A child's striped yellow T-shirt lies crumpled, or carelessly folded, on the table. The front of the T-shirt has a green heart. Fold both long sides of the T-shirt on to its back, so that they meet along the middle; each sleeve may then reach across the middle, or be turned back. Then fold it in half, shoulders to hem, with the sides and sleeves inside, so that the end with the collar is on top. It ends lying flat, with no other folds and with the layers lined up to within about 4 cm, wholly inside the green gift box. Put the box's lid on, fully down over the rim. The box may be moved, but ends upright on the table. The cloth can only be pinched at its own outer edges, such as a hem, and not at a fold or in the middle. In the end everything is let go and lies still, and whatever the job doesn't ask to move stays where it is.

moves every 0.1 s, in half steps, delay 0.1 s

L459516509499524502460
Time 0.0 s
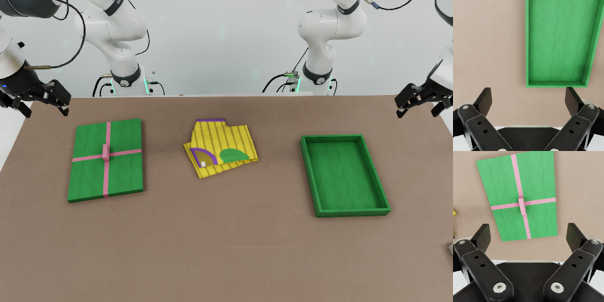C554 R392641374503599512400503497088e393582484 L620646380500600510400500495088e601583493

L417530518501548503460
L380544527501570503460
L361550539498578503478
L361550546498582503494
L368548550495582504500
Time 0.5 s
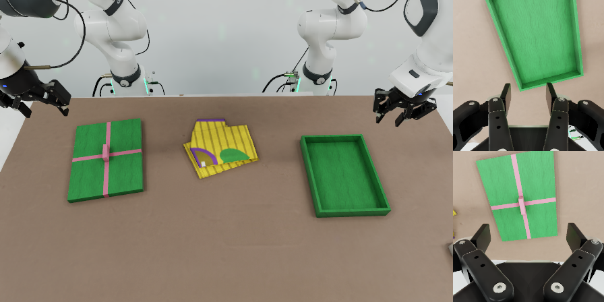C554 R392641374503599512400503497088e393582484 L599653382501599512405497532046e598582495

L374546552495584504500
L376546548495584504500
L374546547495582504500
L374548544495582504500
L374548544497582505500
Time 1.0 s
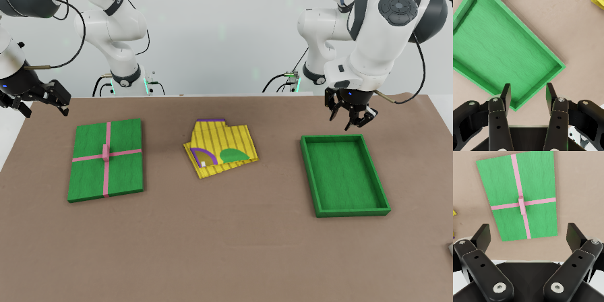C554 R392641374503599512400503497088e393582484 L573662389504599509435495576046e595581500

L375548543497584505500
L373546542497584505500
L372546539497582505500
L372548536498582506500
L371550533498582506500
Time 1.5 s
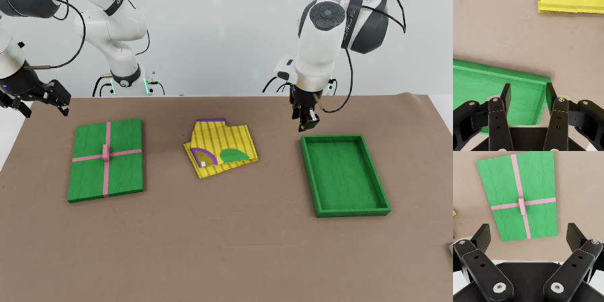C554 R392641374503599512400503497088e393582484 L547671397505600506483495598046e591581501

L368554527500582504500
L365558525500582504500
L364560522500582504500
L365560520500584504500
L365556517501584503500
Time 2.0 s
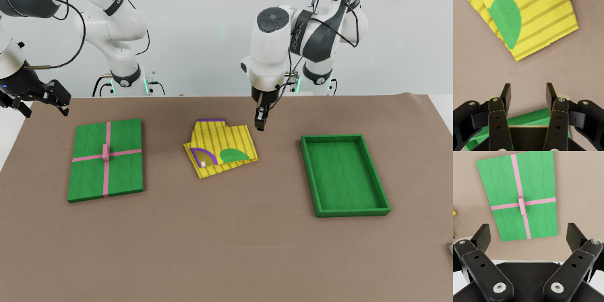C554 R392641374503599512400503497088e393582484 L521681405504600503535495594046e587583497

L365554513499584502500
L361550508499584502500
L358550506498584503500
L356552505498584503500
L355554506498584503500
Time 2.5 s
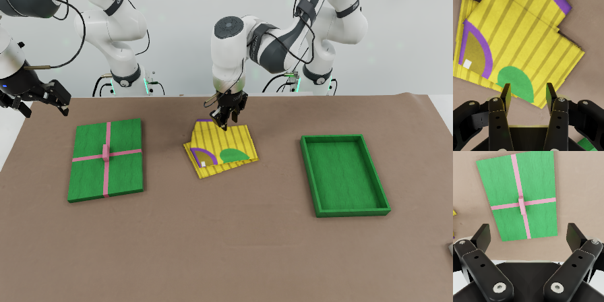C554 R392641374503599512400503497088e393582484 L497690412502600502578497563046e579587489

L359554504498580503500
L362554504498578503500
L384556499498564503500
L403558495499554502500
L434562488499536502500
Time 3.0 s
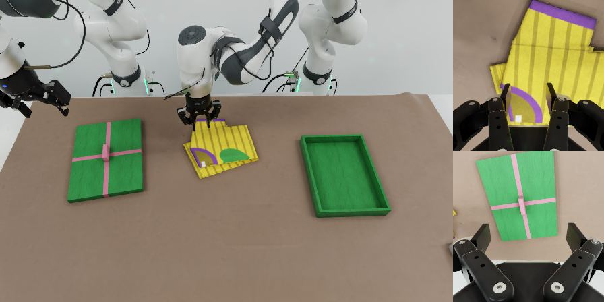C554 R392641374503599512400503497088e393582484 L476700417501600501597499523046e570594479

L456562483497522501500
L473562483497512501500
L482562484497508501500
L485542486497506501500
L488526485497506501500
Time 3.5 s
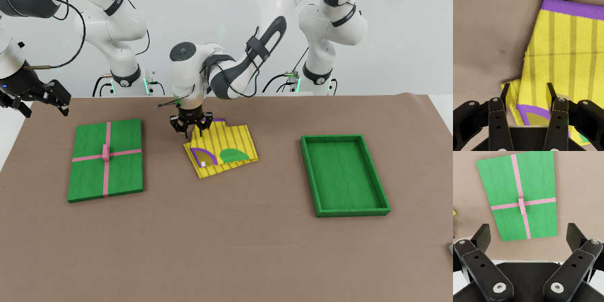C554 R392641374503599512400503497088e393582484 L471712417501600502599499515046e566599474

L490510486496504500500
L491502485496504500500
L491500485496504500500
L493500486496504500500
L492502487
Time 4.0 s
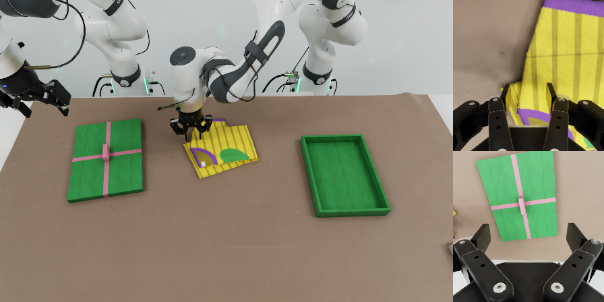C554 R392641374503599512400503497088e393582484 L471712416501600501599499514046e565600473

L494504491
L494504494
L498504496
hold
hold
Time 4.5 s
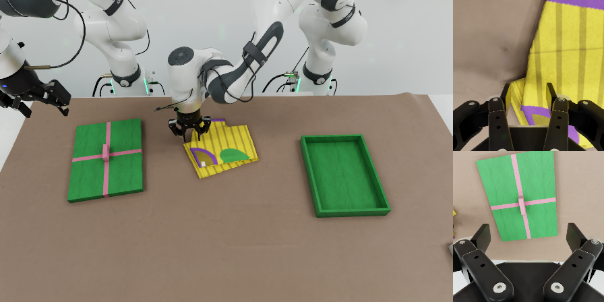C554 R392641374503599512400503497088e393582484 L470713415501600500599499513046e564601472

hold
hold
hold
L502498501500500500460
L502498501500500500460
L501498503500500500460
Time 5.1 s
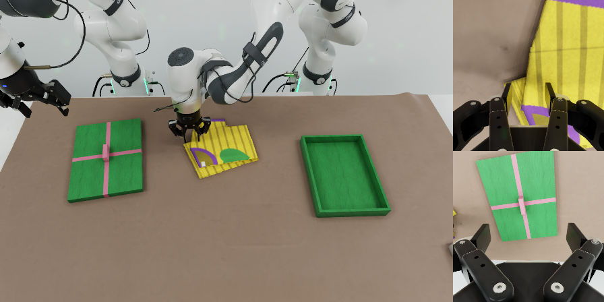C554 R392641374503599512400503497088e393582484 L470713415501600500599499513026e564601472

L502498501500500500474
L502498501500500500489
L502498501500500500489
L502498501500500500489
hold
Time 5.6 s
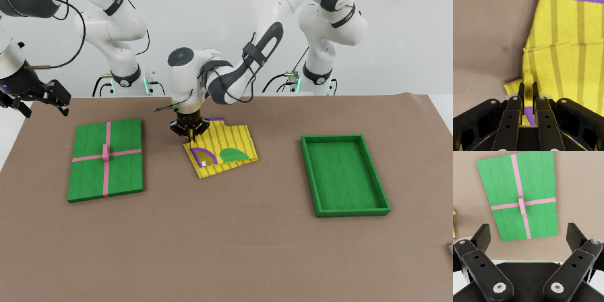C554 R392641374503599512400503497088e393582484 L470713415501600500599499513011e565600473

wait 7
L512454508493494500490
L521408511485488497490
L532370516481480497490
L547350523480474494490
L554350520483468496490
L558362514487462501490
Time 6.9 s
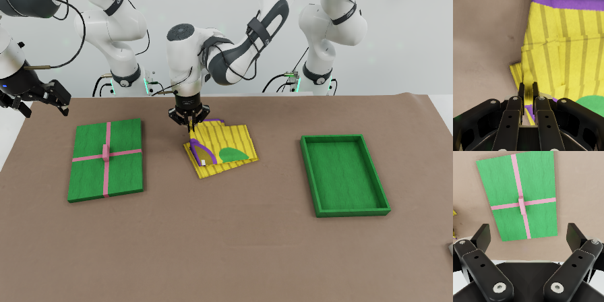C554 R392641374503599512400503497088e393582484 L472692414501600491598501521011e569593481

L554378501497456508490
L550392492506450513490
L549398484511446519490
L543398478513446520490
L536394478512446522490
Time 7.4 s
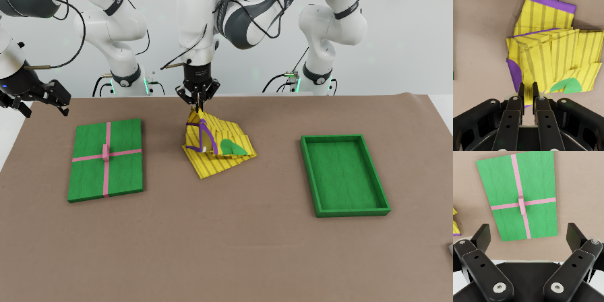C554 R392641374503599512400503497088e393582484 L480669411496599489588509546011e577586491

L531390477514446523490
L529388478510446525490
L530388476507446526490
L532390473503446525490
L533392474501446527490
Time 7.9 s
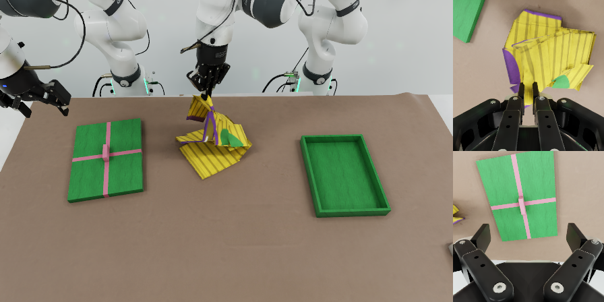C554 R392641374503599512400503497088e393582484 L486648403485598487568520570011e582584496

L536392473499448528490
L536392471496448528490
L535392468495448530490
L533392467495448530490
L533396464492450528490
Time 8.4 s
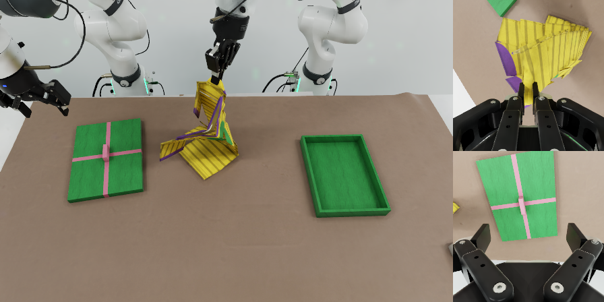C554 R392641374503599512400503497088e393582484 L493629396476594477543532584011e587582502

L532398461490450527490
L532402459486450522490
L537406455482450517490
L541408448478448512490
L542410446476448508490
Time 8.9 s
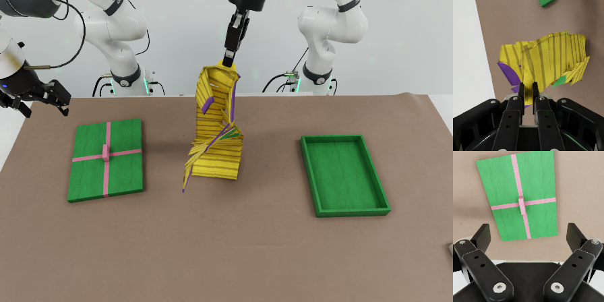C554 R392641374503599512400503497088e393582484 L501608387474587458510546588011e589581507

L540412445474450507490
L538412446472450506490
L538412446471450508490
L537410443471450508490
L536414440472452506490
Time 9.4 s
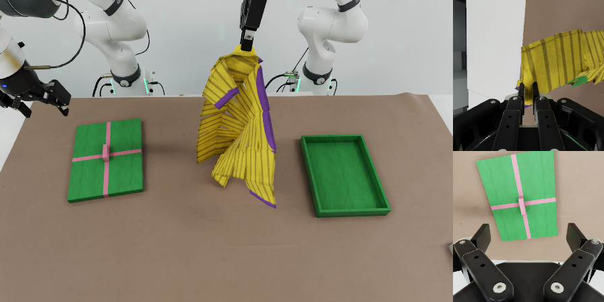C554 R392641374503599512400503497088e393582484 L510591377489576436484562577011e589581507

L537420436472452506490
L536436430473454504490
L534450422475454503490
L534468417474456500490
L537480414473456497490
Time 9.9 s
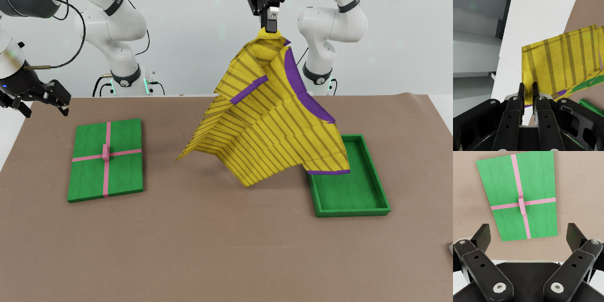C554 R392641374503599512400503497088e393582484 L519578368511562422466576556011e587582503

L538488412473456494490
L538492415471456493490
L538492415469458492490
L534492417469458492490
L537494417469460492490
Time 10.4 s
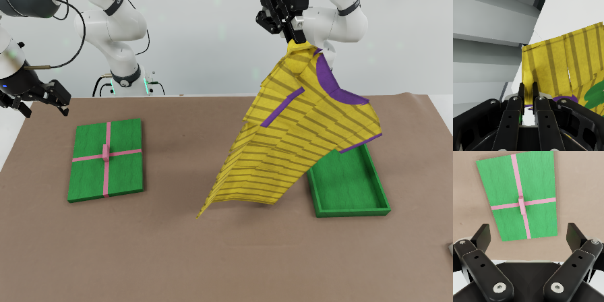C554 R392641374503599512400503497088e393582484 L530575354538543418463588529011e583585492

L538498412468462491490
L540504412469466489490
L538508415472470489490
L533510426476474489490
L518506450483482496490
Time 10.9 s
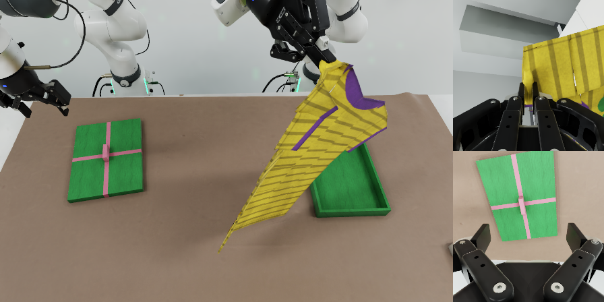C554 R392641374503599512400503497088e393582484 L539576340558523422469595506011e578590481

L513504458485486497490
L513500465485486497490
L515498467486486496490
L512504467488488497490
L508506469489490498490
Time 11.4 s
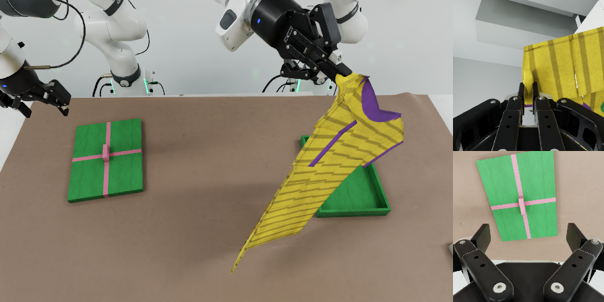C554 R392641374503599512400503497088e393582484 L543576335564516425473596498011e575593476

L507508471488490500490
L506506473488490500490
L505506474489492498490
L505506474489492498490
L501506479491494499490
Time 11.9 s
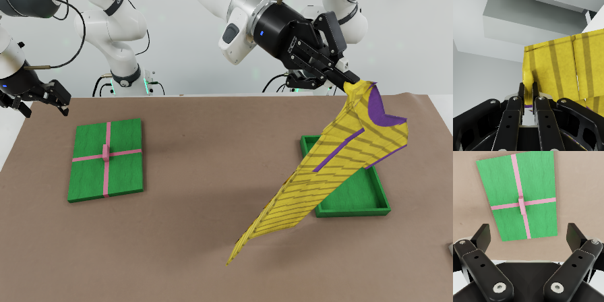C554 R392641374503599512400503497088e393582484 L545576331567511426477597493011e574595473

L501504484492494502490
L498504489493496503490
L497502491493496503490
L497504491493496503490
L497504491493496503490
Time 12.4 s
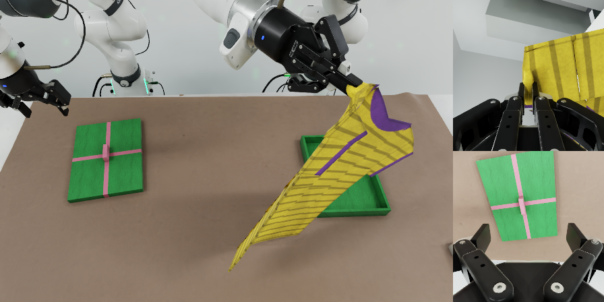C554 R392641374503599512400503497088e393582484 L546576331568510427477597492011e573597471

L497506491496496502490
L497506491
L499502494
hold
hold
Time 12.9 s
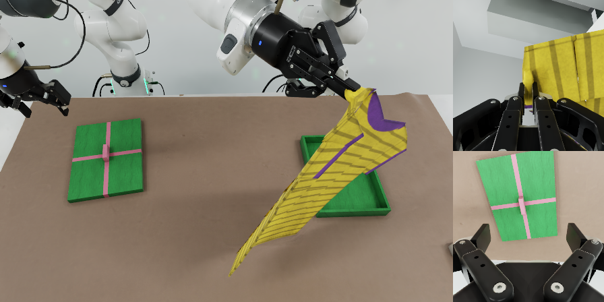C554 R392641374503599512400503497088e393582484 L545577329569509428476597489011e572598470

L502496501
hold
hold
hold
hold
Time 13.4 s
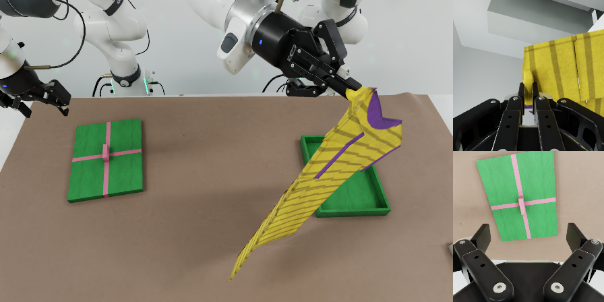C554 R392641374503599512400503497088e393582484 L545577329569509428476596489011e572599469

hold
hold
hold
hold
hold
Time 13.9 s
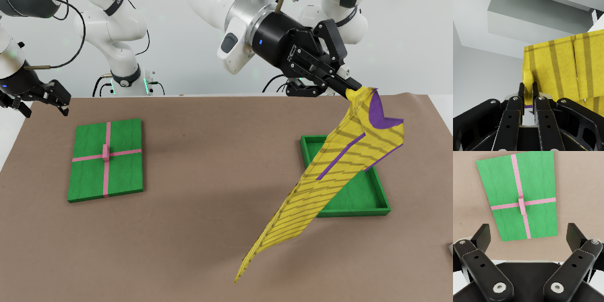C554 R392641374503599512400503497088e393582484 L545577329569509428476596489011e572599469

hold
hold
hold
hold
hold
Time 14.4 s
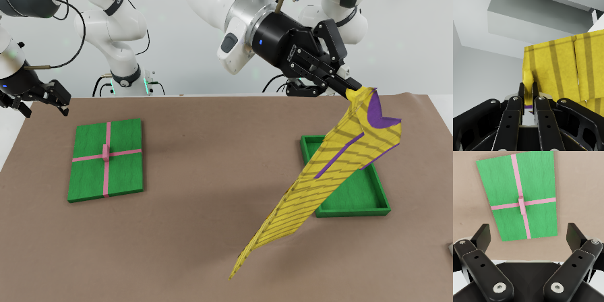C554 R392641374503599512400503497088e393582484 L545577329569509428476596489011e572599469

hold
hold
hold
hold
hold
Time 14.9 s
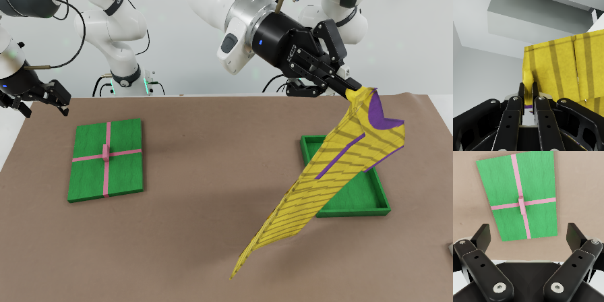C554 R392641374503599512400503497088e393582484 L545577329569509428476597490011e572599469

hold
hold
hold
hold
hold
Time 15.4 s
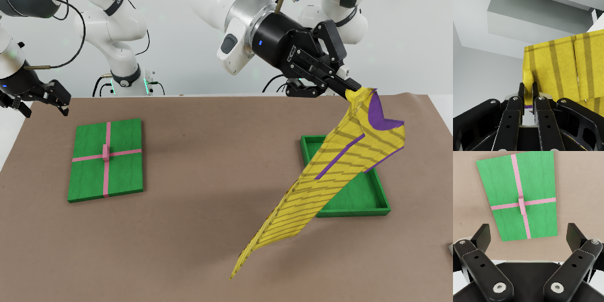C554 R392641374503599512400503497088e393582484 L545577329569509428476597490011e572599469

hold
hold
hold
hold
hold
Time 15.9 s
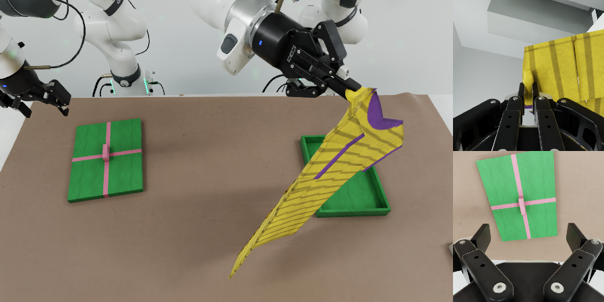C554 R392641374503599512400503497088e393582484 L545577329569509428476597490011e572599469

hold
hold
hold
hold
hold
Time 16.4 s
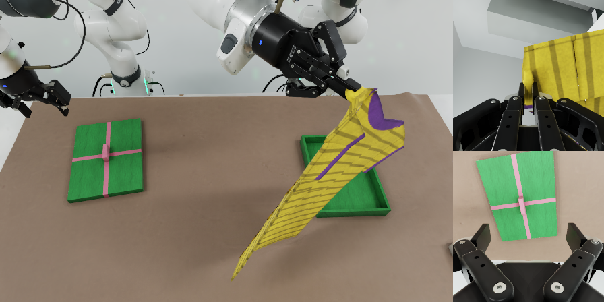C554 R392641374503599512400503497088e393582484 L545577329569509428476597490011e572599469

hold
hold
hold
hold
hold
hold
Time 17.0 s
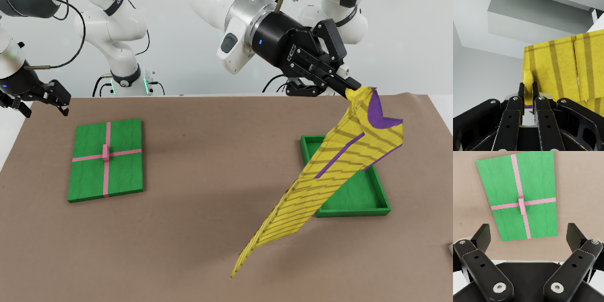C554 R392641374503599512400503497088e393582484 L545577329569509428476597490011e572598470

hold
hold
hold
hold
L480518501495500497490
L458534502491498492490
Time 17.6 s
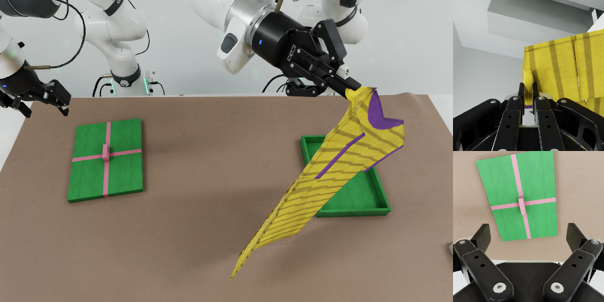C554 R392641374503599512400503497088e393582484 L545577329569509428477597490011e571599469

L438548503485496486490
L427554503480494483490
L420556498475492476490
L421558494471490472490
L422556492468488465490
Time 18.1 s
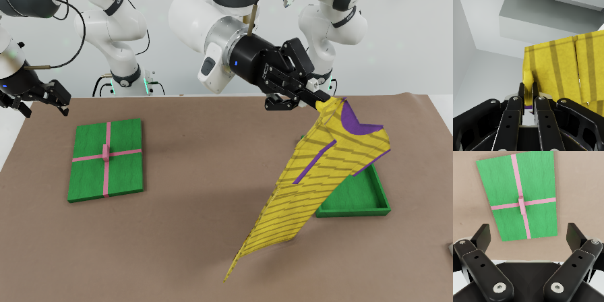C554 R392641374503599512400503497088e393582484 L534586331570495429489598482011e566603468

L420554491466488461490
L417554492466490461490
L413552494466492464490
L432534494473494475490
L430532498480500483490
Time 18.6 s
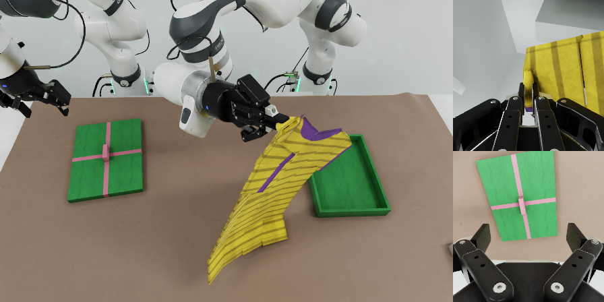C554 R392641374503599512400503497088e393582484 L521598330568466435515593467011e557613464

L425530499485504486490
L425526502486506489490
L417534506490508489490
L412542507495508490490
L419540504495508492490
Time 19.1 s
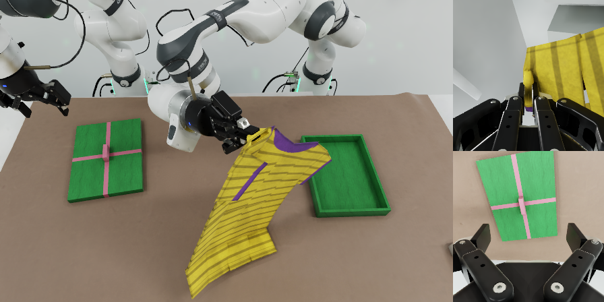C554 R392641374503599512400503497088e393582484 L509605331562459433521591464011e551620462

L426538512506510499490
L431534518514510504490
L440530526527512513490
L452534533540510519490
L460530541547510523490
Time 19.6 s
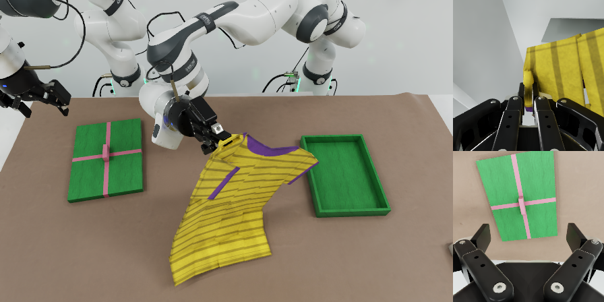C554 R392641374503599512400503497088e393582484 L498613334558468425516595472011e549620465

L465524544550512523490
L468526546551514524490
L472530544551514524490
L473534542550514523490
L473536542550514523490
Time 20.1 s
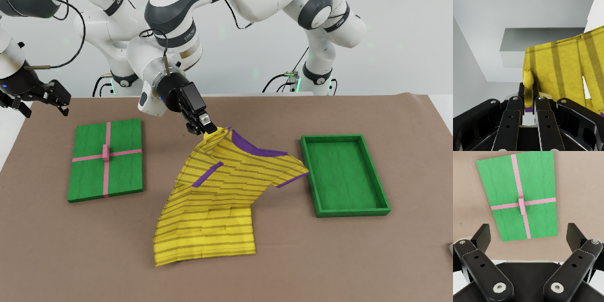C554 R392641374503599512400503497088e393582484 L492617343555502417499600502011e552611470

L471538541550514523490
L471538541550514523490
L468538541550514523490
L468538541551514524490
L467542550551512524490
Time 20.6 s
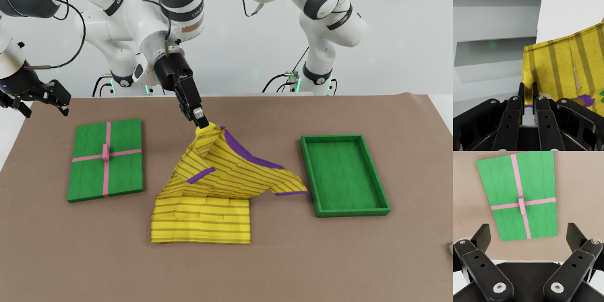C554 R392641374503599512400503497088e393582484 L487623352546535419486594533011e556605472

L465546558551512521490
L465552565550512518490
L464556570547512516490
L471550563540510512490
L475550565538510511490
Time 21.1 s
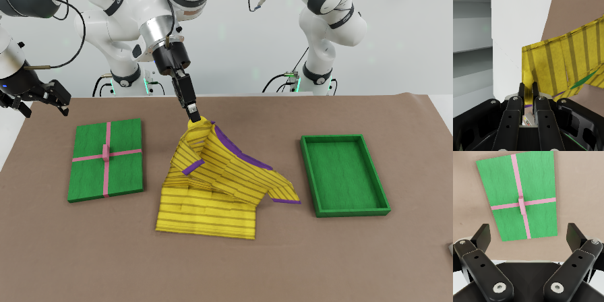C554 R392641374503599512400503497088e393582484 L481632365536562430479578559011e559602474

L478552571540510509490
L484548568536508507490
L485548571538508508490
L484550576540508509490
L486546570536508507490
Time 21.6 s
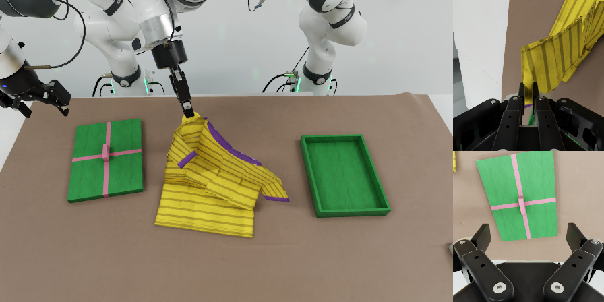C554 R392641374503599512400503497088e393582484 L476642377528578444479562576011e561601475

L487546572532508506490
L486548577528508504490
L487546575525508502490
L486548577519508500490
L488550578513508499490
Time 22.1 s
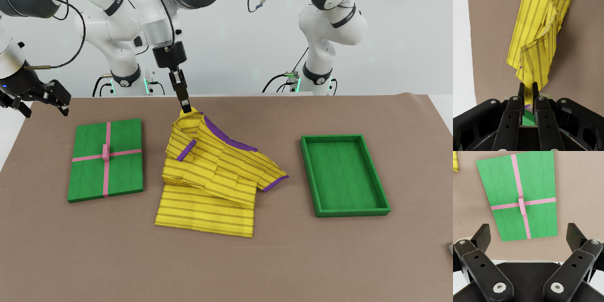C554 R392641374503599512400503497088e393582484 L473651391525587456481549585011e563599476

L487548575509508501490
L485550578506506502490
L487550580505504503490
L488548578505502503490
L487550580505502503490
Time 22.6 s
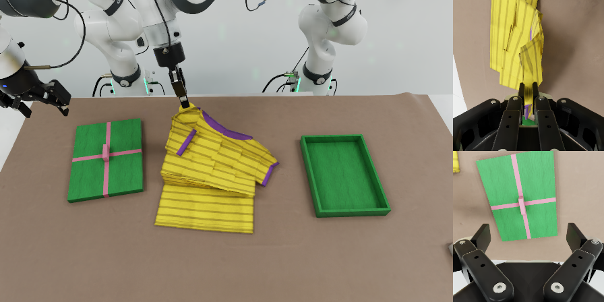C554 R392641374503599512400503497088e393582484 L470661405524588458487546588011e564596479

L484550580505502503490
L483548577503502502490
L482550576
L481552578502500501490
L480550575
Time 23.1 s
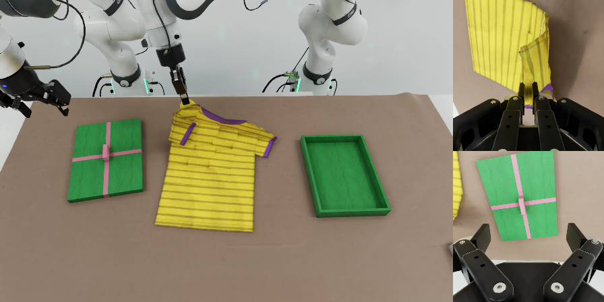C554 R392641374503599512400503497088e393582484 L468671418525588459491544589011e565594482

L480552575500498500490
L478554574497498501490
L476552570496498500490
L473556568493498500490
L470558564491498499490
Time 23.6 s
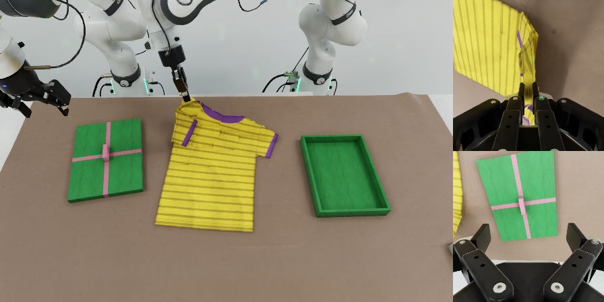C554 R392641374503599512400503497088e393582484 L467682433528587459492545589011e563594485

L469560559491498499490
L464566555488498500490
L462570554486496500490
L462566547486496500490
L460568548480494501490
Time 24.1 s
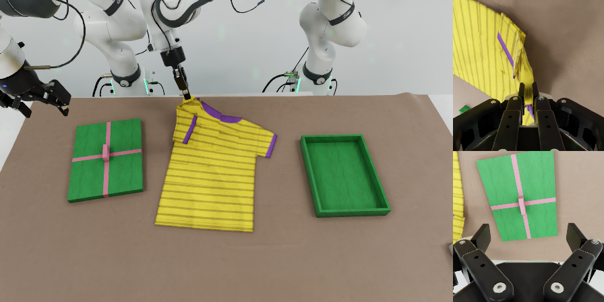C554 R392641374503599512400503497088e393582484 L465693445530583453492551586011e558596486

L457570548475492503490
L461558539477492502490
L467540526484494502537
L470522509492496502537
L474506495494496501537
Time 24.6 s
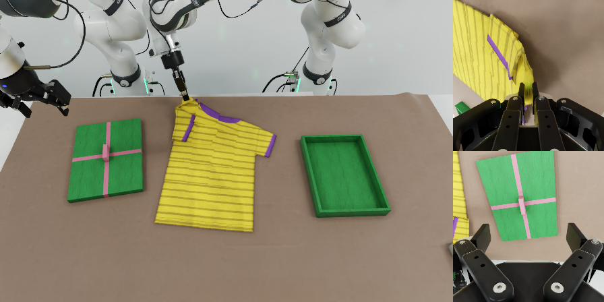C554 R392641374503599512400503497088e393582484 L463703453531577445490560579024e552600487

L474500488496496502524
L475500491496498502510
L473500494
L473502497
L477504499
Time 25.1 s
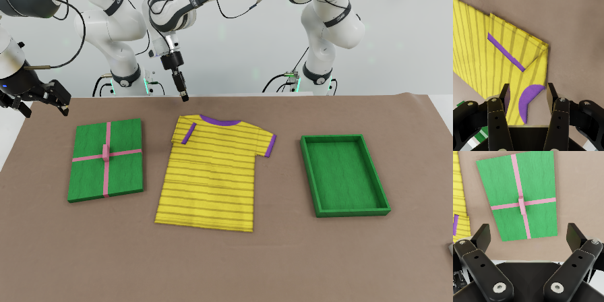C554 R392641374503599512400503497088e393582484 L462702451531576444490562578048e551601487

L483504501
L491504499
hold
L501496498
L503458495
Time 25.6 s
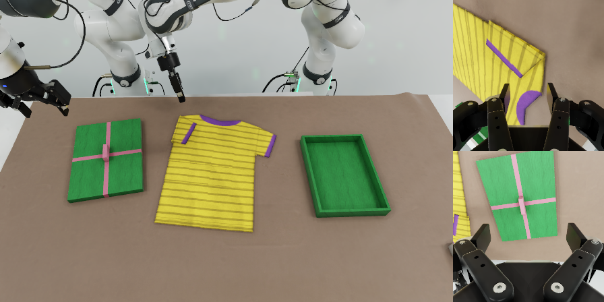C554 R392641374503599512400503497088e393582484 L459703451531577444489561578048e549603486

L504424491
L506392487
L509372489
L516400498
L519438508507502497500
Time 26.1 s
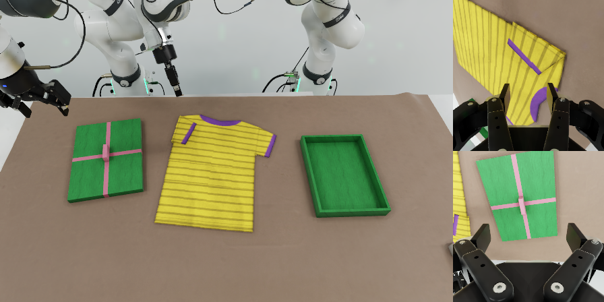C554 R392641374503599512400503497088e393582484 L457688448531575442487564576048e550601488

L521474511508502498500
L520494513509502497500
L520500513509502497500
L520500513509502497500
L518498509508504498500
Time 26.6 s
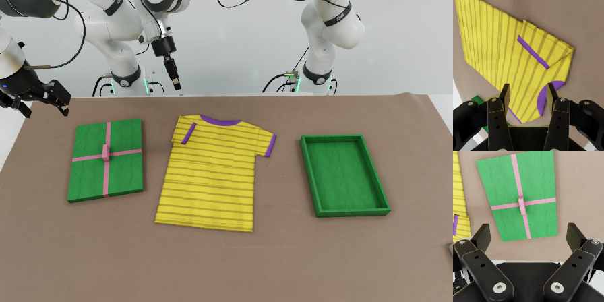C554 R392641374503599512400503497088e393582484 L458686448531576443487563577048e552599489

L516494505
L512494503
L506496502
hold
hold
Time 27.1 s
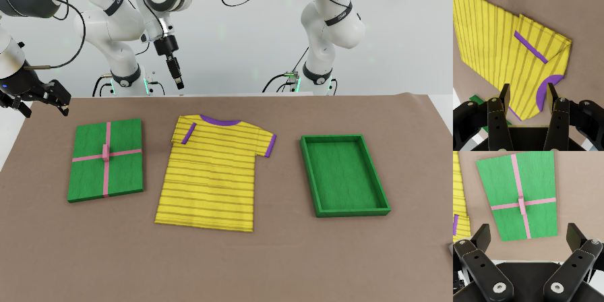C554 R392641374503599512400503497088e393582484 L460685449531577444489561578048e554598490

L497504501
L497504498
L497502498
L497500498
L497500498
hold
L496500500
L496500500
L496500500
L496500500
L496500500
L496500500
L496500500
R516522513497502501466 L515506484502488504506
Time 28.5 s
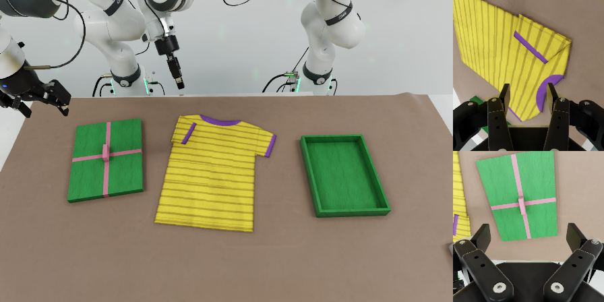C554 R392641374503599512400503497088e394582485 L460685449530577444489561578048e555597489

R530544527497504501466 L533514467505478510506
R543562537496504502466 L548518455507472514506
R552572553494506501482 L561520446507468519500
R555574562492506502500 L571518446505466518500
R552568567492506502500 L576514452504468517500
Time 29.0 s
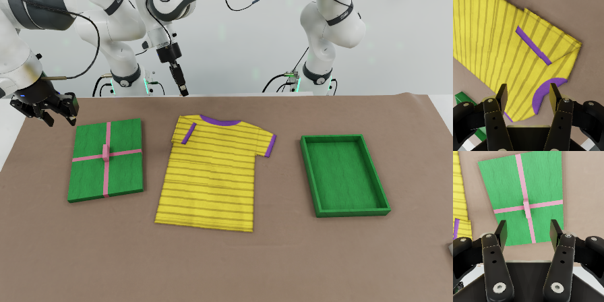C554 R399651376502599511400503498053e394581488 L465688441532583454472555579054e558596487

R550568570492506502500 L580514457504468517500
R548568569491508503500 L581514459502468518500
R546568565491508503500 L580514461501468517500
R546570565491508503500 L581514459502466516500
R546570565491506503500 L581516459504466517500
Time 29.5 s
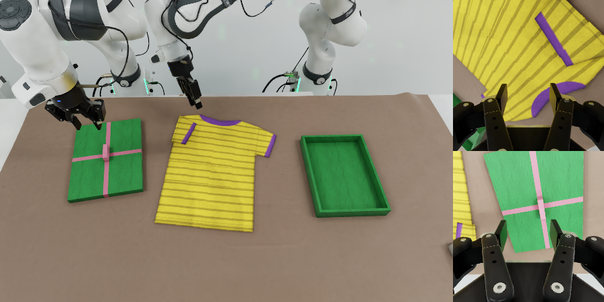C554 R408664385502600508400502502053e395580497 L476691430531588464451547574054e565593486

R542568563491506503500 L577518462504468517500
R544568562491506503500 L578518460504468517500
R544568562492508502500 L580518461504466517500
R543566559492508502500 L578518465505466515500
R545566560490508501500 L576518463505466515500
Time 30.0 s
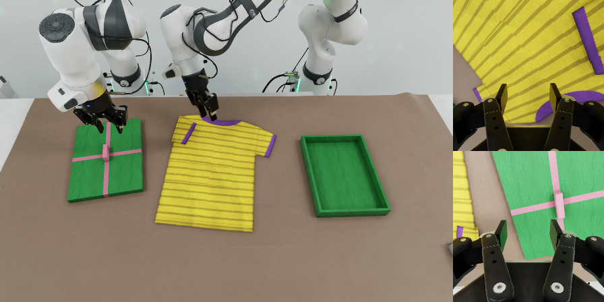C554 R417678393500600505400500504053e395579503 L488695420527593475433537564054e571590485

R546566561490508501500 L576518463505466515500
R545564560490508501500 L573518464505466515500
R532540547493506500500 L577520462504464517500
R516518534493504500500 L581520459505462518500
R506500520494504498500 L573518468505468515500
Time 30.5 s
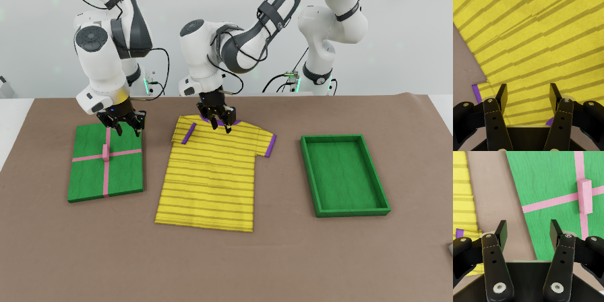C554 R425689400499600502400499507053e396579506 L499698409521597485417525549054e576589484

R500494514494504498500 L575518465505466515500
R500492514 L575520465506466516500
R500494514 L566518471505470515500
R501496513 L571518467506468516500
R502496511 L572520466506466516500
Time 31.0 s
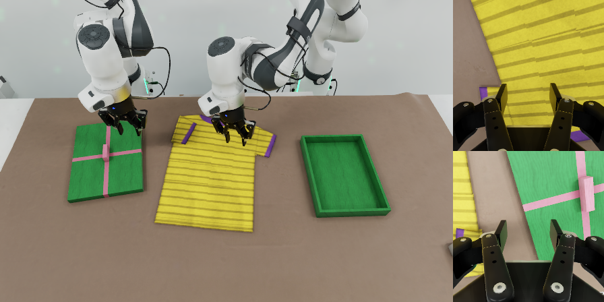C554 R424688401499600500400499508053e395579509 L510702399512599492406514531054e581588483

R503498507 L566516471507472514500
R503500502 L567524470507472514500
L563530472507474514500
R502502497 L547528483507480512500
R502502497 L538538489506486509500
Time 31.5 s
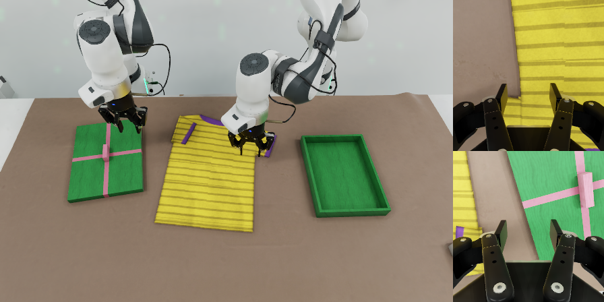C554 R424688402499600499400499508053e395579511 L522704390503600498401503511054e584589480

R502502497 L525546495506490506500
R502502497 L516550498506494506500
R502502497 L509554504505496503500
R502502497 L506550506
R500502496 L502544508
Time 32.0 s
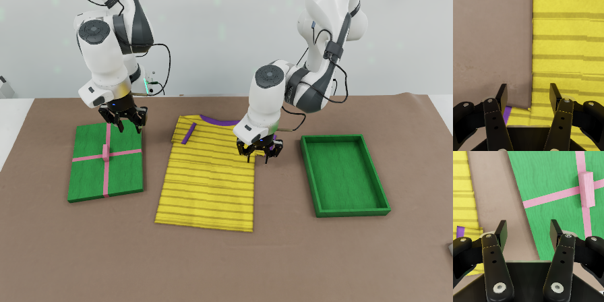C554 R424688403499600499400500509053e395579511 L525710388500600499400500506054e585590478

R500502496 L502540508
R500502496 L502536508
R500502496 L503536509
R500502496 L503536509
R500502496 L506530509
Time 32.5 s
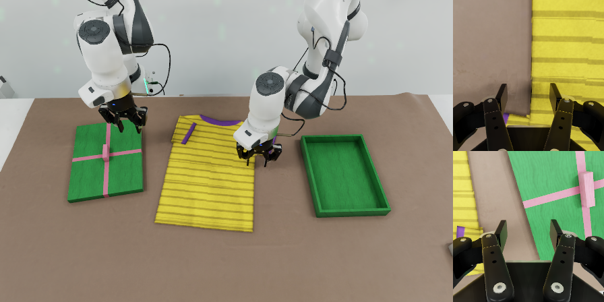C554 R424688403499600499400500509053e395579511 L525714388499600500400499506054e585591476

R500502496 L505526508
R500502496 L505520508
R500500496 L505518508
L505516508
L505516508
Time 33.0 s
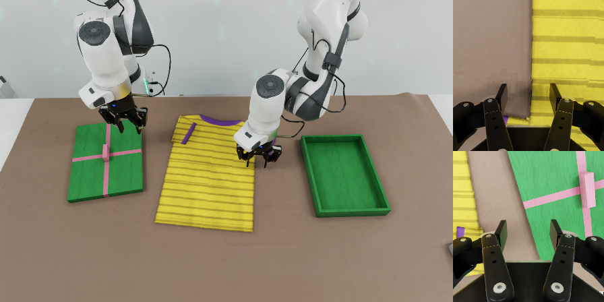C554 R425688402499600499400500509053e395579510 L525715388499600500400499506054e585591475

L505516508
L504512505
L503506502
L501502498
hold
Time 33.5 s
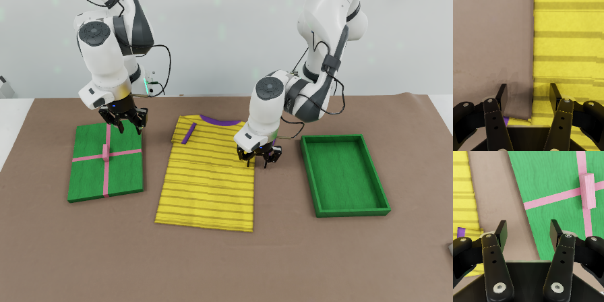C554 R425688402500600499400500509053e395579510 L526717390500600501400500507054e585592474

hold
hold
hold
hold
hold
L499498497500500500460
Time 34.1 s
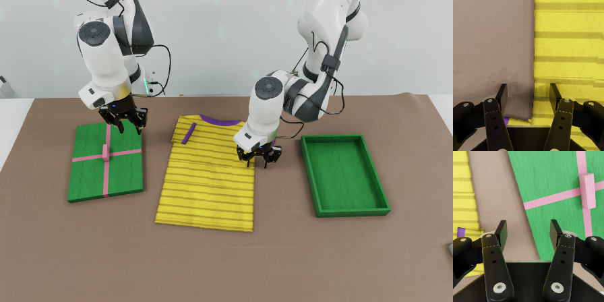C554 R425688402500600499400500509053e395579510 L526717389500600500400500506054e584592474

L498498499499500502460
L498498499499500502460
L500498500500500500465
L502498501502500501482
L502498501502500501488
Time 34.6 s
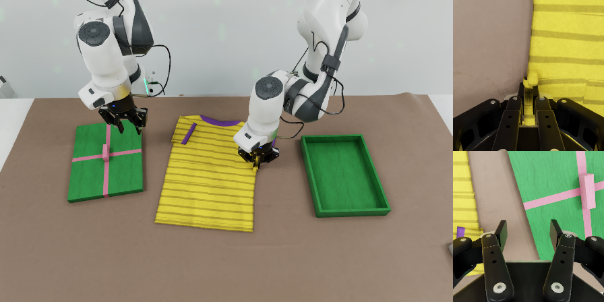C554 R425688402500600499400500508053e395579510 L525717389500600500400500506011e584592474

L502498501502500501488
L502498501502500501488
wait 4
L493470503
L486440503
L486440503
L480422506
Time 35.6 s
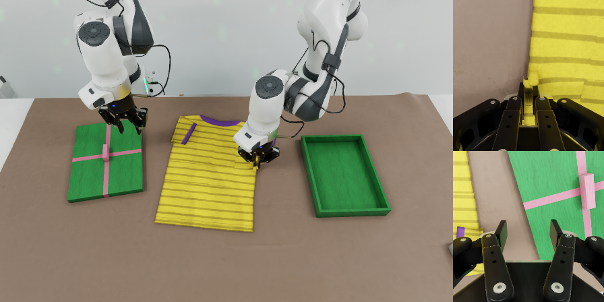C554 R425688402500600499400500508053e395579510 L525713388500600500400500505011e585591476

L476412511500504500490
L478430512
L465430513499504494490
L452432515499504490490
L455448514501502491490
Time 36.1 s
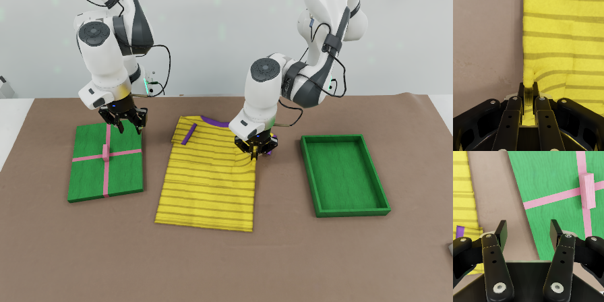C554 R425688402500600499400500508053e395579510 L521701389501600500400501507011e584589479

L441456510499500483490
L435464505496498473490
L418480502495498463490
L400498497496498459490
L393528493497500457490
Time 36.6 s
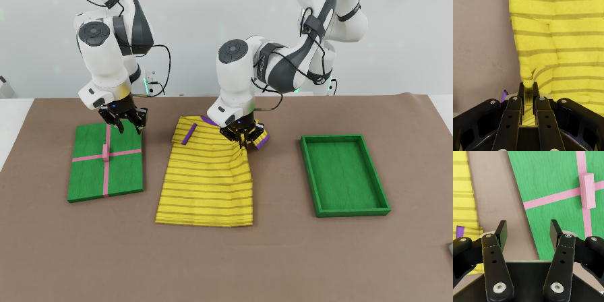C554 R425688402500600499400500508053e395579510 L510692393517598499402517507011e577592477

L394550486498498456490
L423550479497498467490
L433564475496496469490
L443568475494496465490
L458550477494496472490
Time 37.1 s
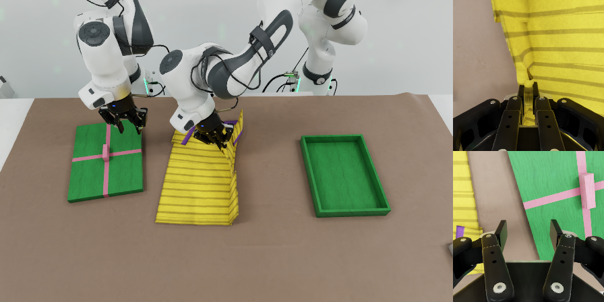C554 R425688402500600499400500508053e395579510 L497700394539592498408539508011e563605467

L464532482495498482520
L476516482494498491520
L491500480493498496520
L498494482495498497509
L498494484495498497500
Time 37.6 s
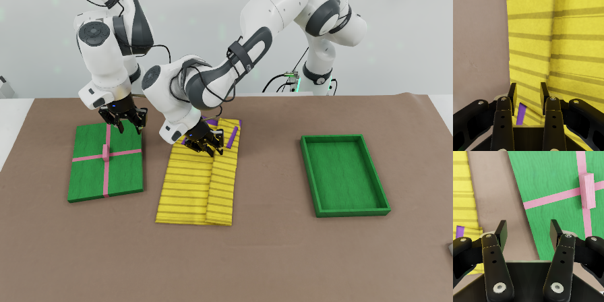C554 R425688402500600499400500508053e395579510 L493705393545589498411545507031e555614463

L495498492
L493506496
L493508500
L494508501
hold
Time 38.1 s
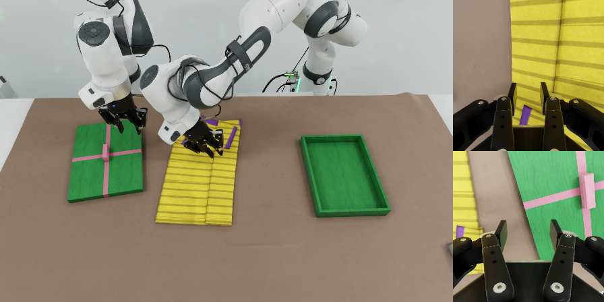C554 R425688402500600499400500508053e395579510 L492705392546588497412547505031e554615463

hold
L514476497500500504519
L524456496500500507519
L552456493501498513517
L580458494501498517500
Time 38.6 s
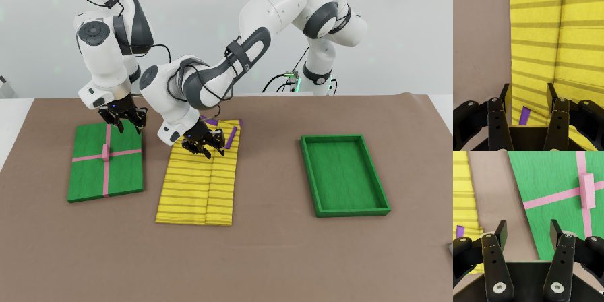C554 R425688402500600499400500508053e395579510 L493702390546589496411546503050e556614463

L584472502502500518500
R525510514500502500489 L598486514506500520500
R549518527500506500489 L604496524508502522500
R572526539500510500490 L609502527508502522500
R565520532500510500500 L585502534506502516500
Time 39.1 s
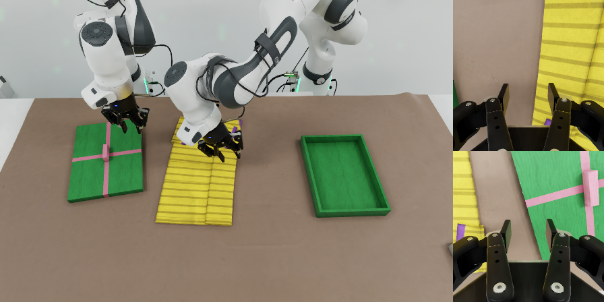C554 R428690405499600501400499509042e395579510 L508699384537593496407537501050e566604466

R569522533498512499500 L587502535505502518500
R570522531497512498500 L586502532505502518500
R580528535497514498500 L597504530505502522500
R564522527497512498500 L580502531505500518500
R567524529497512498500 L587502528504500519500
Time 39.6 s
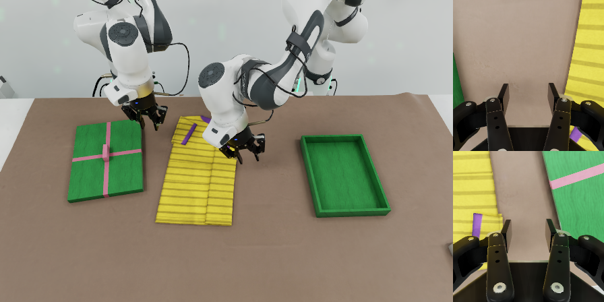C554 R440693412498600501401498514043e397579511 L522700383530595498404530500050e576596470

R571526530497514498500 L590502527502500518500
R583530534497516498500 L599504524503500521500
R566526526497512498500 L581502526502500518500
R571528527499512497500 L585500527502500518500
R574532526499512497500 L588500526501498520500
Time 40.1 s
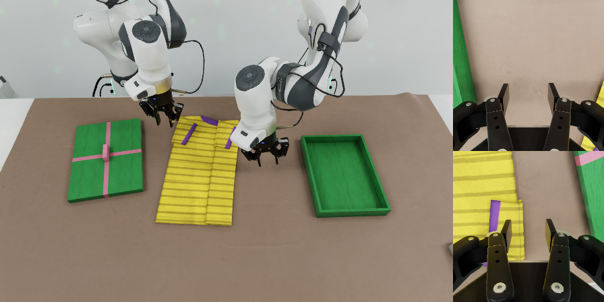C554 R450696418498600500402498519043e398579512 L536701381522598499402522499050e583591475

R585536531499514497500 L596502524500498522500
R571534522499512497500 L578500527501498517500
R566540519500510496500 L584500525500498519500
R562546514502510497500 L584500525500498519500
R564552515502510497500 L595502523499498521500
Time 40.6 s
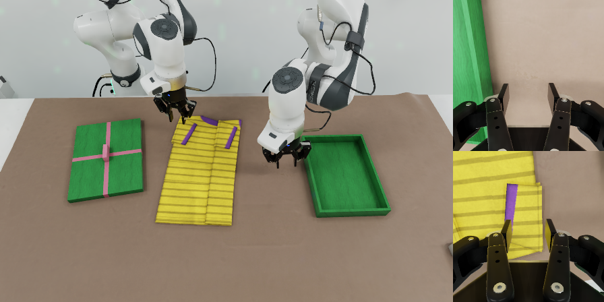C554 R459699424498600499403498524043e400580511 L549701379514599501401514497050e588588479

R557544511502510497500 L577502524498498518500
R549554508502508497500 L580508523498498518500
R543558504502506497500 L575512524498498518500
R537558502502506497500 L567512525498498518500
R531564501 L560522525497498515500
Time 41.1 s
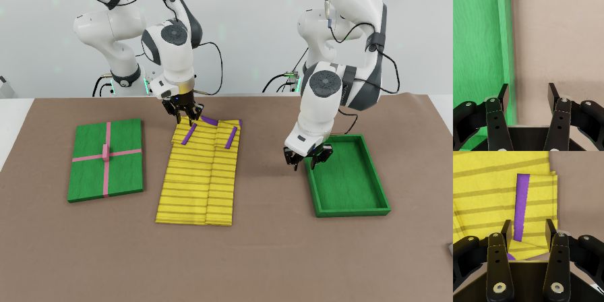C554 R464706426499600500404499527043e402580507 L563703378506600501400506496050e592587481

R527566499 L548526526497498512500
R524564496 L536528526497500512500
R522552495 L523520527498500511500
R520536494 L515522524496500509500
R519524493 L511522524497500508500
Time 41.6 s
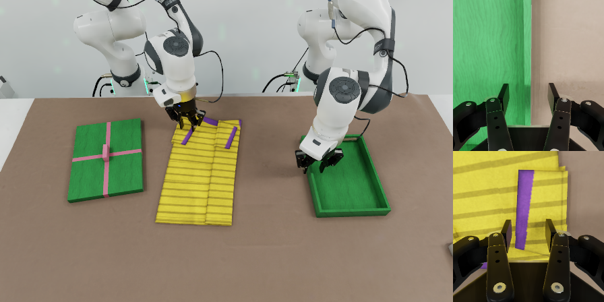C554 R466713427500600501404500528043e404580502 L569707378503600501400503495050e593587481

R519518493 L508524522497500508500
R518516490 L508526522498500506500
R518516490 L507528519498500506500
R516516494 L508530517498500506500
R515514495 L506530516498500506500
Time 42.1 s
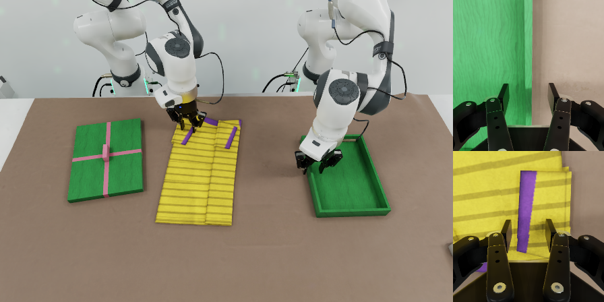C554 R466714426500600500404500528043e404580500 L569710379502600501400502495050e593587481

R510508495 L507526514498500506500
R508500495 L509520515498500506500
R505496496 L509514515498500506500
R501494498 L509510515497500505500
R497496501 L510508514497500505500
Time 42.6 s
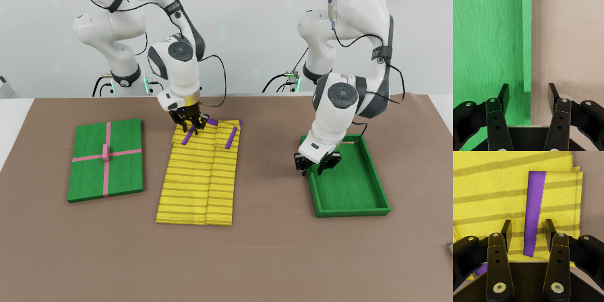C554 R469716426500600500404500528043e406581497 L569712379502600501400502495050e594588480

R494498501 L509508515497500505500
R493498503 L509506515
R493498503 L507502514
R495498504 L505494510
R495498504 L502490508
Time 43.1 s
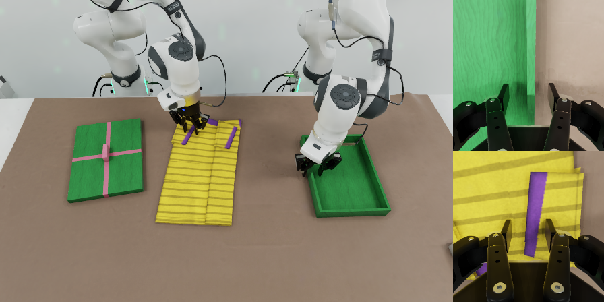C554 R469716426500600500404500528043e406581497 L570715380500600500400500495050e594587480

R496498502 L498488506
R496498502 L498490503
R496498502 L498496503
R497496501
R497496501 L497504501
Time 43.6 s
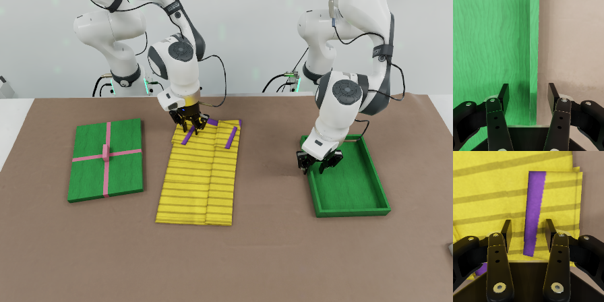C554 R468716426500600501404499528043e406581497 L571713381500600499400500495050e594587482

R497496501 L496504500
R497496501 L497502498
R497496501 L497502498
L497502498
hold
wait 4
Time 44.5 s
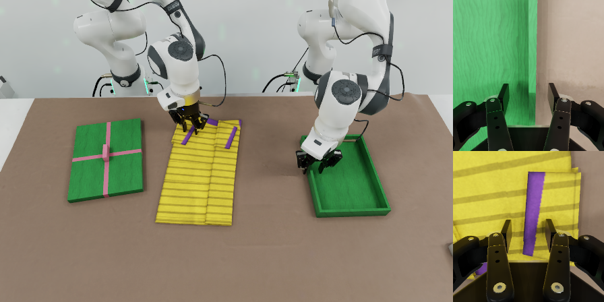C554 R468715426500600500404500529043e405580498 L570713381500600499400500495050e594587482

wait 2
L499502497
L499502497
L499502497
L500502496
R501500498500500500460 L500502496502498501460
R501500498500500500460 L499502494502498501460
R501500498500500500460 L500500496500500500460
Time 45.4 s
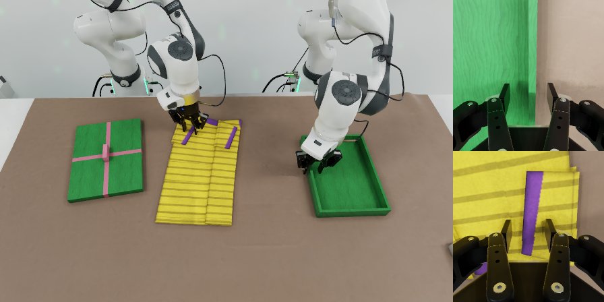C554 R468715426499600500404499529027e405580498 L570713381499600500400499495031e594587482

R501500498500500500473 L500500496500500500469
R501500498500500500488 L503500499500500500486
R501500498500500500488 L503500499500500500491
R501500498500500500488 L503500499500500500491
R501500498 L503500499500500500491
R501500498
R501500498
R501500498
R501500498
R503472499
R506442499
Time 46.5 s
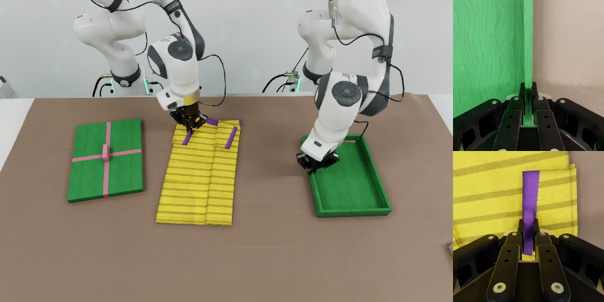C554 R468715426499600500404499529012e405580499 L570713381499600500400499495009e594587481

R508414498
R510396499
R518392502
R524394506
R544412509503500495490
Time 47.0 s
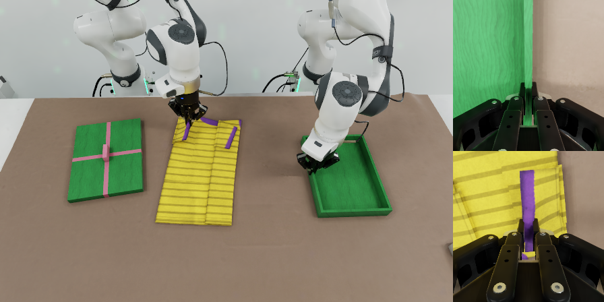C554 R468699424497600498404498529012e402580506 L570713381499600500400499495009e594587481

R561430509506500494490
R584452507506500494490
R599468505508502495490
R606498502508502495490
R610528500509502497490
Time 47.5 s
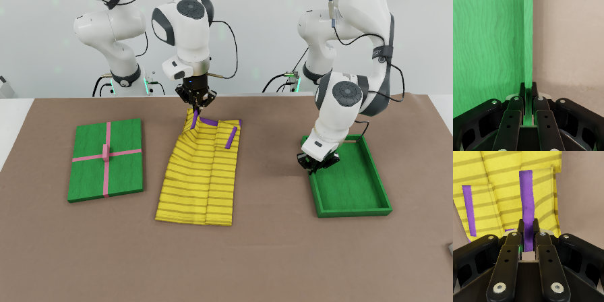C554 R479686425499600495404500528012e402580508 L570713381499600500400499495009e594587481

R607556493511500498490
R606572487510500499490
R601584484508500498490
R598590485508500498490
R589596488509500497490 L498474503
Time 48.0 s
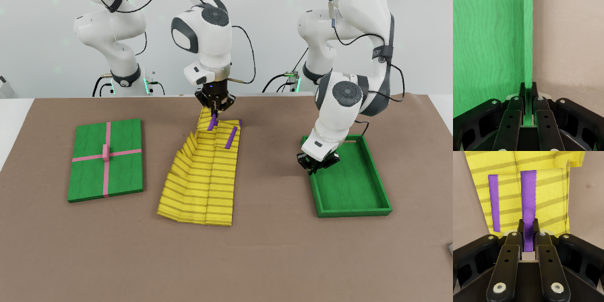C554 R493695424498600497404499528012e409581496 L570713381499600500400499495009e594587481

R583598489508500495490 L495450504
R565576492507500497520 L474442526
R548550493507502497520 L452436545498496499491
R535528494505502496520 L424444577497496498491
R526512493503502495512 L403454602495494497491
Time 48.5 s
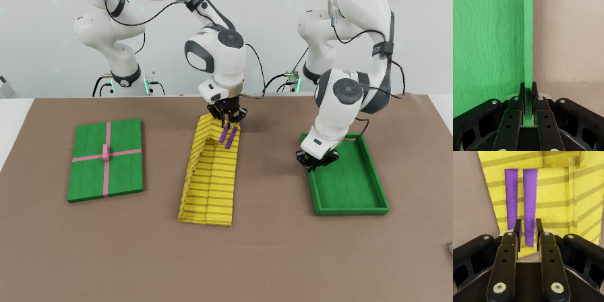C554 R501706424498600499404498528032e414585484 L566709383498600502400498496009e593586484

R522510495 L393466621495490497491
R518510498 L396474631495488497491
R510494507505516496512 L402476630493486496491
R499474516506532494512 L408476624492486497491
R483472530508554491512 L408478619491486496491
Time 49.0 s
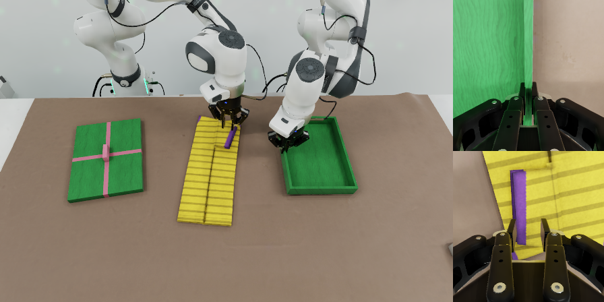C554 R502705423499600499406500534042e414585485 L544707402498600504400499494009e589583494

R467470543508570488500 L411480616491488496491
R446476553508582488500 L419480607491488496491
R431484558506590487500 L426482600489488498491
R421492559504594486500 L449482574489488498491
R418494557501596487500 L469484559489490498491
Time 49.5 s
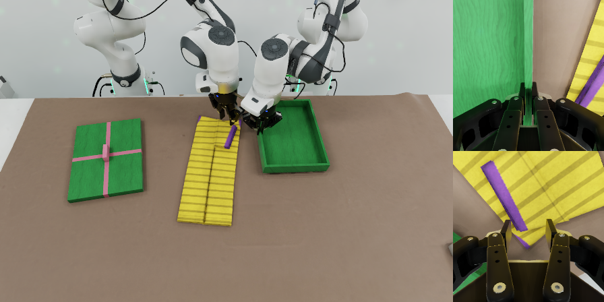C554 R499703431507600504434502575044e411582492 L527707420499600504400499491009e587582502

R419496552501596487500 L486494541491490499491
R419496552501598487500 L500504526491490499491
R419498555501598487500 L509514515491492499491
R423498557501598487500 L508520513491492499491
R426504555500590488500 L507520512492492497491
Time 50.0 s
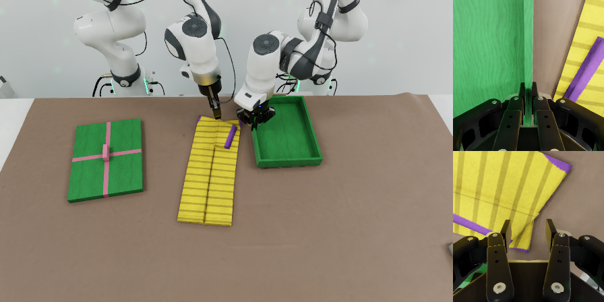C554 R490705440516599501490501599044e404580507 L524709423499600503400499490009e587581503

R430508550500582488500 L503522509492492497491
R442522539499564490500 L503516507492492497491
R450534530498548492500 L501514506492494497491
R462550518496530495500 L503512507493494496535
R471562512498518496500 L503510507493494496535
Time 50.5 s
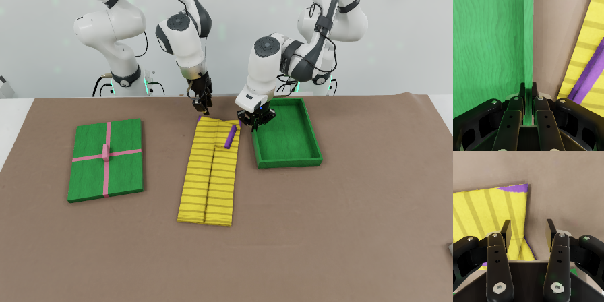C554 R482709446520598495528499596044e401580517 L525711424498600503401498490009e587582503

R480548509499510497500 L503510507493494496535
R488536507501506498500 L503510507493494496522
R494522506502506497500 L503482507493494496508
R495512504 L504452505495496497500
R495508504 L501436510497480501500
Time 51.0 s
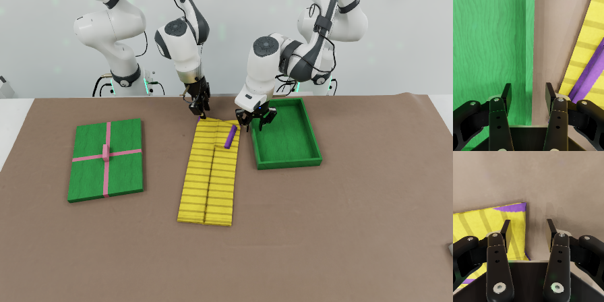C554 R481714447520598493531500595044e402580515 L524711424498600502401499489044e587581504

R495508504 L496422517499464502500
R493508503 L489432528504442505500
R493506503 L482448539506430509500
R494504501 L475470546510418511500
L475484550511412512500
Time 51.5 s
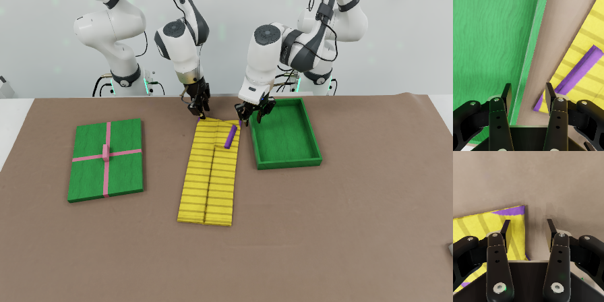C554 R480715447521598493533499594044e402580515 L521702426494600502409496458044e588581510

L477494554511408512500
L480498554511408512500
L480498549508406513500
L483498549507406512500
L484498547507406512500
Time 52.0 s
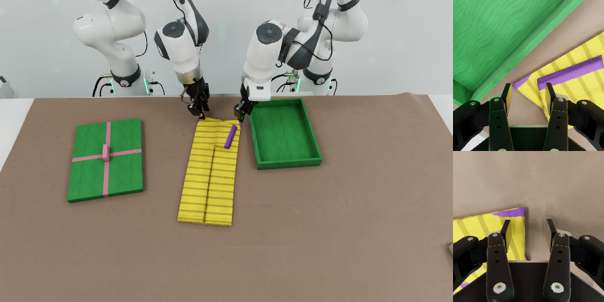C554 R480715447521597493532499595044e402580515 L515704434485599505447497415044e587581513

L484496547507406512500
L487502542505414510500
L491508540503422509500
L497522531502440508500
L501534524501454506500
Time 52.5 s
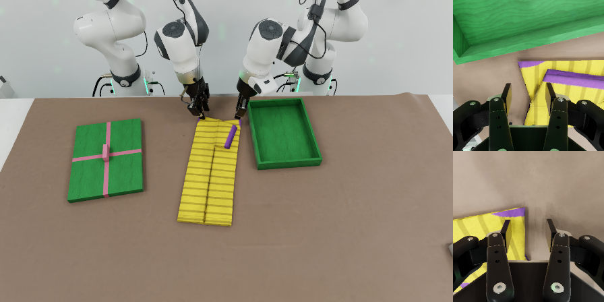C554 R480715447521597493532499595044e402580515 L510707440477597501494500400044e587581517

L506546516500470504500
L505556510501482503500
L503546507502488504500
L498532506503492502500
L495518504503492502500
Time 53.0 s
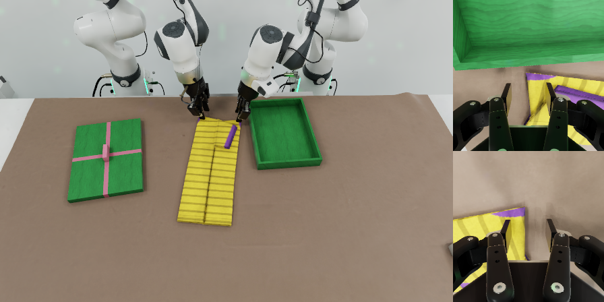C554 R480715447521597493532499595044e402580515 L512715442477597498504499400044e586581515

L496506502503494502500
L496500502501494503500
L496498502501494503500
L496500502501494503500
hold
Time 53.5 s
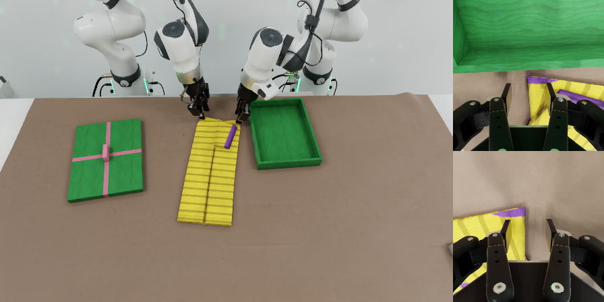C554 R480715447521597493532499595044e402580515 L511716442476597498506499400044e585581513

hold
hold
hold
hold
hold
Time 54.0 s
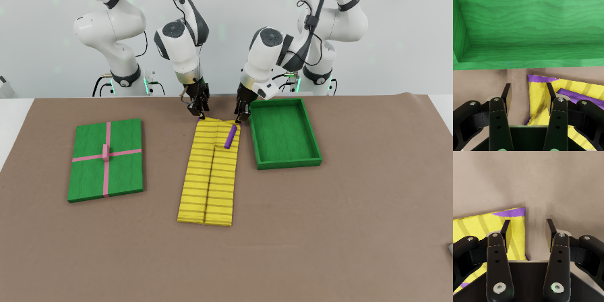C554 R480715447521597493532499595044e402580515 L511716442476597498507500400044e585581514

L502504501
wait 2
R502500501500500500460 L500502500500502500460
R502500501500500500460 L498500499500502500460
R500500500500500500460 L498500499500502500460
R500500500500500500472 L498500499500502500475
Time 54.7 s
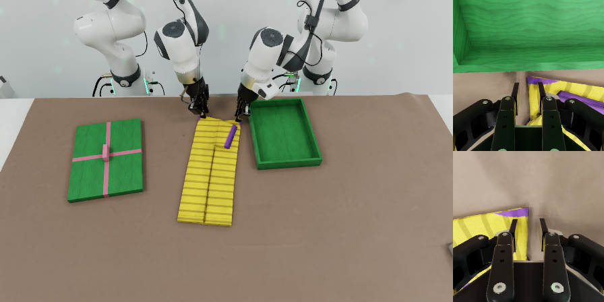C554 R480715447521597493532499595012e402580515 L511716443476597498507499400012e585581514

R500500500500500500488 L498500499500502500488
R500500500500500500488 L498500499500502500488
R500500500500500500488 L498500499500502500488
hold
hold
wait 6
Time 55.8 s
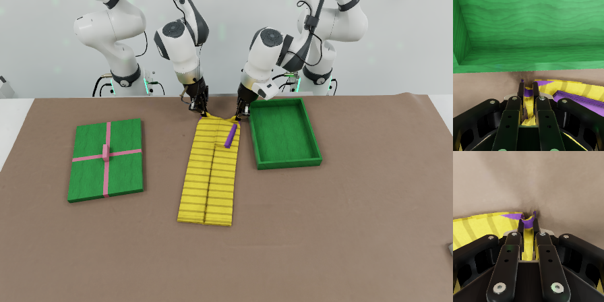C554 R480715447521597493532499595012e402580516 L511716443476597498507499400012e585581514

R499454490502496508490 L498454489500504493490
R499408480505492515490 L499406480500508486490
R496364469503488521490 L498362470501510479490
R493334455499490523490 L502328463498508477490
R482330450496492524490 L511320457494504477490
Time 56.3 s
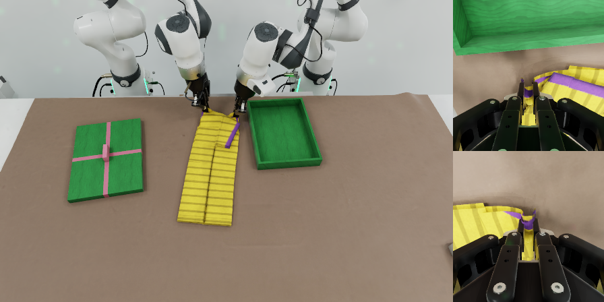C554 R482702445516599499526496597012e400581520 L508704440481598502498502400012e586581517

R475338446494492524490 L518324454491504477490
R474348438493494522490 L519334445490502482490
R473356428491496518490 L517344440491500485490
R472362418490498515490 L517350430492500487490
R471364412491496513490 L516352427490500489490
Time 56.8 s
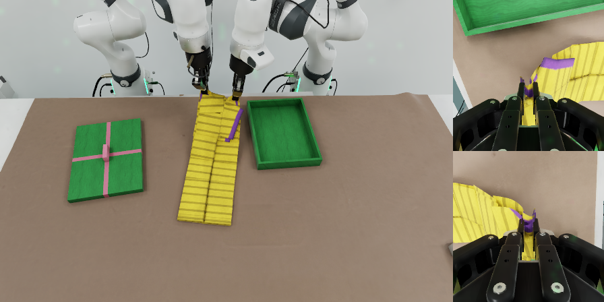C554 R482672435509600497520501598012e398582526 L508674429489599497492496400012e587581522

R472366411491494513490 L513352425491500492490
R473366409491494513490 L508354424493502493490
R478370405491494513490 L505358422494504494490
R480372402492494512490 L502360420494506494490
R484374399494494513490 L501360417496506495490
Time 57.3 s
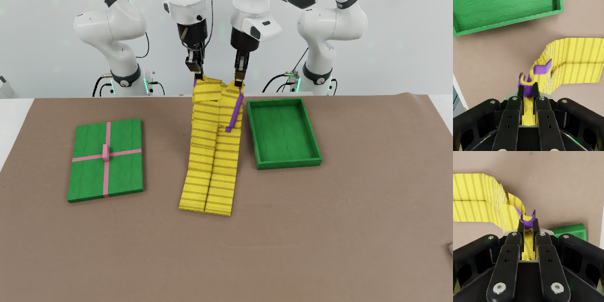C554 R480645422507599490515509599012e400581522 L509647415491599490490489401012e587581517

R484374399494496513490 L500358419496506495490
R493372407491494513490 L510354430493504496490
R502370416490494512490 L516350442491504496490
R519366434484492511490 L533346464486500496490
R531362449479490510490 L547342483483498496490
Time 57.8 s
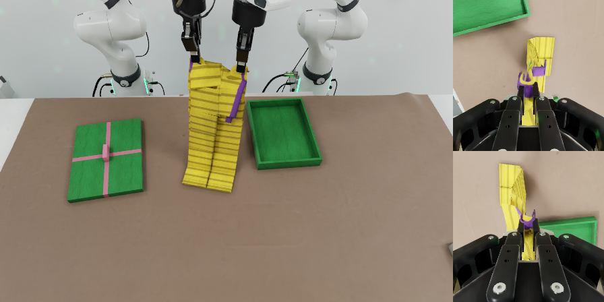C554 R481620409505599484509516598012e403580511 L510622402491598485487483402012e586581507

R543360463476490511490 L560340499479496496490
R549360472474488511490 L570338510476494496490
R561372475472490510490 L586352522476492496490
R575386477471490508490 L599364531476490496490
R585422479473492504490 L608396539480490494490
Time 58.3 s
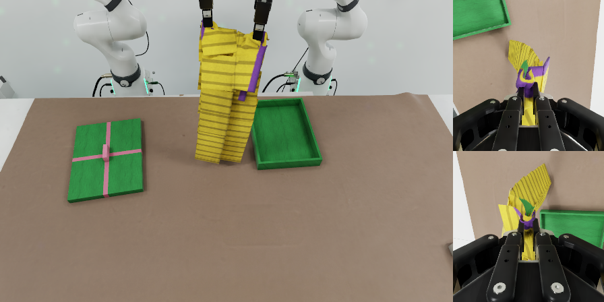C554 R490596408504595468497532595012e406580503 L518599399489596474489473404012e587581507

R590448482476494501490 L609424545484490495490
R585470483478496500490 L603448547489490495490
R586482484478496500490 L601472551492490497490
R591488485477496499490 L600488555494490498490
R595494485475496498490 L603494557496490500490
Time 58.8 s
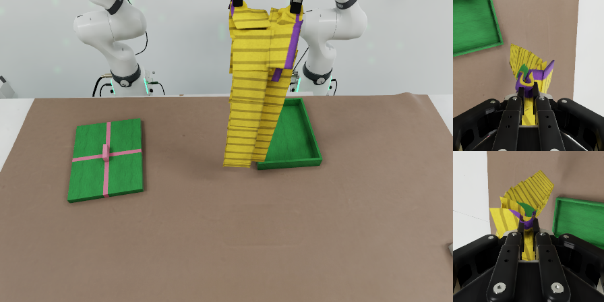C554 R508587409507588454487547587012e412582495 L538586401493594465493465407012e590581517

R575496484481498497490 L580496554494492501490
R575498484481498497490 L580498554494492501490
R577496483478498498490 L581498552493492500490
R588494485474496495490 L591498551492492502490
R570496483482498495490 L568498546492494502490
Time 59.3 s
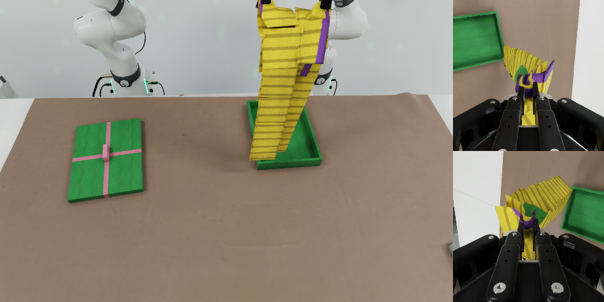C554 R523587411510582444482557580012e416584491 L555586405496593464497464407012e592581527

R572506480483498496490 L569508545492492502490
R575514472483498496490 L571516541492492502490
R569526459486500496490 L562530526492494502490
R558538447493502496490 L552540512492496502490
R538534430496506495490 L530538493491498503490
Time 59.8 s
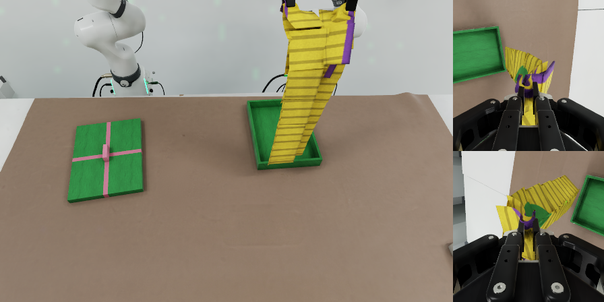C554 R535591411514578439477563574012e421586487 L568589405497592461500461408012e593582533

R522524421494506494490 L515532484489498502490
R514514423493508496490 L507522485489498502490
R508506429491506496490 L503510488492500502490
R504498438491506496490 L503500492492500502490
R505494444491504496490 L502494494492500502490
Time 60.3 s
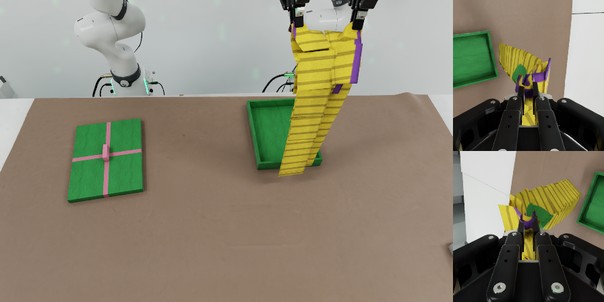C554 R538596402514578439478563574012e424589482 L570595398497591458500458409012e593583534

R502492449489504498490 L500492493493500503490
R501492451489504498490 L500494493
R501492451489504498490 L500494493494500501490
R499494450491504499490 L498494492
R499494450491504499490 L500492493
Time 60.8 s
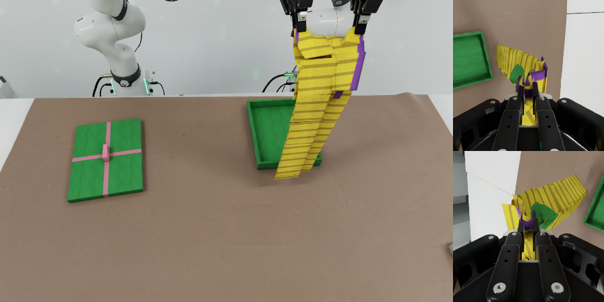C554 R539596398515576437479565573012e425590481 L570595395497589455500455410011e593582533

R499494457491504499490 L498490499
R501494462491504499490 L500490504
R500494467493504500490 L499488509
R499492468493504500490 L499486509
R498492470493504500490 L499486509
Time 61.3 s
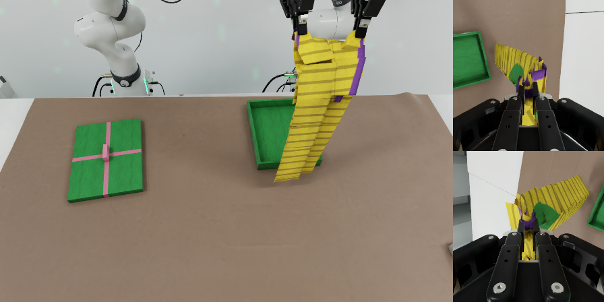C554 R539596396515576436480565573012e425590480 L570596394497589455500455411011e593582532

R498492470493504500490 L499486509
R499496476494502501490 L498486511
R503498485 L497488512
R503498492 L497492512
R501494498 L499496513
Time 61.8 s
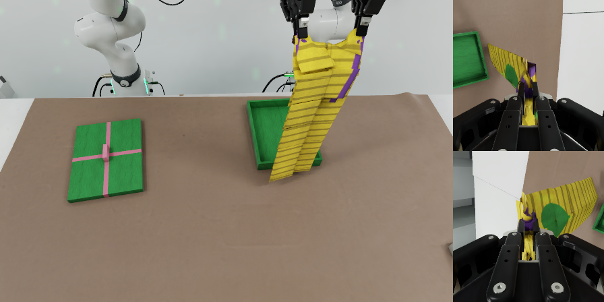C554 R539596392514574434480567571012e426591479 L570594393497589454500454411011e592582533

R500494504 L500500512
R498496506 L501504510
R497500505 L500506507
R498502503 L500508504
R496502502 L501508503
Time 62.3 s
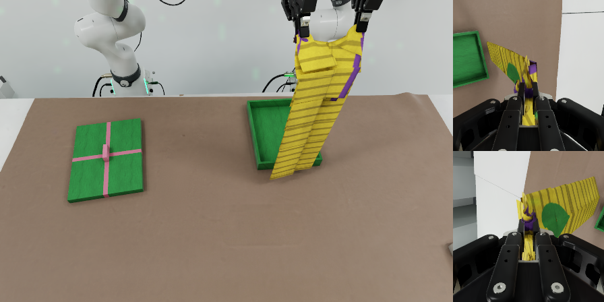C554 R539595392515573434480568571012e427591478 L570593395497589454501454411011e592583534

R496502502 L502506501
R494502501 L502506501
R494502501
R496502500
R496502500
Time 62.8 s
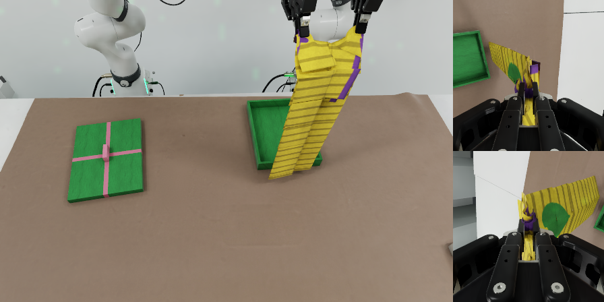C554 R539595392514574434480568571012e427591479 L570594395497589454501454411011e592583534

hold
hold
hold
hold
hold
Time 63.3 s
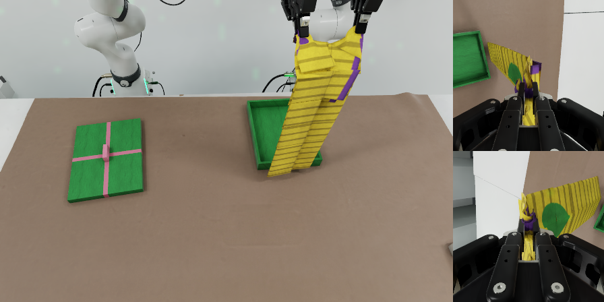C554 R539595392514574434480567571012e427591479 L570594395497589454501454411011e592583534

hold
hold
hold
hold
hold
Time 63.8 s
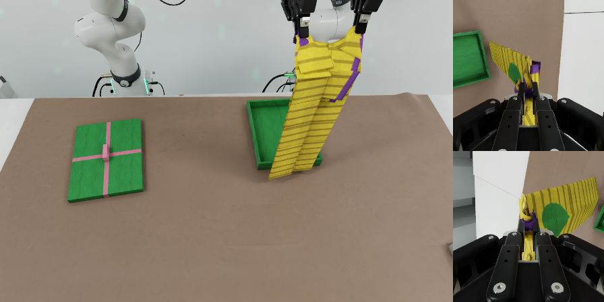C554 R539595392514574434480567571012e427591479 L570595395497589454501454411011e592583534

hold
hold
hold
hold
hold
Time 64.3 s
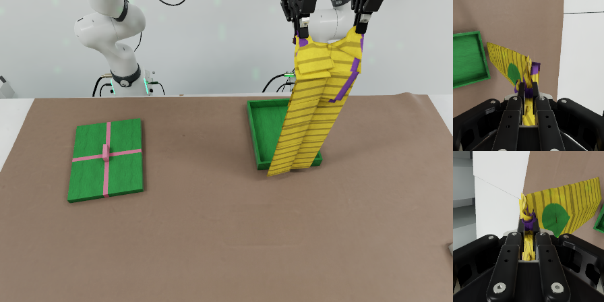C554 R539595392514574434480567571012e426591478 L570594395497589454501454411011e592583534

hold
hold
hold
hold
hold
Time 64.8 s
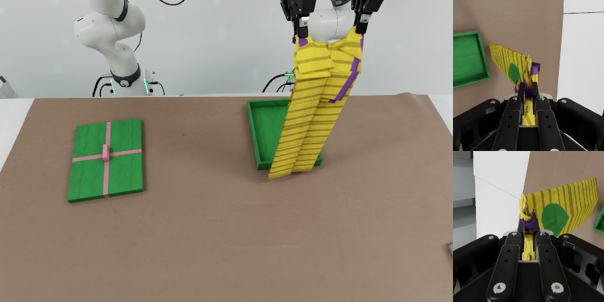C554 R539595392514574434480568571012e426591479 L570594395497589454501454411011e592583534

hold
hold
hold
hold
hold
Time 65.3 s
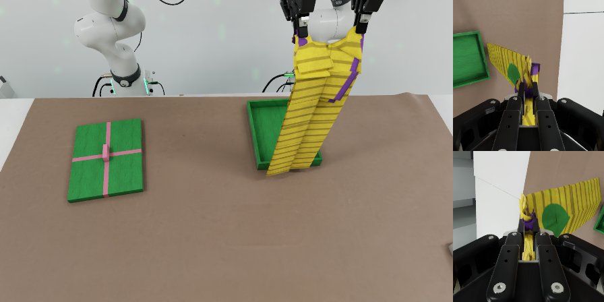C554 R539595392514574434480568571012e426591479 L570594395497589454501454411011e592583534

hold
hold
hold
hold
hold
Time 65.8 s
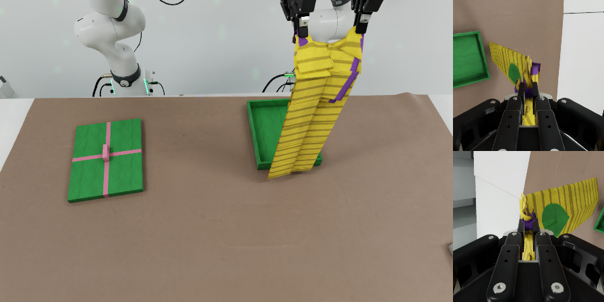C554 R539595392514574434480568571012e426591479 L570594395497589454501454411011e592583534

hold
hold
hold
hold
hold
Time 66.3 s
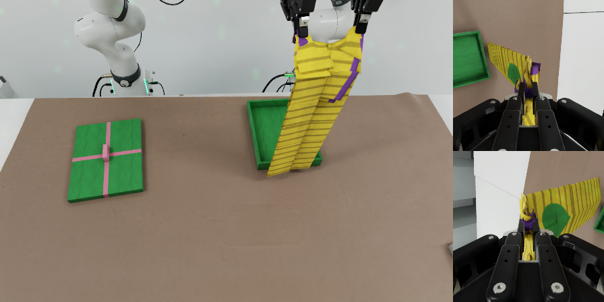C554 R539595392514574434480568571012e426591479 L570594395497589454500454411011e592583534

hold
hold
hold
hold
hold
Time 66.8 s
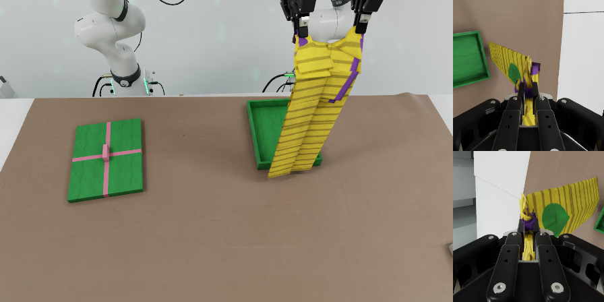C554 R539595392514574434480568571012e426591479 L570594395497589454500454411011e592583534

hold
hold
hold
hold
hold
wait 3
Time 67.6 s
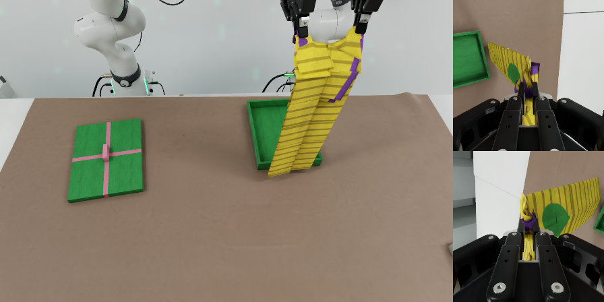C554 R539595392514574434480568571012e426591479 L570594395497589454500454411011e592583534

hold
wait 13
R498482511492502497490 L498482506498502499490
R494464520483502496490 L497464515498504499490
R492462531485506497490 L499462521498508499490
R486468536487512501490 L500462526500512500490
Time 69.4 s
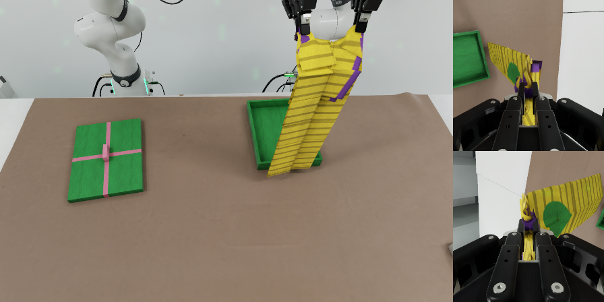C554 R540593394516572432482570569012e426590480 L570593395496588453499453412011e592583534

R485480538489514502490 L499472531501514498490
R489492536492516502490 L498480532501514498490
R488496533493518503490 L494486532503516499490
R488496530493518503490 L493490533503516499490
R489496531493518503490 L490494534503516499490
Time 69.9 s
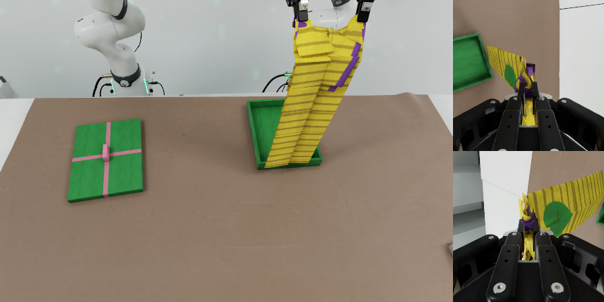C554 R539591401512571430488571570012e425589484 L570590399495588453491453412011e593583536

R491496532492518502490 L492498535503516499490
R490506527500518500490 L491510532503516499490
R490514522506518499490 L490520530503514499490
R489518514507516500490 L492526528503512499490
R493518507508512498490 L493526522502508501490
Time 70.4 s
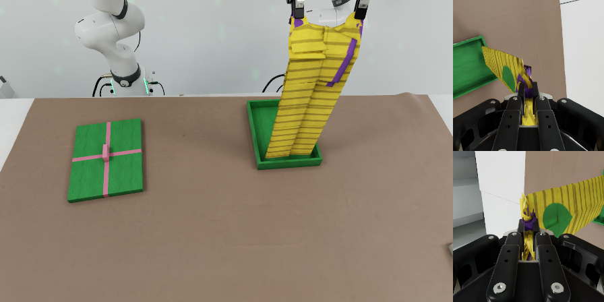C554 R538594407506572431496570572012e426589485 L570591402494589454483454413011e594584538

R498520503510508499490 L494524517501506503490
R502524501511504498490 L494522513
R504526500513504499490 L494520513
R504528500513502499490 L492520512
R506524499512502500490e514506497 L492516512
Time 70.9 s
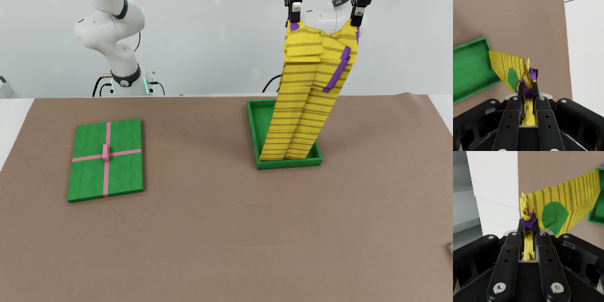C554 R537597407506575434499566575012e426589485 L570595402495589455482455413011e594584540

R504518498509502501490 L492510512
R506510499 L492504512
R508498505 L492500512
R509494508 L492498512
R508494505 L495498511
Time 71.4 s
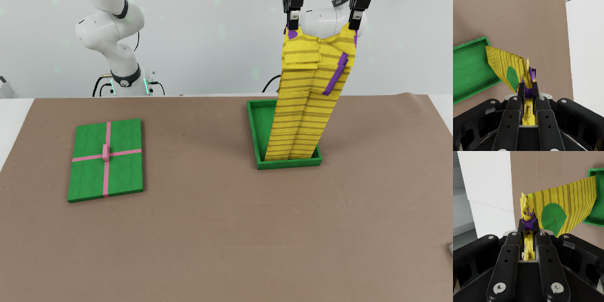C554 R537599407504577437500564577012e427589485 L569597403493589455481455413011e594585541

R507496504 L497498508
R504500500
hold
R501504498
R504506498 L502502497
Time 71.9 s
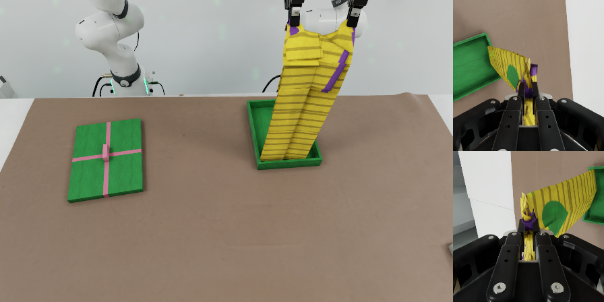C554 R537598407505577437500564577012e427590485 L569597404492589455481454413011e595585543

R504504498 L502500497
R503502499
hold
hold
hold
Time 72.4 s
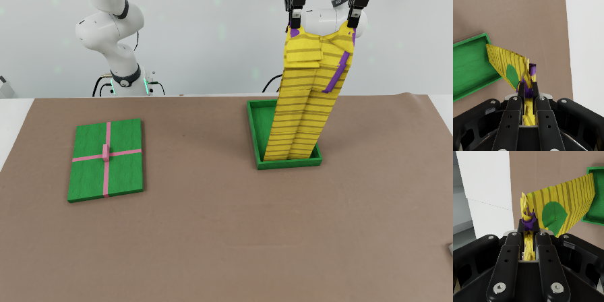C554 R538599407505578437499563578012e428590485 L569597404492589455481454413011e594585543

hold
hold
hold
hold
hold
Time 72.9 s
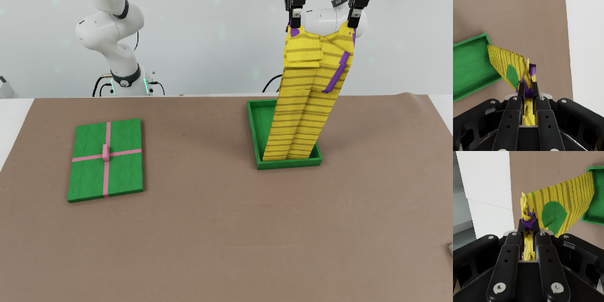C554 R538599407505578437499563578012e428590485 L569597404492589455481454413011e594585543

hold
hold
hold
hold
hold
hold
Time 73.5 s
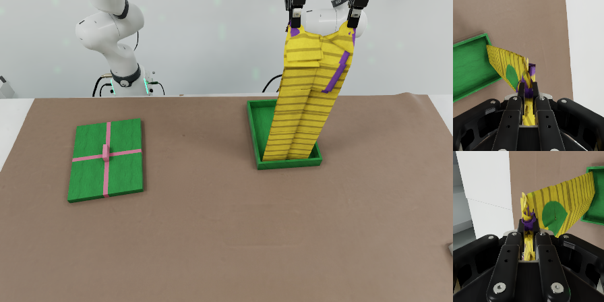C554 R538599407505578437499563578012e428590485 L569597404492589455481454413011e594585543

hold
hold
hold
hold
hold
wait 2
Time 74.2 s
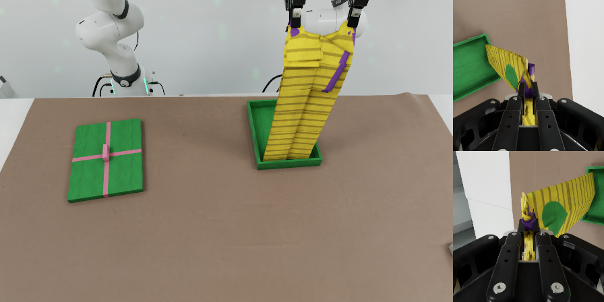C554 R538599407505578437499563578012e428590485 L569597404492589455481454413011e594585543

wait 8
R497522508507498500490 L499524516504494500490
R495542518516496501490 L498546529511488502490
R495558533528494501490 L496564550518478505490
R493564543535494501490 L496576564524470506490
R492562552539494502490 L498576577529462507490
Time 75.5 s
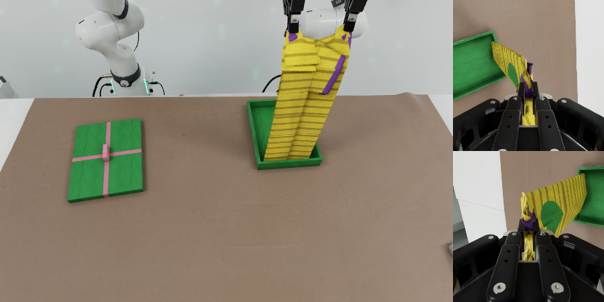C554 R537605410505583445498555583012e427590484 L568603407493592462487461409011e593585542

R491558558542494501490 L500572585531458508490
R493558562543496499490 L501570591533458507490
R496560562546496499490 L502570592535460508490
R498564563548496500490 L503574590539466506490
R499570564550496499490 L504578586542474506490
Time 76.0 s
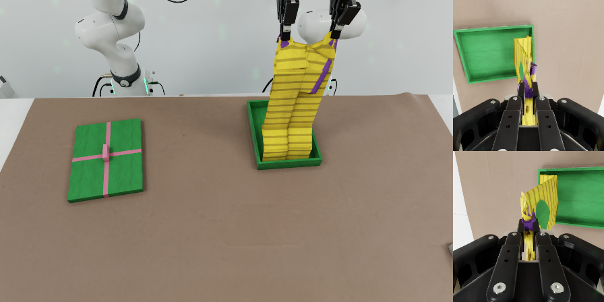C554 R535615420504594468496533594012e426590482 L566614420494598484509484402011e591585542

R504576564552498500490e510510485 L503582580546482503490
R506580564554498501490e513514480 L501586572548486503490
R508582562554498501490 L497588567550490504490
R511582567554498501490 L496588564551490502490
R512576574548498500490 L495584571541492503490
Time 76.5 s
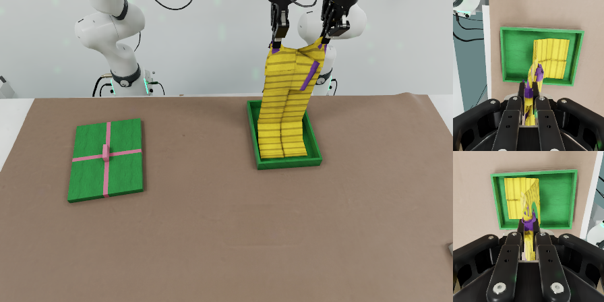C554 R533629431502600498497503600012e426591480 L566628434492599513514514402011e591584539

R510570580542500498490 L495578578532492502490
R507554566532500499490 L497562572520492499490
R505546573525502497490 L496556583509492497490
R504542581522504495490 L496554595502492497490
R502538582520506494490 L496552602498492496490
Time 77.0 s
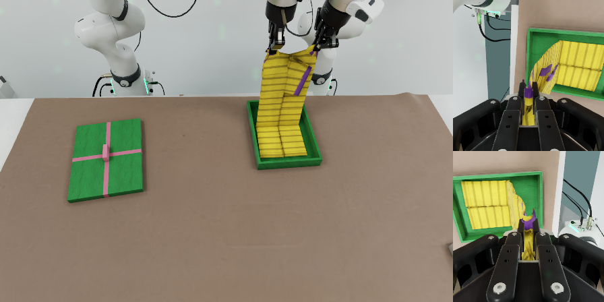C554 R533640443500598517496483598012e425591479 L565638443490595529514530406011e591584539

R497548579519508496490 L498564603495492497490
R494558575521510497490e476476541 L500576600498492496490
R496548557518508498490e483482534 L502570578497492498490
R499558528519508496490 L505584544504492498490
R506566506522506495490 L505596515510492499490
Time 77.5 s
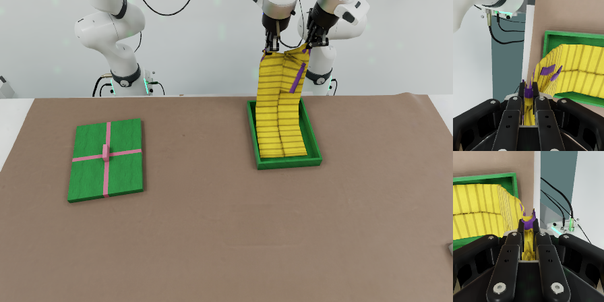C554 R532650454499596528499472596012e423589482 L564646456491595530515531406011e590588548

R509562497520504494490 L505592503513494499490
R515564476522502495490 L506592480519496500490
R523564460523500494490 L507586459523496501490
R530554457523498494490 L506574454523498501490
R535548442522498492490 L509566439528500501490
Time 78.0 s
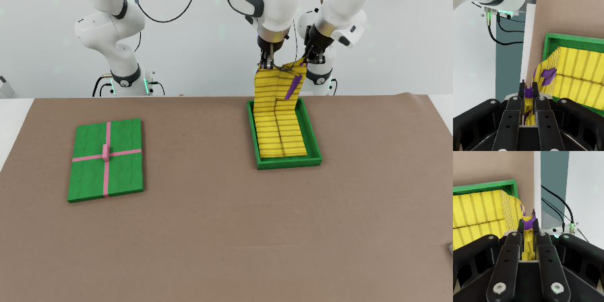C554 R529662449497593536500464593012e424591478 L564660452489592538517540410011e591586541

R542538432520498491490 L510554426531502501490
R543528430519496493490 L511542421528504501490
R539526425514494493490 L514542412527504499490
R538530420510494495490e556572439 L520544410527506496490
R535532420506494494490 L523542417525506495490
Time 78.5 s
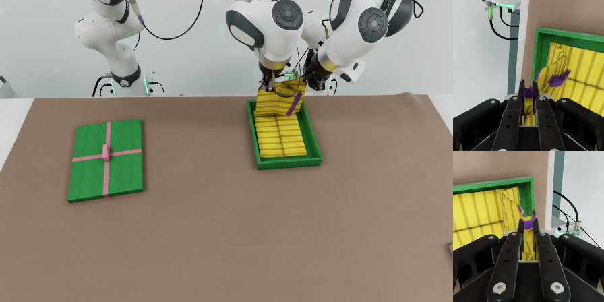C554 R531669436499590543498457590012e429598469 L564668439484584552516554417011e592581516

R533540419496494495490 L522544419523506494490
R537546421488492497490 L522546421522504492490
R536546430483492496490 L522544429517504492490
R538556434483494496490 L522554433514502490490
R538566434484496495490 L521562438509502489490
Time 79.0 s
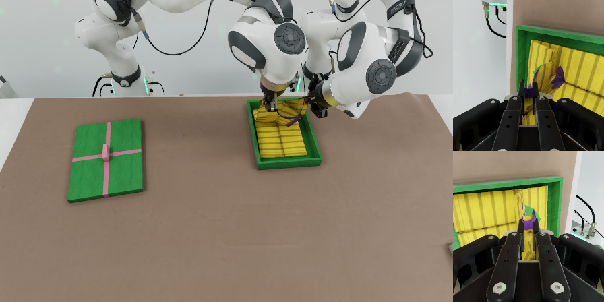C554 R532676422499593538495462593012e434605463 L566676423483578561513563423011e595583492

R535568439487496494490 L520562446506502487490
R534578441491498496490 L518572447501500487490
R532584442492498497490 L518580447499500487490
R532582447495498497490 L517578451497500486490
R532562461495498497528 L515558469499500487529
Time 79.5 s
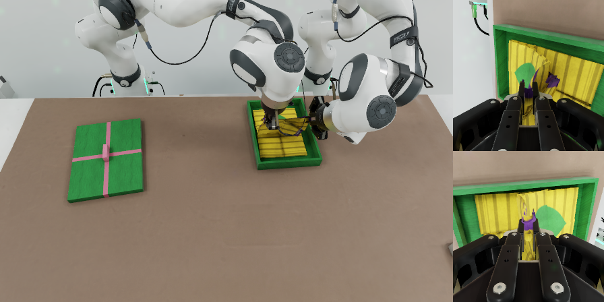C554 R533686413499595533494467594012e436609460 L567687414482577562513564424011e597587480

R532538476495498497528 L515534484499502487529
R530518486497498498528 L516516494500502486529
R527508491497498498519 L516506498498502484516
R526506493497498498506 L514504500499502487500
R523510494 L514506504499502487500
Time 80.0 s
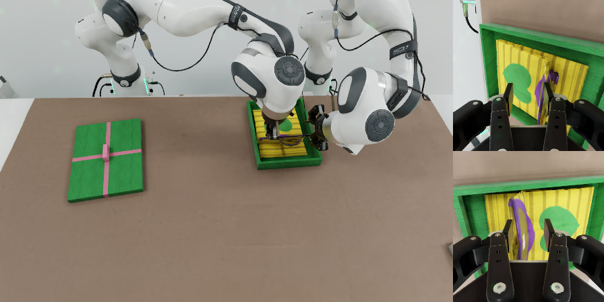C554 R535691410500595532494468595040e438612458 L567692411483577561514564424040e597590475

R520512494 L511506505500502488500
R515512495 L506506506500502493500
R508508495 L502504504
R502504497 L501502503
R498498496
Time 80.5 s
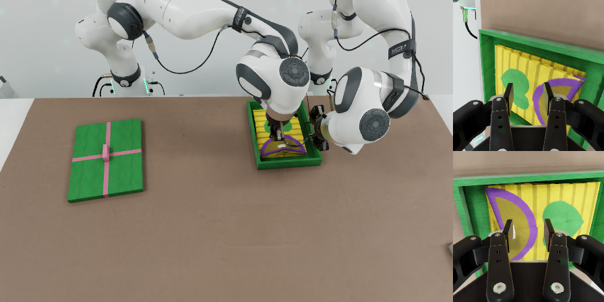C554 R538693409500595531493469595040e440615458 L568693411487578562516563424040e597590475

R496494500
R497490475 L505496474
R500488448 L506492447
R487452451 L511450450
R478420464501498498500 L517410463500500500500
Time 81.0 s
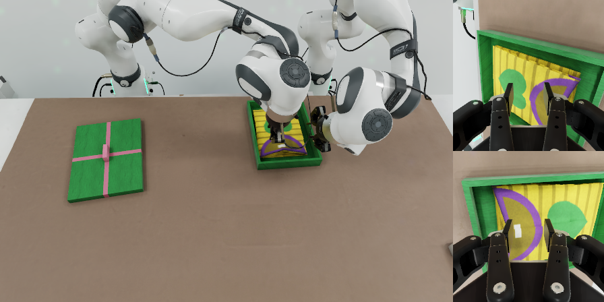C554 R536690404500595530493470595040e440616457 L570691407487579560517562423040e597590475

R455416481499488497510 L526394489493504500500
R432416494498482496510 L536388504486508500500
R409446501498474496510 L544408524477512499500
R390470508498470496500 L552426538471516500500
R387492517498470499500 L551448547473518501500
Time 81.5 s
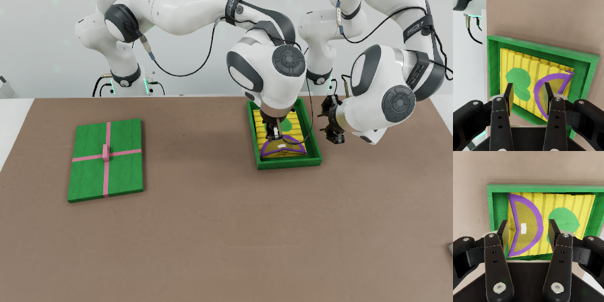C554 R528678398500596529481472594050e437613456 L575674405491583554516555418040e597587481

R383506522497468498500 L553468554470518502500
R384514528495468497500 L555482555467520503500
R382518528494466498500 L555486555466520502500
R379518529494466498500 L556486557466520502500
R377518528492466497500 L557484559464520501500
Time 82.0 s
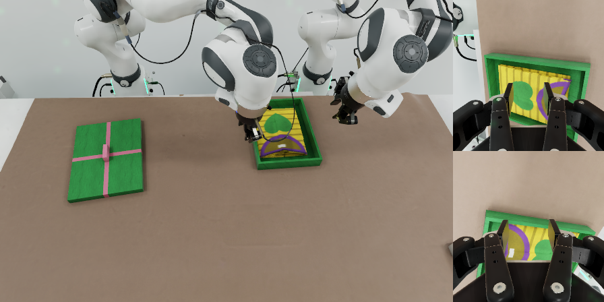C554 R510680397496596527461474588050e426602461 L584668410495592539507539408040e596582500

R380518527493468496500 L557484559464520501500
R378520526493468496500 L558484557462520499500
R377520528493466496500 L558486557462520499500
R380520527492466495500 L557486556462520499500
R380520527491468496500 L557486556462522499500
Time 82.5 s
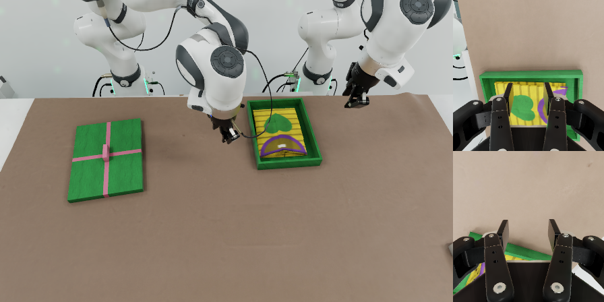C554 R492683397494597523441478577050e417593468 L594664417498598519498519402040e594581522

R380520527491468496500 L557486556463522498500
R380518527491468496500 L557486556463520498500
R378520526491468496500 L540492545473514497500
R377520525491468496500 L526500533482510498500
R377520525491468496500 L515504521489508498500
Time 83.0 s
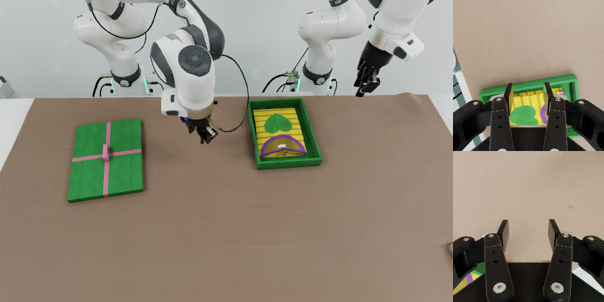C554 R474686396493598519424483563050e410587476 L601661423499600502490502401040e593584540

R378520526491468496500 L510508511495506497500
R378520526491468496500 L509510508497506498500
R381520526491468496500 L510508507497506498500
R381520526491468496500 L507506507
R381520526491468496500 L507502507
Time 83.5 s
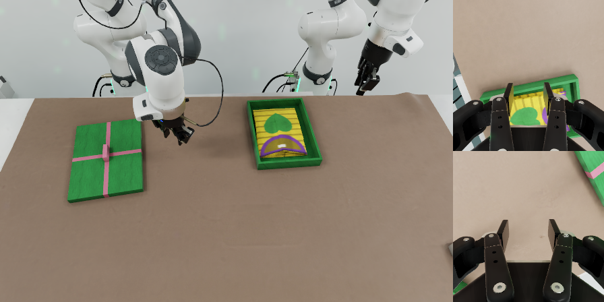C554 R455690396493599514411488544050e405583485 L602662424499600500487500401040e592586543

R381520526491470496500 L503498507
R380520527492470495500 L500496504
R382520528492468495500 L498496503
R384520528492468495500
R386520529489470495500
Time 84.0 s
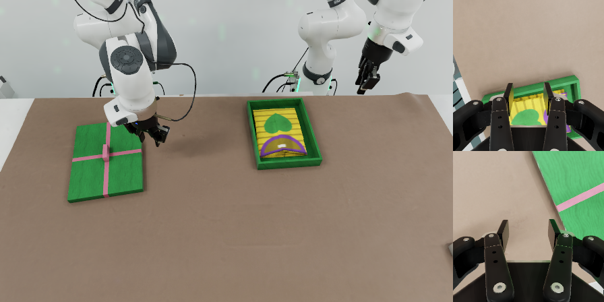C554 R437693395495599510403493523050e400581492 L603661425500600499486499401040e591586545

R386520529489470495500
R388520530491470496500
R389520531492468495500
R391520529492468495500
R395522530492470495500
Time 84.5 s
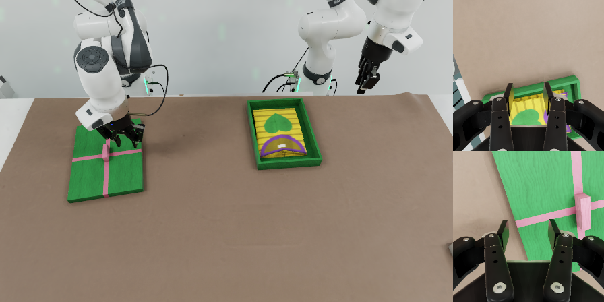C554 R418696394497600505400497501050e397580497 L603661425500600499486499401040e591587545

R397528531492472495500
R406534532491474496500
R429530533492480497500
R449536531494486498500
R466538530497492498500
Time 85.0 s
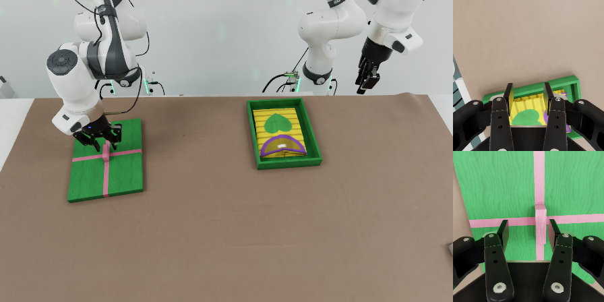C554 R403701394499600502401499484050e394580498 L603661425500600499486499401040e591587545

R474542529497494498500
R480544527
R484544525
R489542521
R490540520
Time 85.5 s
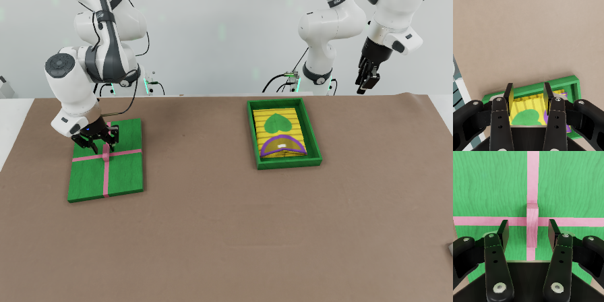C554 R400706396500600500402500480050e394580497 L603662425500600499486499401040e591586545

R491538518
R491538518
R491536518
R490530520
R491526521
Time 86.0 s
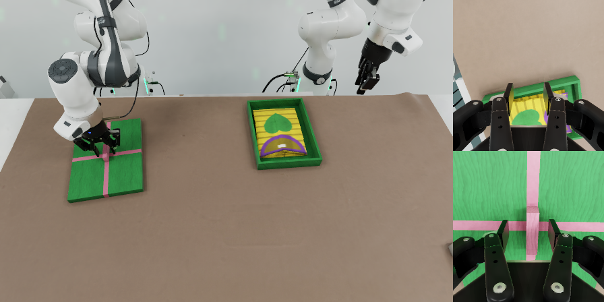C554 R400710395499600500402500480050e394580495 L603662425500600499486499401040e591586545

R491520521
R491518521
R492516519
R492516519
R491514518
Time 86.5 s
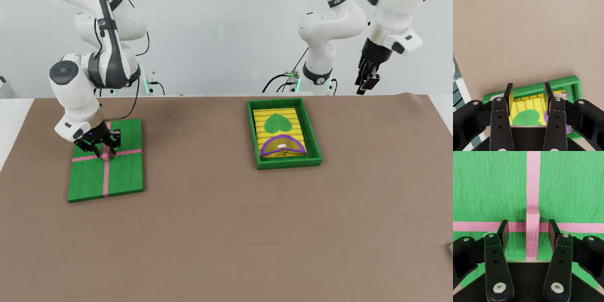C554 R400711396499600500402500480050e394580495 L603662425500600499486499401040e591586545

R494508513
R497502508
R501496503
R503492502
R504492500
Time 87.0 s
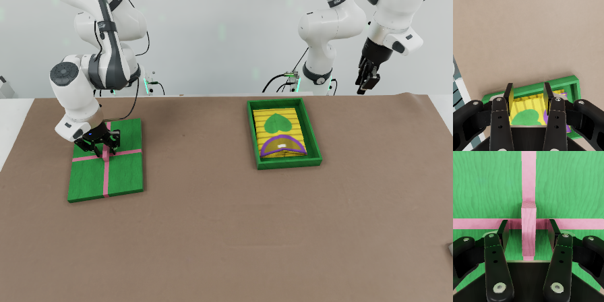C554 R399713398500600500402500481050e394580495 L603662425500600499487499401040e591586545

R504492500
R504492500
R504492500
R503494502
R503496502
R502500504
R504502505
R504502505
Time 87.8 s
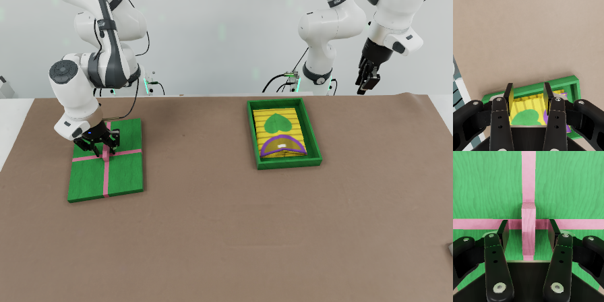C554 R399712397500600499402500481050e394580496 L603662425500600499487499401040e591586545

R502502504
hold
hold
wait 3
R500500500500500500460
R500500500500500500460
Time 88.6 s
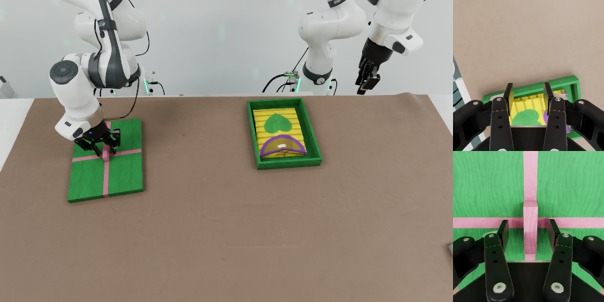C554 R399712398500600500402500481049e394580496 L603662425500600499487499401040e591586545

R500500500500500500460
R500500500500500500467
R500500500500500500483
R500500500500500500484
R500500500500500500485
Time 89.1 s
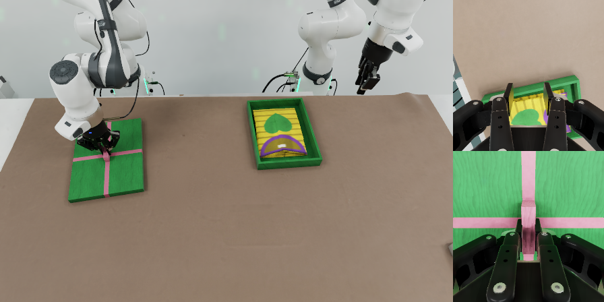C554 R399712398500600500402500481016e394580497 L603662425500600499487499401040e591586545

R500500500500500500485
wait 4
R504464500
R509428501
R521400501
R533384497
R557402501
R578426505496504500490
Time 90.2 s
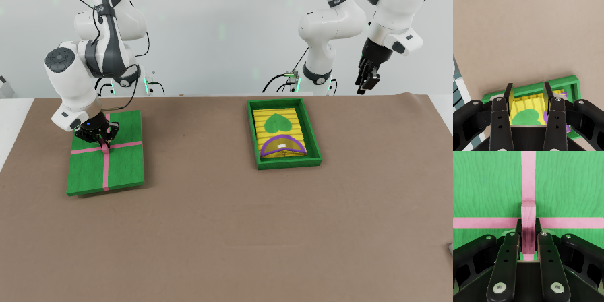C554 R403699399500600501402500481016e394579504 L603662425500600499487499401040e591586545

R575456506
R582478506
R586488508
R593494508
R573492505500504500490
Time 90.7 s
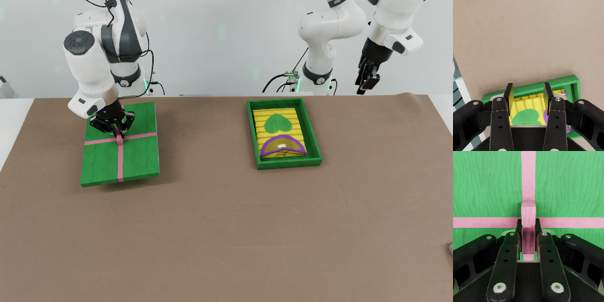C554 R418694403500600500402500482016e394579509 L602662425500600499487499401040e591586545

R576492504
R580492502
R592492502
R578492498500504500490
R582494498
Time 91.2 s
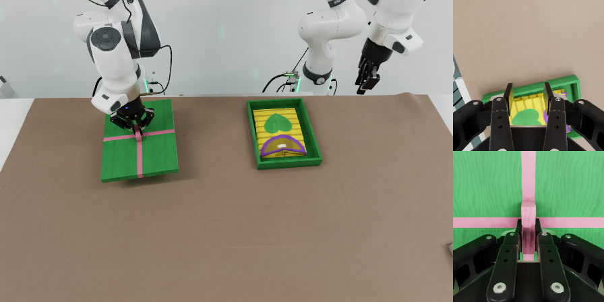C554 R432693406500600499402500482016e396579510 L602662425500600499487499401040e591586545

R585496498
R597498498
R583500494503504499490
R588504493
R593504493
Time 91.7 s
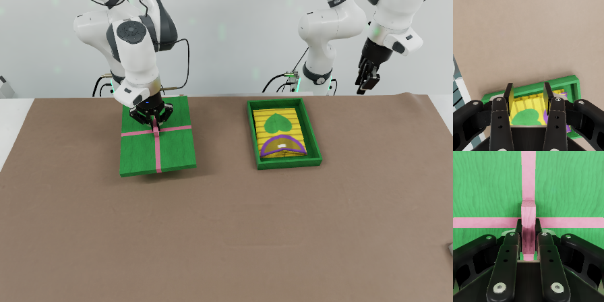C554 R445692410499600498401499483016e397579509 L602662425500600499487499401040e591586545

R604506494503504499490
R588506493
R593506493
R594506494503504499490
R603504495
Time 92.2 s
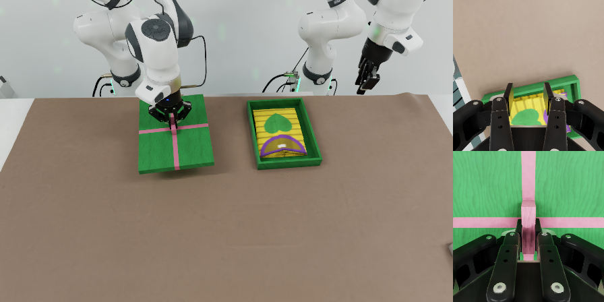C554 R459692412500600498401499485016e400579505 L602662425500600499487499401040e591586545

R588504493
R593506493
R595506493503504499490
R604506494
R588506490
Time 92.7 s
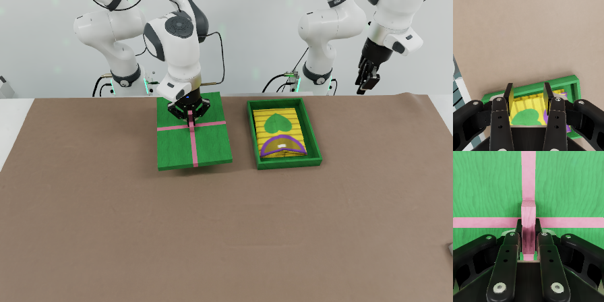C554 R473692415501600499401500486016e403580501 L602662425500600499487499401040e591586545

R589508491
R592508490501504503490
R602508490
R587508487
R590508487
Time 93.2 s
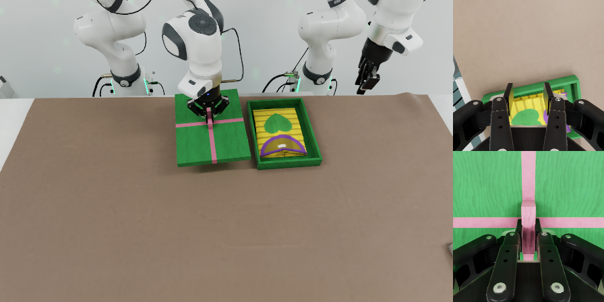C554 R488691418502600500401502488016e407581496 L602662425500600499487499401040e591586545

R592510486
R601510487
R585510486
R591512488500502504490
R594512487
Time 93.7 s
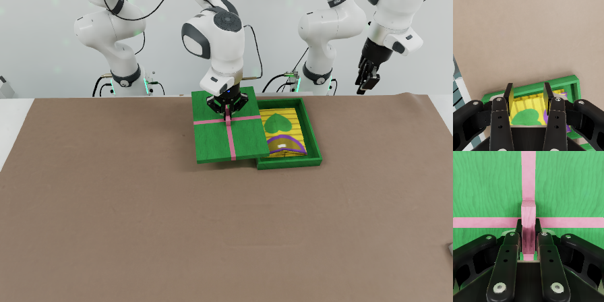C554 R502691421502600501401502488015e412583489 L602662425500600499487499401040e591586545

R606510487498504503490
R591512485
R592514486
R595514485
R606512487
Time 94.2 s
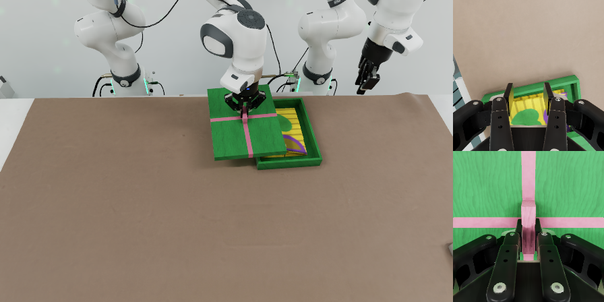C554 R517691424501600501401501489015e419587482 L602662425500600499487499401040e591586545

R591514485
R595516485498504503490
R598518485498504503490
R604518486496504502490
R606526487496504502490
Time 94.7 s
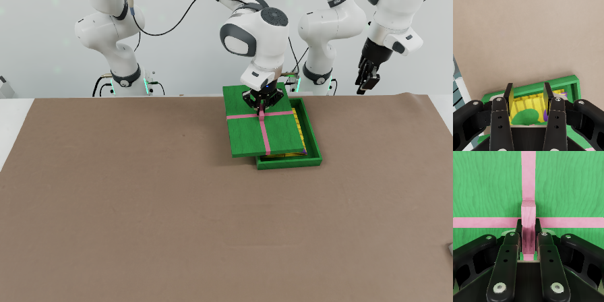C554 R532690427501600501401501490015e427593476 L602662425500600499487499401040e591586545

R598532485496504502490
R581534481495504504490
R566540476495504504490
R553542473495504504490
R545540472495504504490
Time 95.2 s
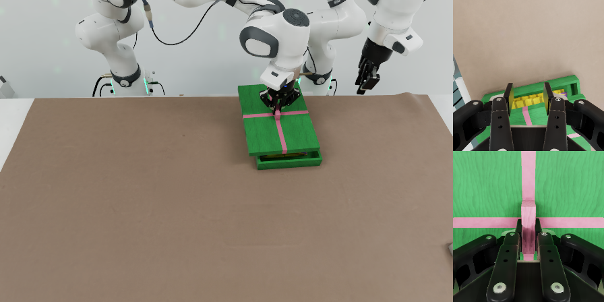C554 R544693429501600502400501490015e435599472 L602662425500600499487499401040e591586545

R533534471495502504490
R530532472493502503490
R527532472493502503490
R527532472493502503490
R529534474493504503490
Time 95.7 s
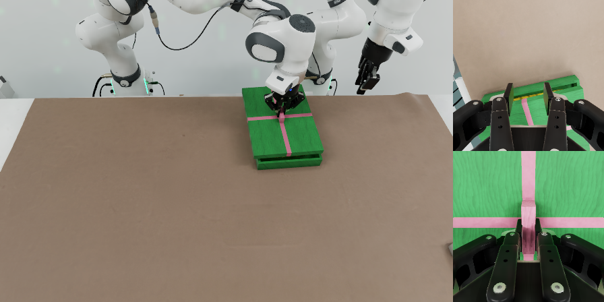C554 R547695429501600503401501490015e438603470 L602662425500600499487499401040e591586545

R529534474493504503490
R526532474492504502490
R524530475492502502490
R520526473492502502490
R518522471492502502490
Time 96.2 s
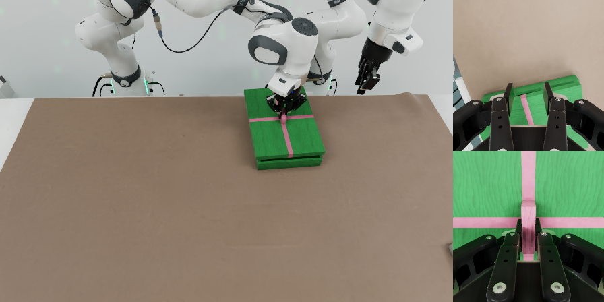C554 R549697429500600503400501490015e440604469 L602662425500600499487499401040e591586545

R518522471492502502490
R517522473492504502490
R517522473492502502490
R517522478494502501490
R514516485
R508508491
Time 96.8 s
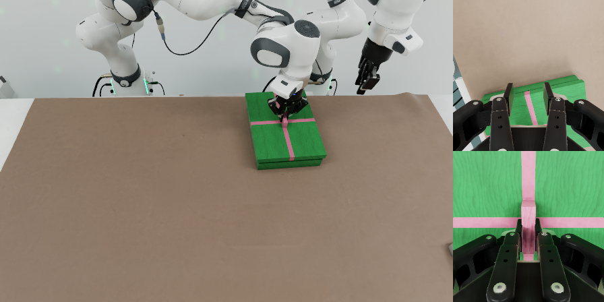C554 R550700426499600500400499491015e441606469 L602662425500600499487499401040e591586545

R503500495
R498494499
R497492501
R495494504
R495494504
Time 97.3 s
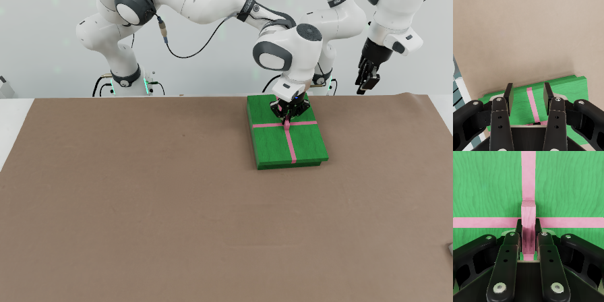C554 R552701425500600500400500491015e442608468 L602662425500600499487499401040e591586545

R493496503
R493496503
R493496503
R493496503
R493496503
R493498503
R492498505
R492500505
R493502503
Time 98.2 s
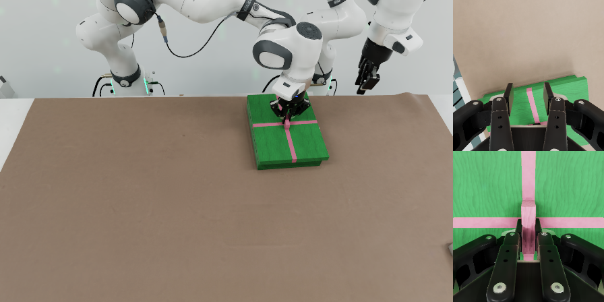C554 R552700426500600499400500491015e442607468 L602662425500600499487499401040e591586545

R494502501
hold
hold
hold
hold
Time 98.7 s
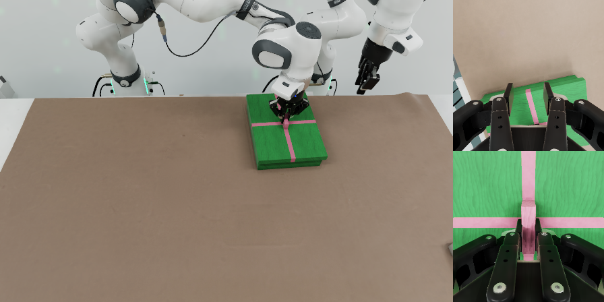C554 R551700426499600500400499491015e442607468 L602662425500600499487499401040e591586545

hold
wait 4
R501502503
R500504504
R500504504
R500504504
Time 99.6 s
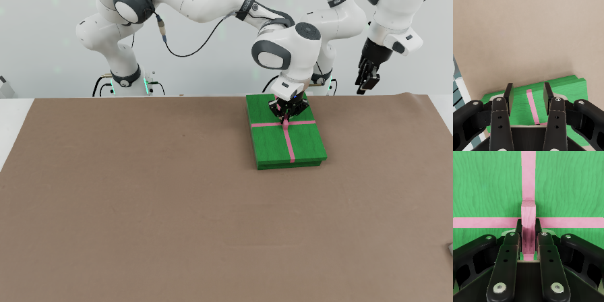C554 R550700426499600500400499491015e442607468 L602662425500600499487499401040e591586545

R501504503
R501506503
R500506500
R500508500
R500508500
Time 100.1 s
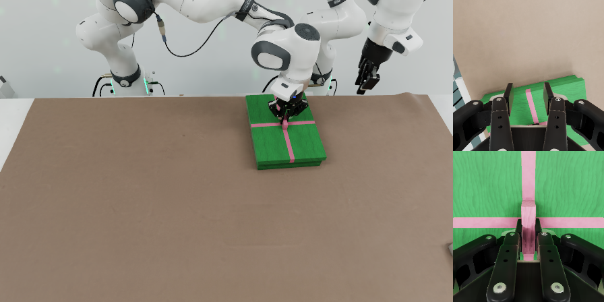C554 R550701426499600500400499491015e442607468 L602662425500600499487499401040e591586545

R500510500
R503510499
R503510499
R503514499
R504518498
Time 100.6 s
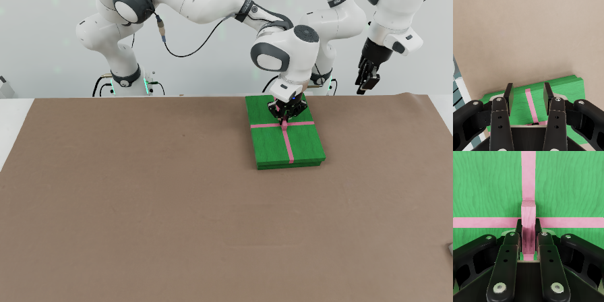C554 R550703427499600500400499491015e442607468 L602662425500600499487499401040e591586545

R504522498
R505524496
R505522496
R506518494
R506514494
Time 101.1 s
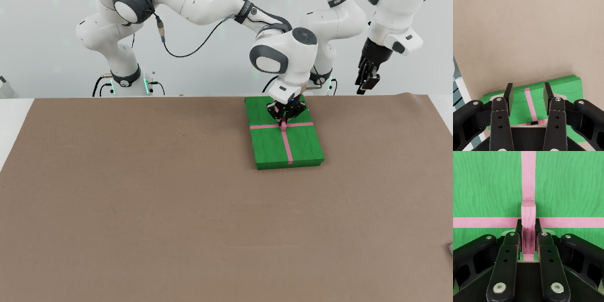C554 R550705427500600500400500491015e442607468 L602662425500600499487499401040e591586545

R507512493
R507512493
R507510493
R506510494
R506508494
R508504495
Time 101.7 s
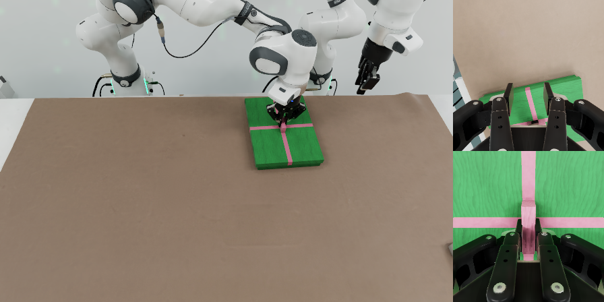C554 R550706427500600500400500491015e442607468 L602662425500600499487499401040e591586545

R507500497
R507500497
R507500497
R506500499
hold
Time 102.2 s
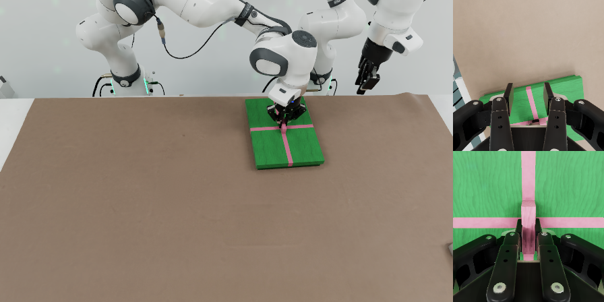C554 R550706426500600499400500491015e442608467 L602662425500600499487499401040e591586545

hold
R500500504
R500500504
R498500503
R498500503
R498500503
R498500503
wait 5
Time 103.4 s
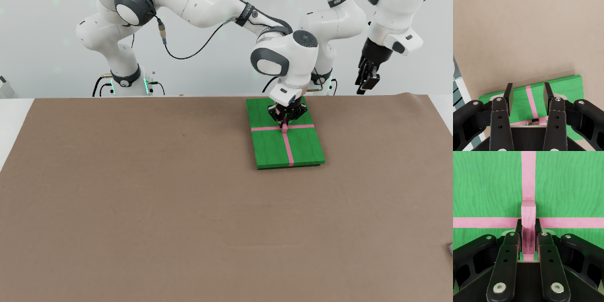C554 R551706426500600500400500491015e442608467 L602662425500600499487499401040e591586545

R497502501503500499535
R497502501501500498535
R497502501501500498535
R498500499501500498526
R498500499501500498512
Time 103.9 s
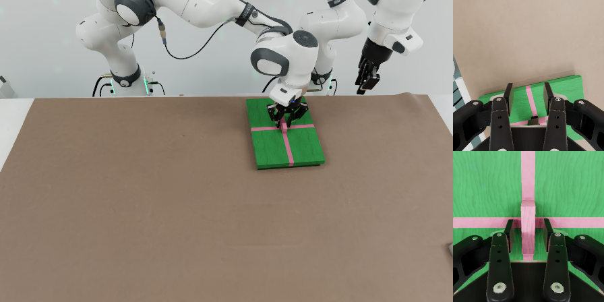C554 R551706426500600500400500491050e442608467 L602662425500600499487499401040e591586545

hold
hold
hold
hold
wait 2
R501500506
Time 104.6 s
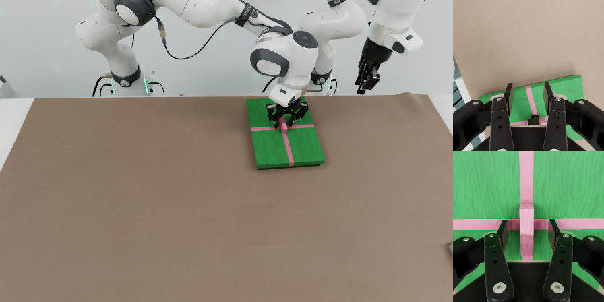C554 R550706426500600500400500492050e442607467 L602662425500600499487499401040e591586545

R495454504
R486410503
R477366499
R467336500
R470370502
R478418505
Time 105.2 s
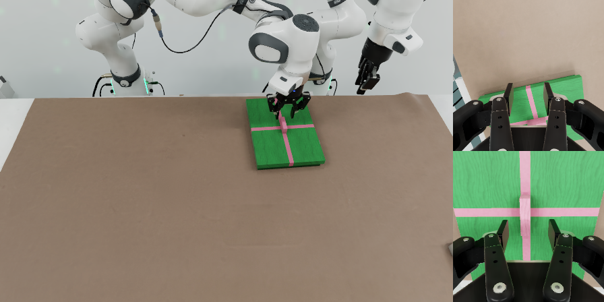C554 R548688425502600500400502492050e439603469 L602662425500600499487499401040e591586545

R485466505
R492494505
R494502501
hold
hold
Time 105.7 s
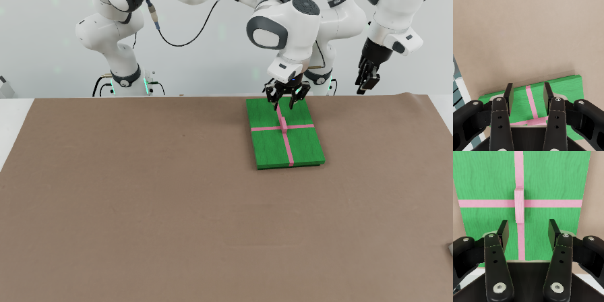C554 R546684426500600500400500491050e436601471 L602662425500600499487499401040e591586545

hold
hold
hold
hold
hold
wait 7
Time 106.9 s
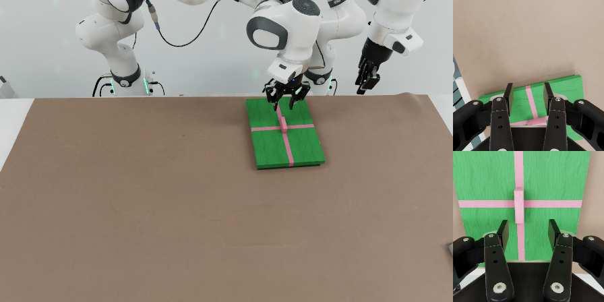C554 R547684426501600500400501491050e436601471 L602662425500600499487499401040e591586545

hold
hold
hold
hold
hold
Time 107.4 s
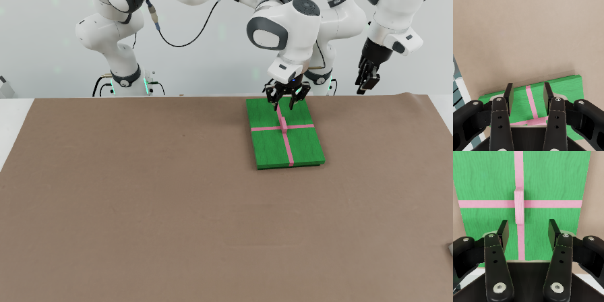C554 R547684426501600500400501491050e436601471 L602662425500600499487499401040e591586545

hold
hold
hold
hold
hold
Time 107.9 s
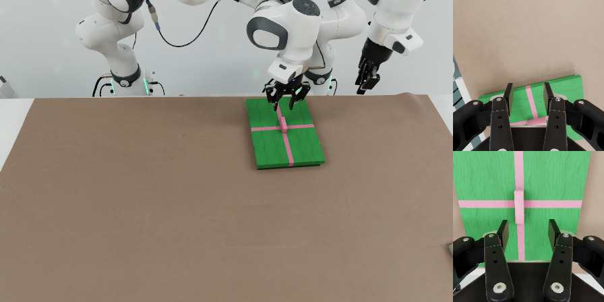C554 R547684426501600500400501491050e436601471 L602662425500600499487499401040e591586545

hold
hold
hold
hold
hold
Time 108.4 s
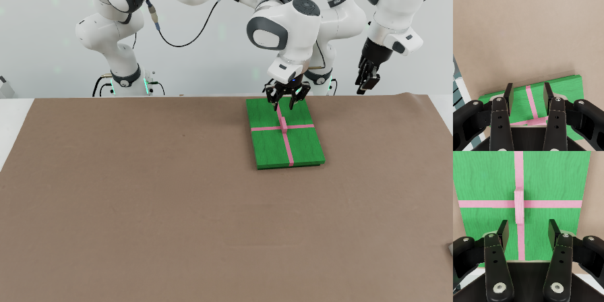C554 R547684426501600500400501491050e436601471 L602662425500600499487499401040e591586545

done
